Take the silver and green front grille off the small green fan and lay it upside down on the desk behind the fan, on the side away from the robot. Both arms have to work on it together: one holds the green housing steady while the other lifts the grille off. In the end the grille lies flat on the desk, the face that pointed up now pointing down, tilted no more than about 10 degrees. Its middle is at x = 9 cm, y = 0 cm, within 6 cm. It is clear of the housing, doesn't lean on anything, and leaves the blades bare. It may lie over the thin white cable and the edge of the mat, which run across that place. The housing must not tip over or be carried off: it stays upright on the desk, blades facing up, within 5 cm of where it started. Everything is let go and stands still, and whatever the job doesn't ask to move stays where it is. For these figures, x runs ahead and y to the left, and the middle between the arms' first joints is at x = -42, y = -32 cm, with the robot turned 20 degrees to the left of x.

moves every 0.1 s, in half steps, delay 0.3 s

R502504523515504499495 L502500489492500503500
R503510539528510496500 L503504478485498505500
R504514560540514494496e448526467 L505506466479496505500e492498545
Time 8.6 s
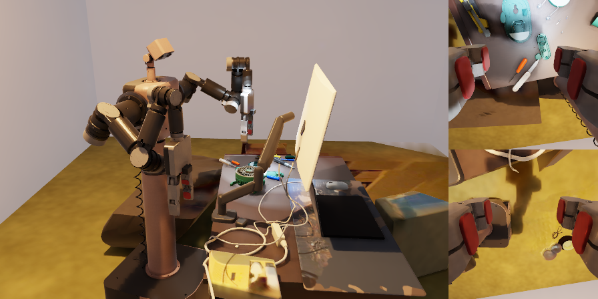C520 R463679583503600501466502406105e431627569 L532676782501600501468501405105e515623810

R505518576549518494490e435540465 L506506458473496507500e490502550
R507520574548516492500 L508506461472496510500
R510520577545512489490 L508506457472496510500
R514520578542512487484 L508506457472496510500
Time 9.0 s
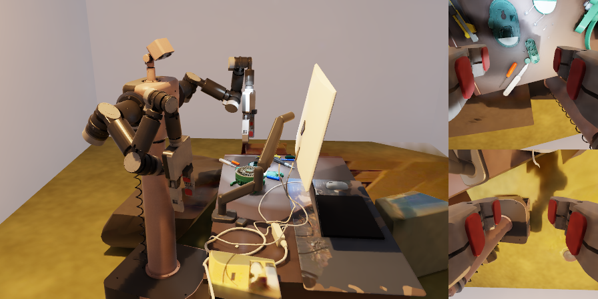C520 R464680594507597525461526412086e426631566 L534676776499599488469488406106e514624815

R516520577542514486500 L506508458472496510500
R521520578537514485488 L506508456471496508500
R523520579535512484492 L506508456471496508500
R528520579532512483508 L506508456472496510500
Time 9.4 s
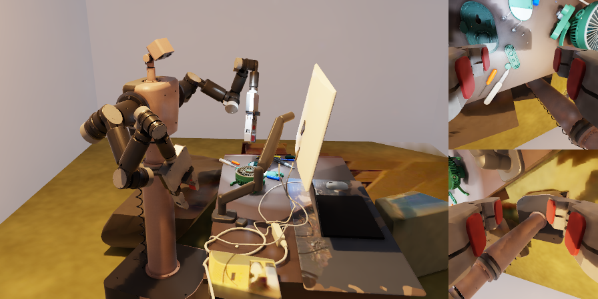C520 R467684612519581555457557430073e414647568 L536677767494594467472466410106e512628820

R529520577528514484490 L506508456472498510500
R533518576526514483512 L506508456472498510500
R537518576524514483494 L506510456472496510500
R541516575520514485511 L503510454470496510500
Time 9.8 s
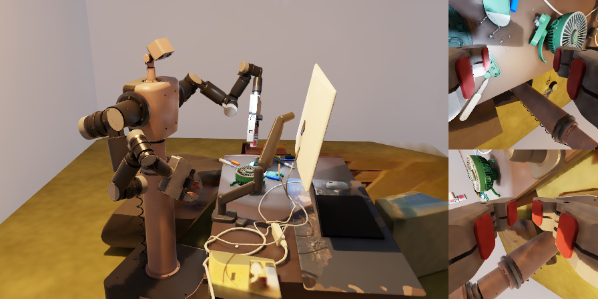C520 R473687629534561572461578452041e404664582 L538679757490585448476447419106e509635821

R543516574518514483500 L503510454470496510500
R546516571516514484500e479520624 L503510454472496510500
R548516570512516485506e482508620 L503510454471496508500
R555512568510516486500 L503512454471498508500
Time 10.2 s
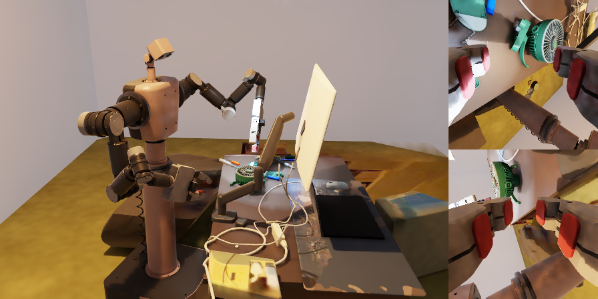C520 R483690645549543576469590469042e396674603 L540680748487571430481429432106e505641821

R555514566508514487500 L501514455470498510500
R558516563506514487506 L501512453470496510500
R559518560505512490500e471494550 L499514454472496510500
R560520557502506493500e485502512 L497516454472498510500
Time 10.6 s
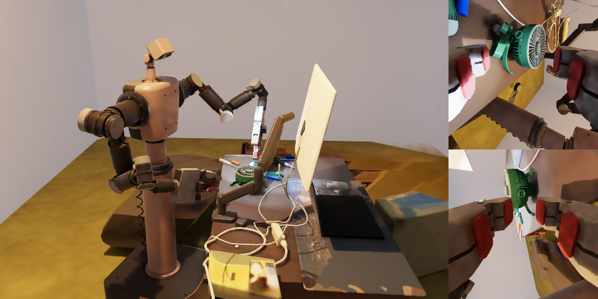C520 R495692659562530573478595480045e392676626 L541682738485553417486415448106e501648819

R558524556500498494506 L498516456470496510500
R551522544 L498514463475496509500
R543516532 L496512472482498508500
R522510514498500501507e499508479 L497508486489500506500
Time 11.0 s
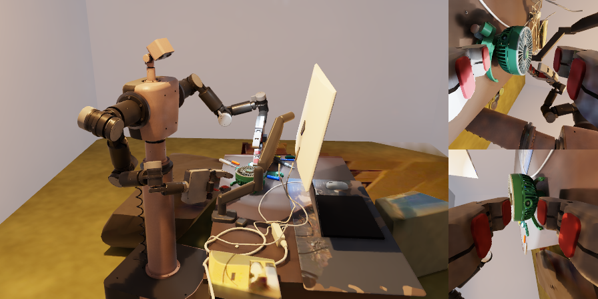C520 R508696672568523569483597484045e389675636 L541685729484533407492406468106e499651816

R505502502e489510474 L499502496
R497504497 Le496506501
R497504497500500500507
R499502496
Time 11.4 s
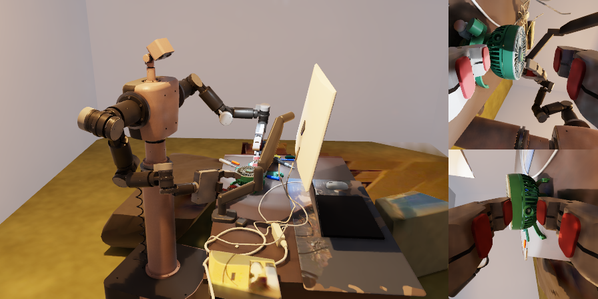C520 R516698678568522570484598484042e393675635 L541688724484521404496402479106e501650815

R499502496
R499502498498500501507
hold
hold
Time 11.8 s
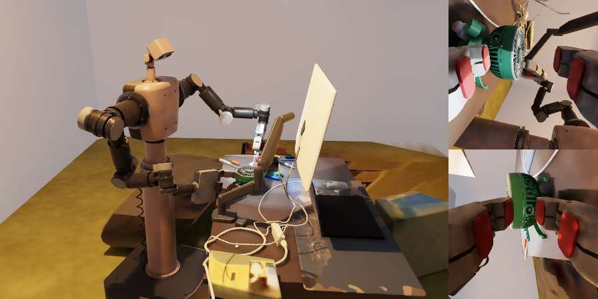C520 R515698678568522570485598485043e392676633 L541687723484521404496402479106e501650815

R500500500500500500508
hold
hold
R499500498500500500507
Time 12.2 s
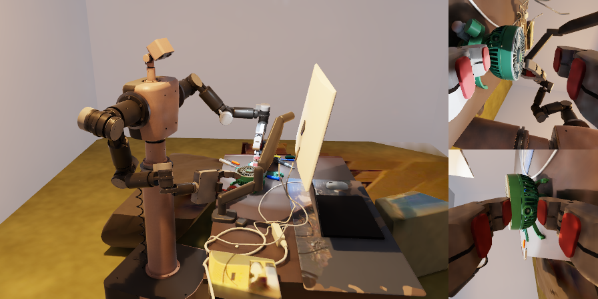C520 R516698678568522570484597484046e392676633 L541687723484521404496402480106e501650815

hold
hold
R500500500500500500506
hold
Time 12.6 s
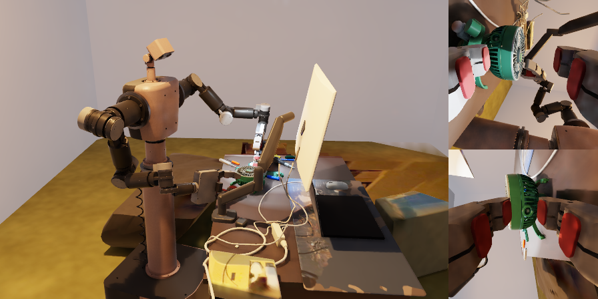C520 R516699678568522570484597484043e392676633 L541687723484521404496402480106e501650815

hold
R500500500500500500505
hold
hold
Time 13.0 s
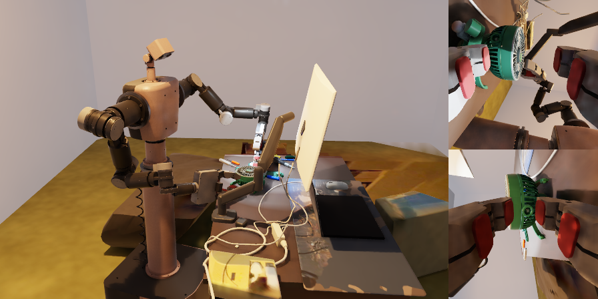C520 R516699678568523570484597484044e392676633 L541687723484521404496402480106e501650815

hold
hold
hold
hold
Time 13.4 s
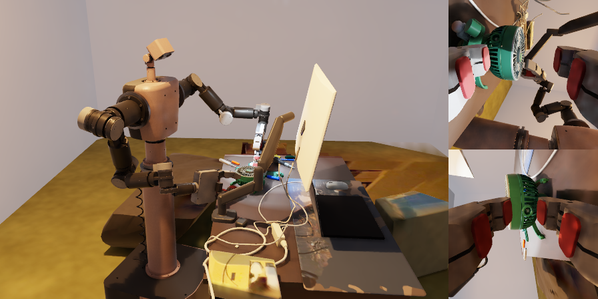C520 R516699678568523570484597484046e392676633 L541687723484521404496402480106e501650815

hold
hold
hold
hold
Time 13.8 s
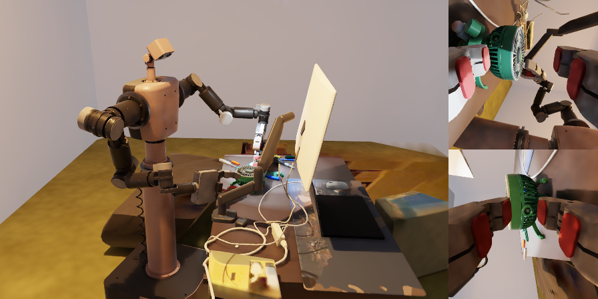C520 R516699678568523570484597484044e392676633 L541687723484521404496402480106e501650815

hold
hold
R500500500500500500505
hold
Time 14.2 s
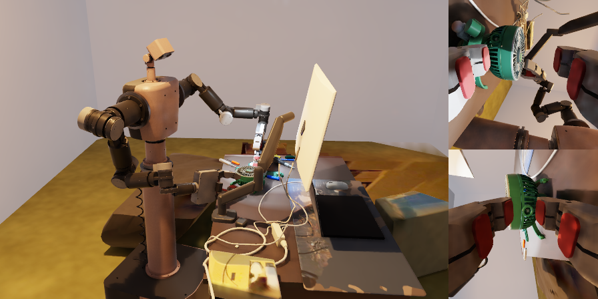C520 R516699678568523570484597484042e392676633 L541687723484521404496402480106e501650815

hold
R500500500500500500506
hold
hold
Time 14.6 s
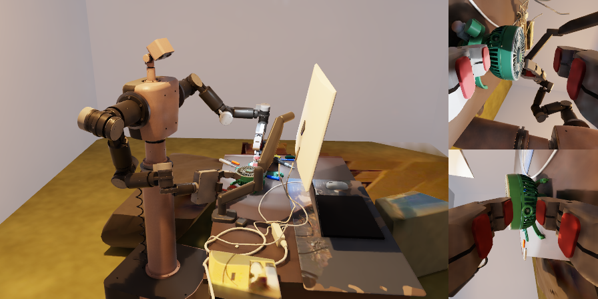C520 R516699678568523570484597484045e392676633 L541687723484521404496402480106e501650815

R500500500500500500505
hold
hold
R500500500500500500506
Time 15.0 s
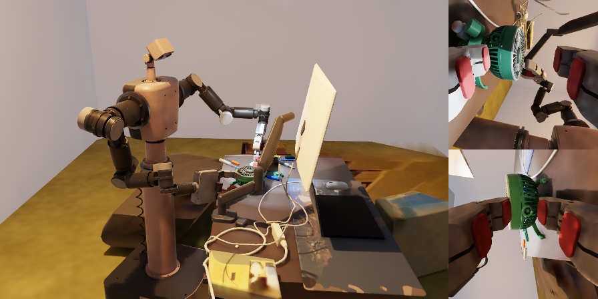C520 R516699678568523570484597484045e392676633 L541687723484521404496402480106e501650815

hold
hold
R500500500500500500506
hold
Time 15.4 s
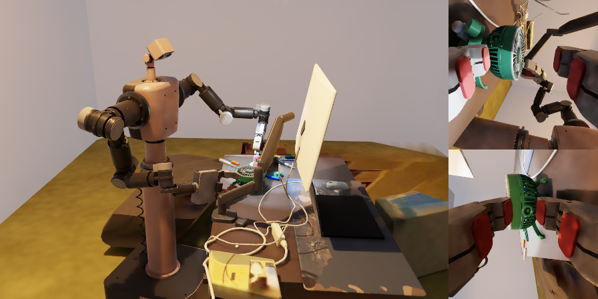C520 R516699678568523570484597484042e392676633 L541687723484521404496402480106e501650815

hold
R500500500500500500506
hold
hold
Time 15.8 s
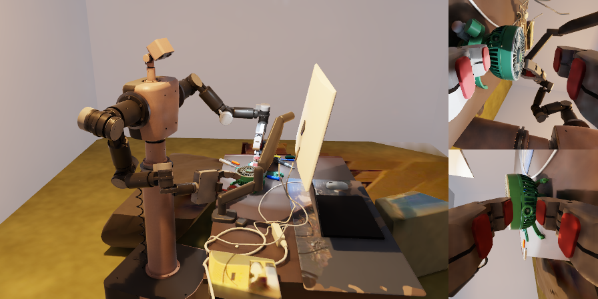C520 R516699678568523570484597484045e392676633 L541687723484521404496402480106e501650815

R500500500500500500506
hold
hold
R500500500500500500506
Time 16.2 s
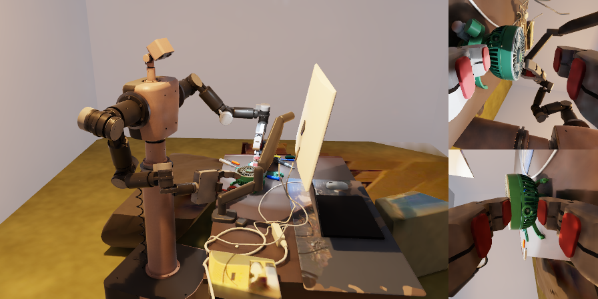C520 R516699678568523570484597484046e392676633 L541687723484521404496402480106e501650815

hold
hold
R500500500500500500508
hold
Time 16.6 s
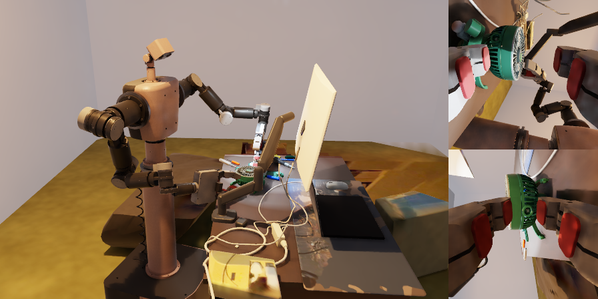C520 R516699678568523570484597484042e392676633 L541687723484521404496402480106e501650815

hold
R500500500500500500506
hold
hold
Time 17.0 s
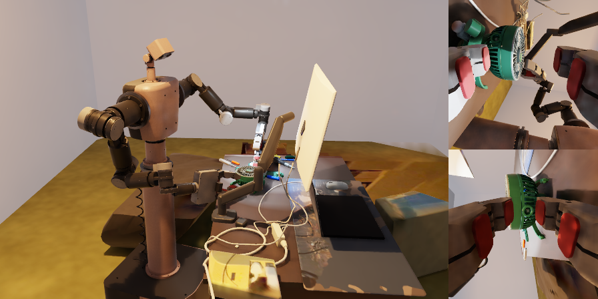C520 R516699678568522570484597484044e392676633 L541687723484521404496402480106e501650815

R500500500500500500507
hold
hold
R500500500500500500506
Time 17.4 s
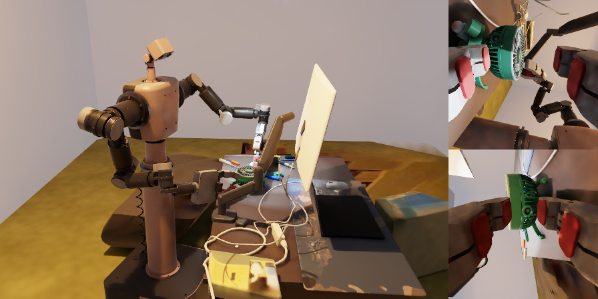C520 R516699678568522570484597484047e392676633 L541687723484521404496402480106e501650815

hold
hold
R500500500500500500505
hold
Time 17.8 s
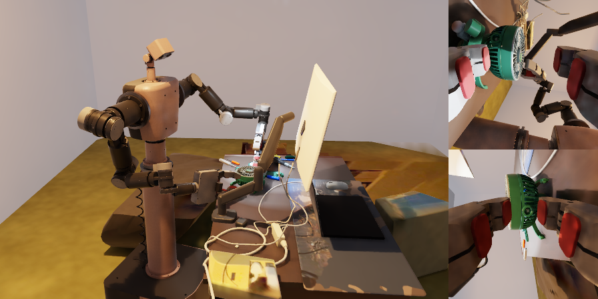C520 R516699678568522570484597484044e392676633 L541687723484521404496402480106e501650815

hold
R500500500500500500505
hold
hold
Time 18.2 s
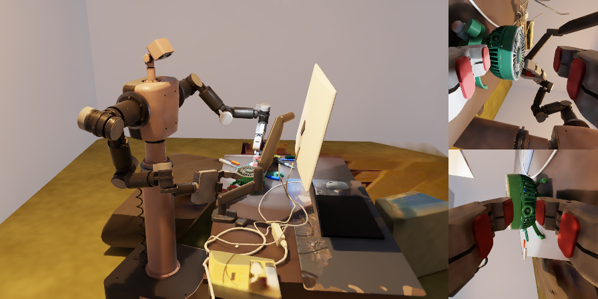C520 R516699678568522570484597484043e392676633 L541687723484521404496402480106e501650815

hold
hold
hold
hold
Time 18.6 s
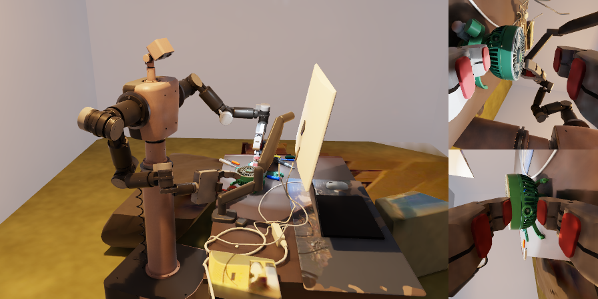C520 R516699678568522570484597484047e392676633 L541687723484521404496402480106e501650815

hold
hold
hold
hold
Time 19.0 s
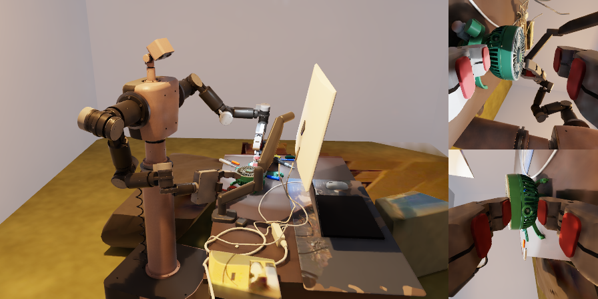C520 R516699678568522570484597484045e392676633 L541687723484521404496402480106e501650815

hold
hold
R500500500500500500505
hold
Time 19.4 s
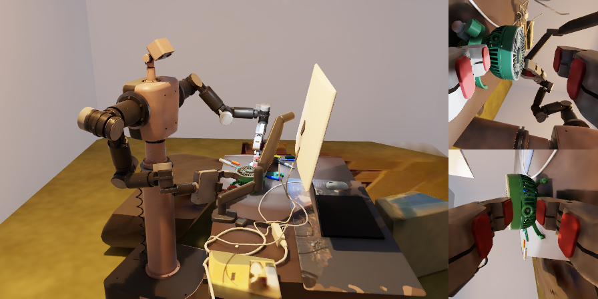C520 R516699678568522570484597484043e392676633 L541687723484521404496402480106e501650815

hold
R500500500500500500505
R508500504501500497460 L502500493
R517500505501500497460 L502498487
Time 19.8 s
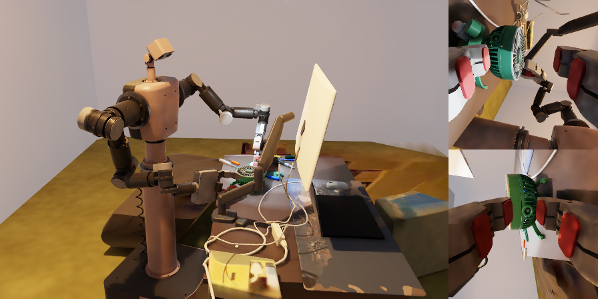C520 R516699678568522570484597484045e392676633 L541687723484521404496402480106e501650815

R517504505e499508466 L502500487
R517500505e496512457 L502500487
R506504504499498498500 L500500494
R508502504 L500500494
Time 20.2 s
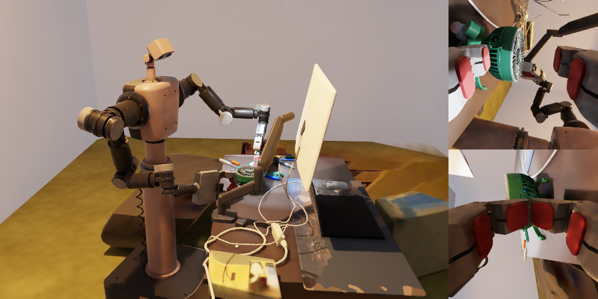C520 R517699678568521570485598485000e393676632 L541687722484521404496402479106e501650814

R512502504502500499500 L501500491
R512500504e496506459 L501500491
R510500503e492508448 L501500491
R503506503 L501498491
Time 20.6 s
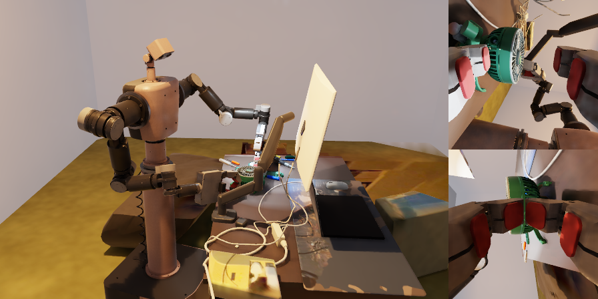C520 R520699679568521570486598485000e392677626 L541687720484521404497402479106e501650813

R507502502501500497500 L500500494
R510500503 L501500496
R505502502e498502465
R503500503e498502456 L499500496
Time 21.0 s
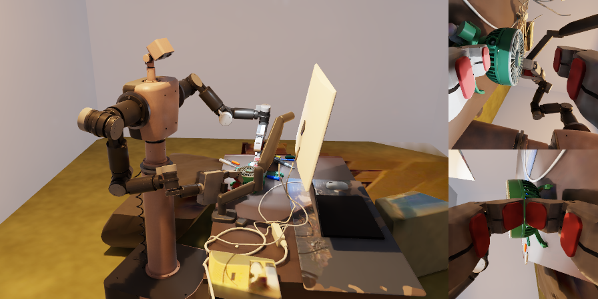C520 R522699680568520570486598486000e392678620 L542687719484521404497402479106e501650812

R499506504 L498500494
R501502504 L500500494
R503500503 L500502494
R503500503e503500472 L498500494
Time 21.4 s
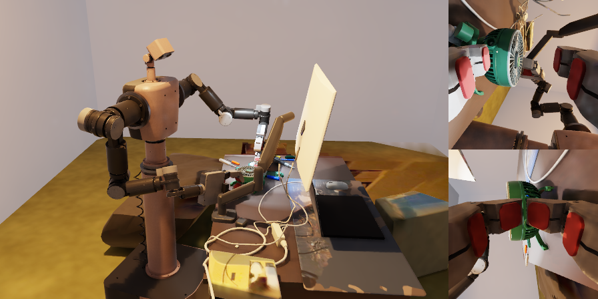C520 R523699680569519570487598486000e392678615 L542687718484521404496402479106e501650812

R503500503e503500465 L499500496
R499504504
L499500496
R503500503 L499500496
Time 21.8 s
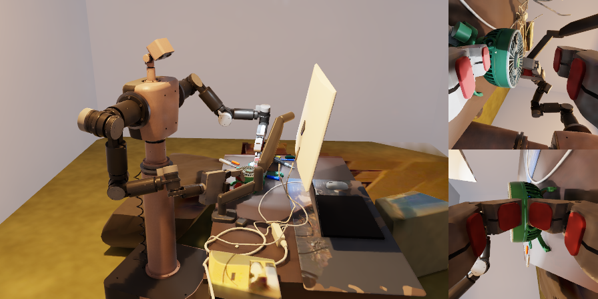C520 R524699681569519570487598486000e393678613 L542687717484521404496402479106e501651811

R503500503e505498477 L499500496
R503500503e505498471 L501500496
R501504504 L500500494
R504500505 L498500494
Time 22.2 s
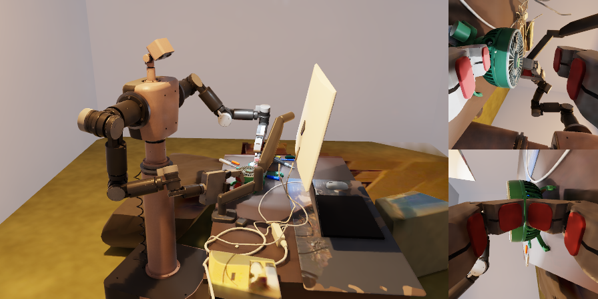C520 R524699681569519570487598486000e393678611 L541687716484521404496402479106e501651811

R503500503 L499500496
Re504498482
Re504498480
hold
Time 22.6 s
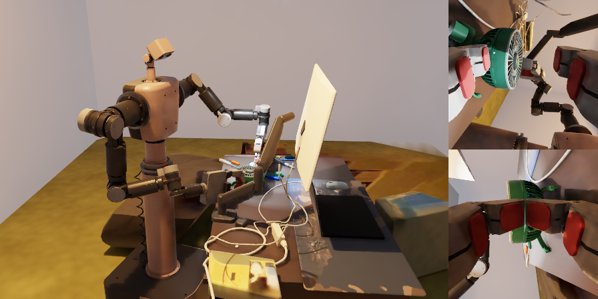C520 R525699682569519570487598486000e394678607 L541687715484521404496402479106e500652810

hold
hold
hold
hold
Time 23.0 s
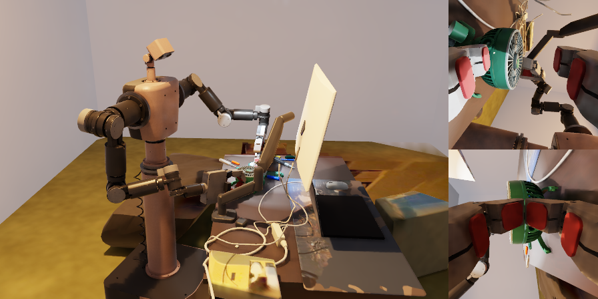C520 R525699682569519570487598486000e394678605 L541687715484521404496402479106e500652810

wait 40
R500500500500500500507
R500500500500500500507
R501500502500500500509
R503498503500500500507e506498485
Re506496481
R499500504500498500507
R501502504500500500506
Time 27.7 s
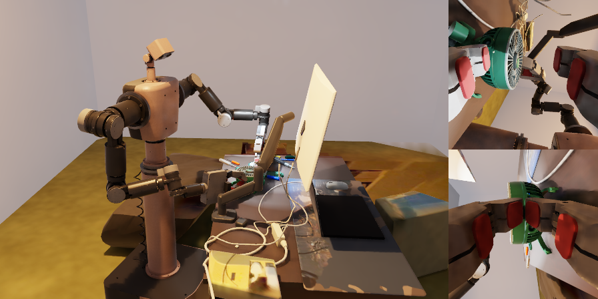C520 R526699682569519570487598487008e394678605 L542687715484521404496402479106e500652810

R501502504
hold
Re503498490
Re503498490
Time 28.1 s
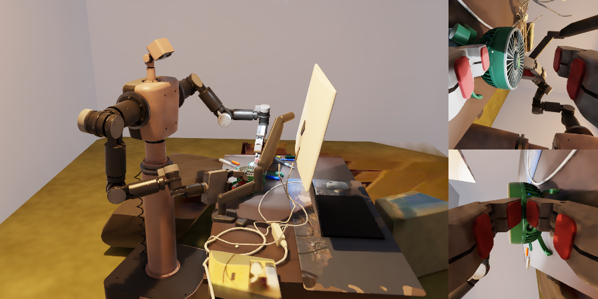C520 R527698682569519570487598486012e395677603 L542688715485521404496402479106e500652810

hold
hold
hold
hold
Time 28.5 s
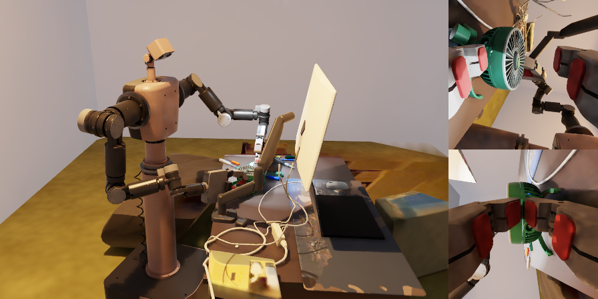C520 R527698682569518569487598487013e395677602 L542687715485522404496402479106e500652810

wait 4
R501500502500500500506
R501500504500500500506
R501500504
R501500504
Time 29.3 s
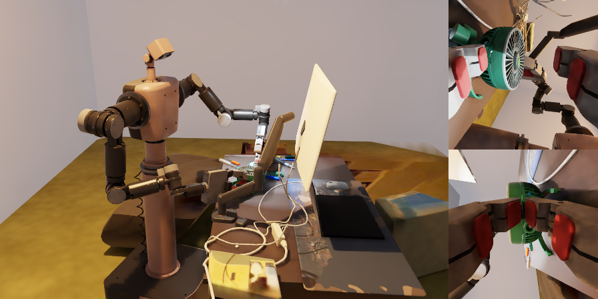C520 R527698682569518569487598487014e395677602 L542688715485522404496402479106e500652810

R500500506500498500505e507498489
R499500504500498500506e504498488
hold
hold
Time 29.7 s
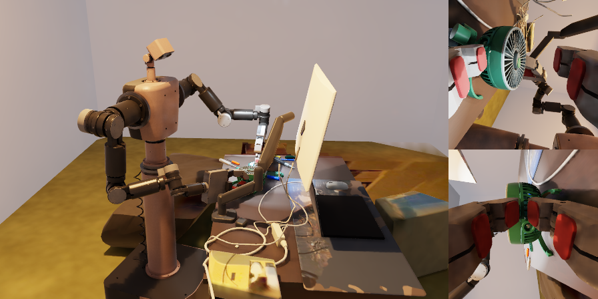C520 R527698683570518569487598487018e395677603 L542688715485522404495402479106e500652810

hold
hold
hold
R501500502
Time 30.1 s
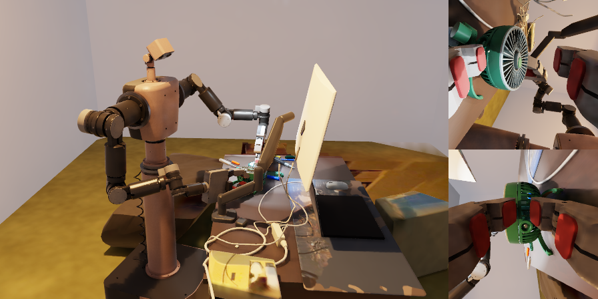C520 R527698683569518570487598487022e396677601 L542688715485522404495402479106e500652810

R501500504500500500505
R501500504500500500505
hold
hold
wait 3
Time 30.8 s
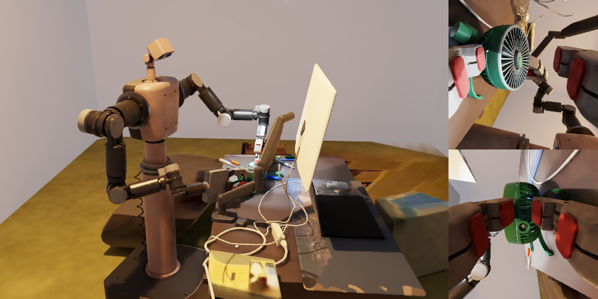C520 R528698683569518570487598487025e396677602 L542688715485522404495402478106e500652810

hold
hold
hold
hold
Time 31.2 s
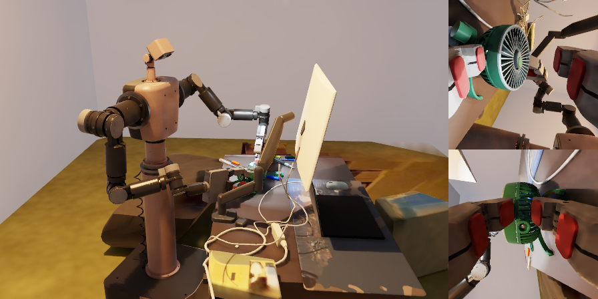C520 R528698683569518570487598487026e396677602 L542688715485522404495402478106e500652810

hold
hold
hold
hold
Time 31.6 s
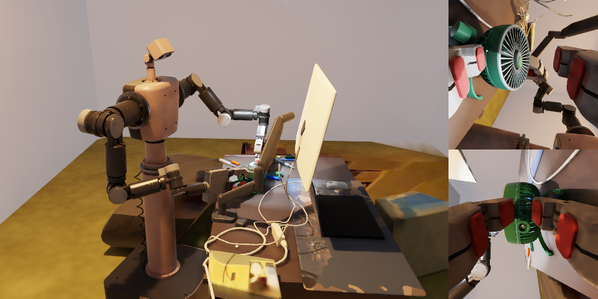C520 R528698683569518570487598487026e397677602 L542688715485522404495402478106e500652810

hold
hold
hold
hold
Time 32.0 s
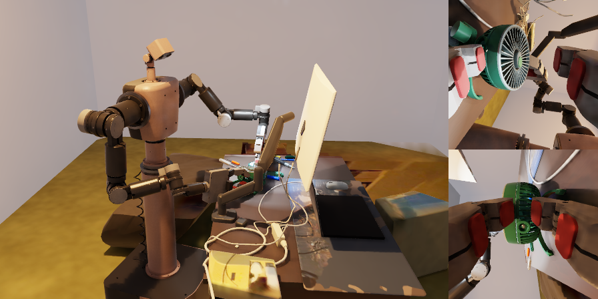C520 R528698683569518570487598487026e397677602 L542688715485522404495402478106e500652810

hold
hold
hold
hold
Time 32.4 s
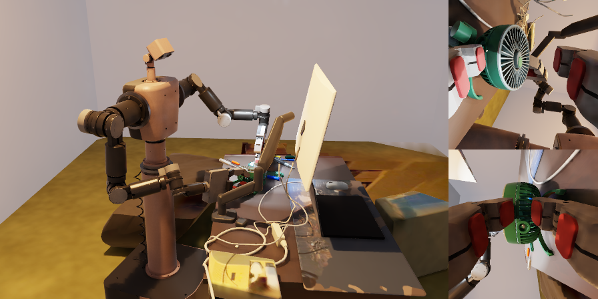C520 R528698683569518570487598487026e397677602 L542688715485522404495402478106e500652810

hold
hold
hold
hold
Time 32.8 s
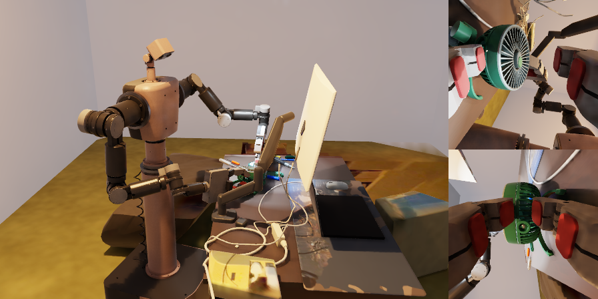C520 R528698683569518570487598487026e397677602 L542688715485522404495402478106e500652810

hold
hold
hold
hold
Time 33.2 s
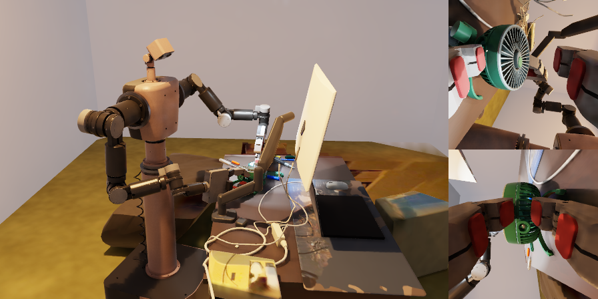C520 R528698683569518570487598487026e397677602 L542688715485522404495402478106e500652810

hold
R499500504498500501506
R502500506
R502500506
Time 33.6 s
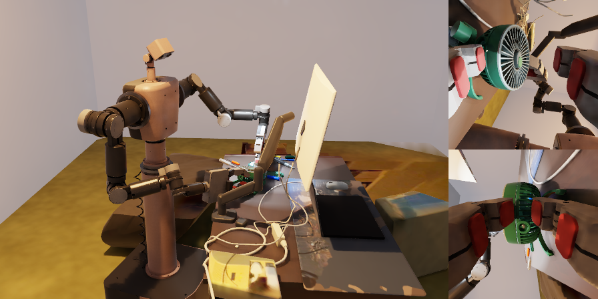C520 R528698683569518570487598487026e397677602 L542688715485522404495402478106e500652810

hold
hold
hold
hold
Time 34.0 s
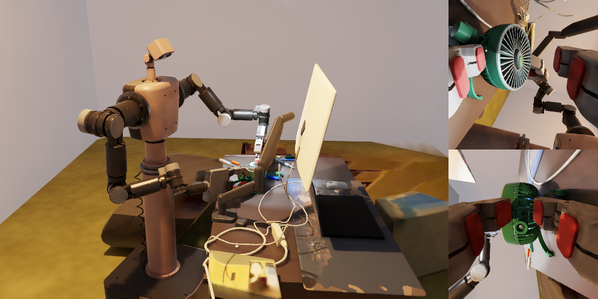C520 R528698684569519569487598486030e397677603 L542688715485522404495402478106e500652810

hold
hold
R499500503499500498506
R499500504499500498506
R499500504
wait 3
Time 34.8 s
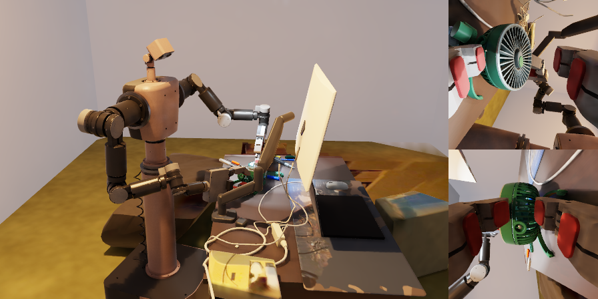C520 R528698684570519569488598486034e397677603 L542688715485522404495402478106e500652810

hold
R501500504500500500507
R502500506500500500507
R499500504
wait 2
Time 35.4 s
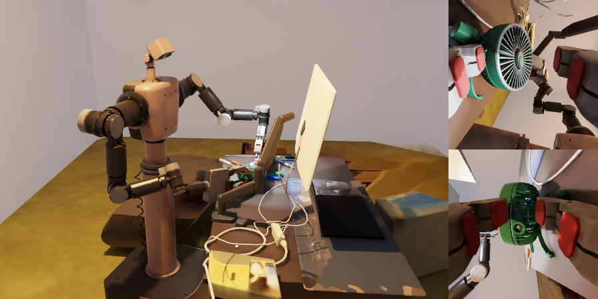C520 R529698685570519569487598486037e397677603 L542688715485522404495402478106e500652810

hold
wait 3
R497500499500498500496
R496502495
R495502491500500500496
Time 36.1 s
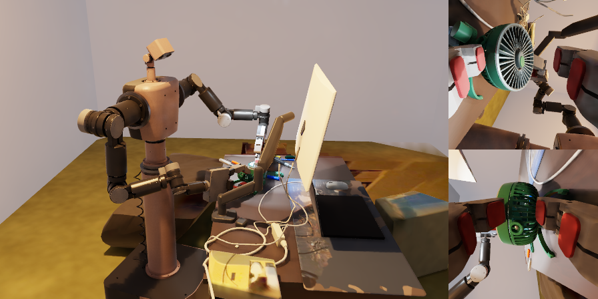C520 R529697685570518569487598486039e397677603 L542688715485522404495402478106e500652810

R495502491500500500495
R495502491500500500494
R495502491500500500495
R495500493500500500509
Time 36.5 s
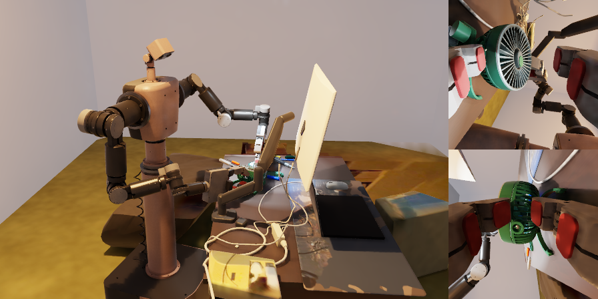C520 R527698684569518570487598487024e396677602 L542688715485522404496402479106e500652810

R497500492500500500493
R495502493e499496479
R495502493e499496479
R496502495
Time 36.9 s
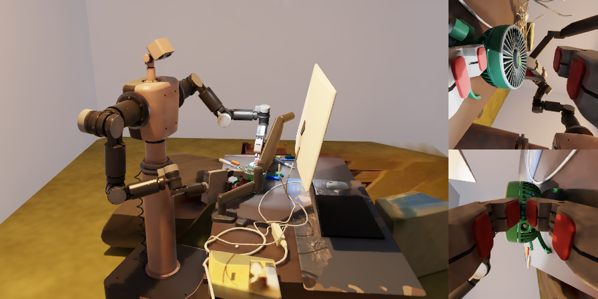C520 R526698683569518570487598487013e396676600 L542688715485521404496402479106e500652810

hold
R499500498
R497502497
R496502495
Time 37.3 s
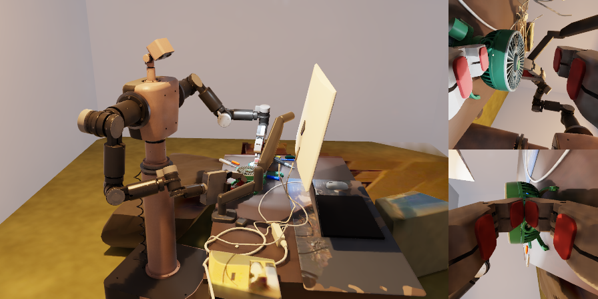C520 R525700682568519570486598487010e395676598 L542688715484521404496402479106e500652810

R498500494
R499500496e502494482
R499500496e502494482
R497502497498500501493
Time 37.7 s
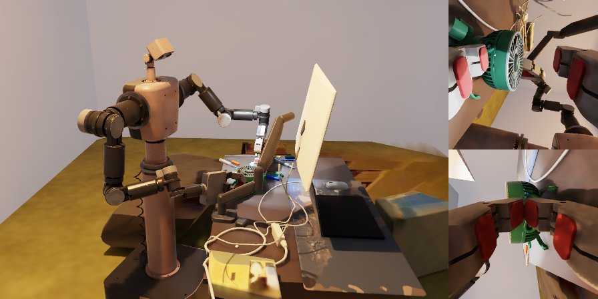C520 R524700681568519571486598487010e395676597 L542688715484521404496402479106e500652810

R497500497498500501493
R497500497
R499500496
R499500496e501494485
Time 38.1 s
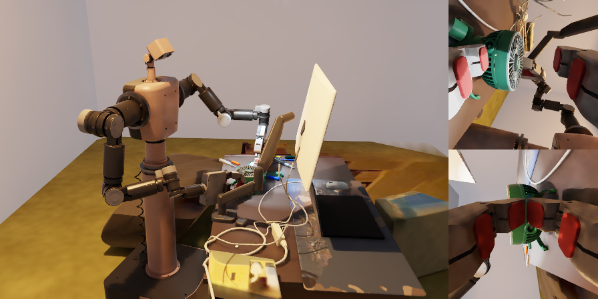C520 R525699680569519570486598487002e395675594 L542688715484521404496402479106e500652810

Re503494484
hold
hold
hold
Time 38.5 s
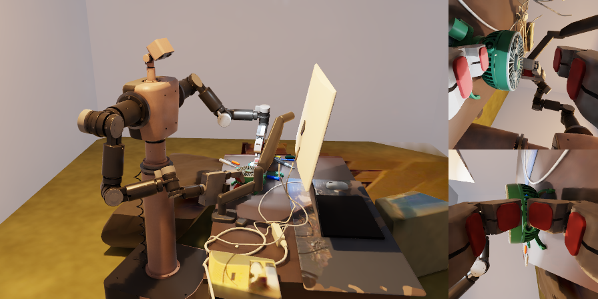C520 R524700679569520570486598486000e394675593 L542688715484521404496402479106e500652810

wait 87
R501502502501500497500 L499500498
R501500504 L499500496
R499502504504500499500
R502500506 L499500498
L501500497
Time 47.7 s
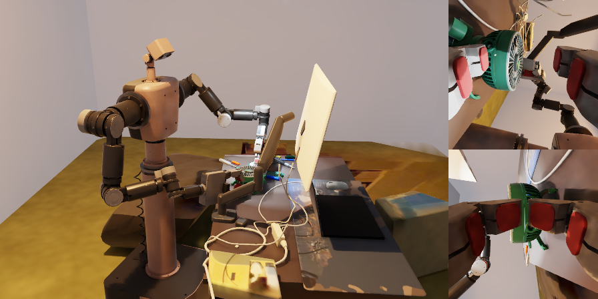C520 R524699679569518570487598487000e395674592 L542687715484521404496402479106e500652810

R501500504501500497500 L499500498
R501500504e507494489 L499498496
R501500504503500497500e506496492 L501498496
R501500504
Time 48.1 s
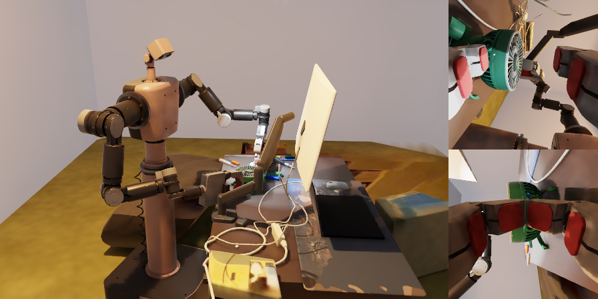C520 R524699680569517571488599488000e395674592 L541687714484521404496402479106e500652810

R503500503 L499500498
hold
R503500501 L499500496
R504500501 L501500496
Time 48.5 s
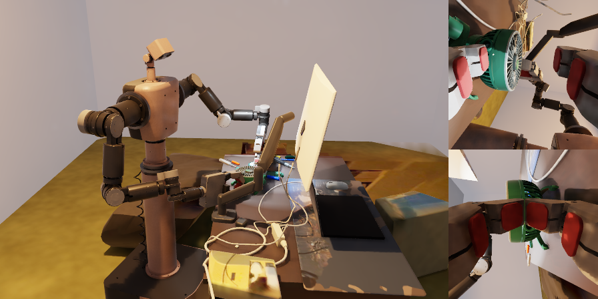C520 R524700681569515571489599489000e396674591 L541687714484521404496402479106e500652809

R503500503e498504513 L499500496
R503500503e499506515 L499498496
R504500501
hold
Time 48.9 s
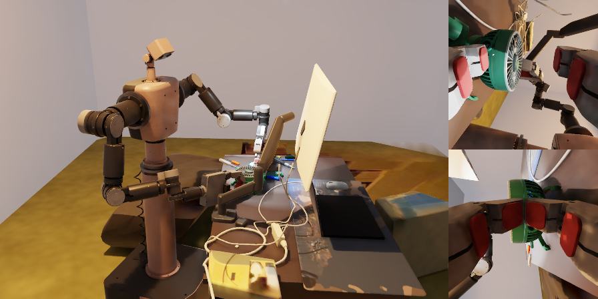C520 R525699682569515571490599489000e397674591 L541687713484521404496402479106e500653809

hold
hold
hold
hold
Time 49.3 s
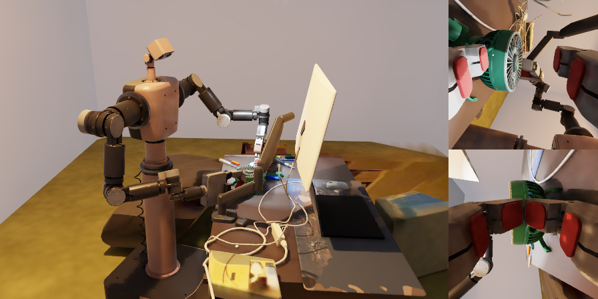C520 R525699682569515571490599490000e397674593 L541687713484521404496402479106e500653809

hold
hold
hold
hold
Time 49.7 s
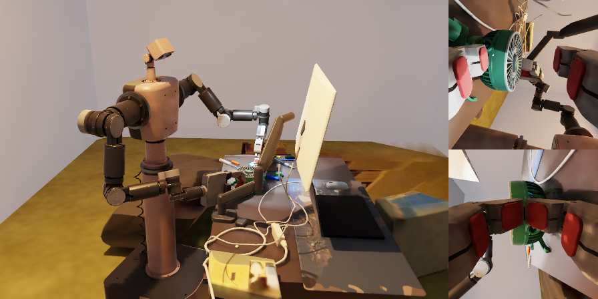C520 R526699682569515571490599489000e397674593 L541687713485521404496402479106e499653809

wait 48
R500500500502500499514
R500498500502500499507
R503500501500502500505
R500500500500500500500
R500500500
R492502496
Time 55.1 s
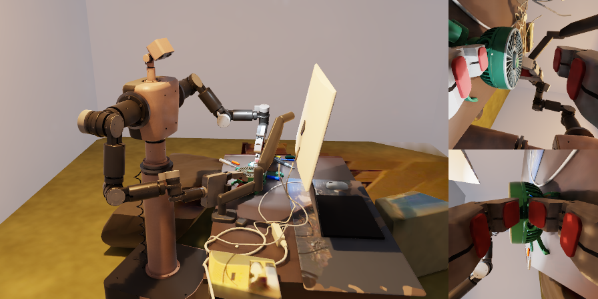C520 R526699680570514570491599489008e396674593 L542687713485521404495402479106e499653809

R494500496
R494502489
R497500491
R499500496
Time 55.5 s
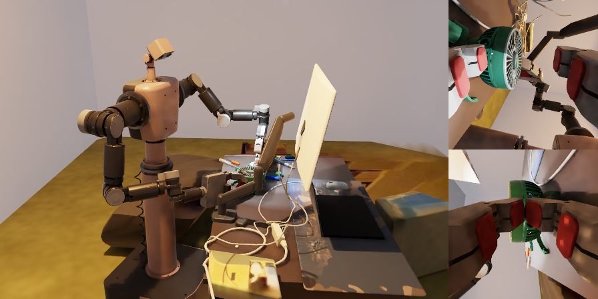C520 R526699680570514570491599489009e396674593 L542687713485521404495402479106e499653809

hold
hold
hold
R503500497501502502500 L504500501
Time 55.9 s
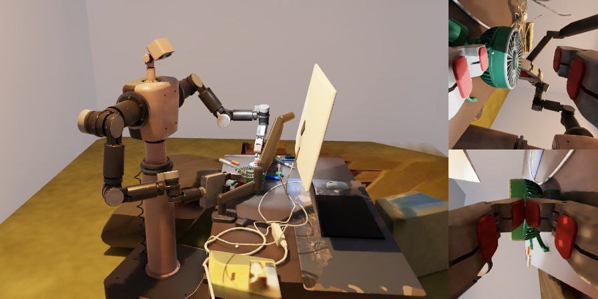C520 R525699680570514570491599489010e395674593 L542687713485521404496402479106e500653809

R504500494 L506500500
R504500494500504500500 L506498500
R506500494 L506498500
hold
R503500497500502500500 L504500499
R505500496 L504500499
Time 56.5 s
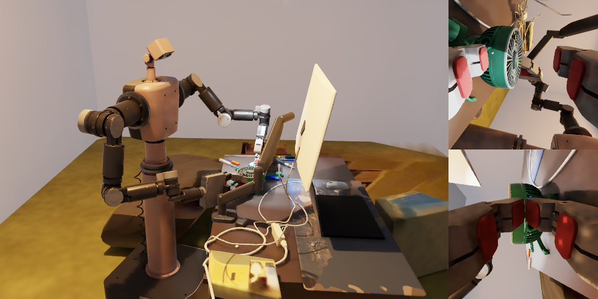C520 R526699678571514569490599490010e395674592 L542687712484521404497402479106e501652809

R506500498500502500500 L504498499
R504500499 L504498499
R504500499500502500500e502496489
R504500499e502496487 L504500501
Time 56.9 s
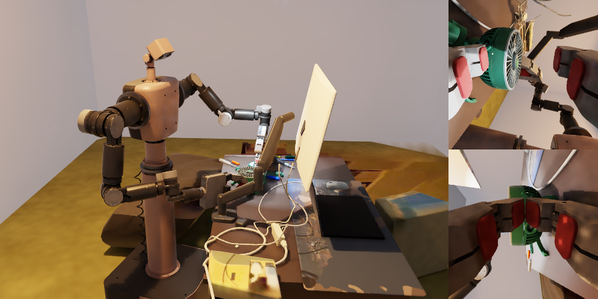C520 R526699678572514568490599490010e394674592 L542687712484521404497402479106e502650809

hold
R502500499 Le497504499
R504500501500502500500 L502500499e497504499
R505500502 L503500497
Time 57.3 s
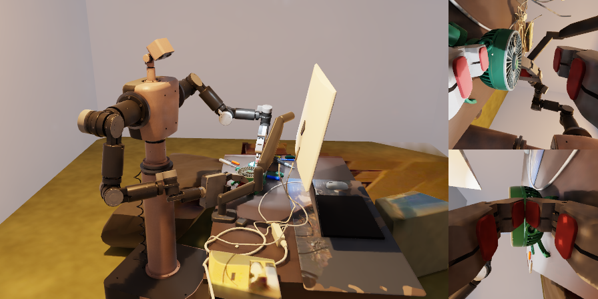C520 R527699678573514567489599491010e395674592 L543687712484521404496402479106e503649809

R503500503e507494489
R503500503e509492484 Le496506499
R503502503
R503500503
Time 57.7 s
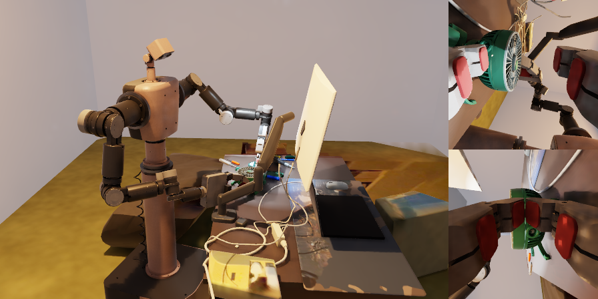C520 R528699678574514566490599491010e395674592 L543687712484521404496402479106e503648808

hold
hold
hold
hold
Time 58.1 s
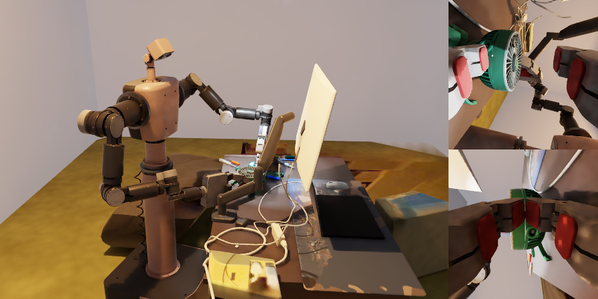C520 R529699678574514566490599491010e396674590 L544687712484521404496402479106e504648809

hold
R501500504
R501502504
R501500504
R501500504
R502500506
R501500504
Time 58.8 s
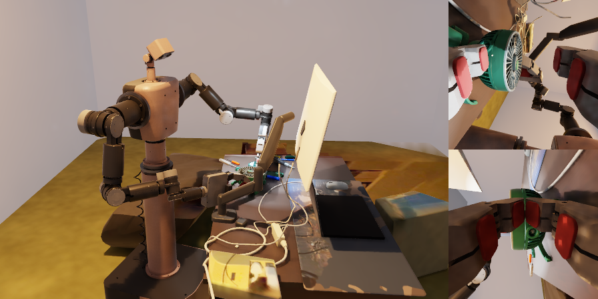C520 R529699678574514566489599491010e397674591 L544687712484521404496402479106e504648809

R499500504e506494487
R499500504e508494487
R499502503
hold
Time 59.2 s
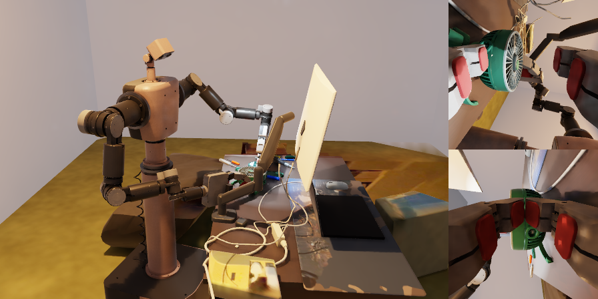C520 R530698679574513566490599491009e397674591 L544687712485521404496402479106e504648809

hold
hold
R501502502 L499500496
R501502504 L499500496
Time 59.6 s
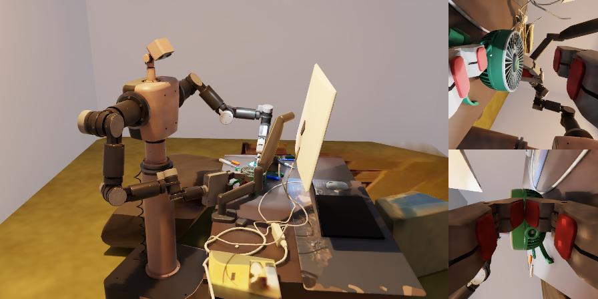C520 R530698679574513566490599491009e398673590 L544687712485522404496402479106e504648809

R501500504500500500505 L497500497
R499500504500500500505 L496498495e490512497
L499498496
hold
hold
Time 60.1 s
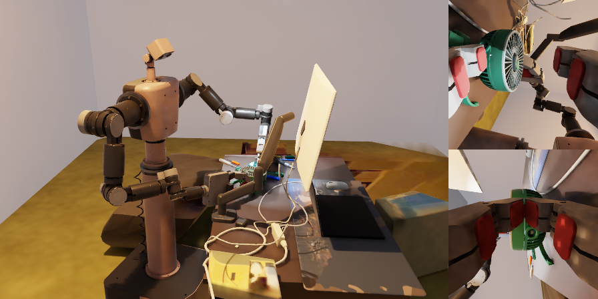C520 R531698679574513565490599491010e398673590 L545687712485522404495402479106e503648809

L497500497
L497500497
hold
hold
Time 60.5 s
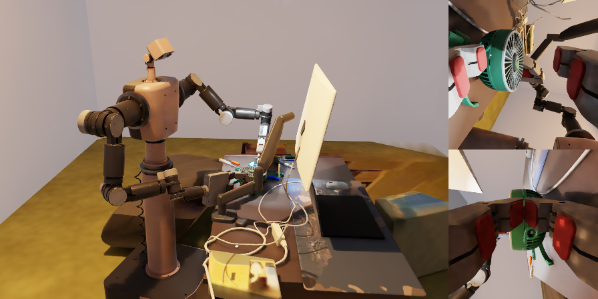C520 R531698679575513565490599491010e398673590 L545687712485522404495402479106e503648809

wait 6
R499500503500500500506 L499498496
R499500504500500500506 L498498494
R502500506500500500510 L498500494
R503502508500500500509 L496500495
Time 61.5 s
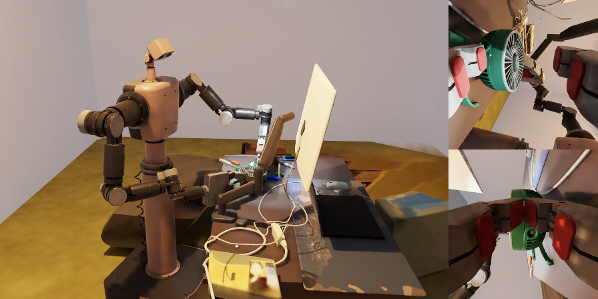C520 R531698679575513565490599491010e398673590 L545687712485522404494402479106e503649809

R501502508500500500507 L496500495
R501500508 L498498494
R502500506e508498497 L498498494
R500502506e509496495 L498500494
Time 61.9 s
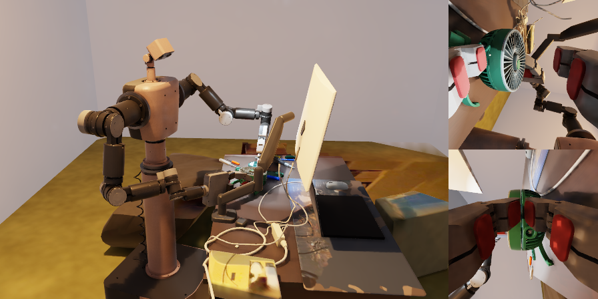C520 R531698679575513565490599491016e398673591 L545687712485522404494403478106e503649809

R498504507 L499500496
R500502506 L499498496
R500502506 L498498494
R500502506 L498498494e495508498
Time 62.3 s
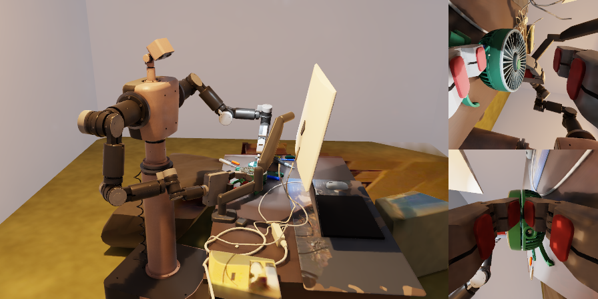C520 R531698679575513565491599491017e398673590 L545687712485522404494403478106e503649809

R500502506 L499498496
R501502508 L497498497
R502502506 L497500497
R500502506 L499500496
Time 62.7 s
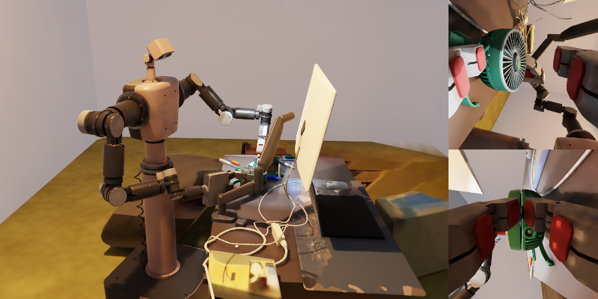C520 R531698679575513565490599491017e398673590 L545687712485522404494403478106e503649809

R501502508 L499498496
R500502506 L499498496
R500502506 L498498494
R500502506500498500507 L497498497e495508498
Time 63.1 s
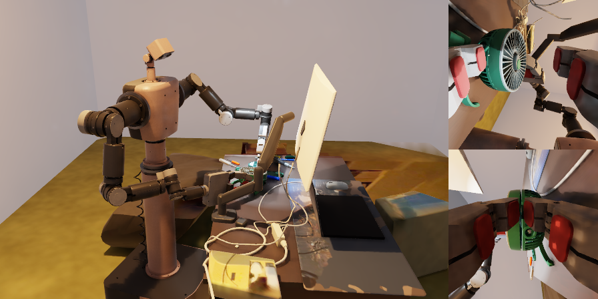C520 R531698679575513565490599491017e398673590 L545687712485522404494403478106e503649809

R502500506500498500507 L497500497
R502502506500500500506e501504508 L499498496
R500502506500500500505e498506511 L499498496
R501502508500500500505 L499500496
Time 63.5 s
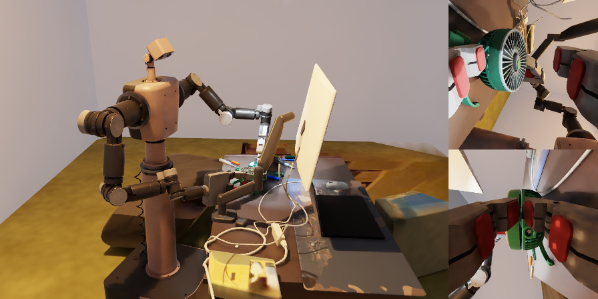C520 R531698679575513565490599491018e399673589 L545687712485522404494403478106e503649809

R500502506500500500505 L497498497
R501502508500500500505 L496498495e493508498
R500502506 L498500494
R501504508 L499500496
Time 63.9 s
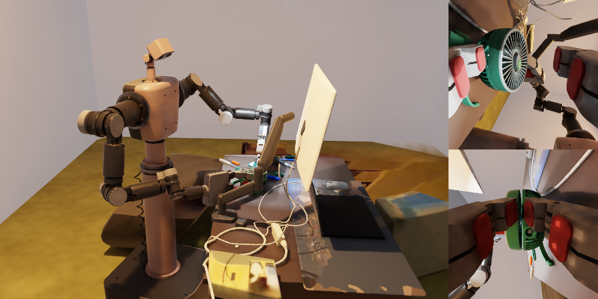C520 R531698679575513565491599491020e398673590 L545687712485522404494403478106e503649809

R501504508 L499498496
R502502506 L499498496
R500502506 L497498497e495508498
R500502506 L497500497
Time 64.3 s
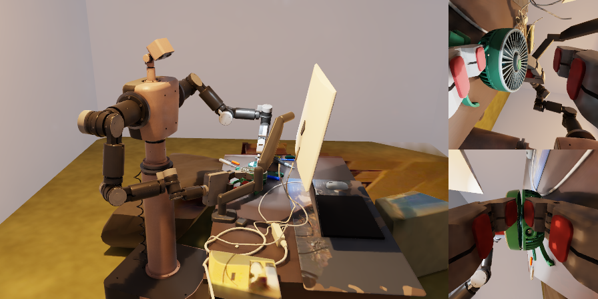C520 R531698679575513565491599491020e398673590 L545687712485522404494403478106e503649809

R500502506 L499498496
R500502506 L499498496
R500502506 L499498496
R500502506 L499500496
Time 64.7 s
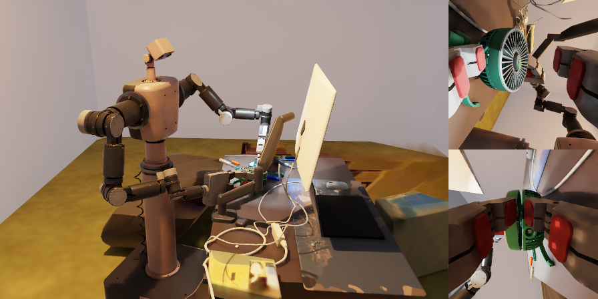C520 R531698679575513565491599491020e398673590 L545687712485522404494403478106e503649809

R500502506500498500508 L499500496
R500502506500498500508 L496498495e495508498
R500504506500500500507e501504508 L496498495e493510498
R500502506500500500507e498506511 L499500496
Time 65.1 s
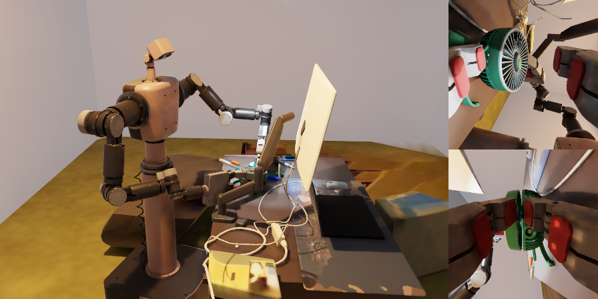C520 R531698679575513565491599491021e398673590 L545687712485522404494403478106e503649809

R501502508500500500506 L499498496
R501502508500500500506 L499498496
R501502508500500500506 L499500496
R501504508500500500506 L499498496
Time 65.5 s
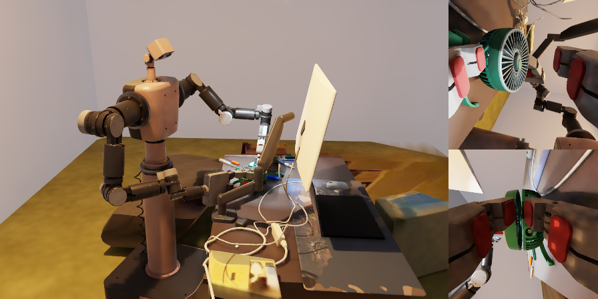C520 R531698679575513565491599491022e398673590 L545687712485522404494403478106e503649809

R501504508500498500506 L497498497
R503502508500498500506 L497498497
R502504506498500501506 L499500496
R500504506498500501506 L499500496
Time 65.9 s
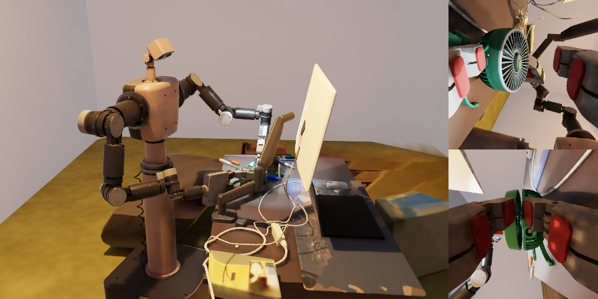C520 R531698679575513565491599491022e398673591 L545687712485522404494403478106e503649809

R501502508500500500506 L499498496
R501502508500500500506 L499498496
R501502508500500500506e507498495 L499498496
R501502508500500500506e509496495 L497498497e495508498
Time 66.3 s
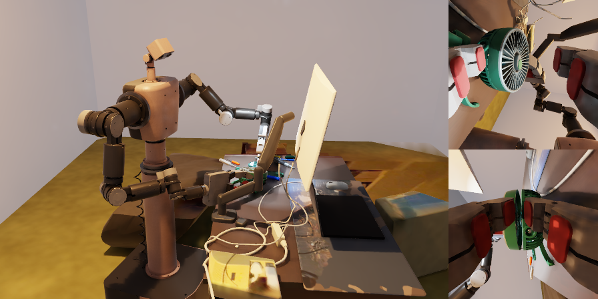C520 R531697679575513565490599491023e398673591 L545687712485522404494403478106e503649809

R498506507500498500506 L497498497
R501504508500498500505 L499498496
R501506508500500500505e498508518
R501502508500500500505e493510523 L497498497
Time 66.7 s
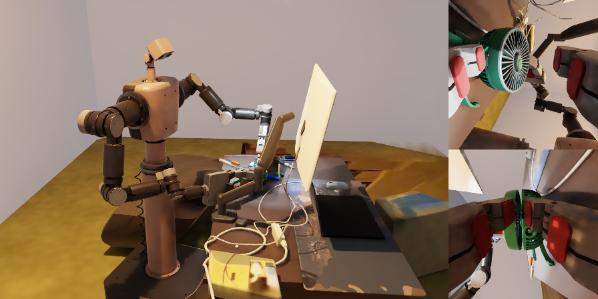C520 R531697679575513565490599491023e398673590 L545687712485522404494403478106e503649809

R501502510501500502506 L497498497
R503502508500500500506 L499500496
R501502508500500500505e506498500
R501504508500498500505 L497498497
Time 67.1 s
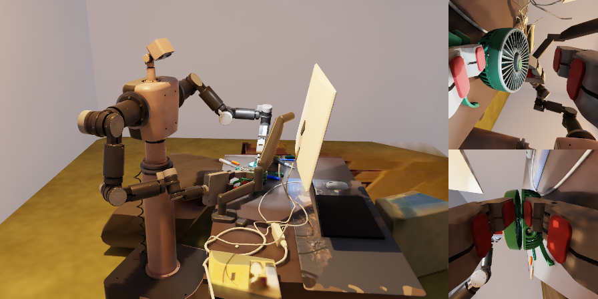C520 R531698679575513565490599491024e398673590 L545687712485522404494403478106e503649809

R501504508499498498505 L497498497e493508498
R501506508500500500505e498508518 L499498496
R501504508500500500505e492512526 L499498496
R501502510500500500505 L499498496
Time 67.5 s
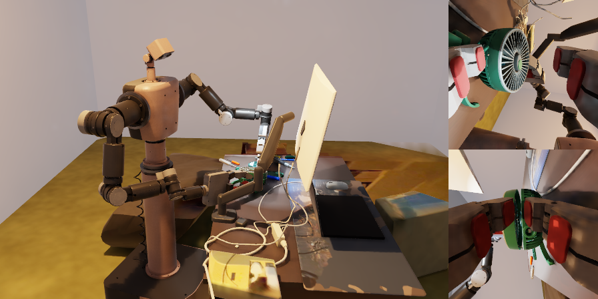C520 R531698679575513565490599491024e399672589 L545687712485522404494403478106e503649809

R501502510500500500505 L499498496
R503502508500500500505 L497498497
R501504508500498500505 L497498497
R501502508500498500505
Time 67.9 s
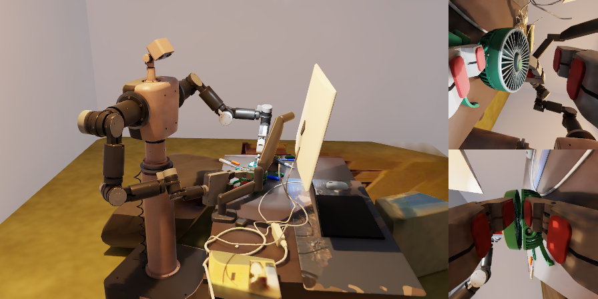C520 R531698679575513565491599491024e398673590 L545687712485522404494403478106e503649808

R502502506501500502505
R501502508500500500505
R501502508500500500505 L499500496
R501504508500500500505
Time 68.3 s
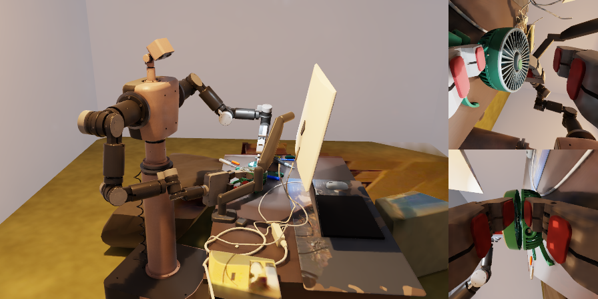C520 R531698679575513565490599491024e399673590 L545687712485522404494403478106e503649809

R501502508500500500505 L499498496
R501502508500500500505 L499498496
R501502508500500500505 L497498497
R501504508500498500505 L497498497
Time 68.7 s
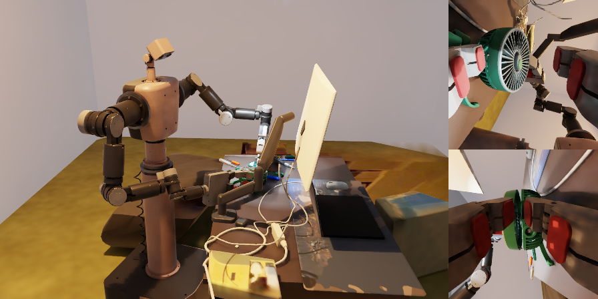C520 R531698679575513565490599491024e398673590 L545687712485522404494403478106e503649809

R501504508500498500505e509498497
R501504508500500500505
R503502508500500500505
R501504508500500500505
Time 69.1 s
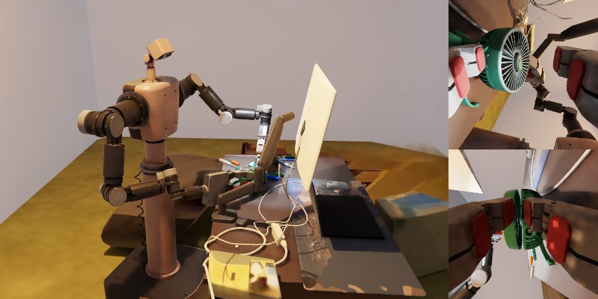C520 R531698679575513565490599491024e398673590 L545687712485522404494403478106e503649808

R501502508500500500505
R503502508500500500505
R501502508500498500505
R501502508500498500505
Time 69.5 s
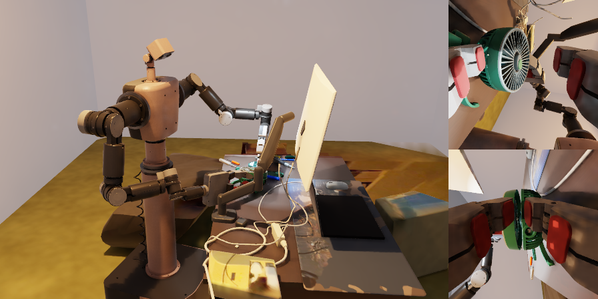C520 R531698679575513565491599491024e398673590 L545687712485522404494403478106e503649808

R502504506498500501505 L499498496
R500502506500500500505
R501502508500500500505e504498499 L499498496
R500504506501500502505
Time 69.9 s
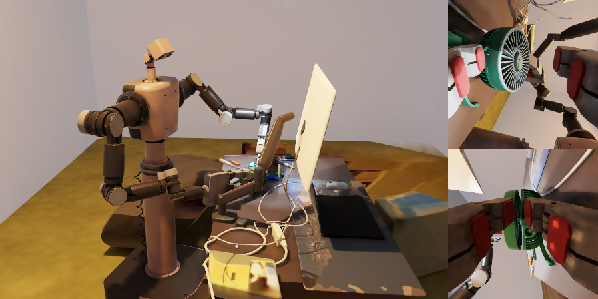C520 R531698679575513565490599491025e399673590 L545687712485522404494403478106e503649809

R500502506500500500505
R500502506500500500505
R500502506500498500505
R500502506500498500505
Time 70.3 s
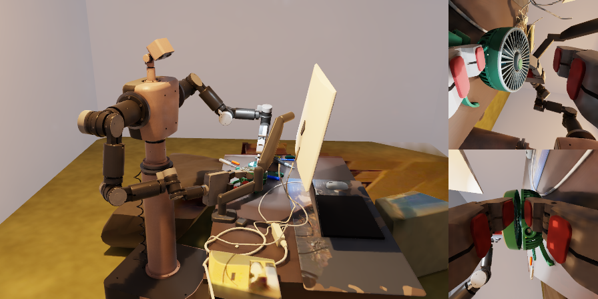C520 R531698679575513565490599491025e398673590 L545687712485522404494403478106e503649809

R500504506500500500505e501504508
R501502508500500500509
R501502510500500500509
R503504509500500500507
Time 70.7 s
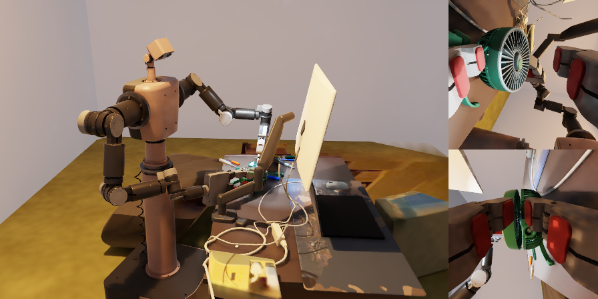C520 R531698679575513565490599491025e399673589 L545687712485522404494403478106e503649809

R501504510500500500507
R503502509500500500506
R501502510500500500506 L499498496
R501504510500498500506e508498499 L499498496
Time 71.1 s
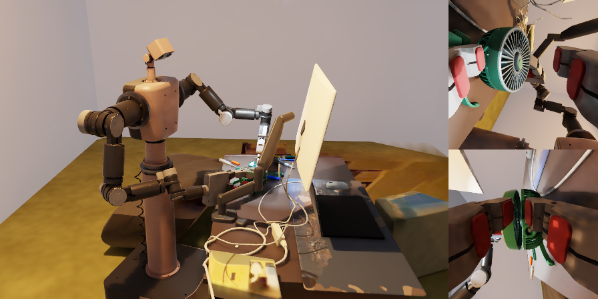C520 R531698679575513565490599491026e398673590 L545687712485522404494403478106e503649809

R501504510500498500506e509496497 L499500496
R503504508500500500506 L499500496
R501502508500500500506 L499498496
R501502510500500500506 L499498496
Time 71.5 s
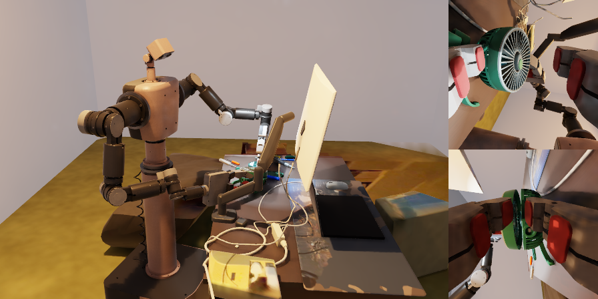C520 R531698679575513565490599491027e398673590 L545687712485522404494403478106e503649809

R501504508500500500506 L497498497
R501504510500500500506 L497498497
R503502508500500500505 L499498496
R501502510500498500505e508498499 L499498496
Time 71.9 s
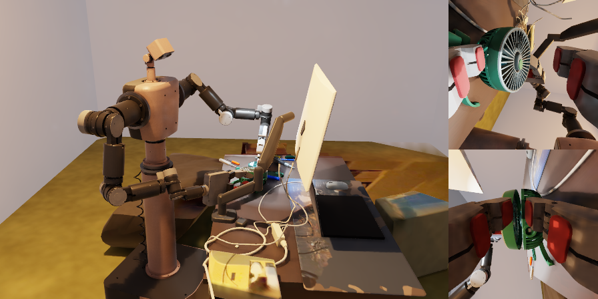C520 R531697679575513565491599491028e398673590 L545687712485522404494403478106e503649809

R501504510501498502505e510498499 L499498496
R501504508500500500505 L497500497
R501502510500500500510 L497498497
R501504510500500500510 L499498496
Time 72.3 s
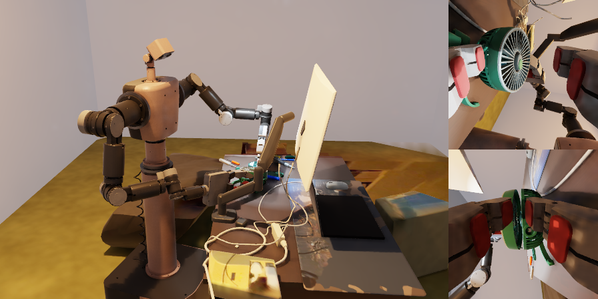C520 R531698679575513565490599491028e398673590 L545687712485522404494403478106e503649809

R503504509500500500508 L499498496
R501504510500500500506 L499498496
R501504510500500500506 L499498496
R501504510500498500506 L497500497
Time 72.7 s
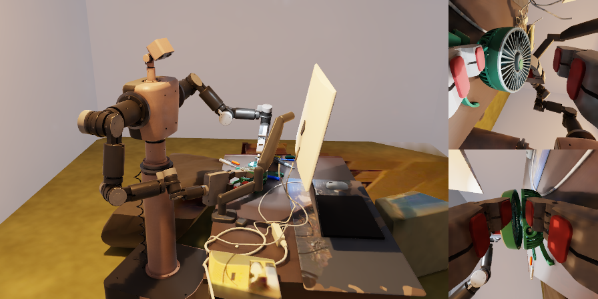C520 R531697679575513565490599491031e398673590 L545687712485522404494403478106e503649809

R503502509500498500506 L497500497
R503504509500500500506 L499498496
R501504510500500500506 L499498496
R502504512500500500506 L497498497
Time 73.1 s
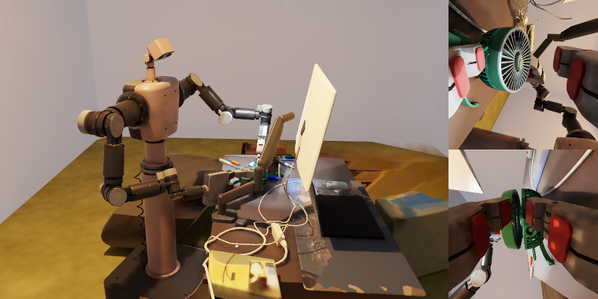C520 R531698679575513565491599491031e398673590 L545687712485522404494403478106e503649809

R502504512501500502506 L497498497
R501504510500500500506 L499498496
R503502509500500500506 L499498496
R503504509501500502505 L499500496
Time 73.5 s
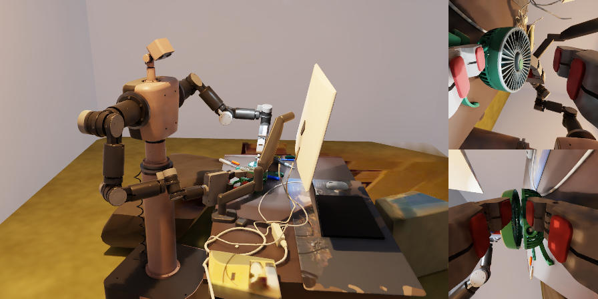C520 R531698679575513565491599490032e398673590 L545687712485522404494403478106e503649809

R503502509500500500506 L499500496
R501502510500498500506e510498499 L499498496
R501504510500498500505e509498497 L499498496
R503502509500500500505 L497500497
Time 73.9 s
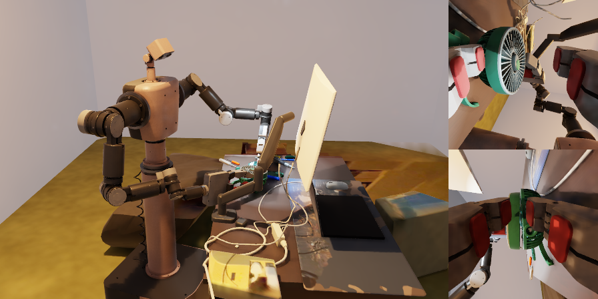C520 R531698679575514565490599490032e398674591 L545687712485522404494403478106e503649809

R501502510500500500505 L497500497e493508498
R501502510502500499505 L499498496
R501504508501500502505 L499498496
R501504510501500502505 L499498496
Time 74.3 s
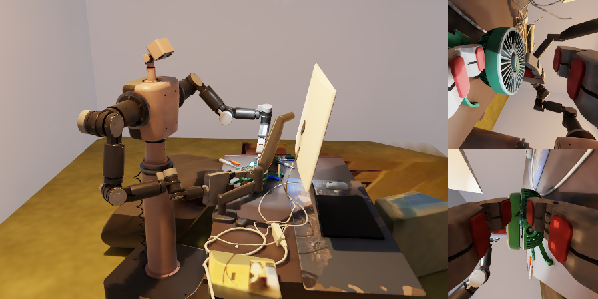C520 R531698679575514565491599490032e398673591 L545687712485522404494403478106e503649809

R503502509500500500505e509498501 L497500497
R503502509500500500505e510498499 L497500497
R501504510500498500505 L499498496
R501502510500498500505 L499498496
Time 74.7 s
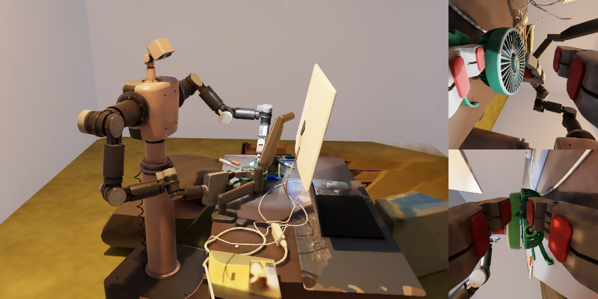C520 R531698679575514565490599490033e398674591 L545687712485522404494403478106e503649809

R501504510e500506517 L498498494
R503502509e498508520 L497498497
R503502509503500501505 L497500497
R504502511503500501505
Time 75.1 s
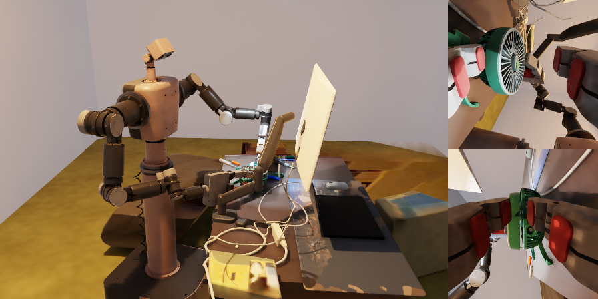C520 R531698679574514565490599490033e399672589 L545687712485522404494403478106e503649809

R504502511
R502504512 L499498496
R504504511
R503502509
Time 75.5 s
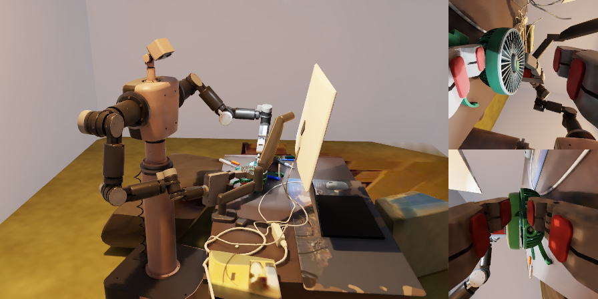C520 R531698678575514565490599490033e398673590 L545687712485522404494403478106e503649809

R502502512
R501502510
R503502509 L499500496
R499504503 L497500497
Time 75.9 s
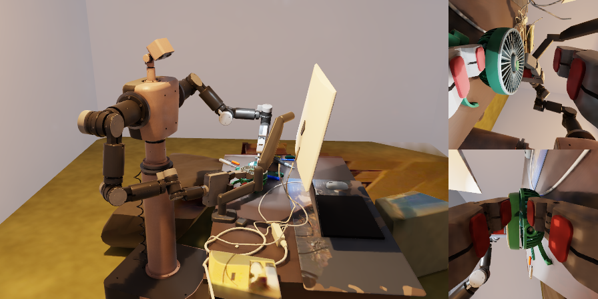C520 R531699678575514565490599490033e398673590 L545687712485522404494403478106e503649809

R495502498 L497500497
R493502492 L496506499501500502489
R492502490 L494510500501500502490
R494500496 L485518501499498504489e490512501
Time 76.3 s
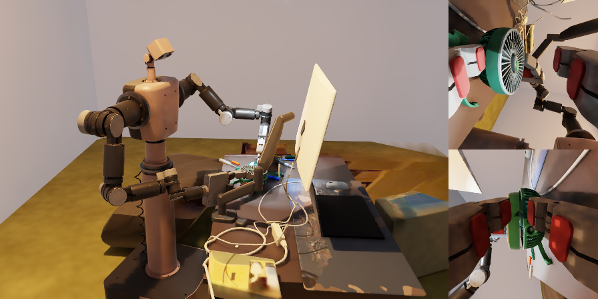C520 R531699678575514565490599490034e398673589 L545687712485522404494402479106e503649808

R499500496500500500505 L487522505499500503481
L486522503500500500490e494506502
R500500500500500500505 L487518500500500500480e487516500
L487516498500500500495
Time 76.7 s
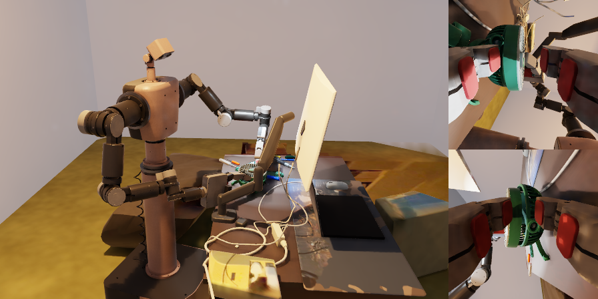C520 R528700678574515566489599491037e398672587 L542690712485522404496402479072e501651808

Re503494490 L488512496501500502485
Re505494490 L490506495501500502507
L497502497500500500488
L497502497500500500494
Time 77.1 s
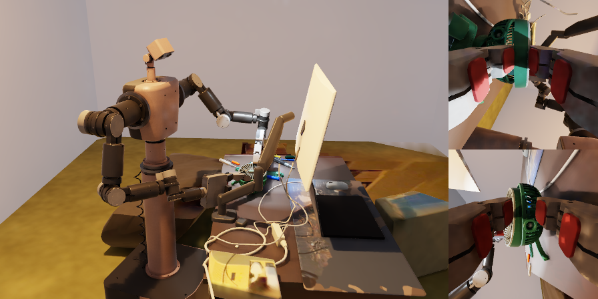C520 R528700678574515566489599490039e398672587 L540692712485521403495402479032e499653808

L499500498500500500489
hold
R498500501500500500507 L500500500500500500505
hold
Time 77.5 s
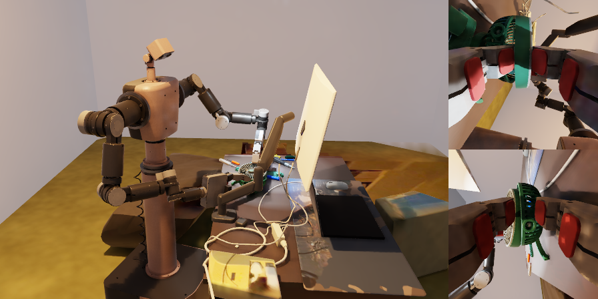C520 R528700678574515566489599490035e398671586 L539693711485521403496402479013e498655808

hold
R499500498500500500506
L500500500500500500505
hold
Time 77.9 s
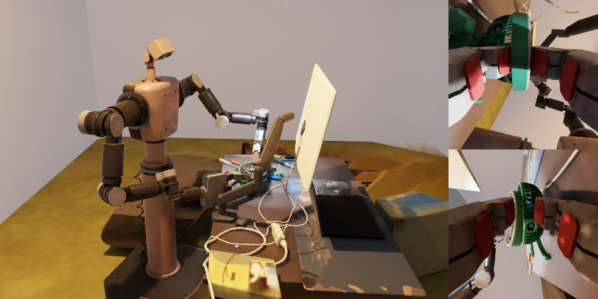C520 R528700678574514566489599491038e398671586 L539693711485521403496402479013e498655808

R500500500500500500505
hold
L500500500500500500505
R500500500500500500506
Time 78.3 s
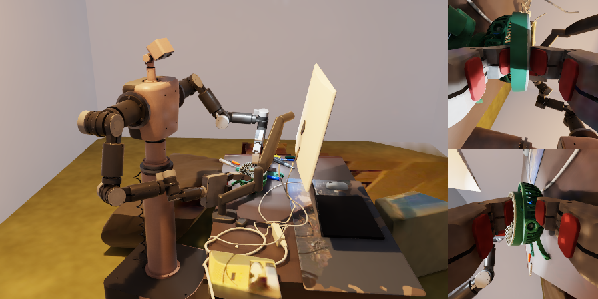C520 R528700678574514566489599491038e398671586 L539693711485521403496402479014e498655808

L500500500500500500505
hold
R500500500500500500505
hold
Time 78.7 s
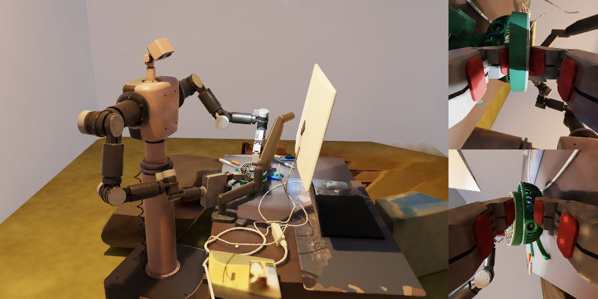C520 R528700678574514566489599491036e398671586 L539693711485521403496402479013e498655808

hold
R500500500500500500506
hold
hold
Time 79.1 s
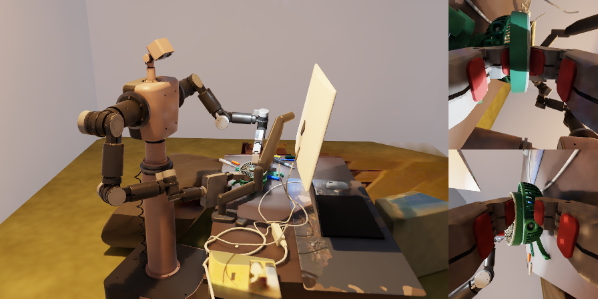C520 R528700678574514566489599491038e398671586 L539693711485521403496402479014e498655808

R500500500500500500507
hold
hold
R500500500500500500506
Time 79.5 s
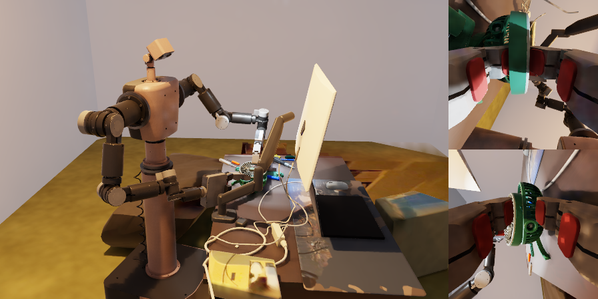C520 R528700678574514566489599491038e398671586 L539693711485521403496402479014e498655808

hold
hold
R500500500500500500507
hold
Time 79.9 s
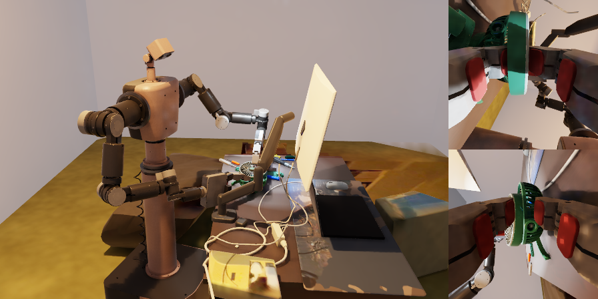C520 R528700678574514566489599491035e398671586 L539693711485521403496402479013e498655808

hold
R500500500500500500508
hold
hold
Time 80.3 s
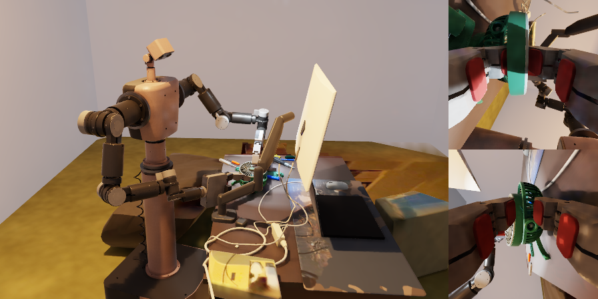C520 R528700678574514566489599491037e398671586 L539693711485521403496402479013e498655808

R500500500500500500507
hold
hold
R500500500500500500508
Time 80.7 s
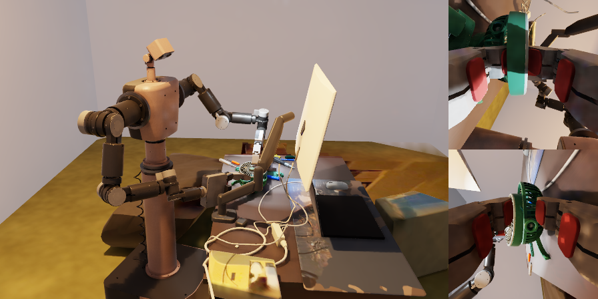C520 R528700678574514566489599491040e398671586 L539693711485521403496402479014e498655808

hold
hold
R500500500500500500508
hold
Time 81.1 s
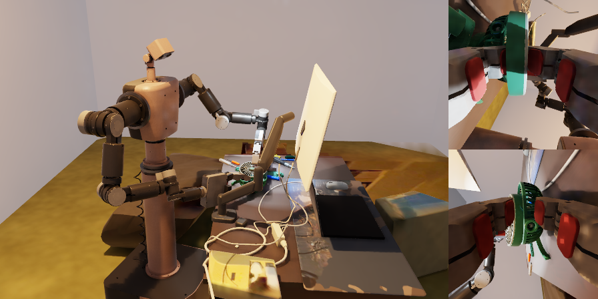C520 R528700678574514566489599491036e398671586 L539693711485521403496402479014e498655808

hold
R500500500500500500507 L500500500500500500490
L500498500500500500489
L501494502
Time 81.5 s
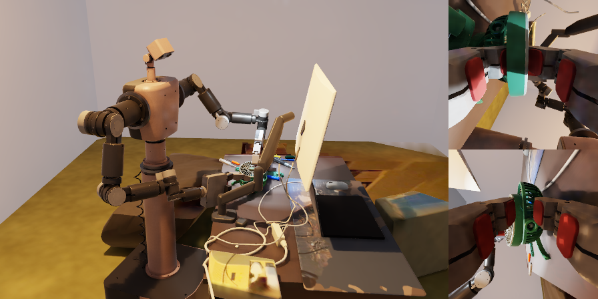C520 R528700678574514566489599491038e398671586 L539693711485521403496402479013e498655808

R500500500500500500508 L501490502
L501482504
L502476506
R500500500500500500508 L501484504
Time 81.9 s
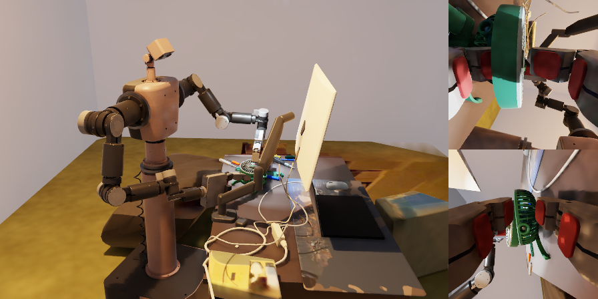C520 R528700678574514566489599491039e398671586 L539692711484521404496402479001e498655808

L501486504
L501484504
R500500500500500500508 L501480502
L499482504
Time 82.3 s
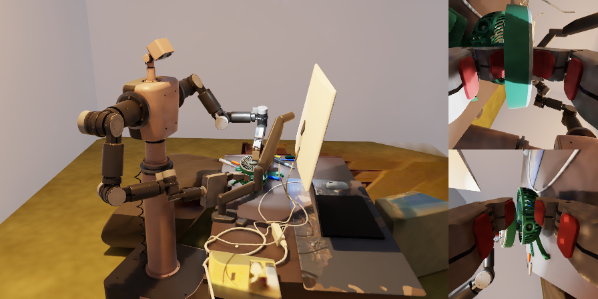C520 R528700678574514566489599491036e398671586 L539689711484521404496402479000e497656808

L501484504
R500500500500500500508 L501486502
L501490502
L501492502
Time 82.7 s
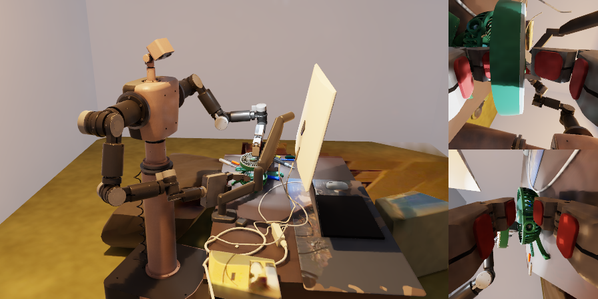C520 R528700678574514566489599491037e398671586 L539685712484521404496402479000e496656808

R500500500500500500508 L500490500
L500488500
L501490502
R500500500500500500508 L501492502
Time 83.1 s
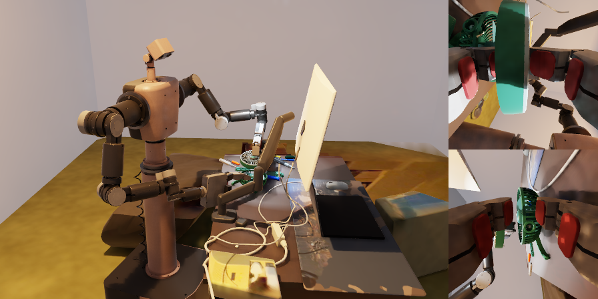C520 R528700678574514566489599491040e398671586 L539683712484521404496402479000e496657809

L500492500
L501492502
R500500500500500500507 L501494502
L500494500
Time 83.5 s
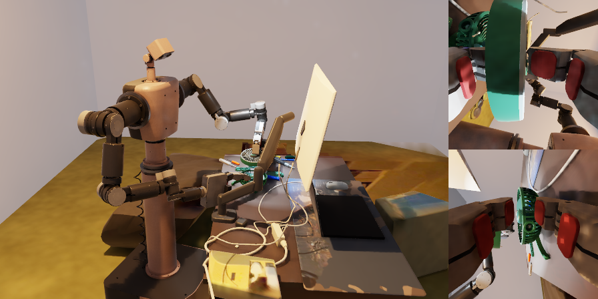C520 R528700678574514566489599491036e398671586 L539681713484521404496402479000e496657809

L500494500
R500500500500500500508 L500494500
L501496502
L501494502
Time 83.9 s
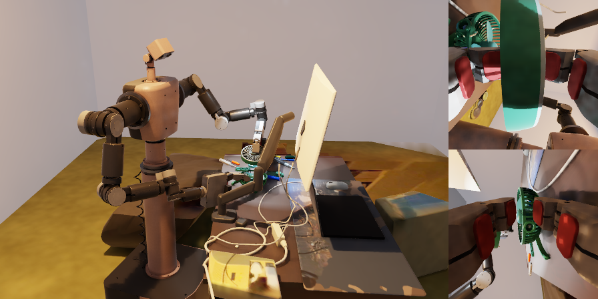C520 R528700678574514566489599491037e398671586 L539680713484522404496402479000e496657809

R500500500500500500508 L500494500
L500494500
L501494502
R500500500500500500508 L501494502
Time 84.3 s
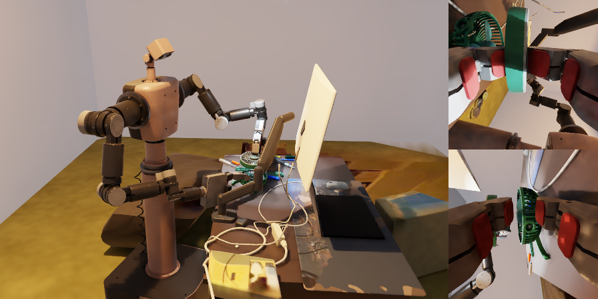C520 R528700678574514566489599491039e398671586 L539679713484521404496402479000e496657809

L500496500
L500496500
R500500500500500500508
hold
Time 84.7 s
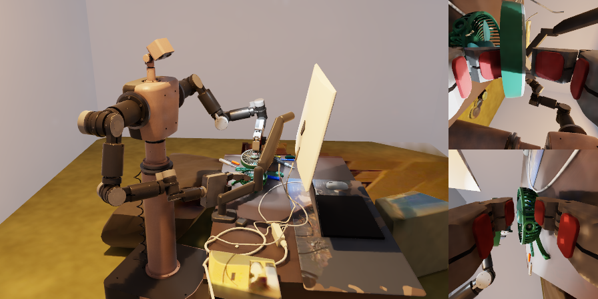C520 R528700678574514566489599491035e398671586 L539678713484521404496402479000e496657809

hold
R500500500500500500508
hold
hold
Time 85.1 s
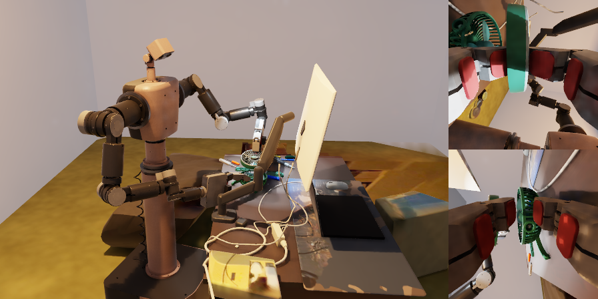C520 R528700678574514566489599491037e398671586 L539678713484521404496402479000e496657809

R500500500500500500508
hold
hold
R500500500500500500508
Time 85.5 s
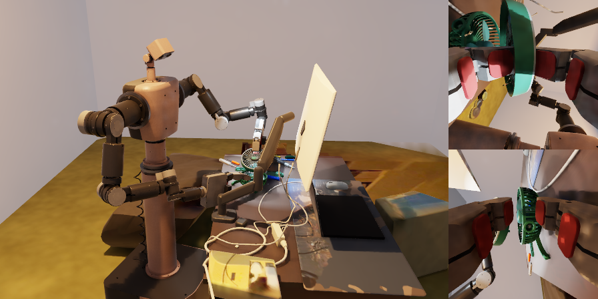C520 R528700678574514566489599491040e398671586 L539678713484521404496402479000e496657809

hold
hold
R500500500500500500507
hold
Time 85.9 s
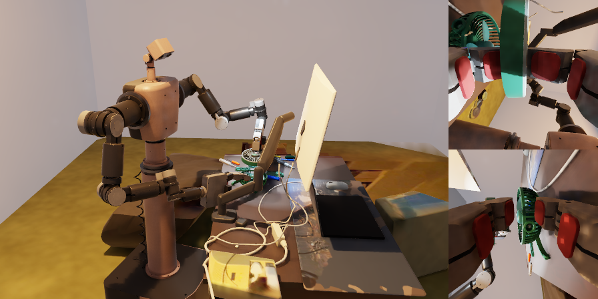C520 R528700678574514566489599491036e398671586 L539678713484521404496402479000e496657809

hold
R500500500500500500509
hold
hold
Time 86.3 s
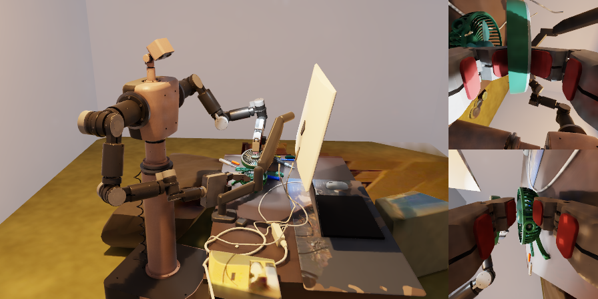C520 R528700678574514566489599491036e398671586 L539678713484521404496402479000e496657809

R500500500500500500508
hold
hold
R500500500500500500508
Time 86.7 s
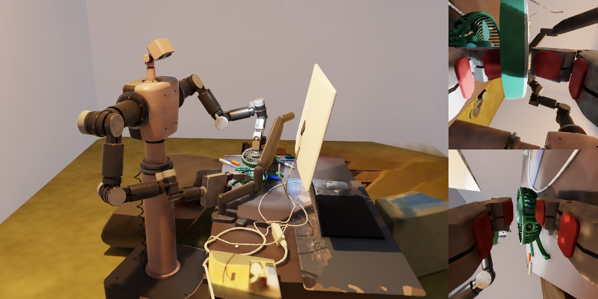C520 R528700678574514566489599491040e398671586 L539678713484521404496402479000e496657809

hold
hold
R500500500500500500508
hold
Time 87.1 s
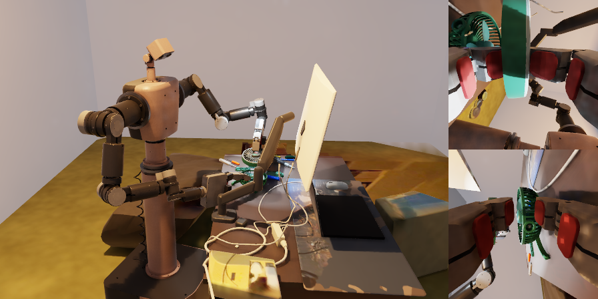C520 R528700678574514566489599491036e398671586 L539678713484521404496402479000e496657809

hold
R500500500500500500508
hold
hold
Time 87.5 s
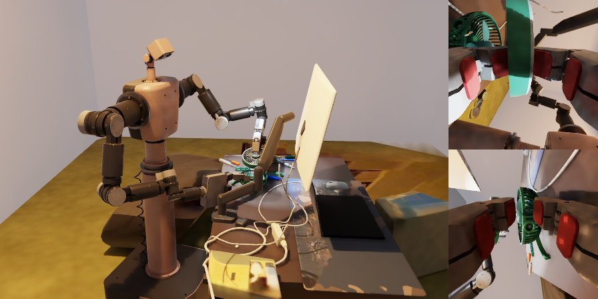C520 R528700678574514566489599491037e398671586 L539678713484521404496402479000e496657809

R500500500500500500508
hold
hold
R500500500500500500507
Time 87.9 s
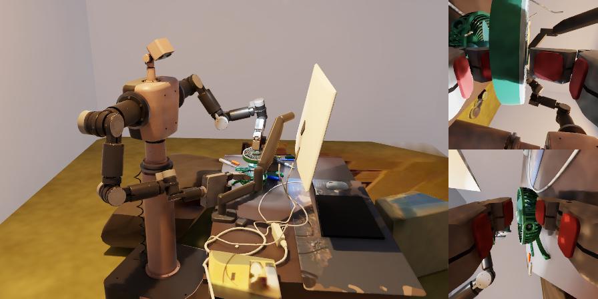C520 R528700678574514566489599491040e398671586 L539678713484521404496402479000e496657809

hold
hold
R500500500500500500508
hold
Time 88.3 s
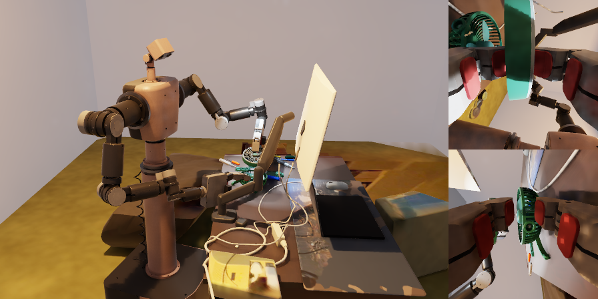C520 R528700678574514566489599491036e398671586 L539678713484521404496402479000e496657809

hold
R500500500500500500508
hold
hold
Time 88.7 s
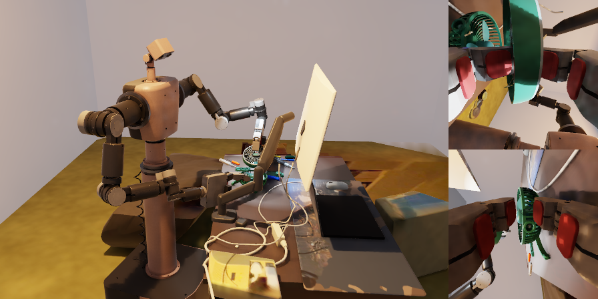C520 R528700678574514566489599491037e398671586 L539678713484521404496402479000e496657809

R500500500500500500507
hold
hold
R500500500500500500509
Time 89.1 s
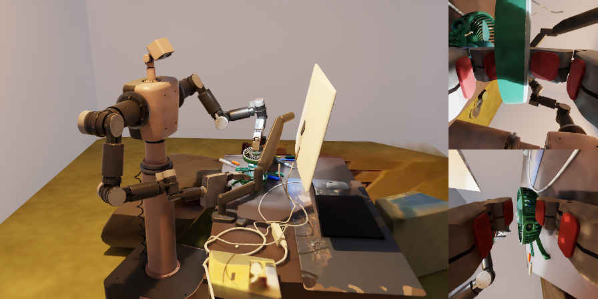C520 R528700678574514566489599491040e398671586 L539678713484521404496402479000e496657809

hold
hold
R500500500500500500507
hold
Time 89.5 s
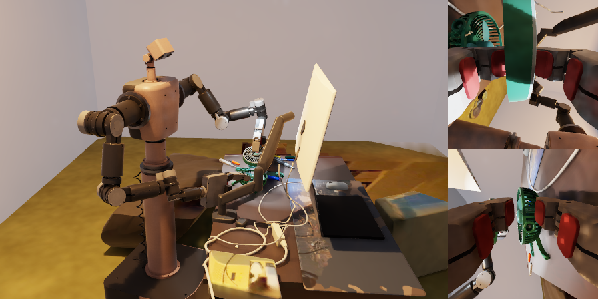C520 R528700678574514566489599491036e398671586 L539678713484521404496402479000e496657809

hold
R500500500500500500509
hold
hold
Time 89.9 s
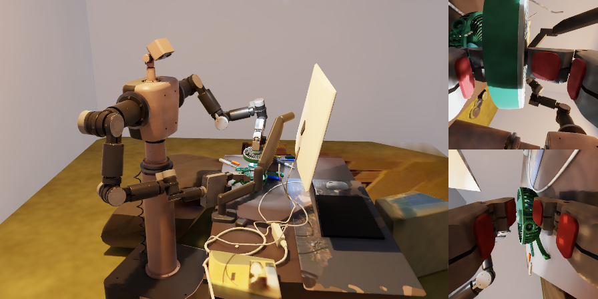C520 R528700678574514566489599491036e398671586 L539678713484521404496402479000e496657809

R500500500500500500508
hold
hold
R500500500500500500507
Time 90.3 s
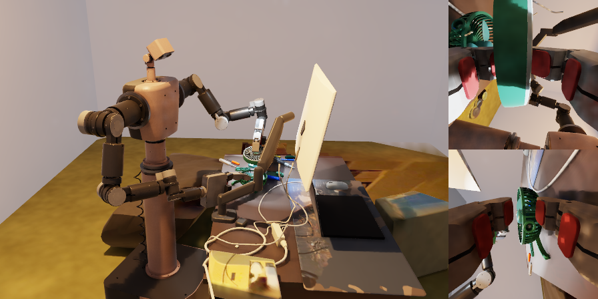C520 R528700678574514566489599491040e398671586 L539678713484521404496402479000e496657809

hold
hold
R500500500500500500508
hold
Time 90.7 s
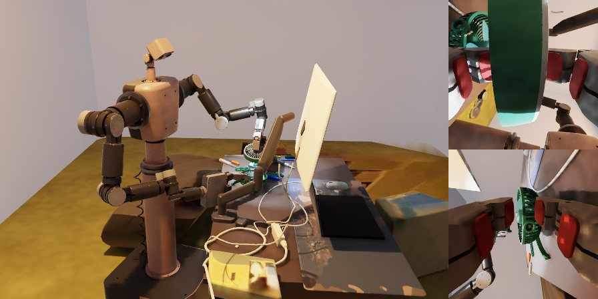C520 R528700678574514566489599491036e398671586 L539678713484521404496402479000e496657809

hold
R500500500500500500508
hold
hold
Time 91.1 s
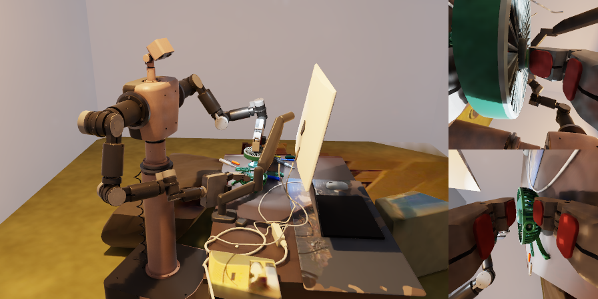C520 R528700678574514566489599491037e398671586 L539678713484521404496402479000e496657809

R500500500500500500508
hold
hold
R500500500500500500507
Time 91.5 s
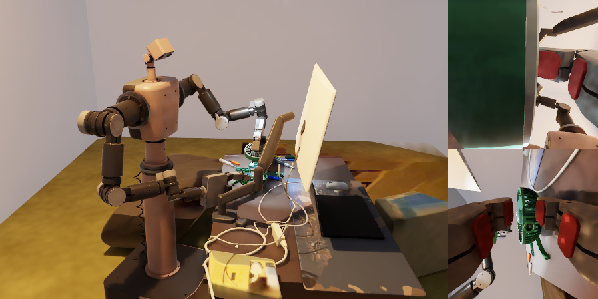C520 R528700678574514566489599491040e398671586 L539678713484521404496402479000e496657809

hold
hold
R501500502500500500508
hold
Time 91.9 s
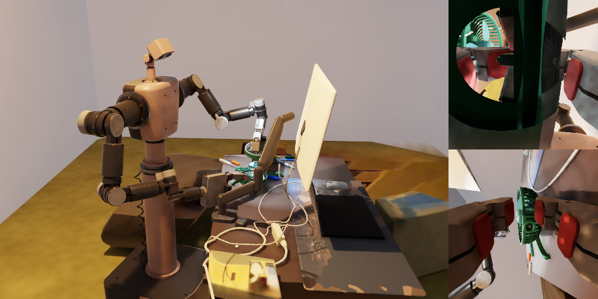C520 R528700678574514566489599491036e398671586 L539678713484521404496402479000e496657809

hold
R500500500500500500508
hold
hold
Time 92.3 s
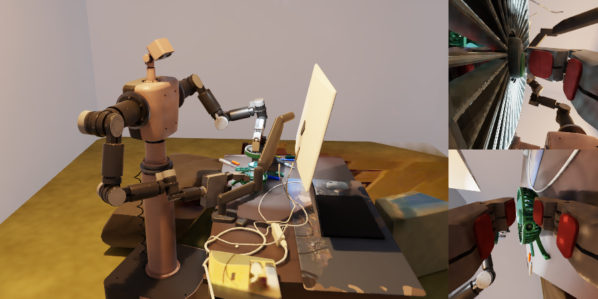C520 R528700678574514566489599491037e398671586 L539678713484521404496402479000e496657809

R500500500500500500508
hold
hold
R500500500500500500508
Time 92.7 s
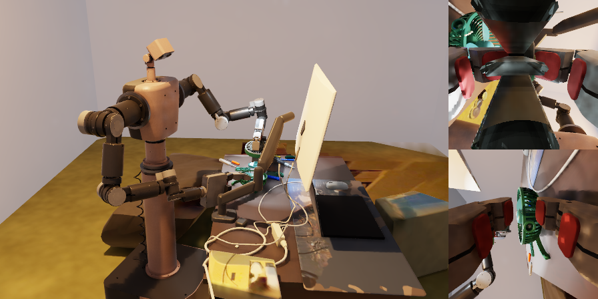C520 R528700678574514566489599491040e398671586 L539678713484521404496402479000e496657809

hold
hold
R500500500500500500508
hold
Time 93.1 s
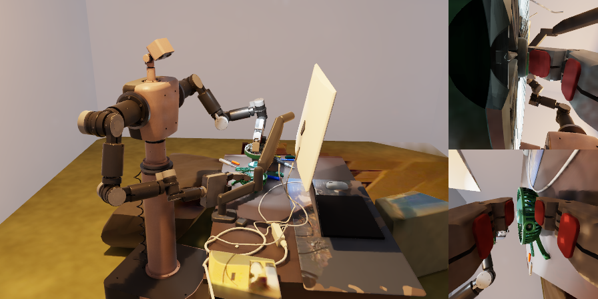C520 R528700678574514566489599491036e398671586 L539678713484521404496402479000e496657809

hold
R500500500500500500508
hold
hold
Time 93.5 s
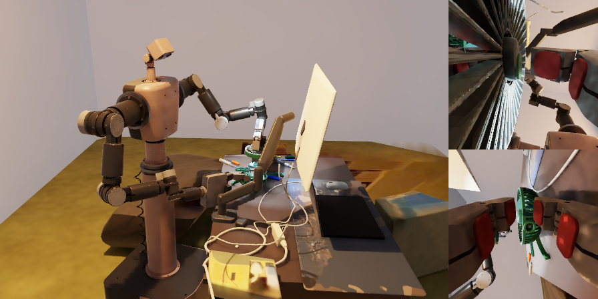C520 R528700678574514566489599491037e398671586 L539678713484521404496402479000e496657809

R500500500500500500507
hold
hold
R500500500500500500508
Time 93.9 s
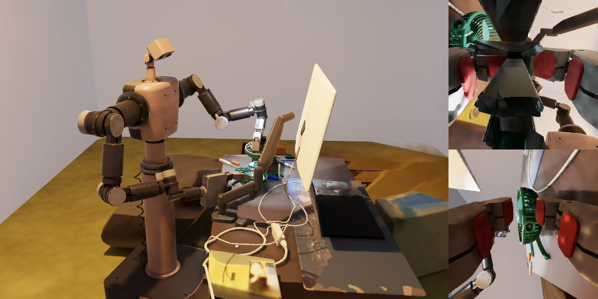C520 R528700678574514566489599491040e398671586 L539678713484521404496402479000e496657809

hold
hold
R500500500500500500508
hold
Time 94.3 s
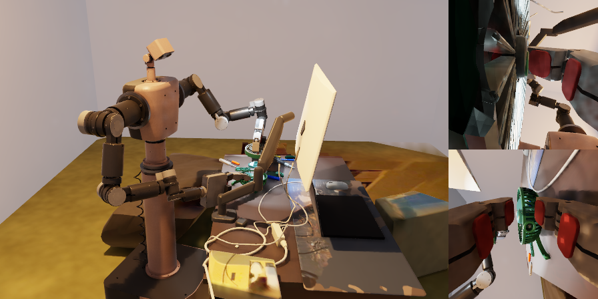C520 R528700678574514566489599491036e398671586 L539678713484521404496402479000e496657809

hold
R500500500500500500507
hold
hold
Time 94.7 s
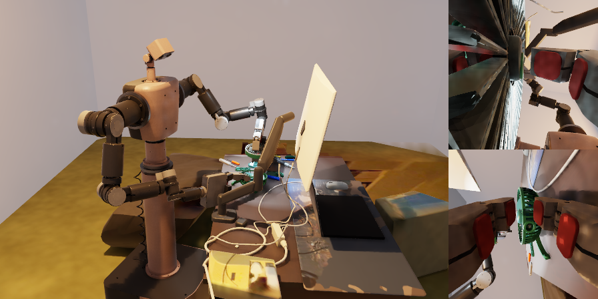C520 R528700678574514566489599491038e398671586 L539678713484521404496402479000e496657809

R500500500500500500508
hold
hold
R500500500500500500508
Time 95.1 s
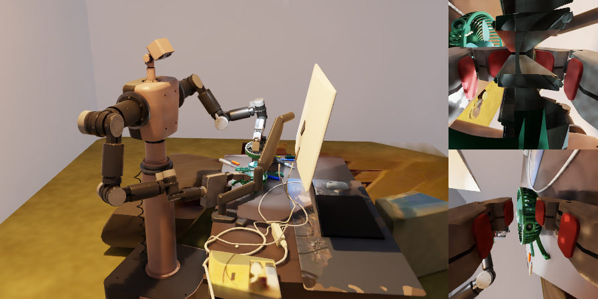C520 R528700678574514566489599491039e398671586 L539678713484521404496402479000e496657809

hold
hold
R500500500500500500508
hold
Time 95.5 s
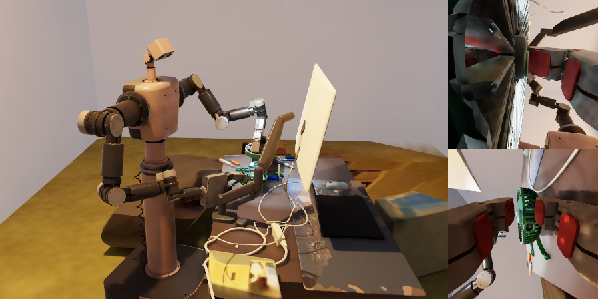C520 R528700678574514566489599491036e398671586 L539678713484521404497402479000e496657809

hold
R500500500500500500508
hold
hold
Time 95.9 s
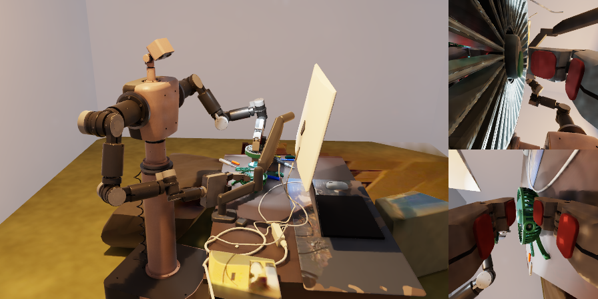C520 R528700678574514566489599491037e398671586 L539678713484521404496402479000e496657809

R500500500500500500507
hold
hold
R502500499500500500508
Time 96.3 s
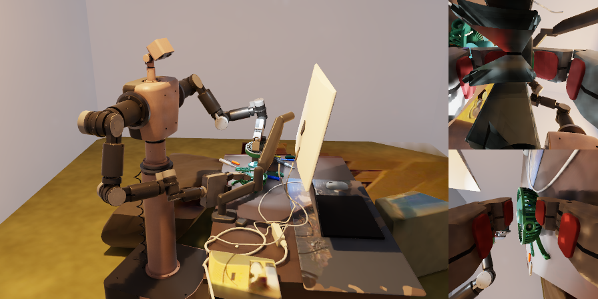C520 R528700678574514566489599491040e398671586 L539678713484521404496402479000e496657809

R500500500
hold
R500500500500500500508
hold
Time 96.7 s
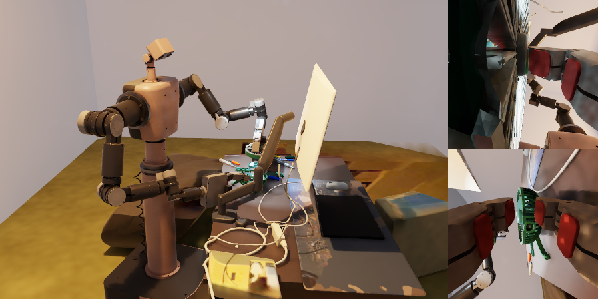C520 R528700678574514566489599491035e398671586 L539678713484521404496402479000e496657809

hold
R500500500500500500508
hold
hold
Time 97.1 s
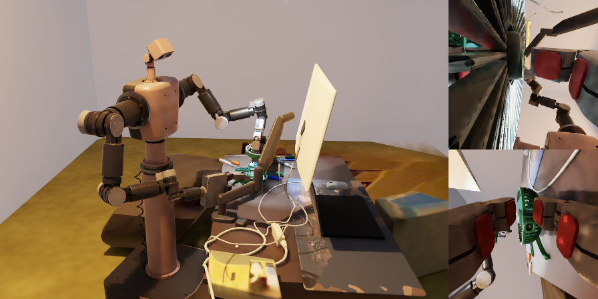C520 R528700678574514566489599491037e398671586 L539678713484521404496402479000e496657809

R500500500500500500508
hold
hold
R500500500500500500508
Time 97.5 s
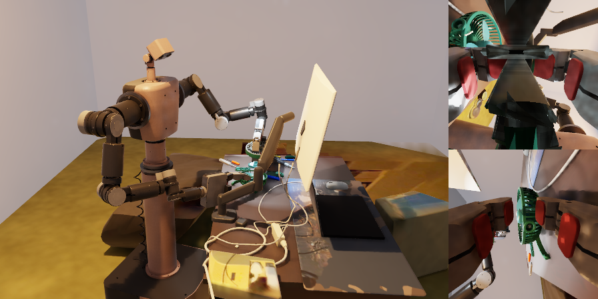C520 R528700678574514566489599491039e398671586 L539678713484521404496402479000e496657809

hold
hold
R500500500500500500508
hold
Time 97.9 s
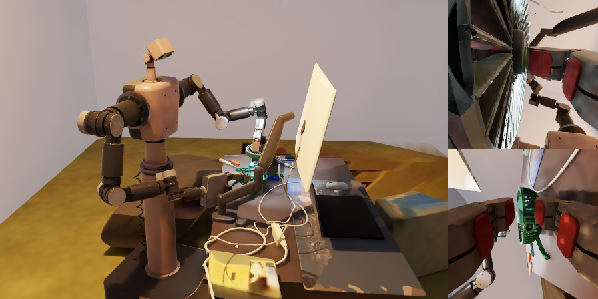C520 R528700678574514566489599491036e398671586 L539678713484521404496402479000e496657809

hold
R500500500500500500508
hold
hold
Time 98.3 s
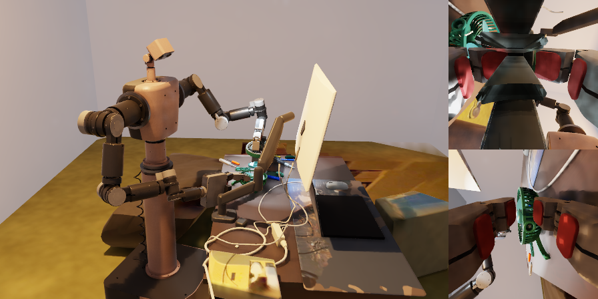C520 R528700678574514566489599491037e398671586 L539678713484521404496402479000e496657809

R500500500500500500508
hold
hold
R500500500500500500508
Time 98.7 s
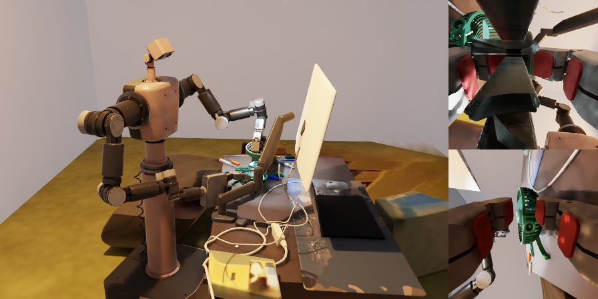C520 R528700678574514566489599491039e398671586 L539678713484521404496402479000e496657809

hold
hold
R500500500500500500507
hold
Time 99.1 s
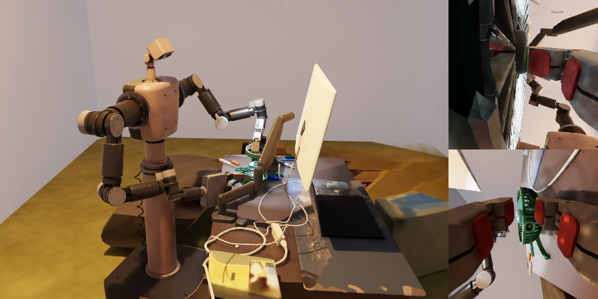C520 R528700678574514566489599491036e398671586 L539678713484521404496402479000e496657809

hold
R500500500500500500508
hold
hold
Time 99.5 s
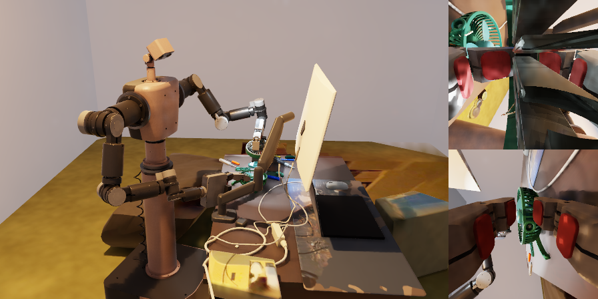C520 R528700678574514566489599491037e398671586 L539678713484521404496402479000e496657809

R500498500500500500508
hold
hold
R500500500500500500508
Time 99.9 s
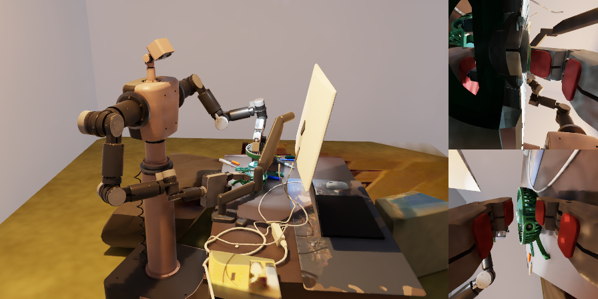C520 R528700678574514566489599491039e398671586 L539678713484521404496402479000e496657809

hold
hold
R500500500500500500508
hold
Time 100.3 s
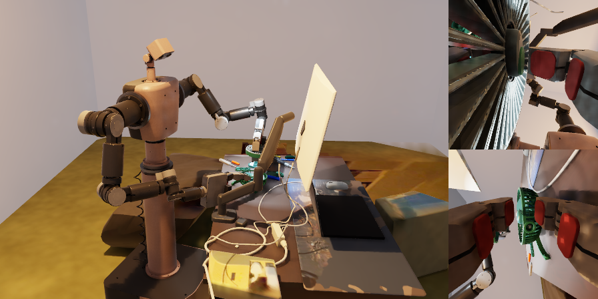C520 R528700678574515566489599491035e398671586 L539678713484521404497402479000e496657809

hold
R500500500500500500508
hold
hold
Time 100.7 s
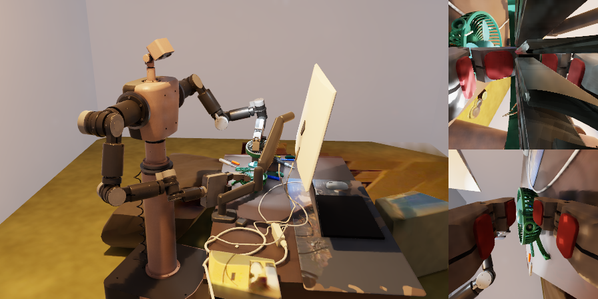C520 R528699678574514566489599491037e398671586 L539678713484521404497402479000e496657809

R500500500500500500508
hold
hold
R500500500500500500508
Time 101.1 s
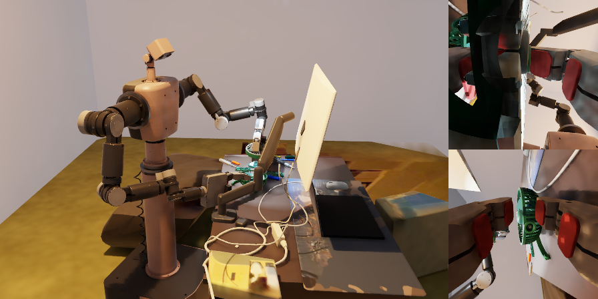C520 R528699678574514566489599491039e398671586 L539678713484521404496402479000e496657809

hold
hold
R500502500500500500508
hold
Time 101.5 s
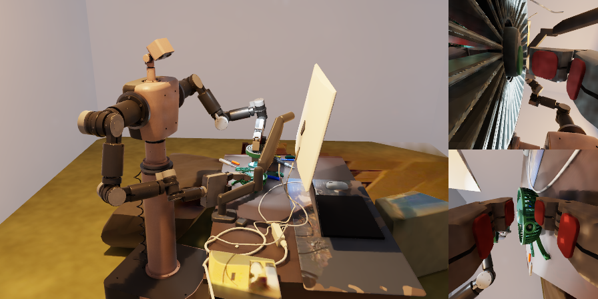C520 R528699678574514566489599491036e398671586 L539678713484521404496402479000e496657809

hold
R500498500500500500508
hold
hold
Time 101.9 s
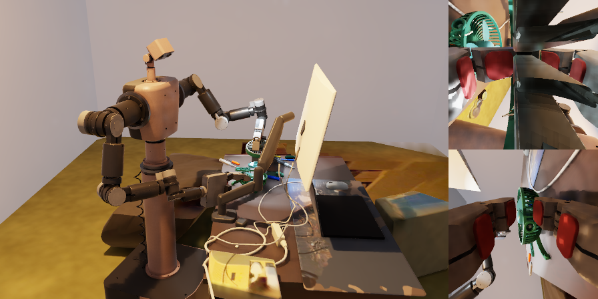C520 R528699678574514566489599491037e398671586 L539678713484521404496402479000e496657809

R500500500500500500507
hold
hold
R500500500500500500508
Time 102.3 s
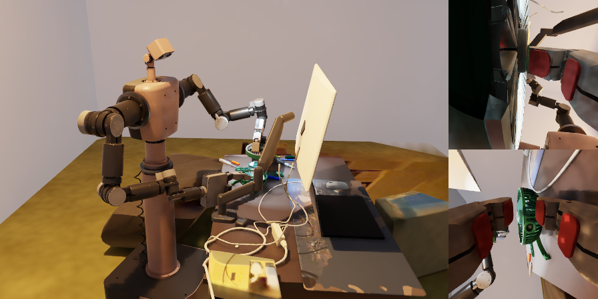C520 R528699678574514566489599491040e398671586 L539678713484521404496402479000e496657809

hold
hold
R500500500500500500508
hold
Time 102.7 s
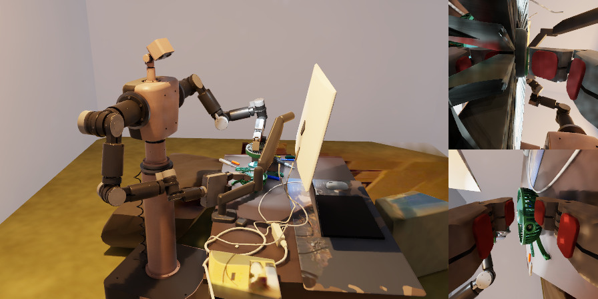C520 R528699678574514566489599491035e398671586 L539678713484521404496402479000e496657809

hold
R500500500500500500508
hold
hold
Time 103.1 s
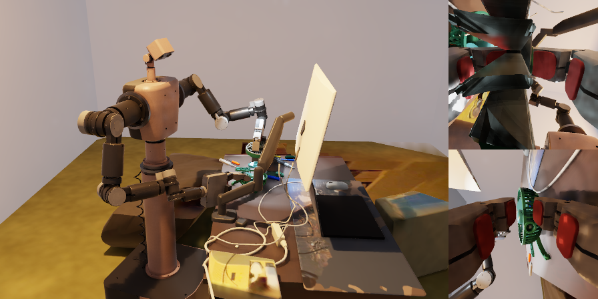C520 R528699678574514566489599491037e398671586 L539678713484521404496402479000e496657809

R500500500500500500508
hold
hold
R500500500500500500508
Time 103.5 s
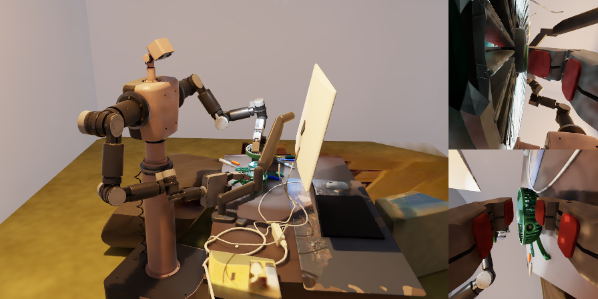C520 R528699678574514566489599491039e398671586 L539678713484521404496402479000e496657809

hold
hold
R500500500500500500508
hold
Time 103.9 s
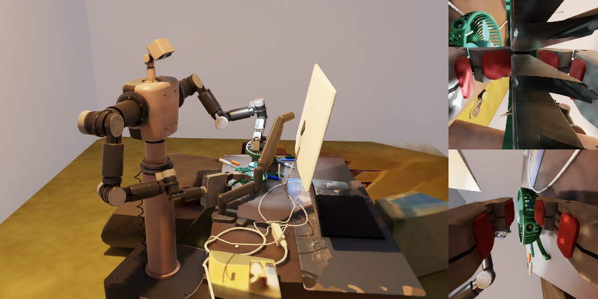C520 R528699678574514566489599491035e398671586 L539678713484521404497402479000e496657809

hold
R500500500500500500508
hold
hold
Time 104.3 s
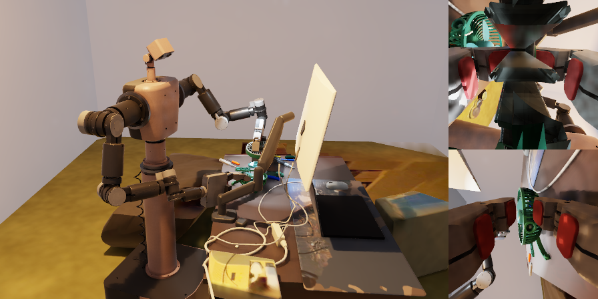C520 R528699678574514566489599491037e398671586 L539678713484521404496402479000e496657809

R500500500500500500508
hold
hold
R500500500500500500509
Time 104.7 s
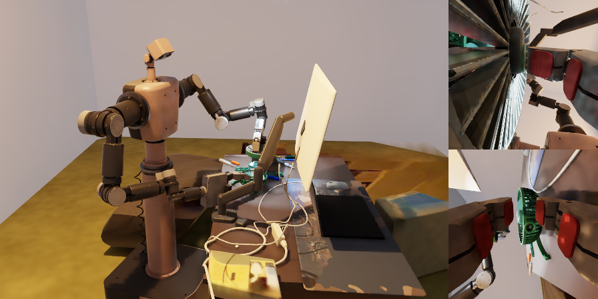C520 R528699678574514566489599491039e398671586 L539678713484521404496402479000e496657809

hold
hold
R500500500500500500507
hold
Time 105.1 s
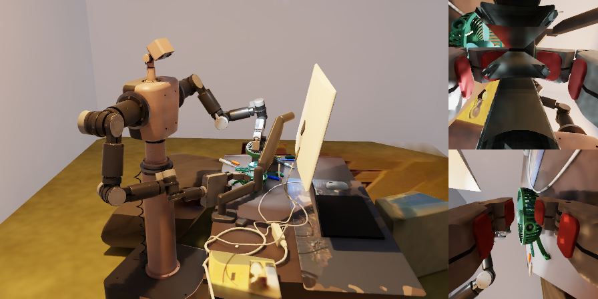C520 R528699678574514566489599491036e398671586 L539678713484521404496402479000e496657809

hold
R500500500500500500508
hold
hold
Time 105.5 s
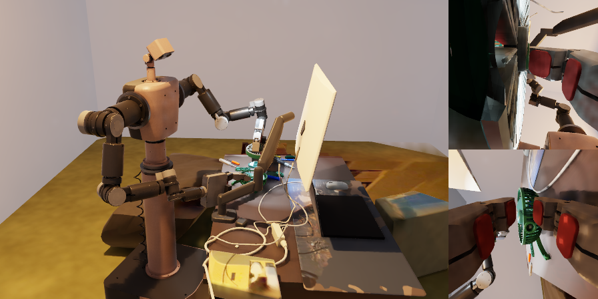C520 R528699678574514566489599491037e398671586 L539678713484521404496402479000e496657809

R500500500500500500508
hold
hold
R500500500500500500508
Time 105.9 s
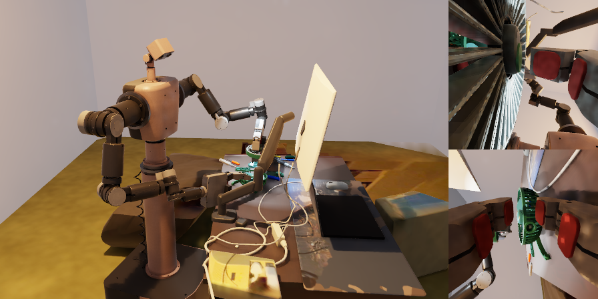C520 R528699678574514566489599491039e398671586 L539678713484521404496402479000e496657809

hold
hold
R500500500500500500507
hold
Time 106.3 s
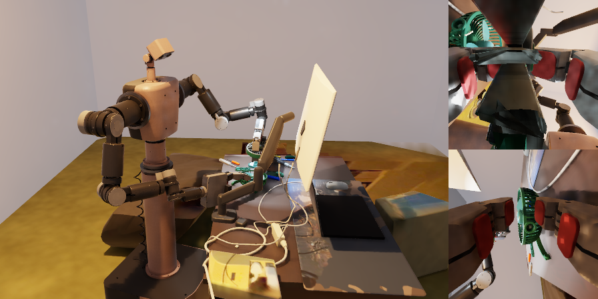C520 R528699678574514566489599491036e398671586 L539678713484521404496402479000e496657809

hold
R500500500500500500508
hold
hold
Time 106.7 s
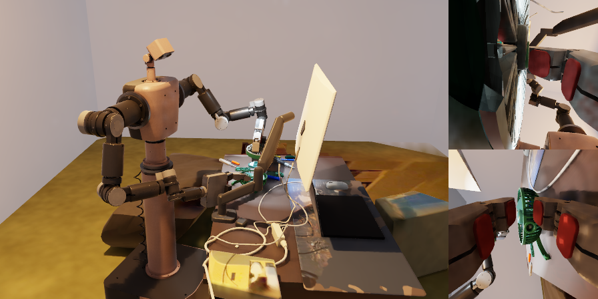C520 R528699678574514566489599491037e398671586 L539678713484521404496402479000e496657809

R500500500500500500508
hold
hold
R500502500500500500509
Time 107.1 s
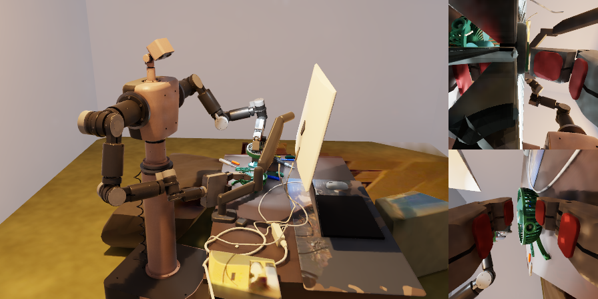C520 R528699678574514566489599491039e398671586 L539678713484521404496402479000e496657809

hold
hold
R500498500500500500507
hold
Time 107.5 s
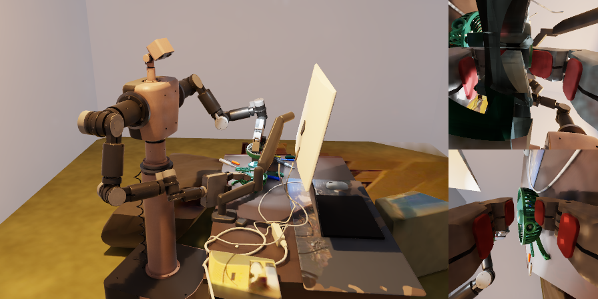C520 R528699678574514566489599491036e398671586 L539678713484521404496402479000e496657809

hold
R500502500500500500509
hold
hold
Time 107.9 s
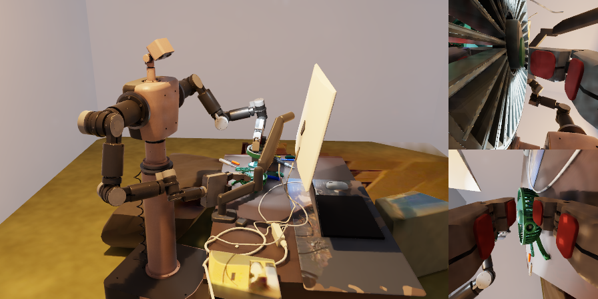C520 R528699678574514566489599491036e398671586 L539678713484521404496402479000e496657809

R500498500500500500508
hold
hold
R500500500500500500508
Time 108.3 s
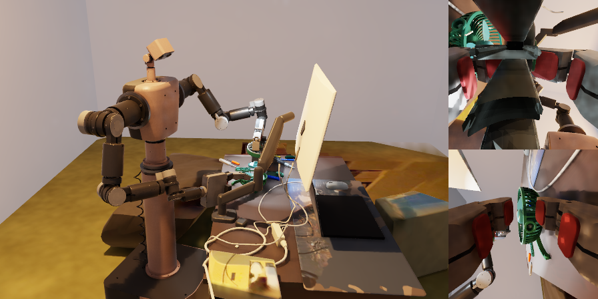C520 R528699678574514566489599491040e398671586 L539678713484521404497402479000e496657809

hold
hold
R500500500500500500507
hold
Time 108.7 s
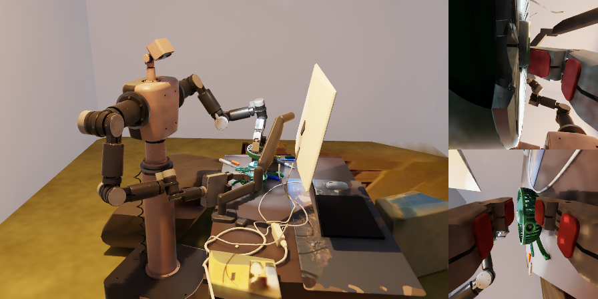C520 R528699678574514566489599491036e398671586 L539678713484521404496402479000e496657809

hold
R500500500500500500508
hold
hold
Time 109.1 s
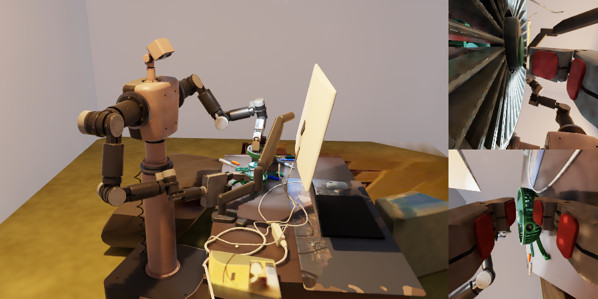C520 R528699678574514566489599491037e398671586 L539678713484521404496402479000e496657809

R500500500500500500508
hold
hold
R500500500500500500508
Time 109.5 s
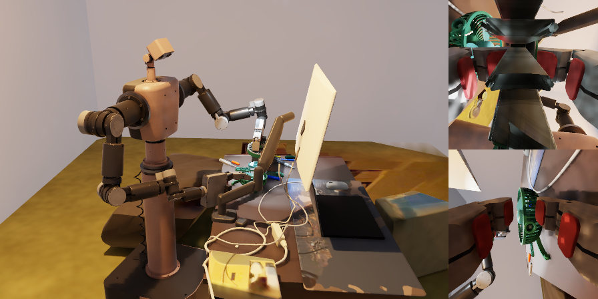C520 R528699678574514566489599491040e398671586 L539678713484521404496402479000e496657809

hold
hold
R500500500500500500508
hold
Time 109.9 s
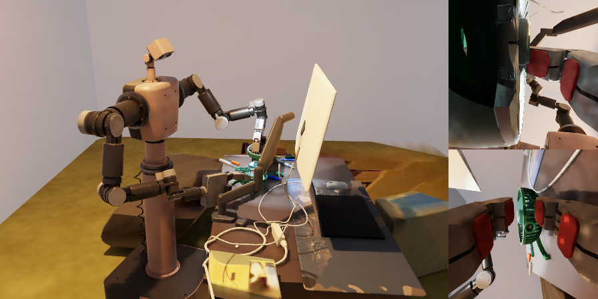C520 R528699678574514566489599491036e398671586 L539678713484521404496402479000e496657809

hold
R500500500500500500507
hold
hold
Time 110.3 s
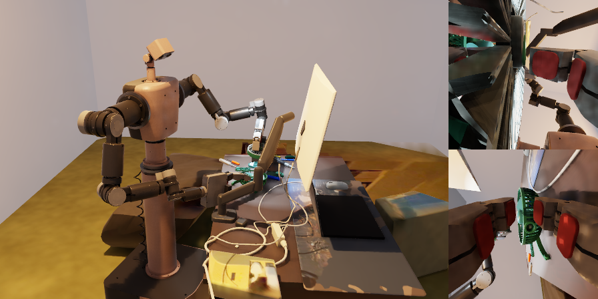C520 R528699678574514566489599491038e398671586 L539678713484521404497402479000e496657809

R500500500500500500509
hold
hold
R500500500500500500507
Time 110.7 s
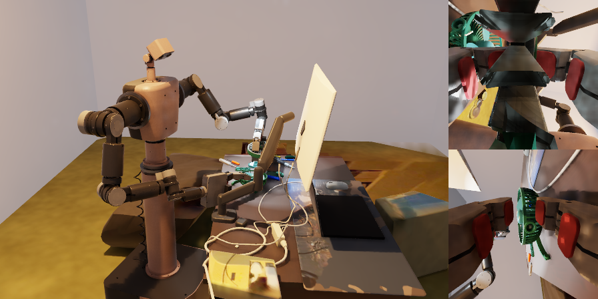C520 R528699678574514566489599491040e398671586 L539678713484521404496402479000e496657809

hold
hold
R500500500500500500509
hold
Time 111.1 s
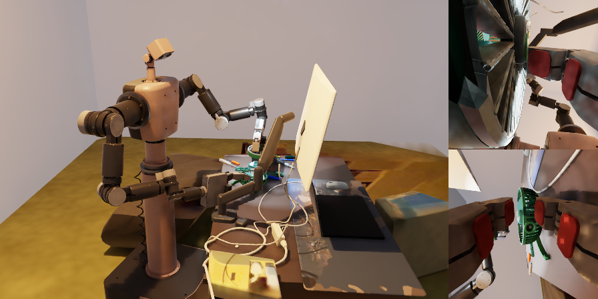C520 R528699678574514566489599491035e398671586 L539678713484521404496402479000e496657809

hold
R500500500500500500508
hold
hold
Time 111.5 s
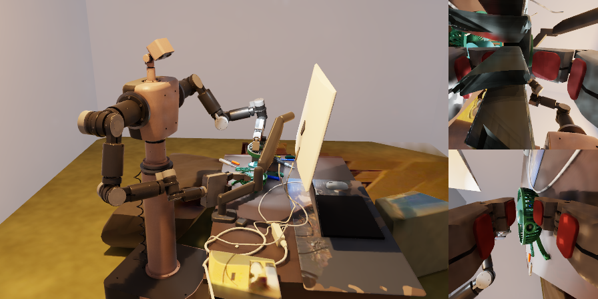C520 R528699678574514566489599491037e398671586 L539678713484521404496402479000e496657809

R500500500500500500507
hold
hold
R500500500500500500508
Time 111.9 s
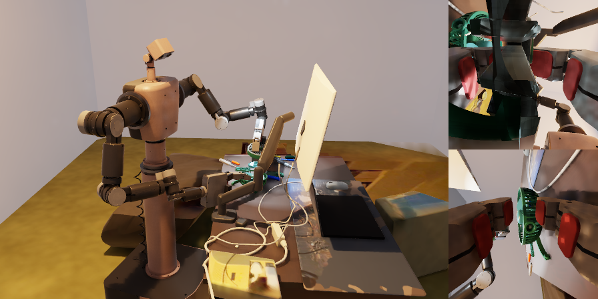C520 R528699678574514566489599491040e398671586 L539678713484521404496402479000e496657809

hold
hold
R500500500500500500508
hold
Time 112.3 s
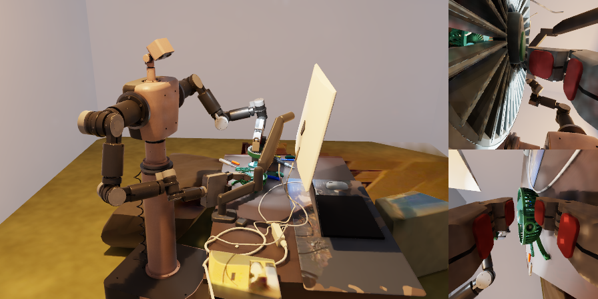C520 R528699678574514566489599491036e398671586 L539678713484521404496402479000e496657809

hold
R500500500500500500508
R497500497 L508484497505498490500
R495500491 L513468495510496480500
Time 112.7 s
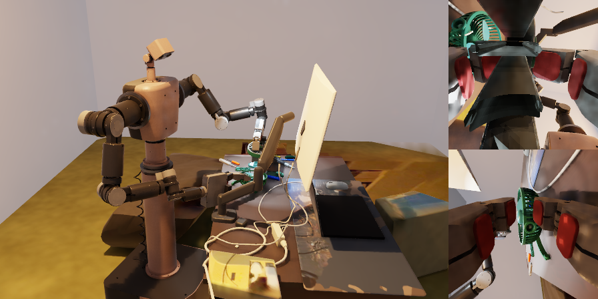C520 R528699678574514566489599491037e398671586 L539678713484521404496402479000e496657809

R491498486500500500508 L524464485511504445500
R488498483 L536468475511512416500
R487496481 L541480465513516411500
R489492481500500500508 L543492460516520412500
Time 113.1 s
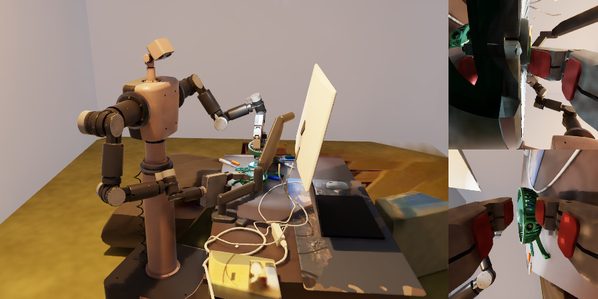C520 R527699677573514566489599490039e398671585 L542673713489528405483405474000e496657808

R490490482 L543504458519524415500
R490492484 L541510458522526416500
R493496492500500500508 L537518460522532418500
L534522458526534421500
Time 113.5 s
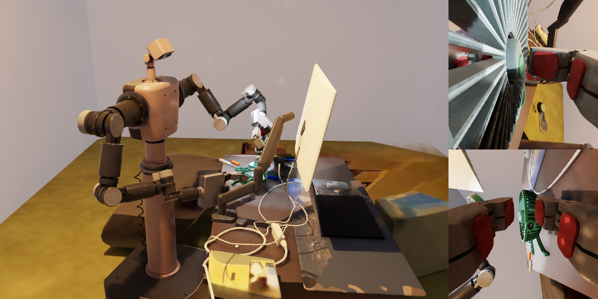C520 R525697673574514566489599491036e396669581 L551671706500542409426439472000e499655805

L535526460529536424500
R500500500500500500508 L533528461529540426500
L532534464531542430500
L532536464532544434500
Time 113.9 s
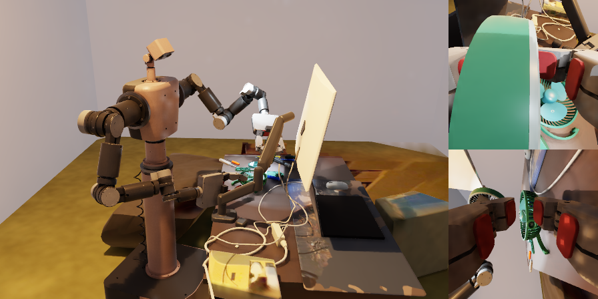C520 R524697672574514566489599490037e394669580 L560675697509556417401499489000e504650800

R500500500500500500507 L530538464535548437500
L528540465536550439500
L527542467535554443500
R500500500500500500508 L523544469536556445500
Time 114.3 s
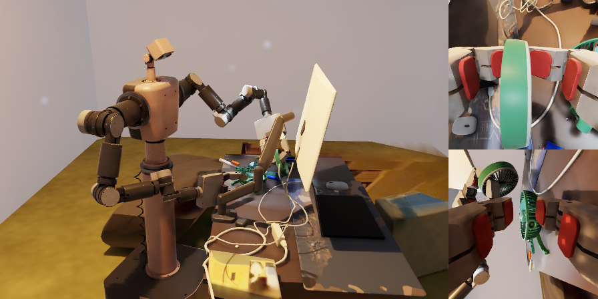C520 R524697672574514566489599490040e394669580 L567682689515568428416547526000e509642795

L522544471532544459500
L518548473531532472500
R500500500500500500508 L514548474516516486500
L513550476
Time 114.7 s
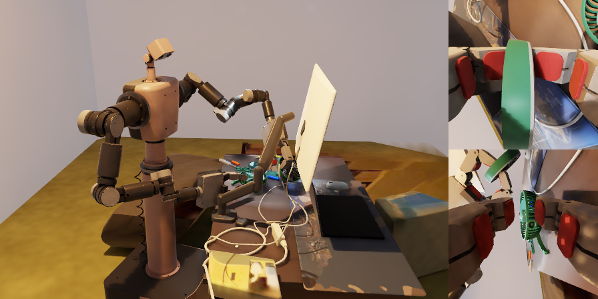C520 R524697672574514566489599490036e394669580 L572691682519578440458562567000e512630785

L507548485
R500500500500500500508 L503540490
L501534491
L499534498
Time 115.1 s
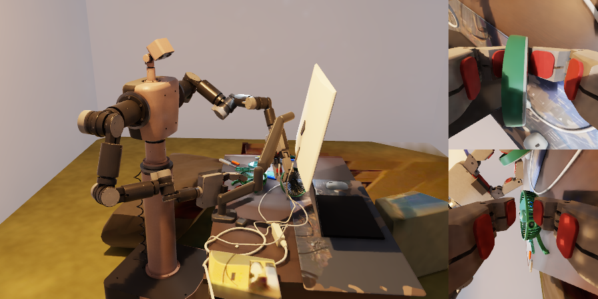C520 R524697672574514566489599490037e394669580 L576702678521582447472557577000e510623774

R500500500500500500508 L498526501
L498522501
L499514503
R500500500500500500507 L500504500
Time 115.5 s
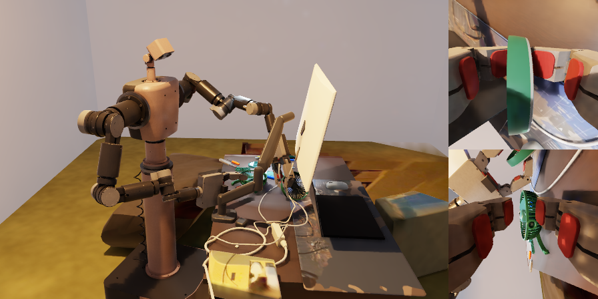C520 R524697672574514566489599490040e394669580 L576708676521581446472558576000e509624771

Le497492492
hold
R500500500500500500508
hold
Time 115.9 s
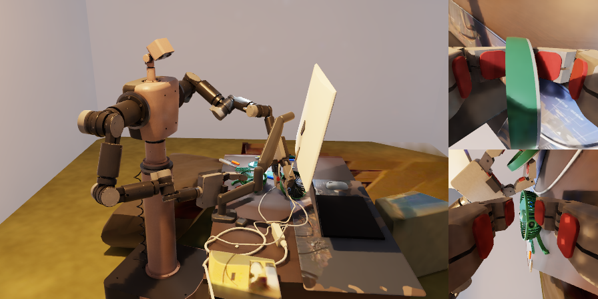C520 R524697672574514566489599490035e394669580 L576711676521582446472558577000e509624771

hold
R500500500500500500508
hold
hold
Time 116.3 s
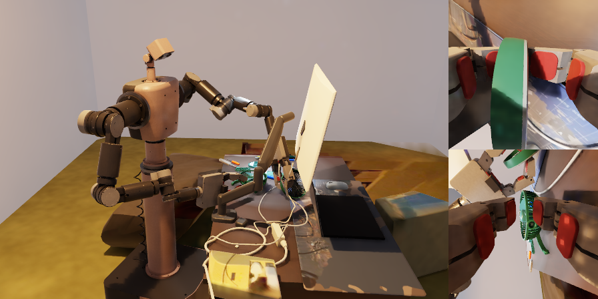C520 R524697672574514566489599490037e394669580 L576710676521581446472558577000e509624771

R500500500500500500509
hold
hold
R500500500500500500507
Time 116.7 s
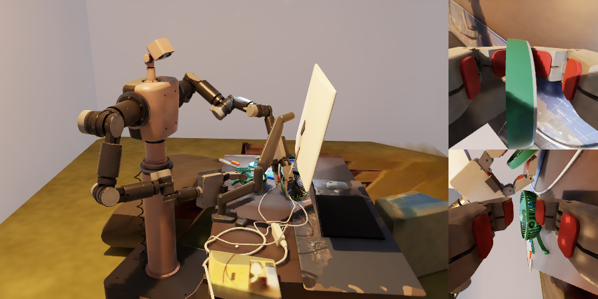C520 R524697672574514566489599490039e394669580 L576710676521582446472558577000e509624771

hold
hold
R500500500500500500509
hold
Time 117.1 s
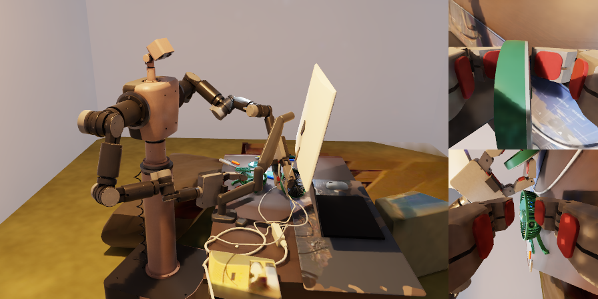C520 R524697672574514566489599490035e394669580 L576710676521582446472558577000e509624771

hold
R500500500500500500507
hold
hold
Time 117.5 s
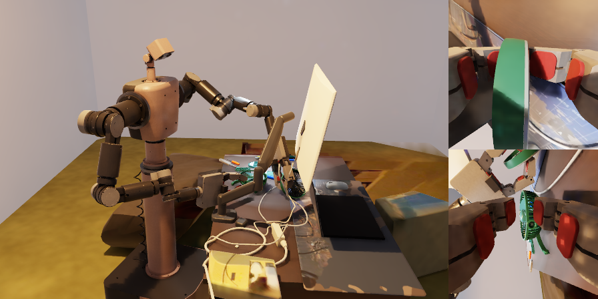C520 R524697672574514566489599490038e394669580 L576710676521582446472558577000e509624771

R500500500500500500509
hold
hold
R500500500500500500507
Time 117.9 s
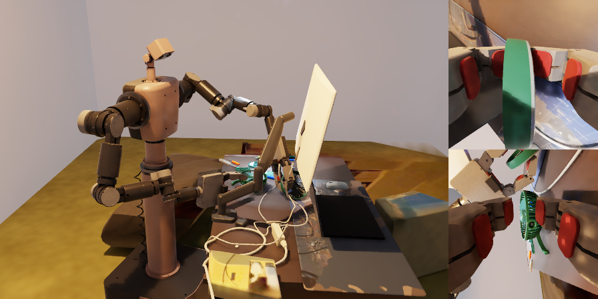C520 R524697672574514566489599490039e394669580 L576710676521582446472558577000e509624771

hold
hold
R500500500500500500509
hold
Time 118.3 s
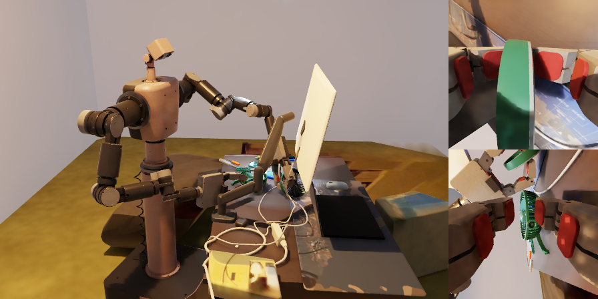C520 R524697672574514566490599490035e394669580 L576710676521582446472558577000e509624771

hold
R500500500500500500507
hold
hold
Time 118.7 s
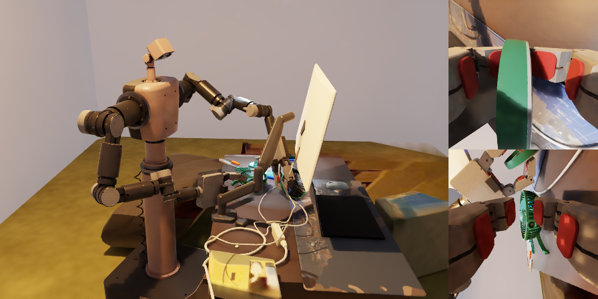C520 R524697672574514566490599490038e394669580 L576710676521582446472558577000e509624771

R500500500500500500508
hold
hold
R500500500500500500507
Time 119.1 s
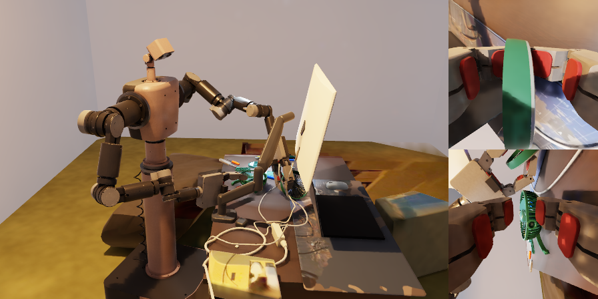C520 R524697672574514566490599490040e394669580 L576710676521582446472558577000e509624771

hold
hold
R500500500500500500508
hold
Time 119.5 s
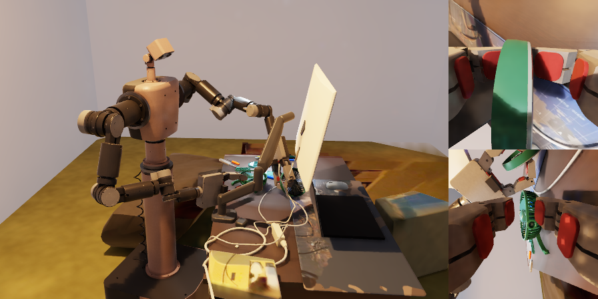C520 R524697672574514566490599490035e394669580 L576710676521582446472558577000e509624771

hold
R500500500500500500508
hold
hold
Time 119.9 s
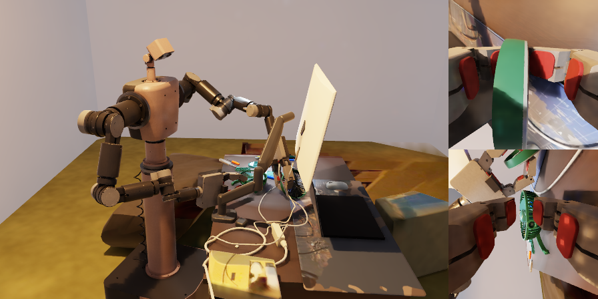C520 R524697672574514566490599490037e394669580 L576710676521582446472558577000e509624771

R500500500500500500509
hold
hold
R500500500500500500507
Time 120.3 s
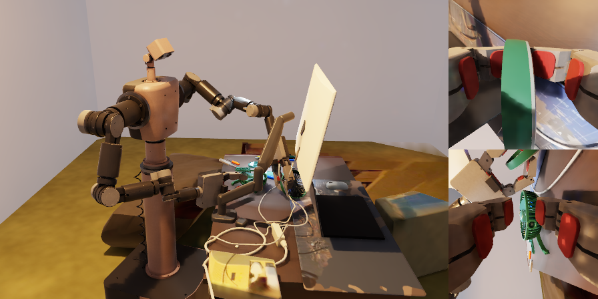C520 R524697672574514566490599490040e394669580 L576710676521582446472558577000e509624771

hold
hold
R500500500500500500508
hold
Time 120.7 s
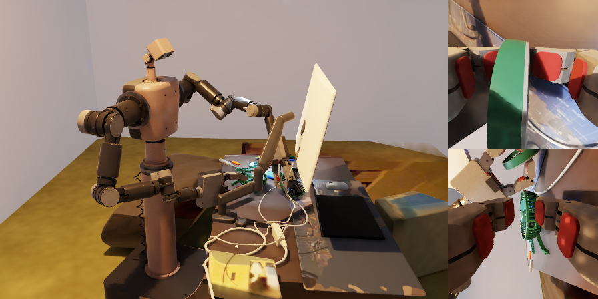C520 R524697672574514566490599490036e394669580 L576710676521582446472558577000e509624771

hold
R500500500500500500508
hold
hold
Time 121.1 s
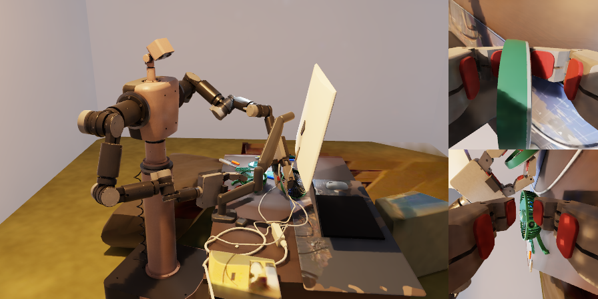C520 R524697672574514566490599490037e394669580 L576710676521582446472558577000e509624771

R500500500500500500508
hold
hold
R500500500500500500507
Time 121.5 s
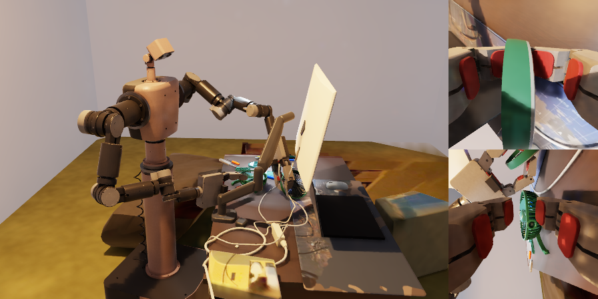C520 R524697672574514566490599490040e394669580 L576710676521582446472558577000e509624771

hold
hold
R500500500500500500508
hold
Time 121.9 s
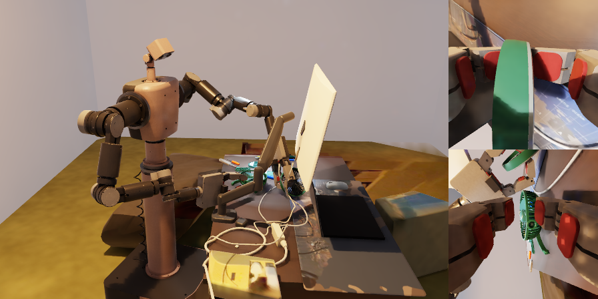C520 R524697672574514566490599490036e394669580 L576710676521582446472558577000e509624771

hold
R500500500500500500508
hold
hold
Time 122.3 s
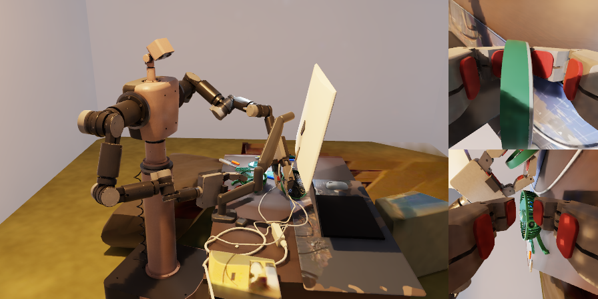C520 R524697672574514566490599490037e394669580 L576710676521582446472558577000e509624771

R500500500500500500508
hold
hold
R500500500500500500507
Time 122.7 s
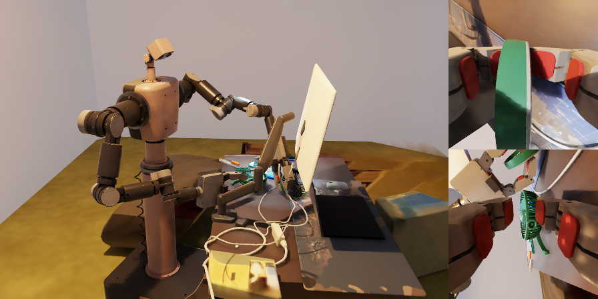C520 R524697672574514566490599490040e394669580 L576710676521582446472558577000e509624771

hold
hold
R500500500500500500508
hold
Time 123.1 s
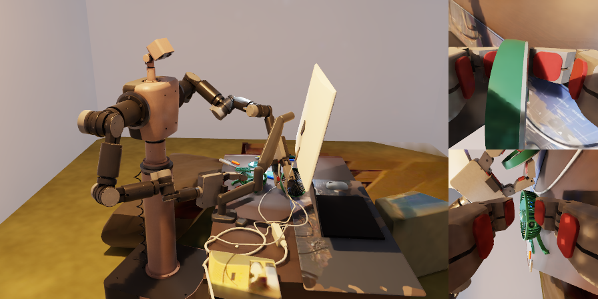C520 R524697672574514566490599490035e394669580 L576710676521582446472558577000e509624771

hold
R500500500500500500508
hold
hold
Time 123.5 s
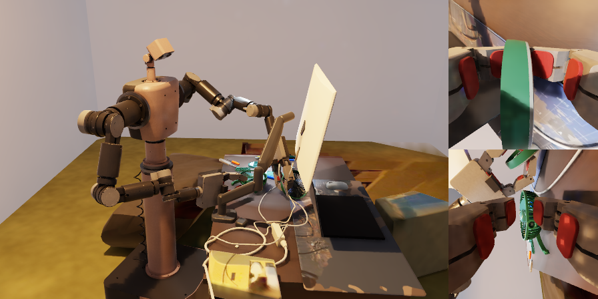C520 R524697672574514566490599490037e394669580 L576710676521582446472558577000e509624771

R500500500500500500508
hold
hold
R500500500500500500508
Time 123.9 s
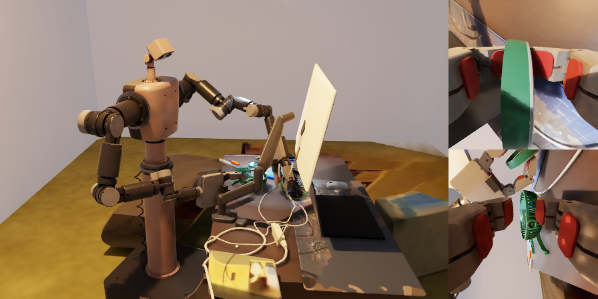C520 R524697672574514566490599490040e394669580 L576710676521582446472558577000e509624771

hold
hold
R500500500500500500507 L500500500500500500521
L500500500500500500521
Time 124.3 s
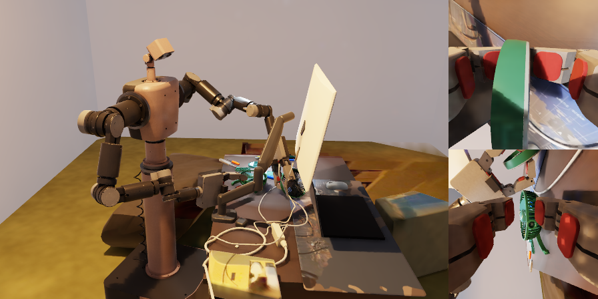C520 R524697672574514566490599490036e394669580 L576710676521582446472558577000e509624771

L500500500500500500510
R500500500500500500508
L500500500500500500505
hold
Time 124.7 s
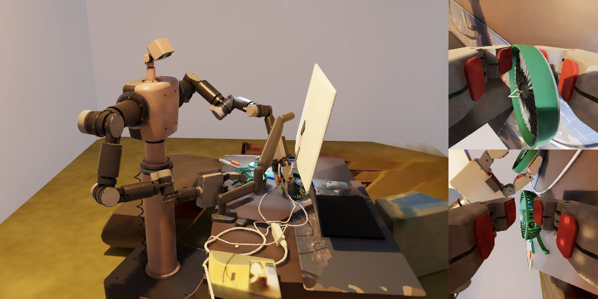C520 R524697672574514566490599490037e394669580 L576710676521582446472558577023e509624771

R500500500500500500508
hold
L500500500500500500506
R500500500500500500508
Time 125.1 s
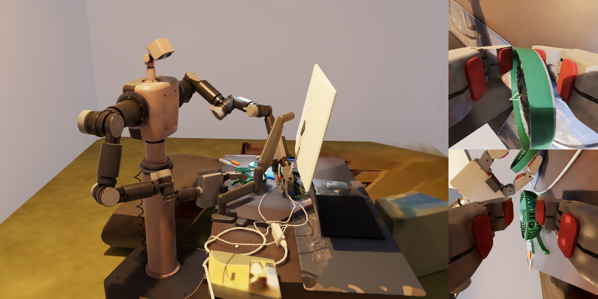C520 R524697672574514566490599490039e394669580 L576710676521582446472558576021e509624771

hold
hold
R500500500500500500507
hold
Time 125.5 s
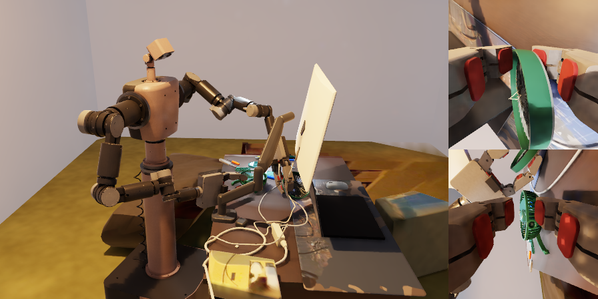C520 R524697672574514566490599490036e394669580 L576710676521582446472558576022e509624771

L499500498500500500505
R500500500500500500509
hold
hold
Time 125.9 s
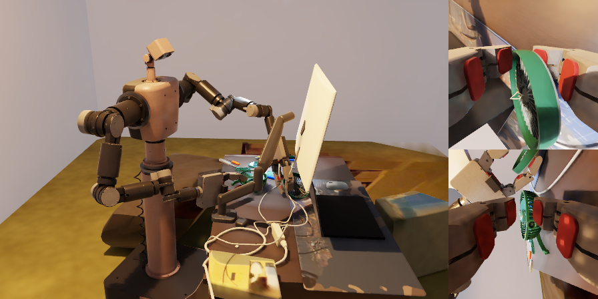C520 R524697672574514566490599490036e394669580 L576711676521582446472558577022e509624771

R500500500500500500508
hold
hold
R500500500500500500507
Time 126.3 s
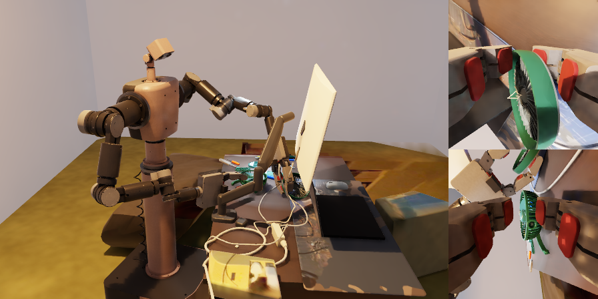C520 R524697672574514566490599490040e394669580 L576711676521582446471558577022e509624771

hold
hold
R500500500500500500508
hold
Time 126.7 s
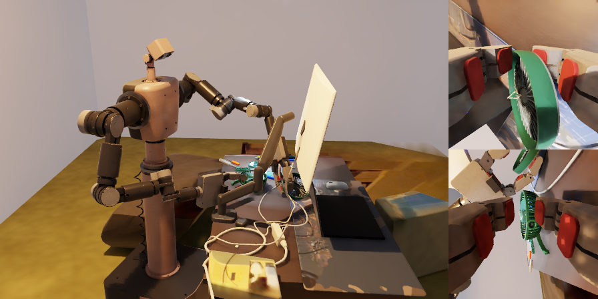C520 R524697672574514566490599490035e394669580 L576711676521582446471557577022e509624770

hold
R500500500500500500508
hold
hold
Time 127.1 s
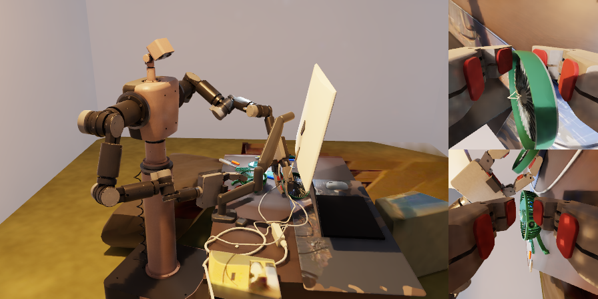C520 R524697672574514566490599490037e394669580 L576711676521582446471557577022e509624770

R500500500500500500508
hold
hold
R500500500500500500508
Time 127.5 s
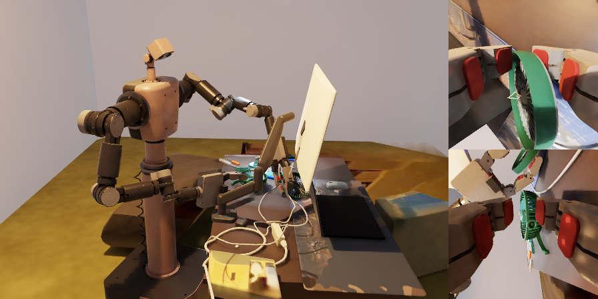C520 R524697672574514566490599490039e394669580 L576711676521582446471557577022e509624770

hold
hold
R500500500500500500508
hold
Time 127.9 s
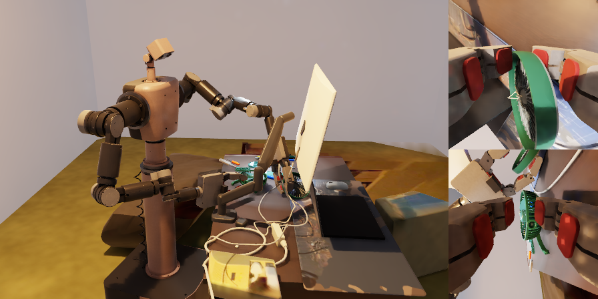C520 R524697672574514566490599490036e394669580 L576711676521582446471557577022e509624770

hold
R500500500500500500508
hold
hold
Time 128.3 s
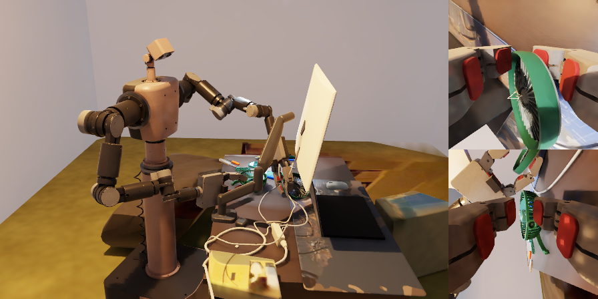C520 R524697672574514566490599490037e394669580 L576711676521582446471557577022e509624770

R500500500500500500508 L499500503500500500528
L500500500500500500523
L499502498501500502507e498492494
R500500500500500500508
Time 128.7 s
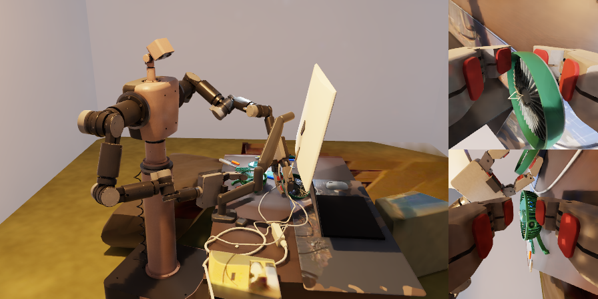C520 R524697672574514566490599490040e394669580 L576711676521582446472558577031e509624770

L499496498e502506506
L501500502500500500505e503510508
R500500500500500500507 Le501506504
hold
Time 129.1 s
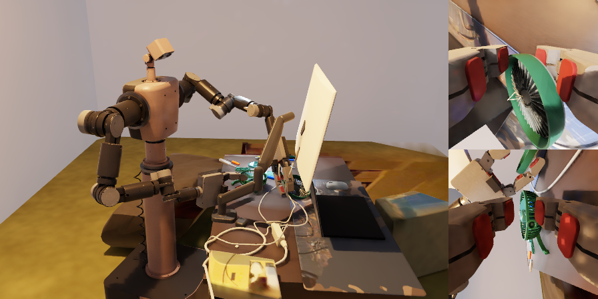C520 R524697672574514566490599490036e394669580 L576711676520582447471557577046e508622769

hold
R500500500500500500508
hold
hold
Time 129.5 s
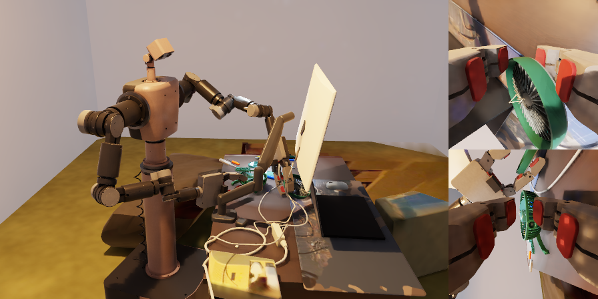C520 R524697672574514566490599490037e394669580 L576711676521582447471557577045e508623769

R500500500500500500508
hold
hold
R500500500500500500507
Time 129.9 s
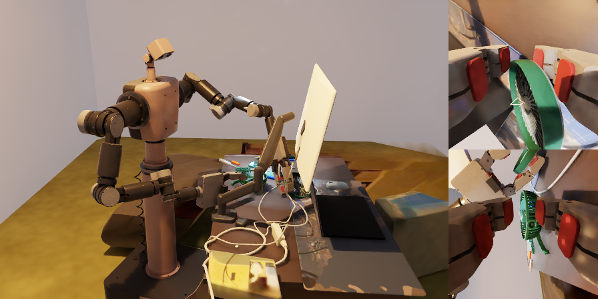C520 R524697672574514566490599490039e394669580 L576711676521582447471557577044e508623769

L500500500500500500505
hold
R500500500500500500509
L500500500500500500505
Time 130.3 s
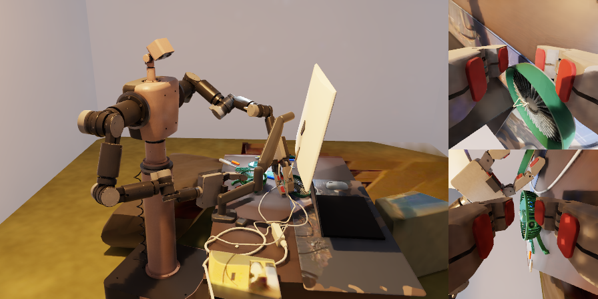C520 R524697672574514566490599490035e394669580 L576711676521582446471557577047e508623769

hold
R500500500500500500507
hold
hold
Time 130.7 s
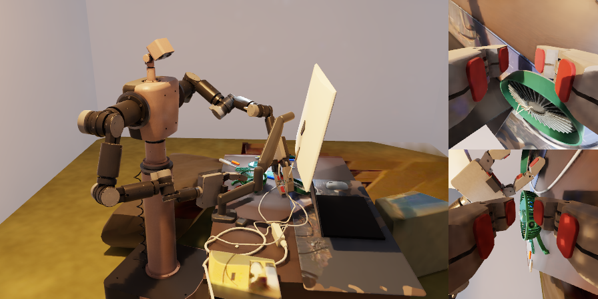C520 R524697672574514566490599490038e394669580 L576711676520582447471557577044e508623769

R500500500500500500508
hold
L498500501500500500505
R500500500500500500507
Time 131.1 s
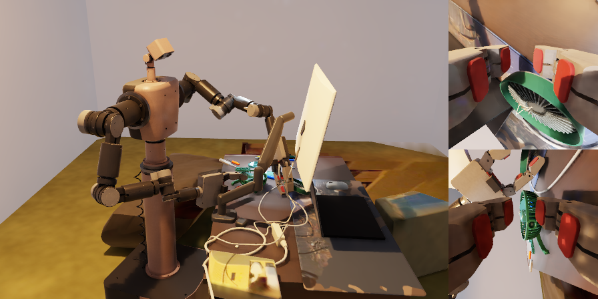C520 R524697672574514566490599490040e394669580 L576711676520582447471557577043e508623769

hold
L500500500500500500506
R500500500500500500508
hold
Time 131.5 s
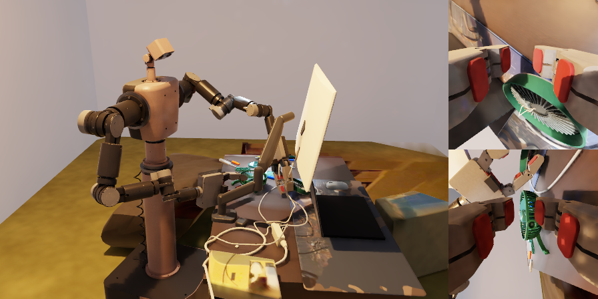C520 R524697672574514566490599490036e394669580 L576710675520582446472558577044e508623770

L500502500500500500506
R500500500500500500508
hold
L500500500500500500505
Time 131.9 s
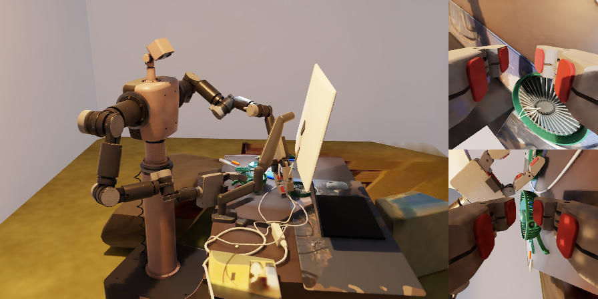C520 R524697672574514566490599490037e394669580 L576711676520582446471557577047e508623770

R500500500500500500508
hold
hold
R500500500500500500508
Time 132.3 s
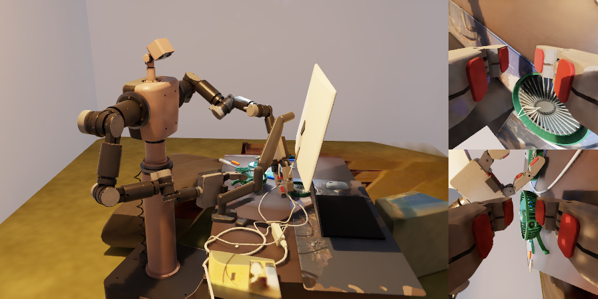C520 R524697672574514566490599490039e394669580 L576711676520582446471557577044e508623770

hold
hold
R500500500500500500508
hold
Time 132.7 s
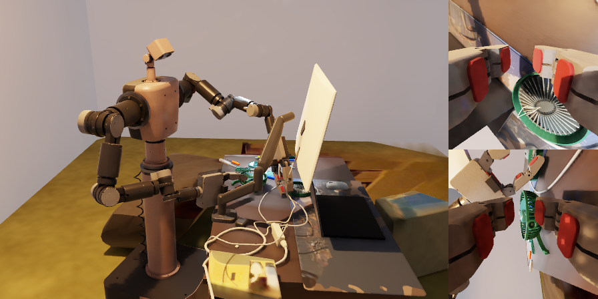C520 R524697672574514566490599490036e394669580 L576711676520582446471557577043e508623770

L501488496500500500512
R500500500500500500507 L502476493500500500515
L501470497500500500514
L499472504500500500512
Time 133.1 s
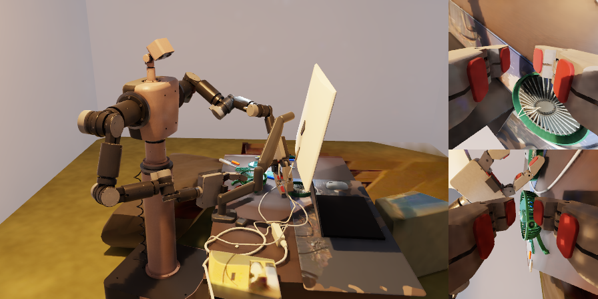C520 R524697672574514566490599490037e394669580 L576711676520582447471557577048e508623770

R500500500500500500509 L498476507e510514522
L498478511
L496476514
R500500500500500500508 L496476514500500500507
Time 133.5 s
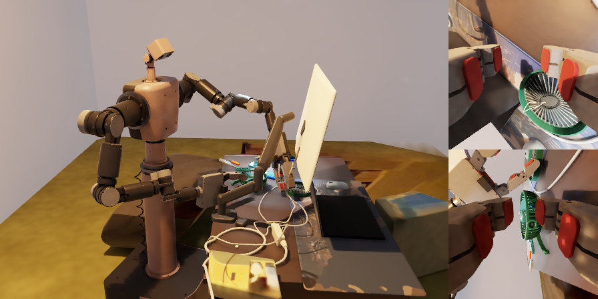C520 R524697672574514566490599490039e394669580 L576705676520582446471557577067e509621770

L499488509
hold
R500500500500500500508 L500500500500500500506
hold
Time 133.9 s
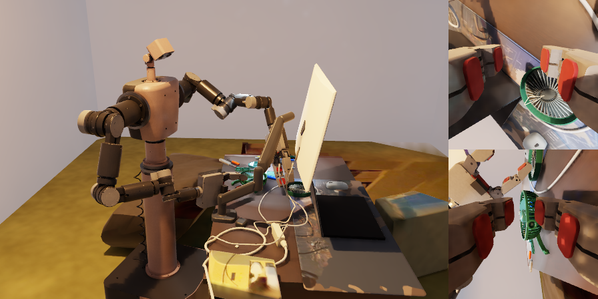C520 R524697672574514566490599490036e394669580 L575700678520582446471558577066e511623774

hold
R500500500500500500508
hold
hold
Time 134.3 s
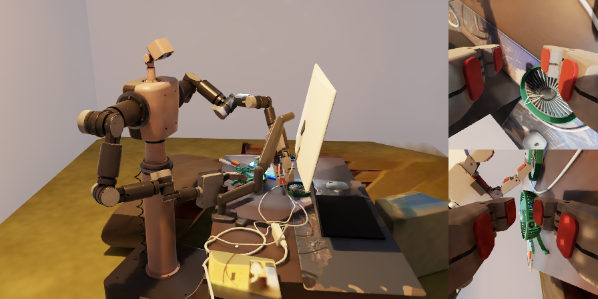C520 R524697672574514566490599490037e394669580 L575700678520582446471558577069e511624775

R500500500500500500508
hold
hold
R500500500500500500508
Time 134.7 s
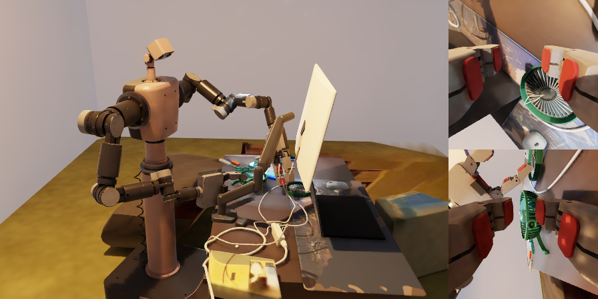C520 R524697672574514566490599490040e394669580 L575700678520582446471558577068e511624775

hold
hold
R500500500500500500508
hold
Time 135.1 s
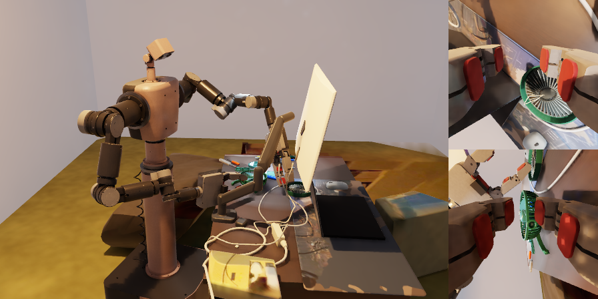C520 R524697672574514566490599490036e394669580 L575700678520582446471558577068e511624775

L500500500500500500505
R500500500500500500507
hold
L500500500500500500506
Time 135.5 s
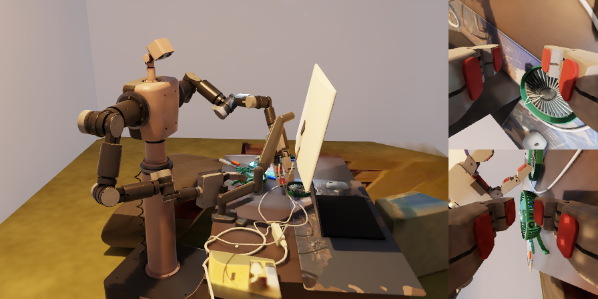C520 R524697672574514566490599490038e394669580 L575700678520582446471558577069e511624775

R500500500500500500508
hold
hold
R500500500500500500508
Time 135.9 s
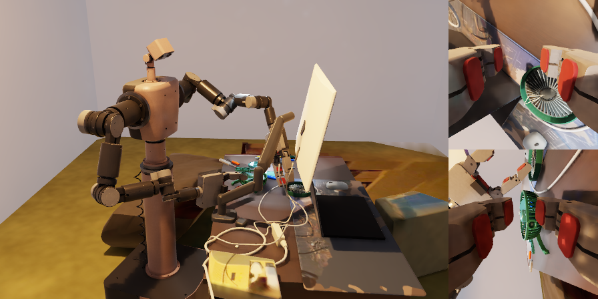C520 R524697672574514566490599490040e394669580 L575700678520582446471558577067e511624775

hold
hold
R500500500500500500508
hold
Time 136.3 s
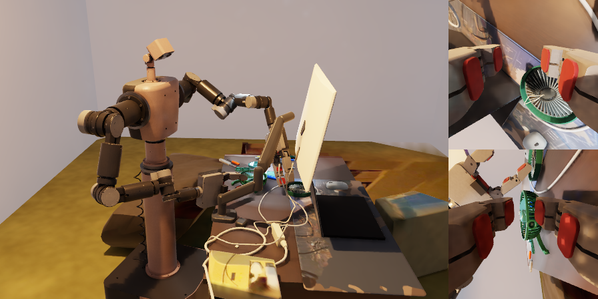C520 R524697672574514566490599490036e394669580 L575700678520582446471558577069e511624775

hold
R500500500500500500508
L498502501500500500505
hold
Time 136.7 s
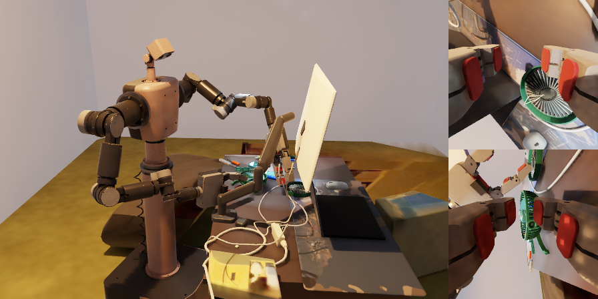C520 R524697672574514566490599490037e394669580 L575700678520582446471558577067e511624775

R500500500500500500508
L500500500500500500506
hold
R500500500500500500508
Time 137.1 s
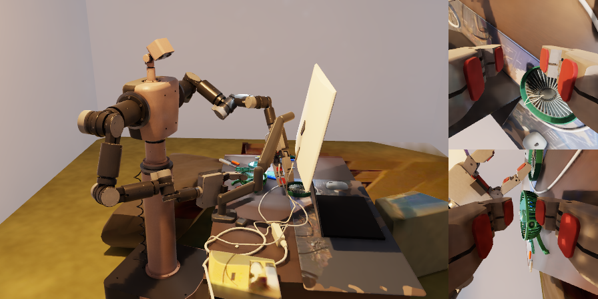C520 R524697672574514566490599490039e394669580 L575700678520582446471558576067e511624775

L500500500500500500505
hold
R500500500500500500507
hold
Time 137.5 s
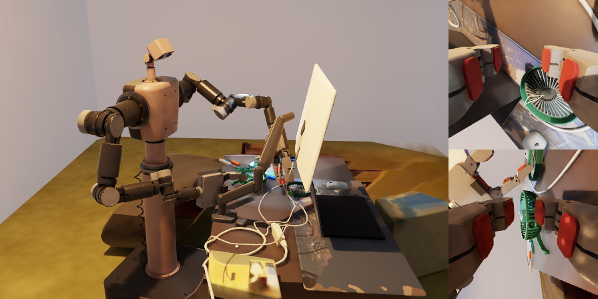C520 R524697672574514566490599490036e394669580 L575700678520582446471558576068e511624775

hold
R500500500500500500508
hold
hold
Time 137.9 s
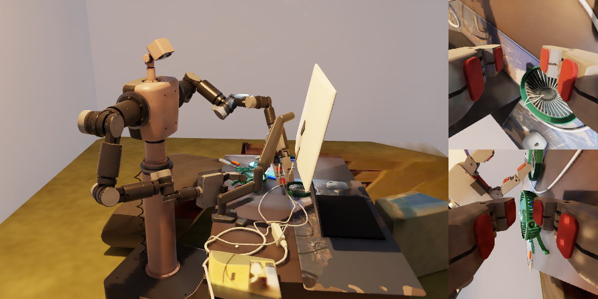C520 R524697672574514566490599490037e394669580 L575700678520582446471558576067e511624775

R500500500500500500509
hold
hold
R500500500500500500507 L500500500500500500505
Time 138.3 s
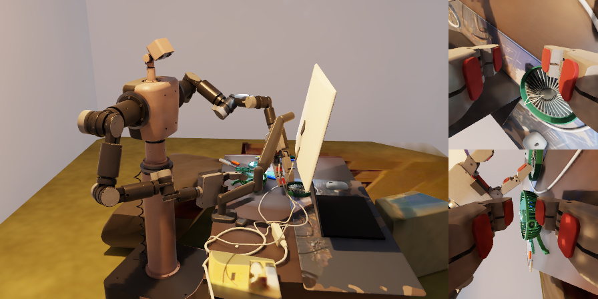C520 R524697672574514566490599490040e394669580 L575700678520582446471558576070e511624775

hold
hold
R500500500500500500508 L500500500500500500506
hold
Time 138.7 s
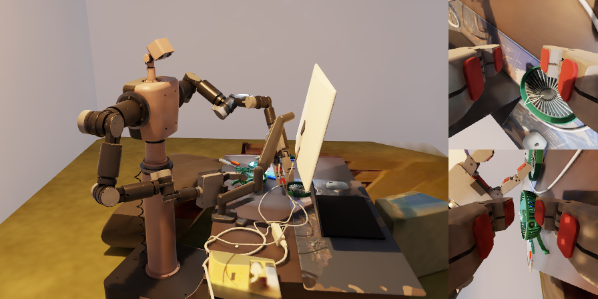C520 R524697672574514566490599490035e394669580 L575700678520582446471558576066e511624775

hold
R500500500500500500508
hold
hold
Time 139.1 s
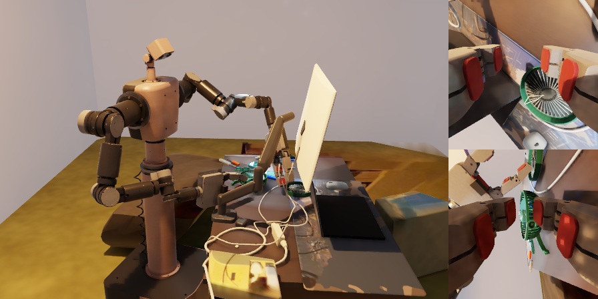C520 R524697672574514566490599490037e394669580 L575700678520582446471558576069e511624775

R500500500500500500508
hold
hold
R500500500500500500508
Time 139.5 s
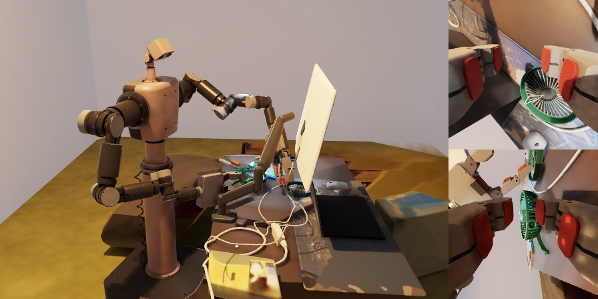C520 R524697672574514566490599490040e394669580 L575700678520582446471558576067e511624775

hold
L500500500500500500505
R500500500500500500507
hold
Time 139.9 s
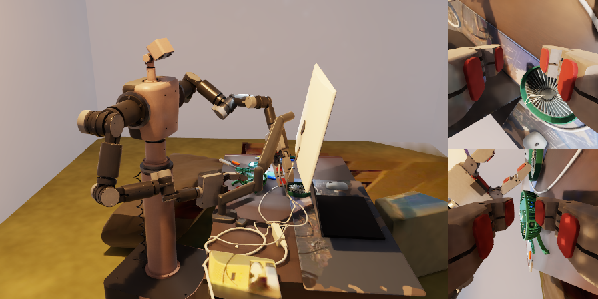C520 R524697672574514566490599490036e394669580 L575700678520582446471558576068e511624775

L500500500500500500505
R500500500500500500509
hold
hold
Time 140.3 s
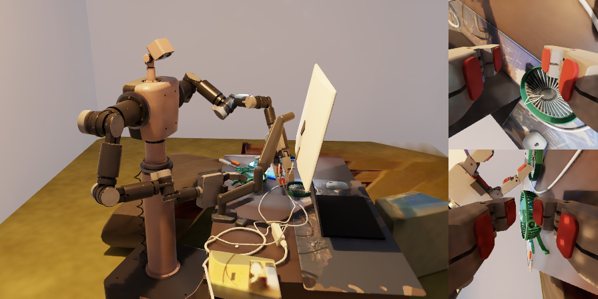C520 R524697672574514566490599490037e394669580 L575700678520582446471558576068e511624775

R500500500500500500508
hold
hold
R500500500500500500508
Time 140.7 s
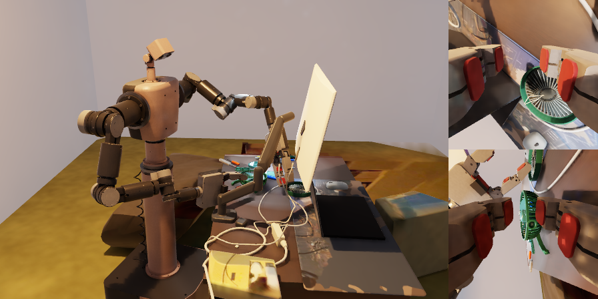C520 R524697672574514566490599490040e394669580 L575700678520582446471558576067e511624775

L500500500500500500506
hold
R502500499500500500507
R500500500 L500500500500500500505
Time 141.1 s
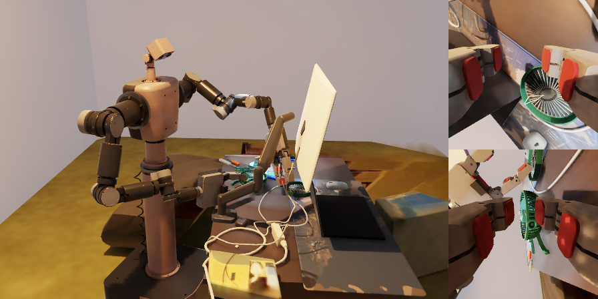C520 R524697672574514566490599490036e394669580 L575700678520582446471558576069e511624775

hold
R500500500500500500509
hold
hold
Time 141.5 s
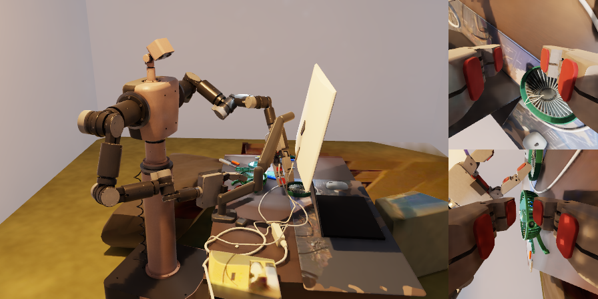C520 R524697672574514566489599491037e394669580 L575700678520582446471558576067e511624775

R500500500500500500507
hold
hold
R500500500500500500508
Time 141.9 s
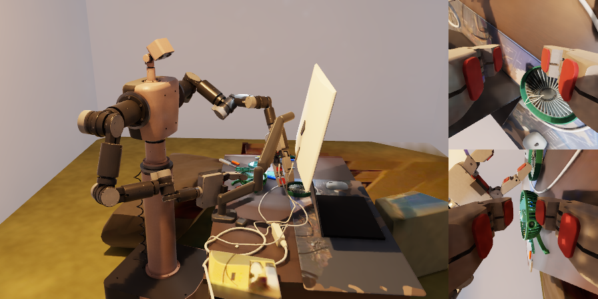C520 R524697672574514566489599491040e394669580 L575700678520582446471558576070e511624775

hold
hold
R500500500500500500509 L500500500500500500505
hold
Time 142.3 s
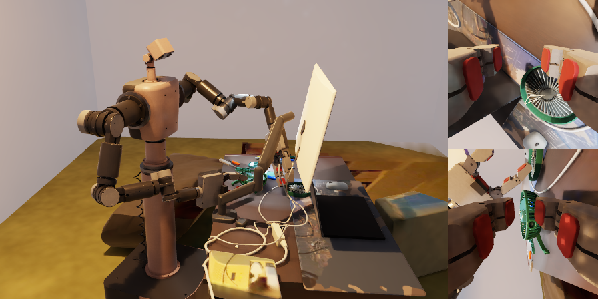C520 R524697672574514566489599491035e394669580 L575700678520582446471558576067e511624775

hold
R500500500500500500508 L500500500500500500505
hold
hold
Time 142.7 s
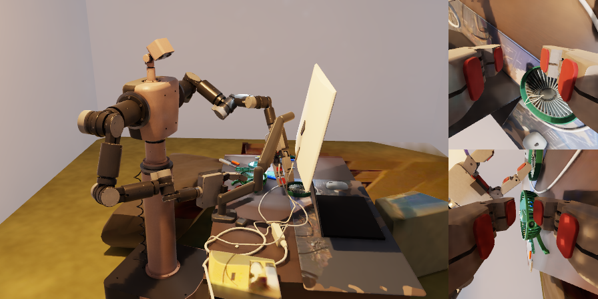C520 R524697672574514566489599491037e394669580 L575700678520582446471558576068e511624775

R500500500500500500507
hold
hold
R500500500500500500508
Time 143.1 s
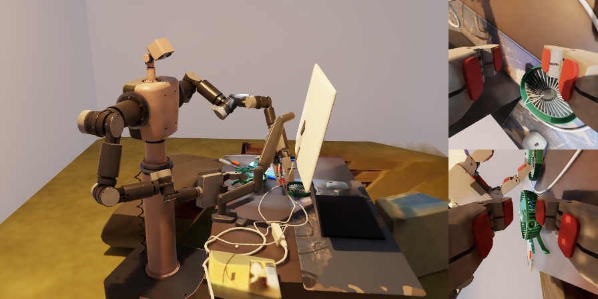C520 R524697672574514566489599491040e394669580 L575700678520582446471558576068e511624775

hold
hold
R500500500500500500508
hold
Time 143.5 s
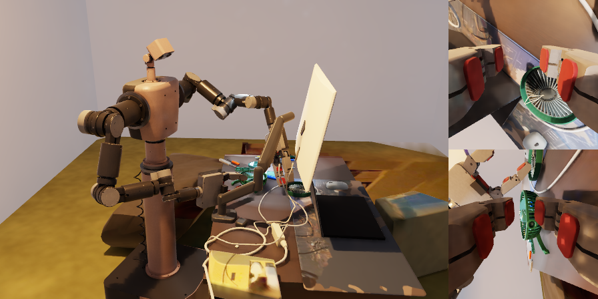C520 R524697672574514566489599491035e394669580 L575700678520582446471558576067e511624775

L500500500500500500506
R500500500500500500509
hold
L500500500500500500505
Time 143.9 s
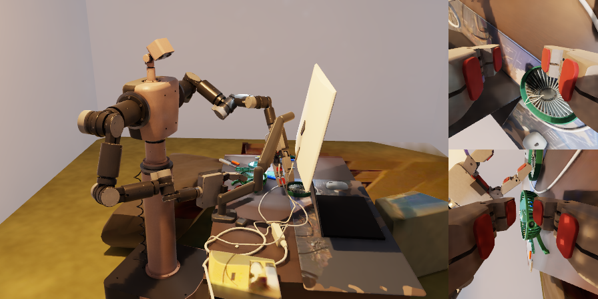C520 R524697672574514566489599491037e394669580 L575700678520582446471558576069e511624775

R500500500500500500507
hold
hold
R500500500500500500508
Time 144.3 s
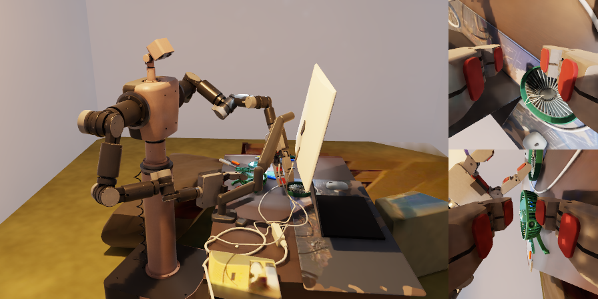C520 R524697672574514566489599491040e394669580 L575700678520582446471558576067e511624775

hold
hold
R500500500500500500507
hold
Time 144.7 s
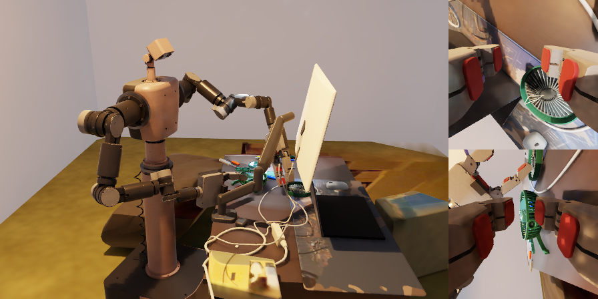C520 R524697672574514566489599491036e394669580 L575700678520582446471558576070e511624775

hold
R500500500500500500508
L500500500500500500505
hold
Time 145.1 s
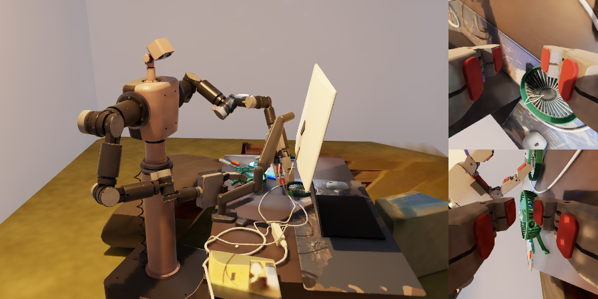C520 R524697672574514566489599491037e394669580 L575700678520582446471558576067e511624775

R500500500500500500508
L500500500500500500505
hold
R500500500500500500507
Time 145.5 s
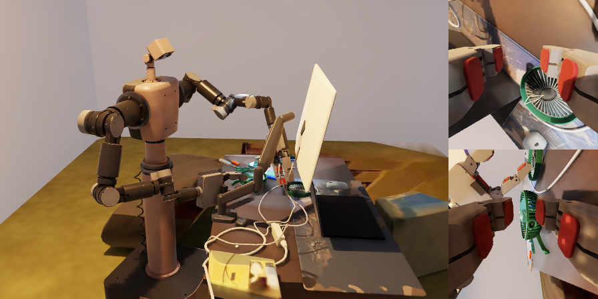C520 R524697672574514566489599491039e394669580 L575700678520582446471558576068e511624775

hold
hold
R500500500500500500508
hold
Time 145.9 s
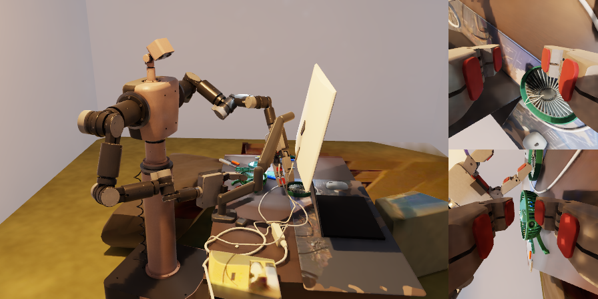C520 R524697672574514566489599491035e394669580 L575700678520582446471558576067e511624775

hold
R500500500500500500509 L500500500500500500505
hold
hold
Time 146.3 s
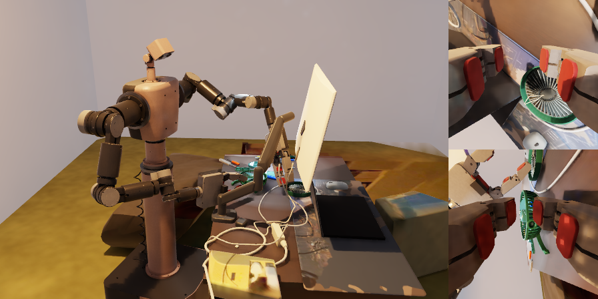C520 R524697672574514566489599491036e394669580 L575700678520582446471558576067e511624775

R500500500500500500507 L500500500500500500506
hold
hold
R500500500500500500508 L500500500500500500505
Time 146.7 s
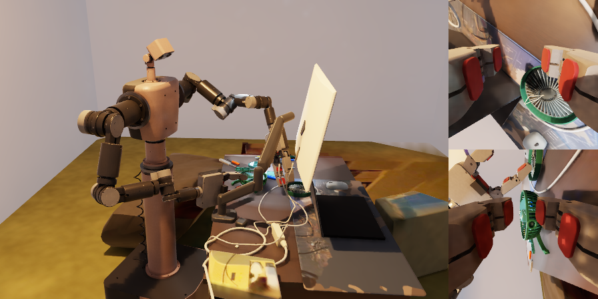C520 R524697672574514566489599491040e394669580 L575700678520582446471558576069e511624775

hold
hold
R500500500500500500508
hold
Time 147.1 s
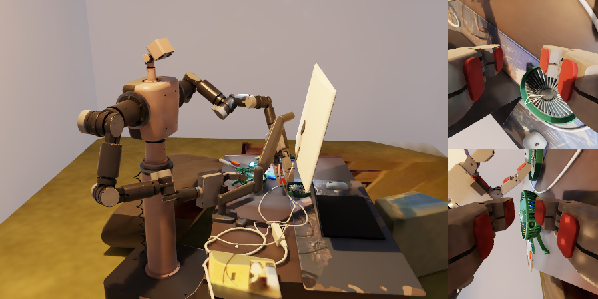C520 R524697672574514566489599491035e394669580 L575700678520582446471558576067e511624775

hold
R500500500500500500508
hold
L500500500500500500506
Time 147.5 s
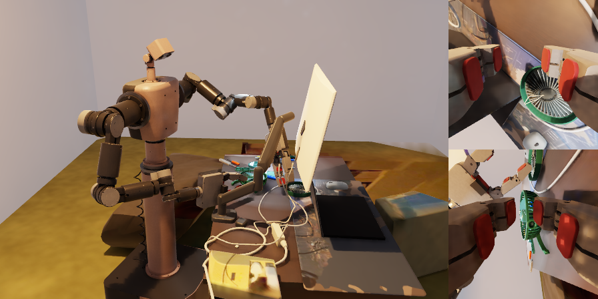C520 R524697672574514566489599491037e394669580 L575700678520582446471558576069e511624775

R500500500500500500508
hold
L500500500500500500505
R500500500500500500507
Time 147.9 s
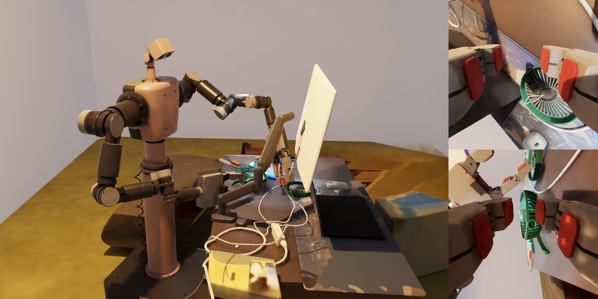C520 R524697672574514566489599491040e394669580 L575700678520582446471558576067e511624775

hold
hold
R500500500500500500508
hold
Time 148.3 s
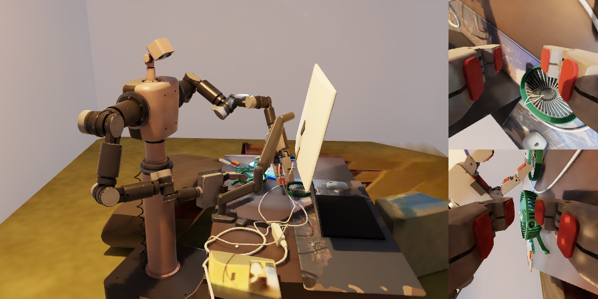C520 R524697672574514566489599491036e394669580 L575700678520582446471558576069e511624775

hold
R500500500500500500508
hold
hold
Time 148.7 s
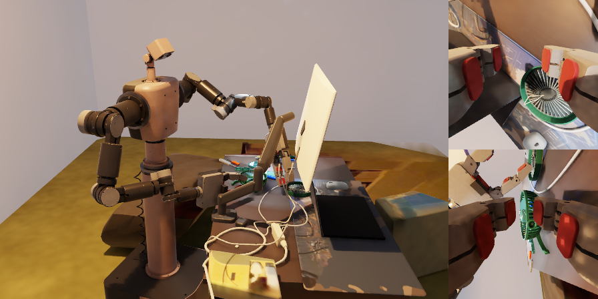C520 R524697672574514566489599491037e394669580 L575700678520582446471558576068e511624775

R500500500500500500508
hold
hold
R500500500500500500507
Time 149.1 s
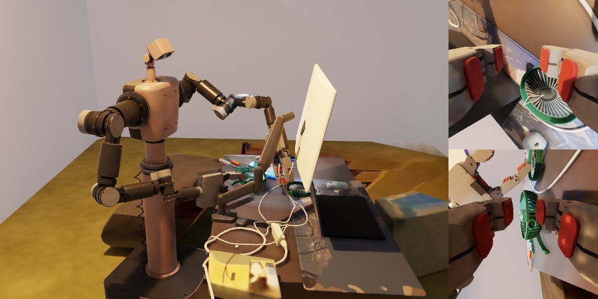C520 R524697672574514566489599491040e394669580 L575700678520582446471558576068e511624775

L500500500500500500505
hold
R500500500500500500508
L500500500500500500505
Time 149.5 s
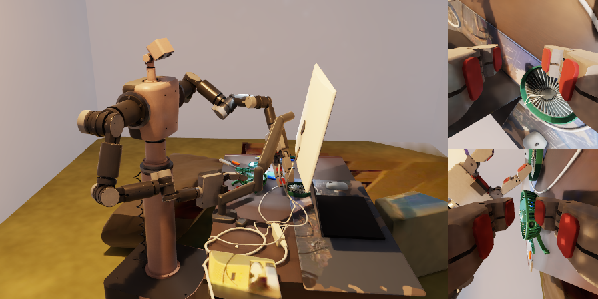C520 R524697672574514566489599491035e394669580 L575700678520582446471558576069e511624775

hold
R500500500500500500508
hold
hold
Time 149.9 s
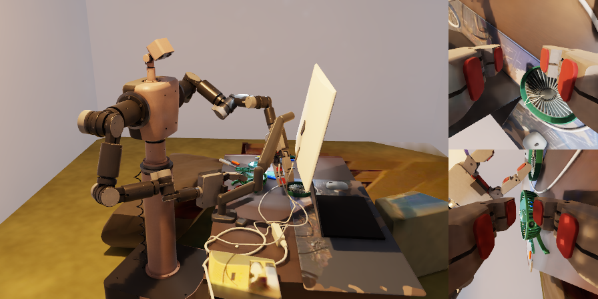C520 R524697672574514566489599491037e394669580 L575700678520582446471558576066e511624775

R500500500500500500508
hold
hold
R500500500500500500508
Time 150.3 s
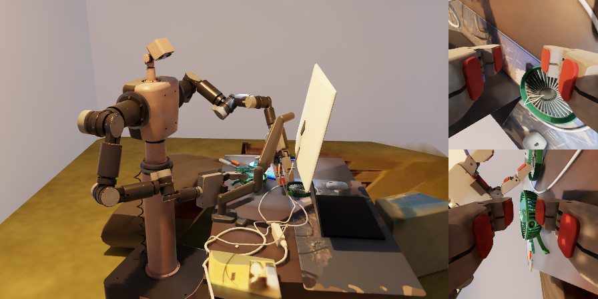C520 R524697672574514566489599491039e394669580 L575700678520582446471558576069e511624775

hold
hold
R500500500500500500508 L502500499500500500505
hold
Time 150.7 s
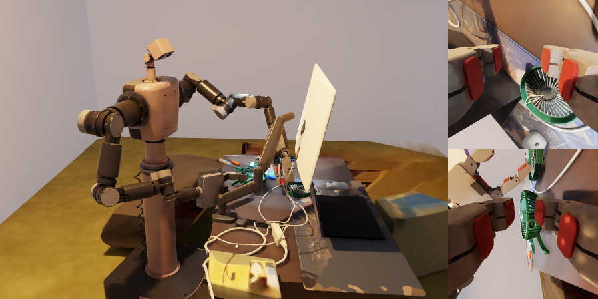C520 R524697672574514566489599491035e394669580 L575700678520582446471558576067e511624775

hold
R499500498500500500508 L500498500499500498506
hold
hold
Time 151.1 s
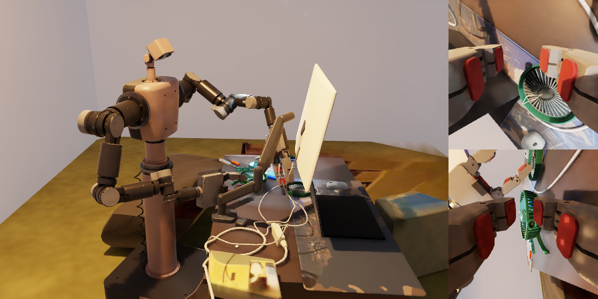C520 R524697672574514566489599491037e394669580 L575701679520582447471557577067e511624775

R500500500500500500508 L500500500500500500505
hold
hold
R500500500500500500508
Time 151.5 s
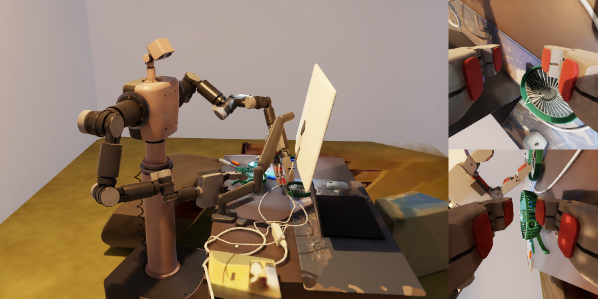C520 R524697672574514566489599491039e394669580 L575700678521582446471558576068e511625775

hold
hold
R500500500500500500508
hold
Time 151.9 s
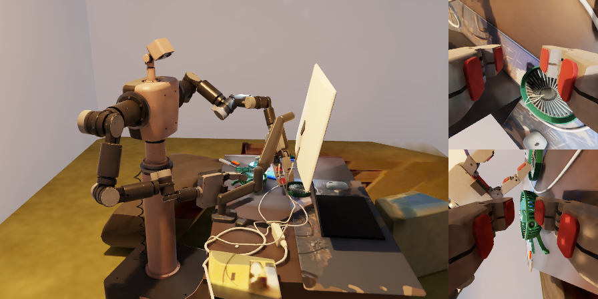C520 R524697672574514566489599491035e394669580 L575700678521582446472558576067e511625775

hold
R500500500500500500508
hold
L500500500500500500506
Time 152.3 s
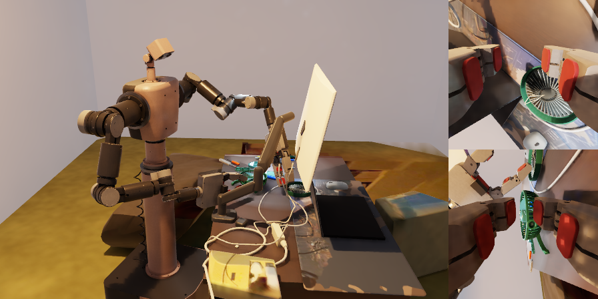C520 R524697672574514566489599491037e394669580 L575700678521582446471558576070e511625775

R500500500500500500508 L511498501502508489500
L519496500503516478500
L523498500503518478500
R501500502500500500508 L526500502502516482500
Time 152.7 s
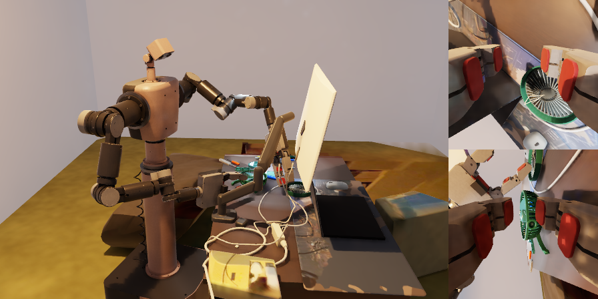C520 R524697672574514566489599491040e394669580 L575700678522581446473558577067e511625776

L523498500503512484500
L523500500503510484500
R500500500500500500508 L526502502503512484500
L524504502502510487500
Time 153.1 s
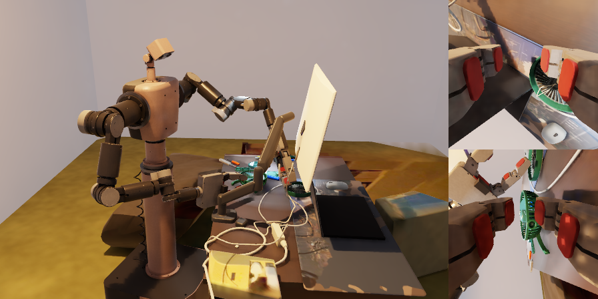C520 R524697672574514566489599491036e394669580 L580699678527579445491559580069e511628778

L518512502500504494500
R500500500500500500509 L513522502
L511524502
L506522500
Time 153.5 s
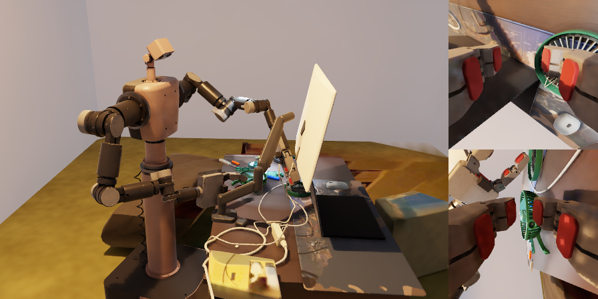C520 R524697672574514566489599491036e394669580 L585699678531576444503558581068e511628779

R500500500500500500507 L502522499
L490514495
L482506489
R500500500500500500508 L476502491499502503500
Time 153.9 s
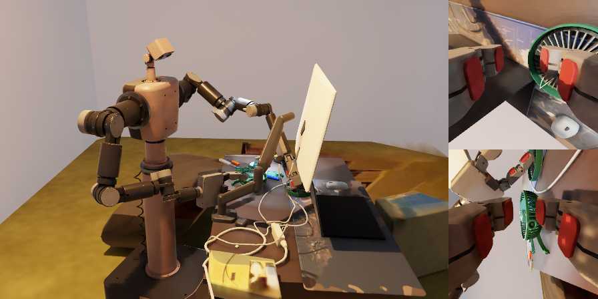C520 R524697672574514566489599491040e394669580 L588704679531577444504558581068e511628778

L472502497498504505500
L478502499498502505500
R500500500500500500508 L480502498498502507500
L475500500499504509500
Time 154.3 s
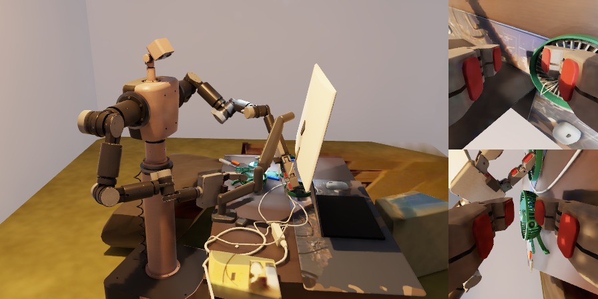C520 R524697672574514566489599491036e394669580 L583705677530576443504559581068e510631778

L479500501498502507500
R500500500500500500508 L481500500498502507500
L478502499499504509500
L478502499498502507500
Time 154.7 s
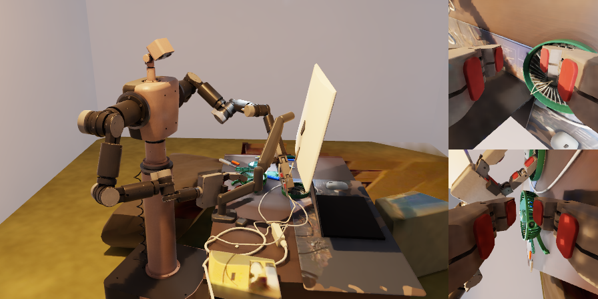C520 R524697672574514566489599491037e394669580 L578706677524577442502560580068e511631780

R500500500500500500508 L487498500498500505500
L487500500498502505500
L484504501500502506500
R500500500500500500508 L485500499500502506500
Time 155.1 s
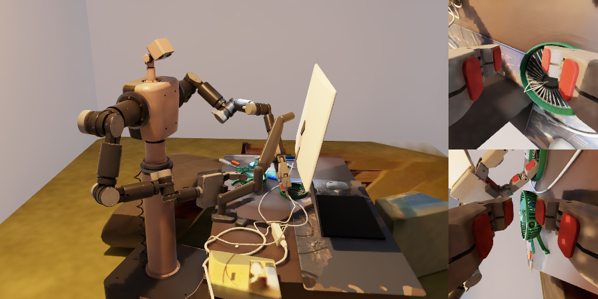C520 R524697672574514566489599491039e394669580 L574706677519578440500561579069e511631780

L487500500
L487500500499502504500
R500500500500500500507 L492502501
L494500500
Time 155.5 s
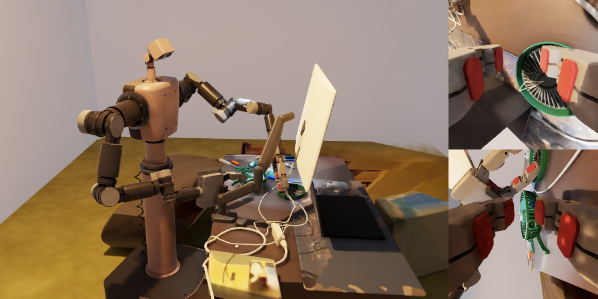C520 R524697672574514566489599491036e394669580 L571707677516578440499561579068e511630780

L491500499499502503500
R500500500500500500509 L491500499
L492500501499500504500
L492500501
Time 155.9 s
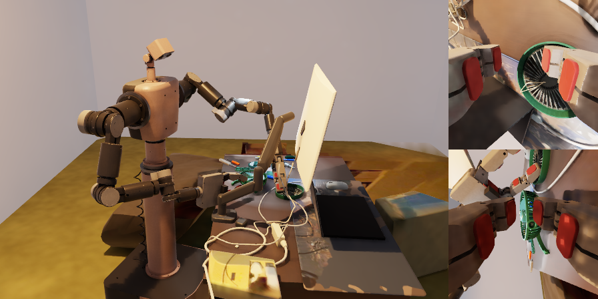C520 R524697672574514566489599491037e394669580 L569707677513578439498562579069e511630780

R500500500500500500507 L494500500
L496502499501502502500
L496502499e498492488
R500500500500500500508
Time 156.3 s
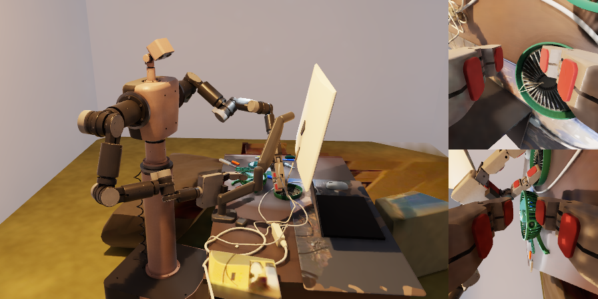C520 R524697672574514566489599491040e394669580 L568707677511578439497562579068e511629780

L496500499
L496500499499500503500
R500500500500500500508 L496500499
L496500499501500502500
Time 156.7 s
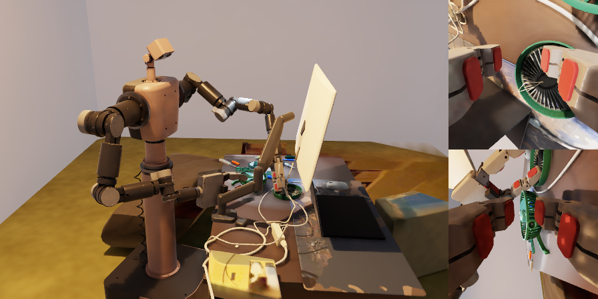C520 R524697672574514566489599491036e394669580 L567707677510579439497561579067e511629779

L494500500
R500500500500500500508 L494500500501502502500
L496500499e499492492
L496500499499500503500
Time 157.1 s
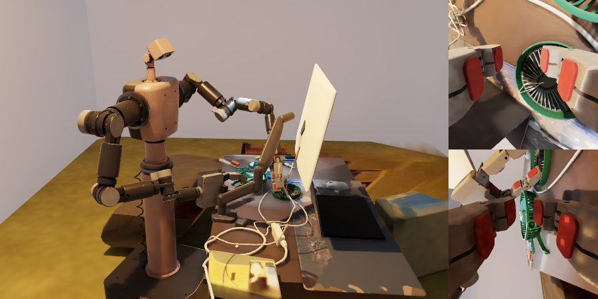C520 R524697672574514566489599491037e394669580 L566707677509579439497562579068e511629779

R500500500500500500508 L496500499
hold
hold
R500500500500500500507
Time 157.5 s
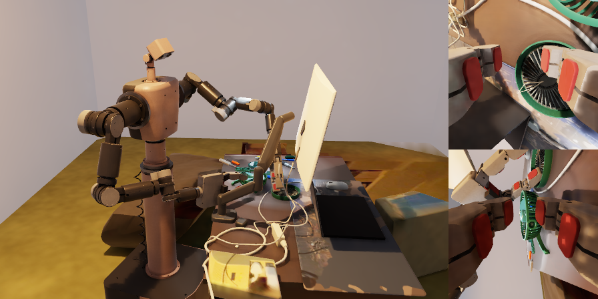C520 R524697672574514566489599491040e394669580 L565707678508579439496561579067e511628779

hold
hold
R500500500500500500508
hold
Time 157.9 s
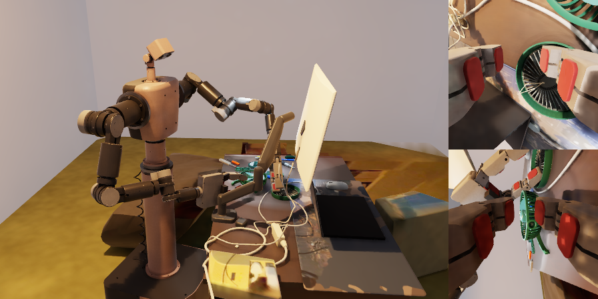C520 R524697672574514566489599491036e394669580 L565707677507579439496562579068e511629779

hold
R500500500500500500509
hold
hold
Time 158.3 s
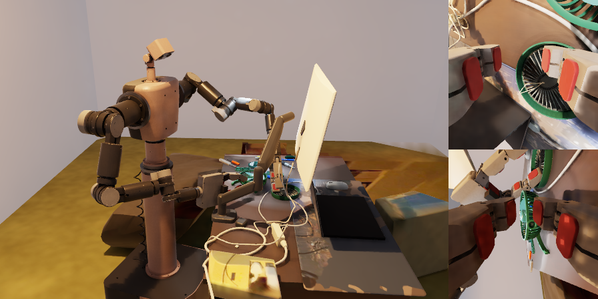C520 R524697672574514566489599491037e394669580 L565707677507579439496562579069e511629779

R500500500500500500508
hold
hold
R499500498500500500508
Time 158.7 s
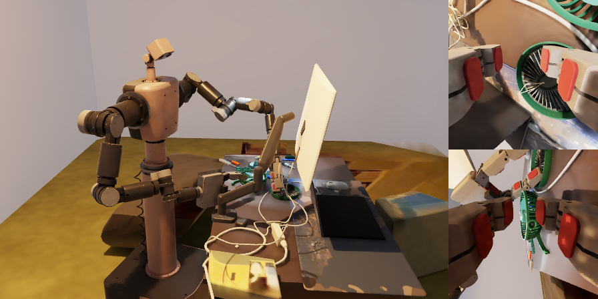C520 R524697672574514566489599491040e394669580 L565707677507579439496562579067e511629779

hold
hold
R500500500500500500508
hold
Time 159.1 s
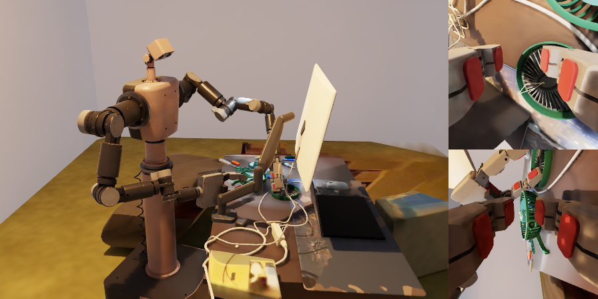C520 R524697672574514566489599491036e394669580 L565707677507579439496562579069e511629779

hold
R500500500500500500508
hold
hold
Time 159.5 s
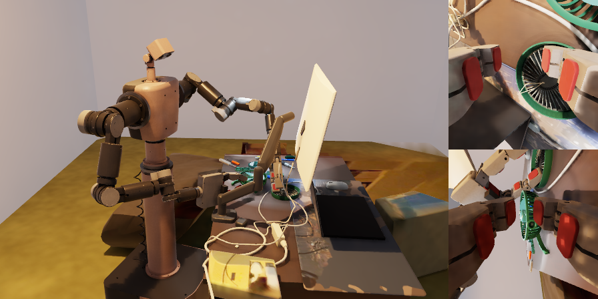C520 R524697672574514566489599491037e394669580 L565707677507579439496562579068e511629779

R500500500500500500507
hold
hold
R500500500500500500509
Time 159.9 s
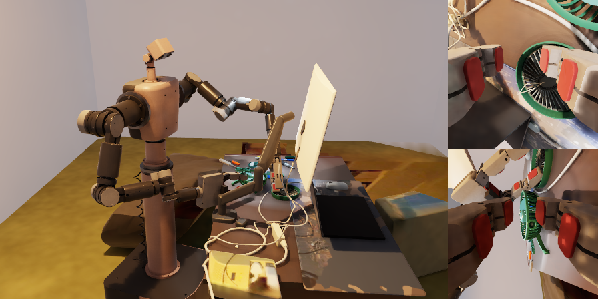C520 R524697672574514566489599491040e394669580 L565707677507579439496562579068e511629779

hold
hold
R500500500500500500507
hold
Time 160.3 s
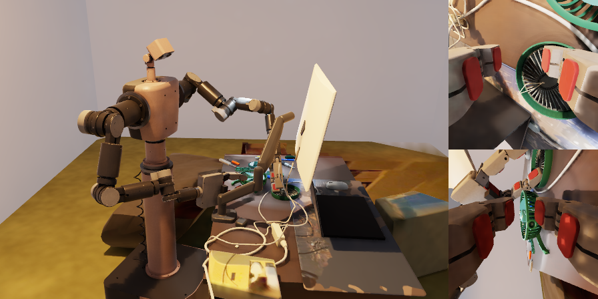C520 R524697672574514566489599491036e394669580 L565707677507579439496562579069e511629779

hold
R500500500500500500509
hold
hold
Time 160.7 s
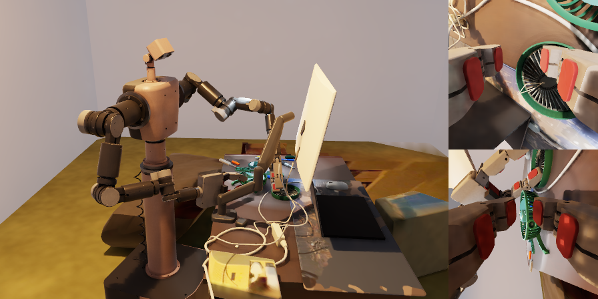C520 R524697672574514566489599491036e394669580 L565707677507579439496562579067e511629779

R500500500500500500508
hold
hold
R500502500500500500507
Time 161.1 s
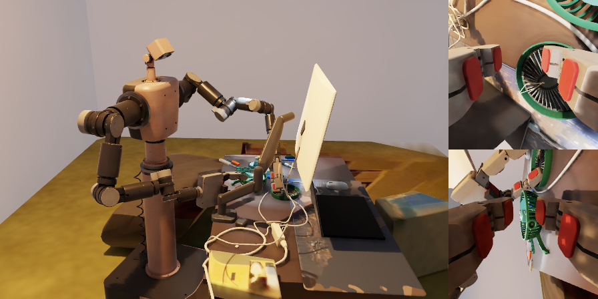C520 R524697672574514566489599491040e394669580 L565707677507579439496562579070e511629779

hold
hold
R502498499500500500509
hold
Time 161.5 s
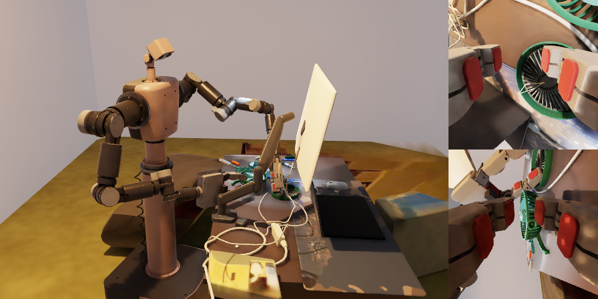C520 R524696672574514566490599491035e394669580 L565707677507579439496562579067e511629779

hold
R500502500500500500507
hold
hold
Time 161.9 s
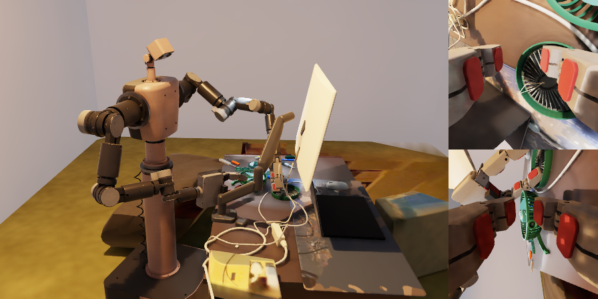C520 R524696672574514566489599491038e394669580 L565707677507579439496562579069e511629779

R500500500500500500508
hold
hold
R500498500500500500508
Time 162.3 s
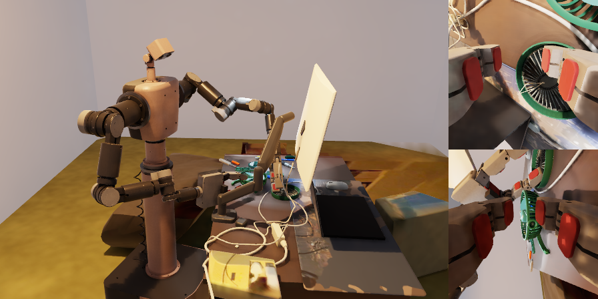C520 R524696672574514566490599491039e394669580 L565707677507579439496562579068e511629779

hold
hold
R500500500500500500508
hold
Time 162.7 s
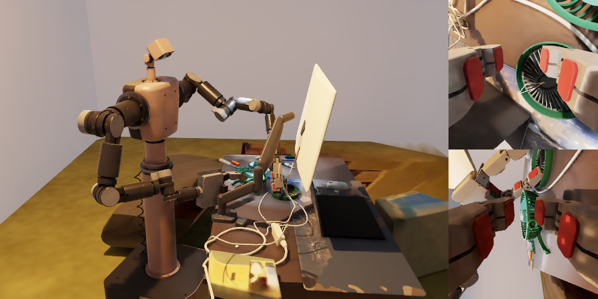C520 R524696672574514566489599491036e394669580 L565707677507579439496562579068e511629779

hold
R500500500500500500507
hold
hold
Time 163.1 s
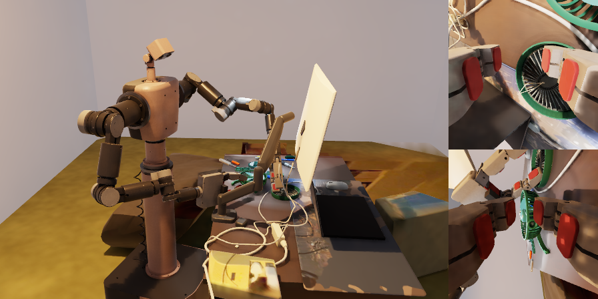C520 R524696672574514566489599491038e394669580 L565707677507579439496562579069e511629779

R500500500500500500508
hold
hold
R500500500500500500508
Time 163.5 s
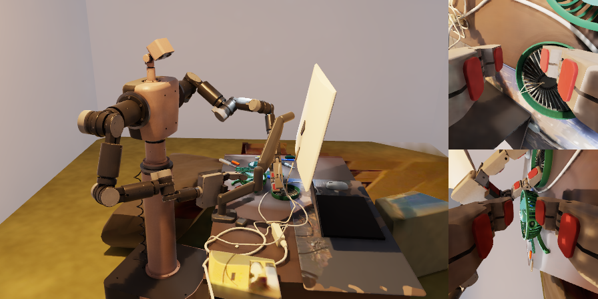C520 R524696672574514566489599491039e394669580 L565707677507579439496562579067e511629779

hold
hold
R500500500500500500507
hold
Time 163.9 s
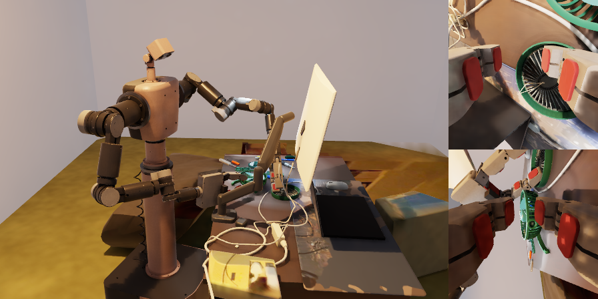C520 R524697672574514566489599491036e394669580 L565707677507579439496562579070e511629779

hold
R500500500500500500508
hold
hold
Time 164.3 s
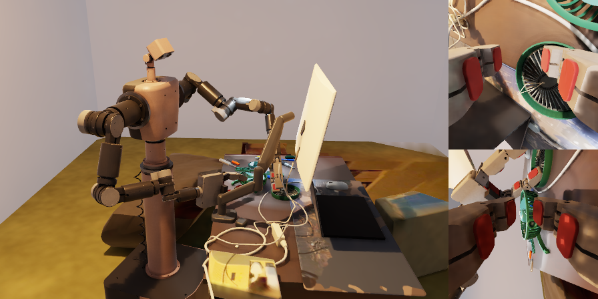C520 R524697672574514566489599491037e394669580 L565707677507579439496562579067e511629779

R500500500500500500509
hold
hold
R500500500500500500507
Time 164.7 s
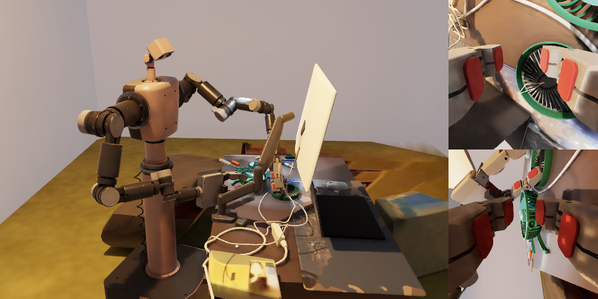C520 R524697672574514566489599491039e394669580 L565707677507579439496562579068e511629779

hold
hold
R500500500500500500508
hold
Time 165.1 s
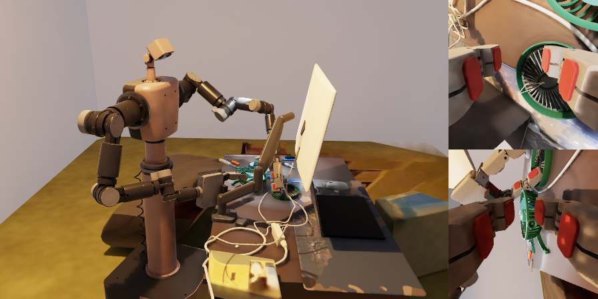C520 R524697672574514566489599491036e394669580 L565707677507579439496562579068e511629779

hold
R500500500500500500508
hold
hold
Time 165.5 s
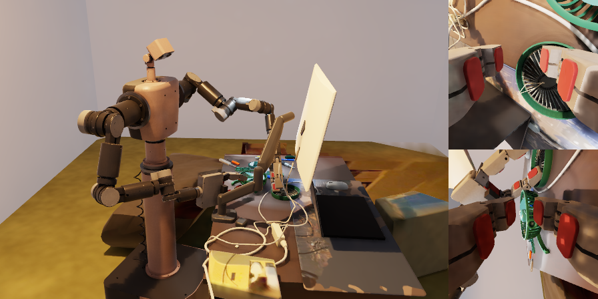C520 R524697672574514566489599491037e394669580 L565707677507579439496562579068e511629779

R500500500500500500507
hold
hold
R500500500500500500508
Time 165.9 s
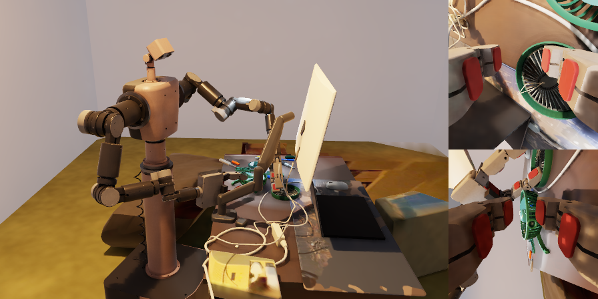C520 R524697672574514566489599491040e394669580 L565707677507579439496562579069e511629779

hold
hold
R500500500500500500508
L506496500
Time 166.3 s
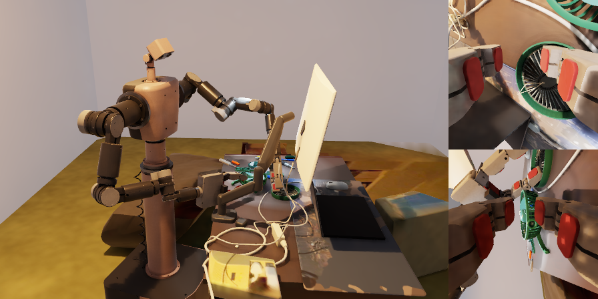C520 R524697672574514566489599491036e394669580 L565707677507579439496562579067e511629779

L513492502
R500500500500500500507 L511482502e502464482
L507474502e502468489
L508472504e502468487
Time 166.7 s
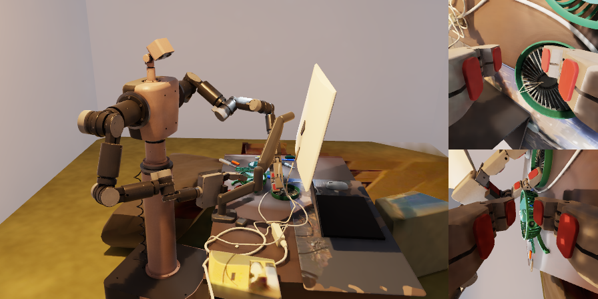C520 R524697672574514566489599491038e394669580 L566707678507579439496561579070e511627778

R500500500500500500509 L508478504e499472485
L504478505e500482494
L501476508e503488501
R500500500500500500508 L502474512e504490505
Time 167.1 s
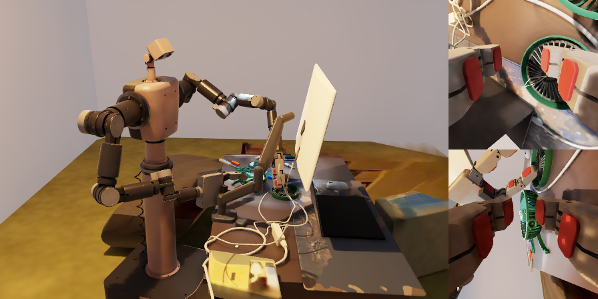C520 R524697672574514566489599491040e394669580 L567702678507579439496562579067e512623778

L503474514e503490503
L501476510e503488501
R500500500500500500507 L498478513e503498508
L496482520e503506514
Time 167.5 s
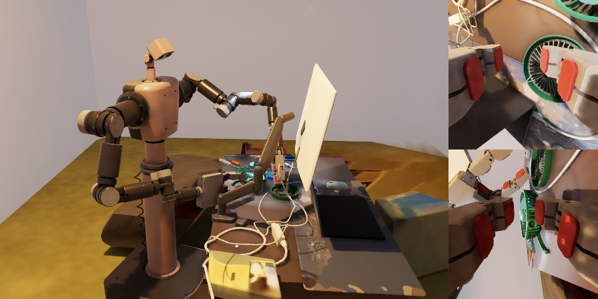C520 R524697672574514566489599491036e394669580 L567698680507579439496562579068e513623780

L495484523e503506516
R500500500500500500508 L495484523
L495484521e503502514
L496488514e503500508
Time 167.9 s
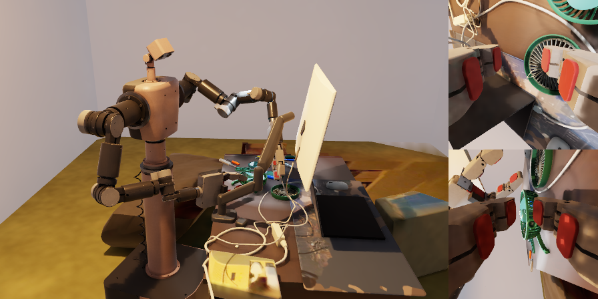C520 R524697672574514566489599491037e394669580 L567693683507579439496562579068e513624783

R500498500500500500509 L496492518496500501500
L495494523492500501500
L495496523491500499500
R500500500500500500508 L493496522491500499500
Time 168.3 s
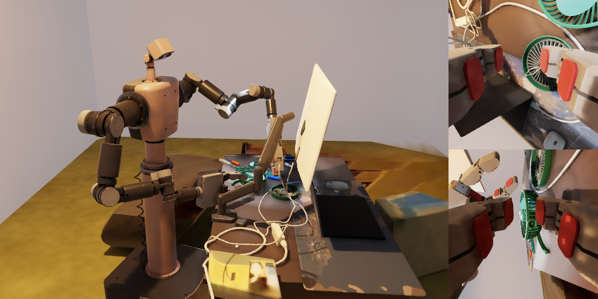C520 R524697672573514566489599491039e394669580 L566689687507578438497562578068e514627787

L495496521492500501500
L496498518494500500500
R500500500500500500507 L496498514496500499500
L496500514496498499500
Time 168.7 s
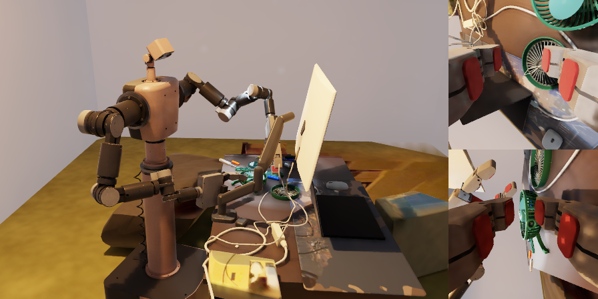C520 R524697672573514566489599491036e394669580 L564688692507574433497567574069e513633795

L498500513494500500500
R500500500500500500509 L498502513
L498500511496500499500
L497500510
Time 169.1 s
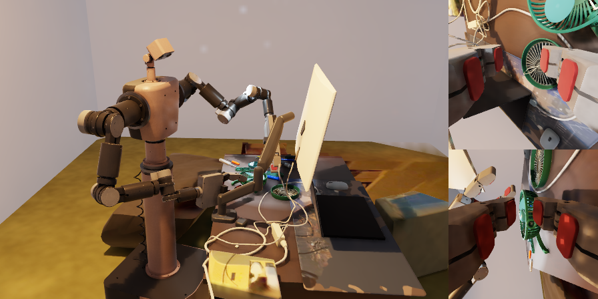C520 R524697672573514566489599491037e394669580 L563687694507571430497570571067e512637799

R500500500500500500507 L497500510496498499500
L499500509
L499502509
R500500500500500500508 L500500506498500501500
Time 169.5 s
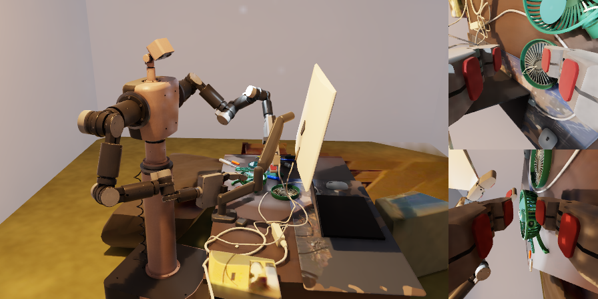C520 R524697672573514566489599491040e394669580 L563688697508569428497572569069e510640803

L499500504
L500500506497500499500
R500500500500500500508 L499500504
L499500504498500501500
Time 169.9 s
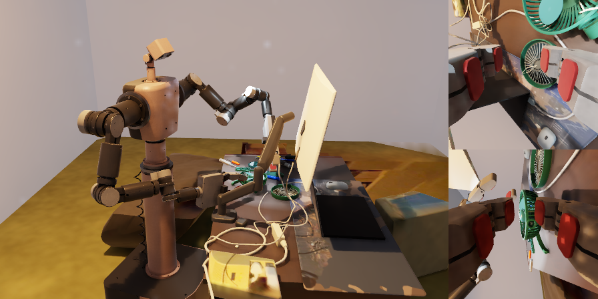C520 R524697672573514566489599491036e394669580 L563688698508568427497573568067e509642805

L498500505
R500500500500500500508 L500500506497500499500
L499500504
L499500504498500501500
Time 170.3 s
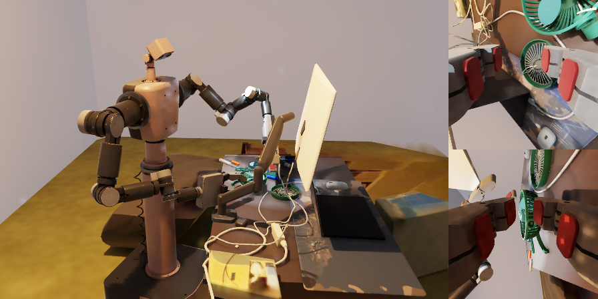C520 R524697672573514566489599491037e394669580 L562688699508567426497574567070e509643806

R500500500500500500507 L498500505
L498500507498500501500
L499500504
R500500500500500500509
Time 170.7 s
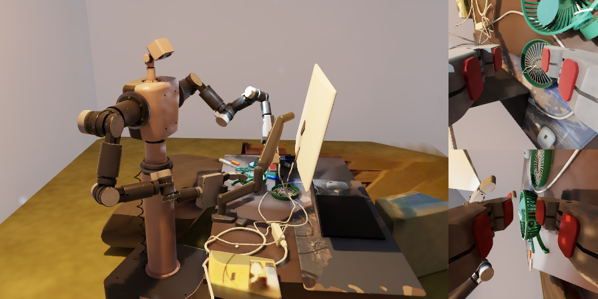C520 R524697672573514566489599491040e394669580 L562687700508566425497575566067e508644807

hold
hold
R500500500500500500507
hold
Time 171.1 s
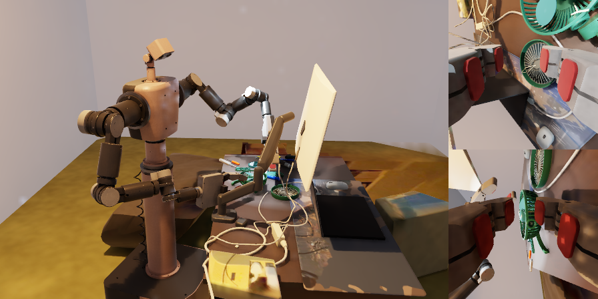C520 R524697672573514566489599491036e394669580 L562688701508565424497576565068e508644808

hold
R500500500500500500509
hold
hold
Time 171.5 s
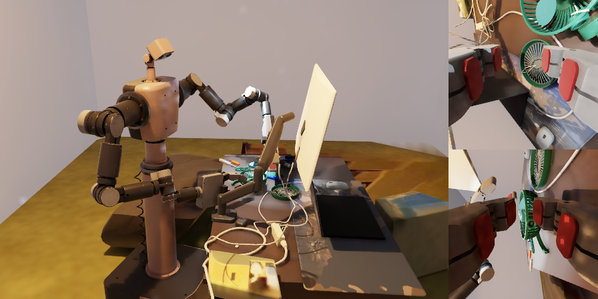C520 R524697672573514566489599491037e394669580 L562688701508565424497576565068e508644808

R500500500500500500508
hold
hold
R502500499500500500508
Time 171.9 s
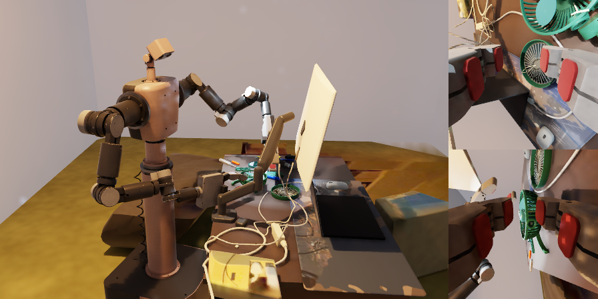C520 R524697672573514566489599491040e394669580 L562688701508565424497576565068e508644808

hold
hold
R500500500500500500508
hold
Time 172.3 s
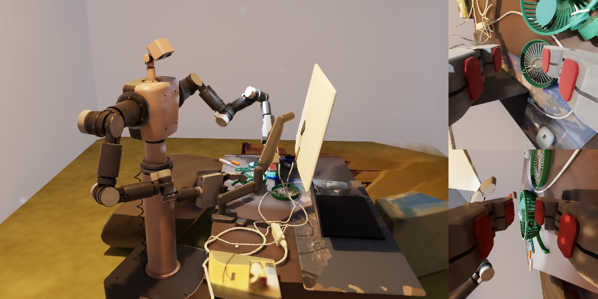C520 R524697672573514566489599491036e394669580 L562688701508565424497576565070e508644808

hold
R500500500500500500507
hold
hold
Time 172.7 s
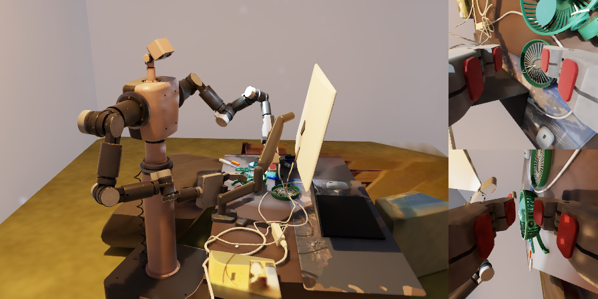C520 R524697672573514566489599491038e394669580 L562688701508565424497576565067e508644808

R500500500500500500508
hold
hold
R500500500500500500508
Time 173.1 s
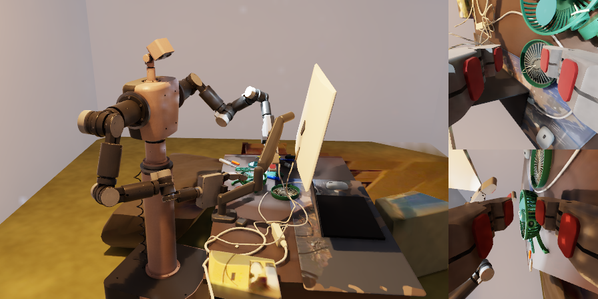C520 R524697672573514566489599491040e394669580 L562688701508565424497576565068e508644808

hold
hold
R500500500500500500507
hold
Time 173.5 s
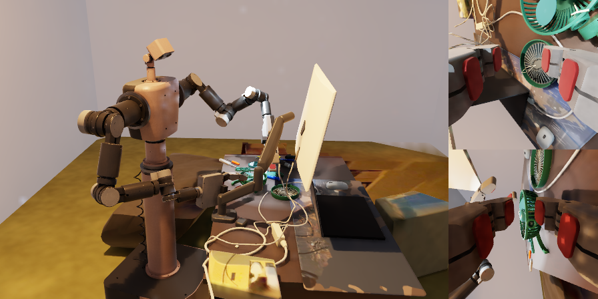C520 R524697672573514566489599491036e394669580 L562688701508565424497576565068e508644808

hold
R500500500500500500508
hold
hold
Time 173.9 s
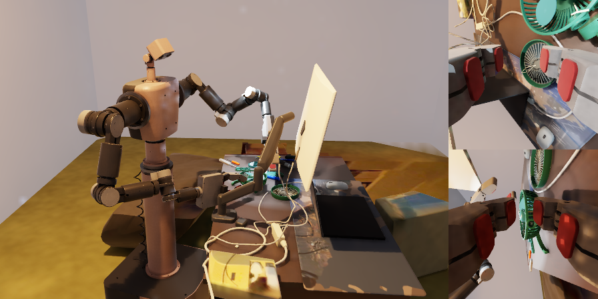C520 R524697672573514566489599491037e394669580 L562688701508565424497576565068e508644808

R500500500500500500507
hold
hold
R500500500500500500508
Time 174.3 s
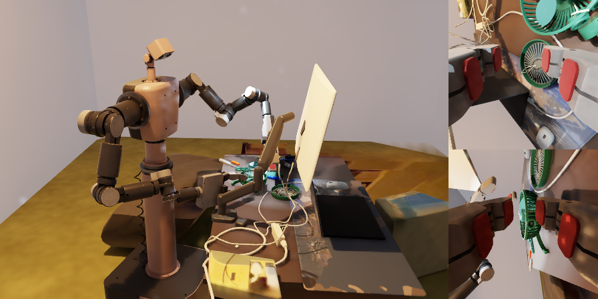C520 R524697672573514566489599491039e394669580 L562688701508565424497576565069e508644808

hold
hold
R500500500500500500508
hold
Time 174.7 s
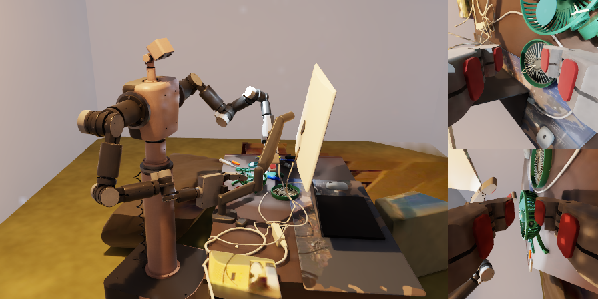C520 R524697672573514566489599491035e394669580 L562688701508565424497576565067e508644808

hold
R500500500500500500509
hold
hold
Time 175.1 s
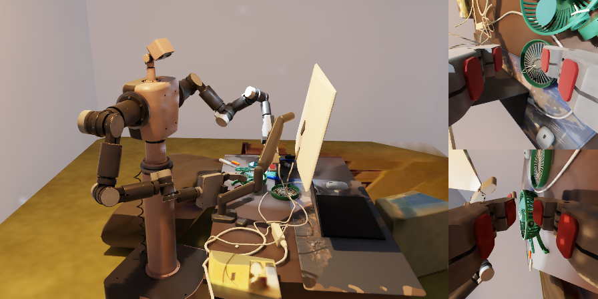C520 R524697672573514566489599491036e394669580 L562688701508565424497576565069e508644808

R500500500500500500507
hold
hold
R500500500500500500509
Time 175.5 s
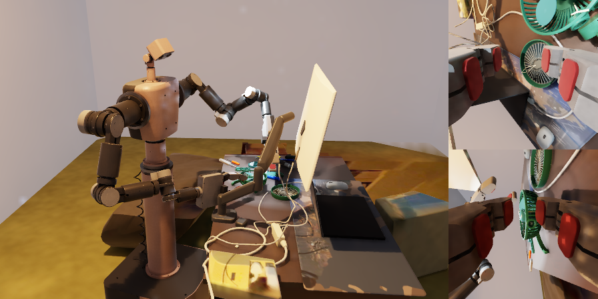C520 R524697672573514566489599491040e394669580 L562688701508565424497576565068e508644808

hold
hold
R500500500500500500508
hold
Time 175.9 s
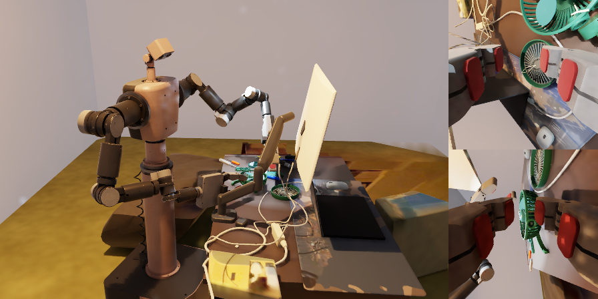C520 R524697672573514566489599491036e394669580 L562688701508565424497576565068e508644808

hold
R500500500500500500508
hold
hold
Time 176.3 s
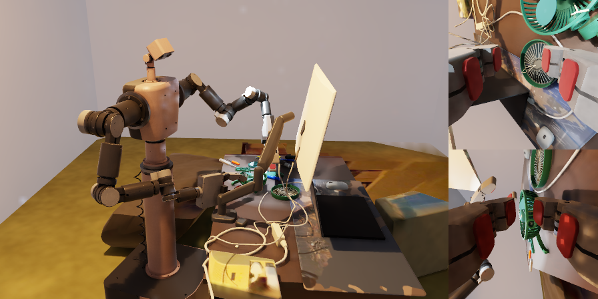C520 R524697672573514566489599491037e394669580 L562688701508565424497576565069e508644808

R500500500500500500508
hold
hold
R500500500500500500507
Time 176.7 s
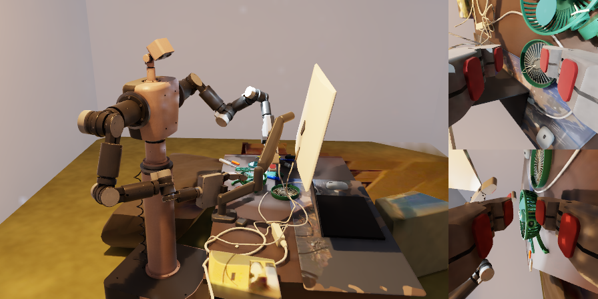C520 R524697672573514566489599491040e394669580 L562688701508565424497576565068e508644808

hold
hold
R500500500500500500508
hold
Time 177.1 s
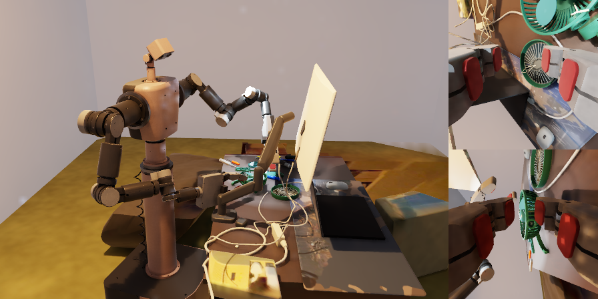C520 R524697672573514566489599491036e394669580 L562688701508565424497576565070e508644808

hold
R500500500500500500508
hold
hold
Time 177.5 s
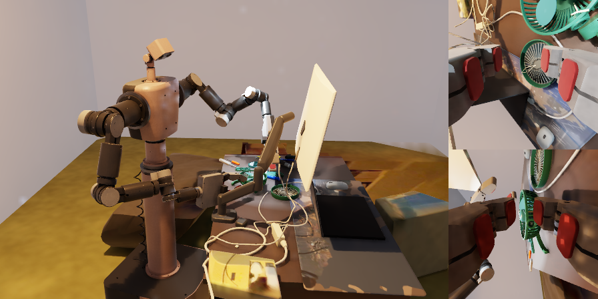C520 R524697672573514566489599491037e394669580 L562688701508565424497576565067e508644808

R500500500500500500508
hold
hold
R500500500500500500507
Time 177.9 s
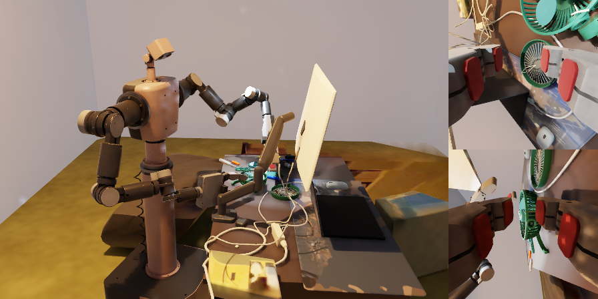C520 R524697672573514566489599491040e394669580 L562688701508565424497576565069e508644808

hold
hold
R500500500500500500508
hold
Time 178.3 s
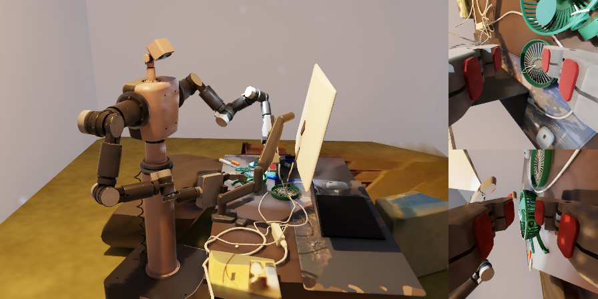C520 R524697672573514566489599491036e394669580 L562688701508565424497576565068e508644808

hold
R498500501500500500508
R500500500
hold
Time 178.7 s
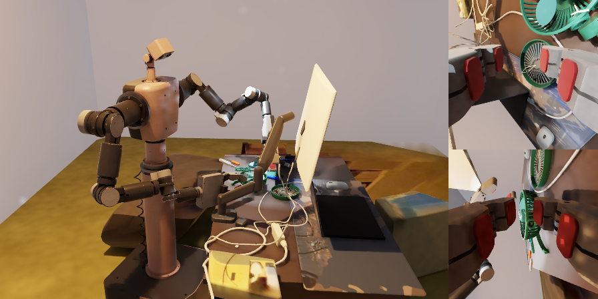C520 R524697672573514566489599491037e394669580 L562688701508565424497576565068e508644808

R500498500500500500508
hold
hold
R500500500500500500507
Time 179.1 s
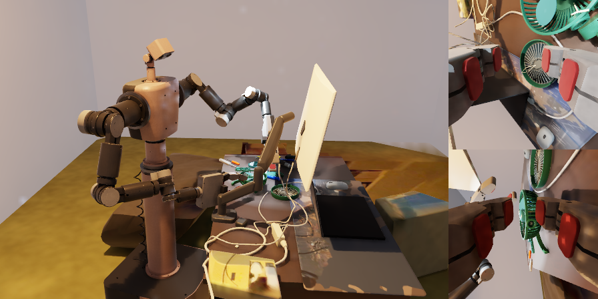C520 R524697672573515566489599491040e394669580 L562688701508565424497576565069e508644808

hold
hold
R500500500500500500508
hold
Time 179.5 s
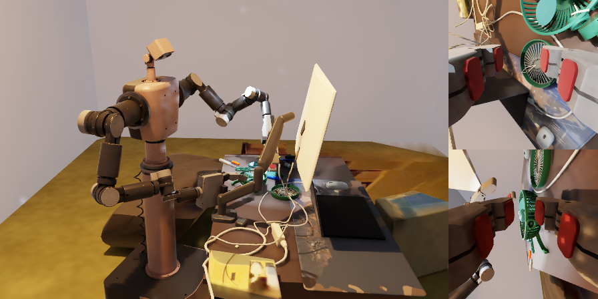C520 R524697672573515566489599491036e394669580 L562688701508565424497576565068e508644808

hold
R500500500500500500508
hold
hold
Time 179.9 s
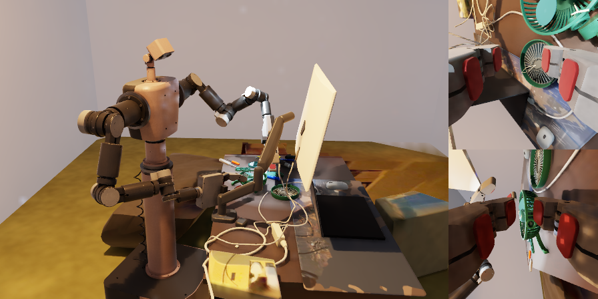C520 R524697672573515566489599491037e394669580 L562688701508565424497576565070e508644808

R501500502500500500507
hold
hold
R500500500500500500508
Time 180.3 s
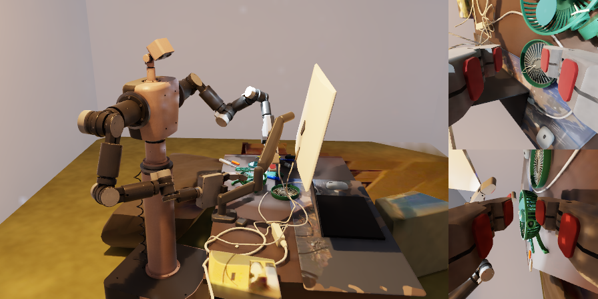C520 R524697672573515566489599491040e394669580 L562688701508565424497576565067e508644808

hold
hold
R500500500500500500508
hold
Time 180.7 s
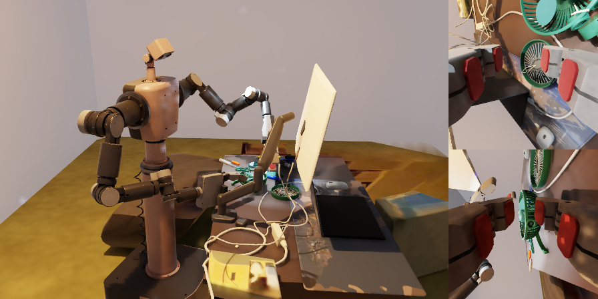C520 R524697672573515566489599491035e394669580 L562688701508565424497576565069e508644808

hold
R500500500500500500508
hold
hold
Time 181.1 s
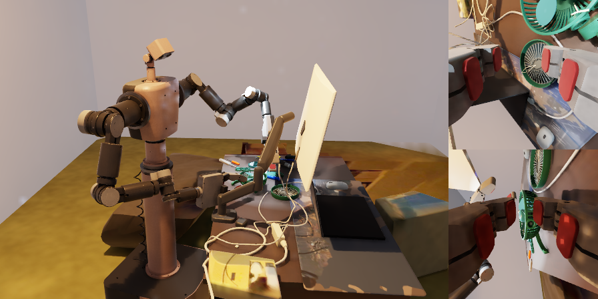C520 R524697672573515566489599491037e394669580 L562688701508565424497576565068e508644808

R500500500500500500508
hold
hold
R500500500500500500509
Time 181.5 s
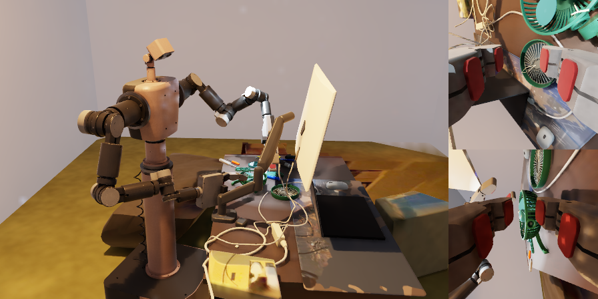C520 R524697672573515566489599491039e394669580 L562688701508565424497576565068e508644808

hold
hold
R500500500500500500507
R496498501
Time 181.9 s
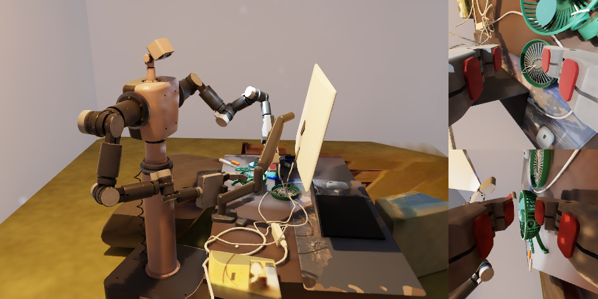C520 R524697672573515566489599491036e394669580 L562688701508565424497576565069e508644808

R493496505
R491496505500500500508
R491496505
R492496503
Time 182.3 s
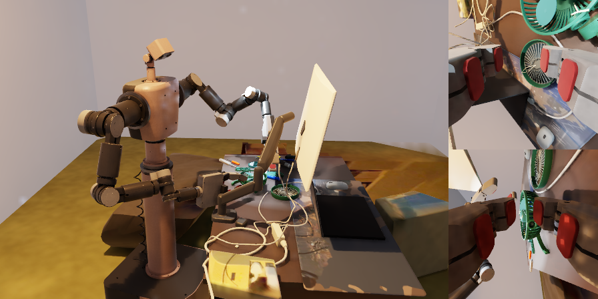C520 R524696672574514566489599491037e394669580 L562688701508565424497576565067e508644808

R494496502500500500508
R494496502
R497498503
R497498503500500500508
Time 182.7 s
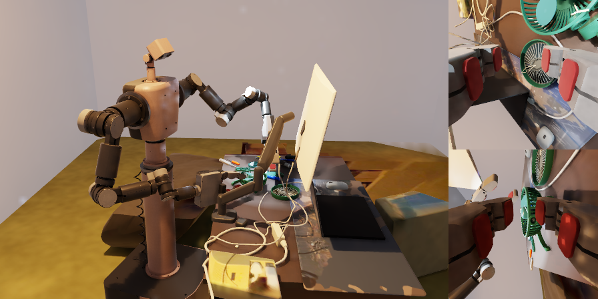C520 R522696673574514566489599491040e391671582 L562688701508565424497576565070e508644808

R496496501
R496498501
R497498503500500500508
R497498503
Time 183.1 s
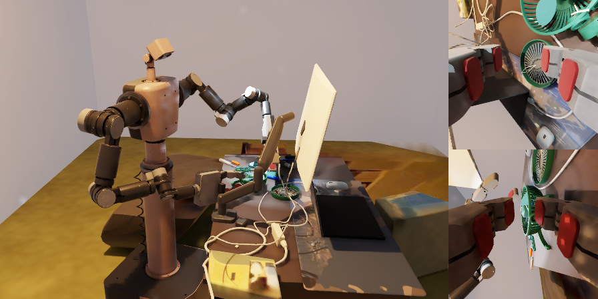C520 R521695673573514566489599491035e389672584 L562688701508565424497576565067e508644808

R496498501
R494498502500500500509
R494498502
R496498501
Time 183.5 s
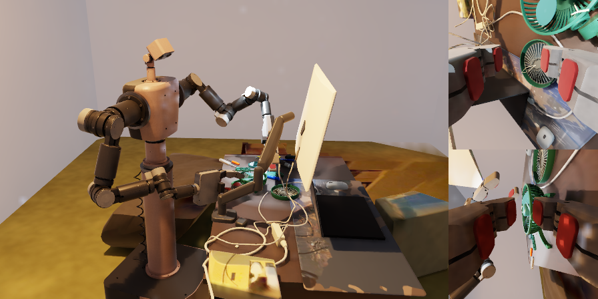C520 R520694674573514566489599491036e388672585 L562688701508565424497576565069e508644808

R499498503500500500508
R497498503
R496498501
R498498501500500500508
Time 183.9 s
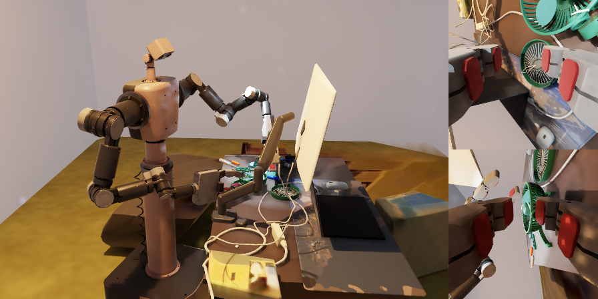C520 R520694674573514566489599491040e387673586 L562688701508565424497576565068e508644808

hold
hold
R500500500500500500508
hold
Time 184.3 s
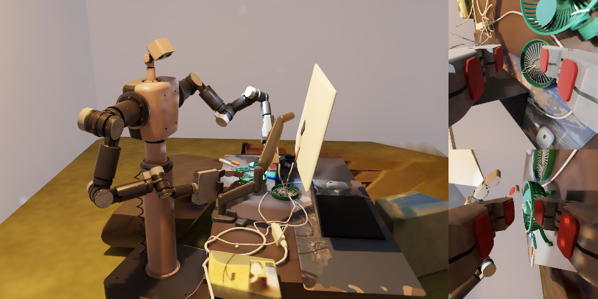C520 R519694674573514566489599490035e386673587 L562688701508565424497576565068e508644808

hold
R500502500500500500508
hold
hold
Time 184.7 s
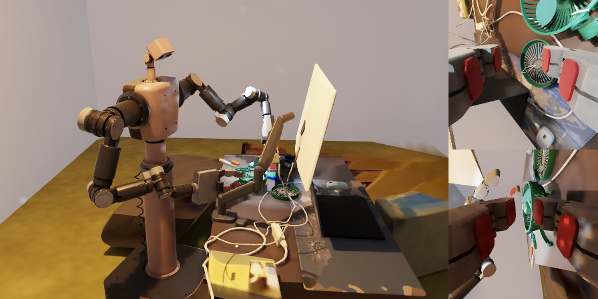C520 R519694675573514566489599490037e386673587 L562688701508565424497576565069e508644808

R500500500500500500507
hold
hold
R500500500500500500508
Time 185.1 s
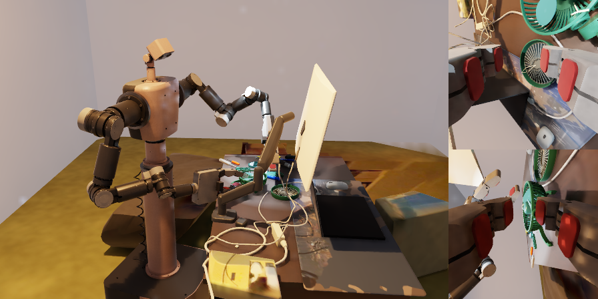C520 R519694675573514566489599490040e386673587 L562688701508565424497576565067e508644808

hold
hold
R500500500500500500508
hold
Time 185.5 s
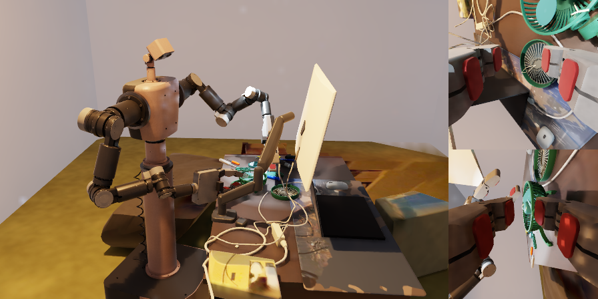C520 R519694675573514566489599490036e386673587 L562688701508565424497576565070e508644808

hold
R500500500500500500508
hold
hold
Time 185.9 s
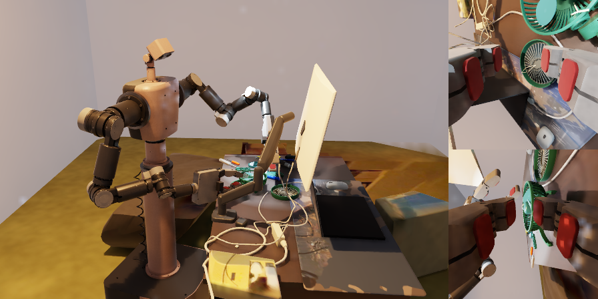C520 R519694675573514566489599490037e386673587 L562688701508565424497576565067e508644808

R500500500500500500507
hold
hold
R500500500500500500508
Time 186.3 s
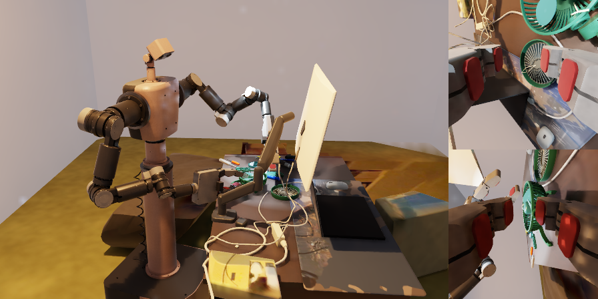C520 R519694675573514566489599490040e386673587 L562688701508565424497576565069e508644808

hold
hold
R500500500500500500508
hold
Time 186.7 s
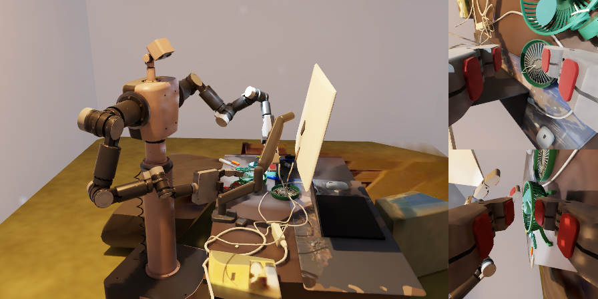C520 R519694675573514566489599490036e386673587 L562688701508565424497576565068e508644808

hold
R502500499500500500508
hold
hold
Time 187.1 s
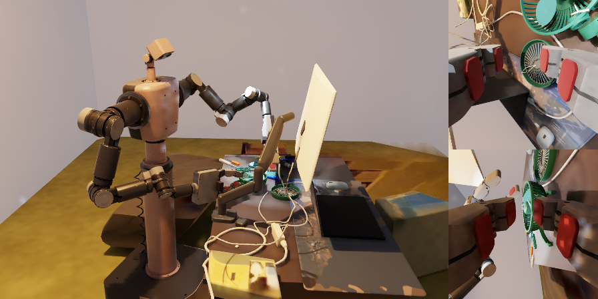C520 R519694675573514566489599490037e386673587 L562688701508565424497576565068e508644808

R500500500500500500508
hold
hold
R500500500500500500508
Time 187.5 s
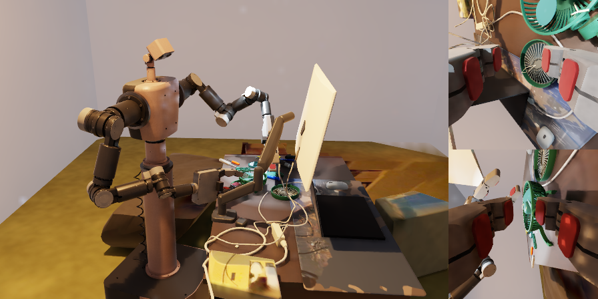C520 R519694675573514566489599491040e386673587 L562688701508565424497576565069e508644808

hold
hold
R500500500500500500507
hold
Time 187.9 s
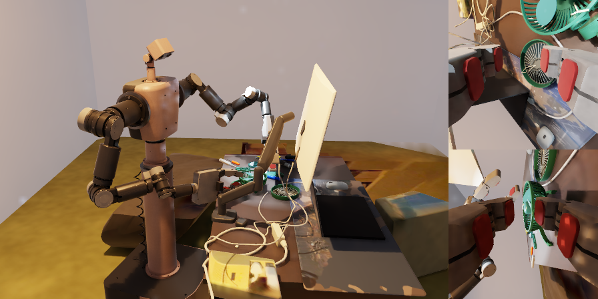C520 R519694675573514566489599491036e386673587 L562688701508565424497576565067e508644808

hold
R500500500500500500509
hold
hold
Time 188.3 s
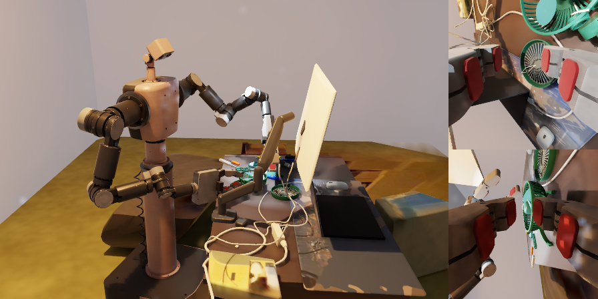C520 R519694675573514566489599491036e386673587 L562688701508565424497576565070e508644808

R500500500500500500508
hold
hold
R500500500500500500508
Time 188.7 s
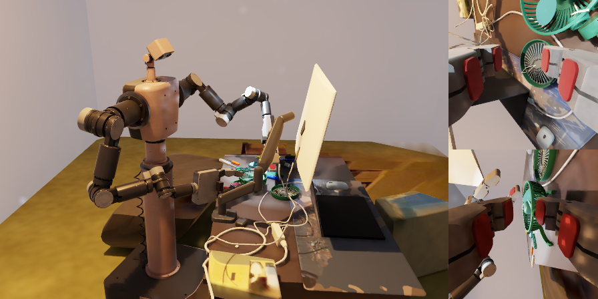C520 R519694675573514566489599491040e386673587 L562688701508565424497576565067e508644808

hold
hold
R500500500500500500507
hold
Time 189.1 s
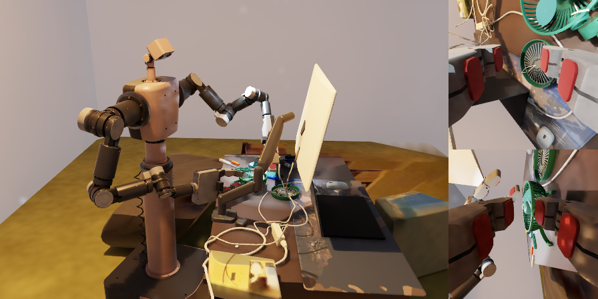C520 R519694675573514566489599491036e386673587 L562688701508565424497576565068e508644808

hold
R500500500500500500509
hold
hold
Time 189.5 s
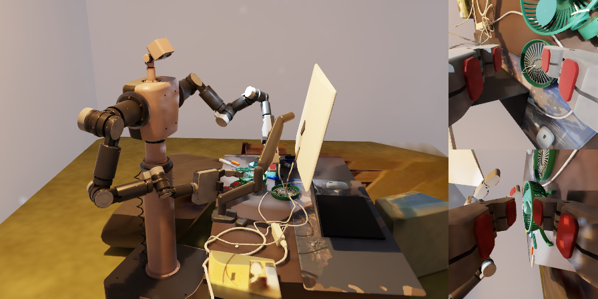C520 R519694675573514566489599491036e386673587 L562687701508565424497576565068e508644808

R498500501500500500508
hold
hold
R500500500500500500507
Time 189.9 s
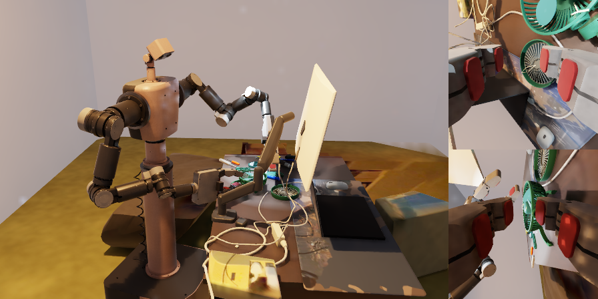C520 R519694675573514566489599491040e386673587 L562687701508565424497576565068e508644808

hold
hold
R500500500500500500508
hold
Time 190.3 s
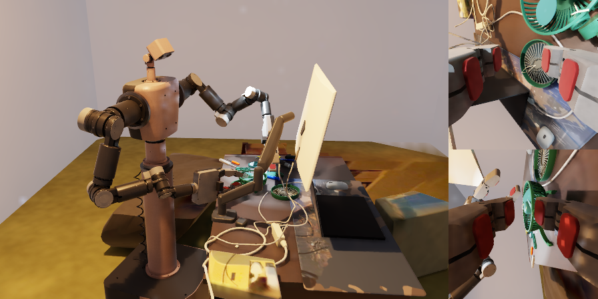C520 R519694675573514566489599491035e386673587 L562687701508565424497576565069e508644808

hold
hold
hold
hold
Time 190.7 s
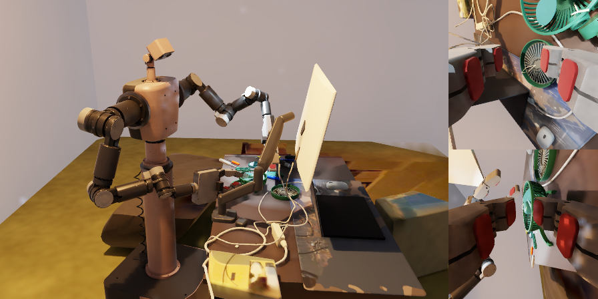C520 R519694675573514566489599491034e386673587 L562687701508565424497576565067e508644808

done
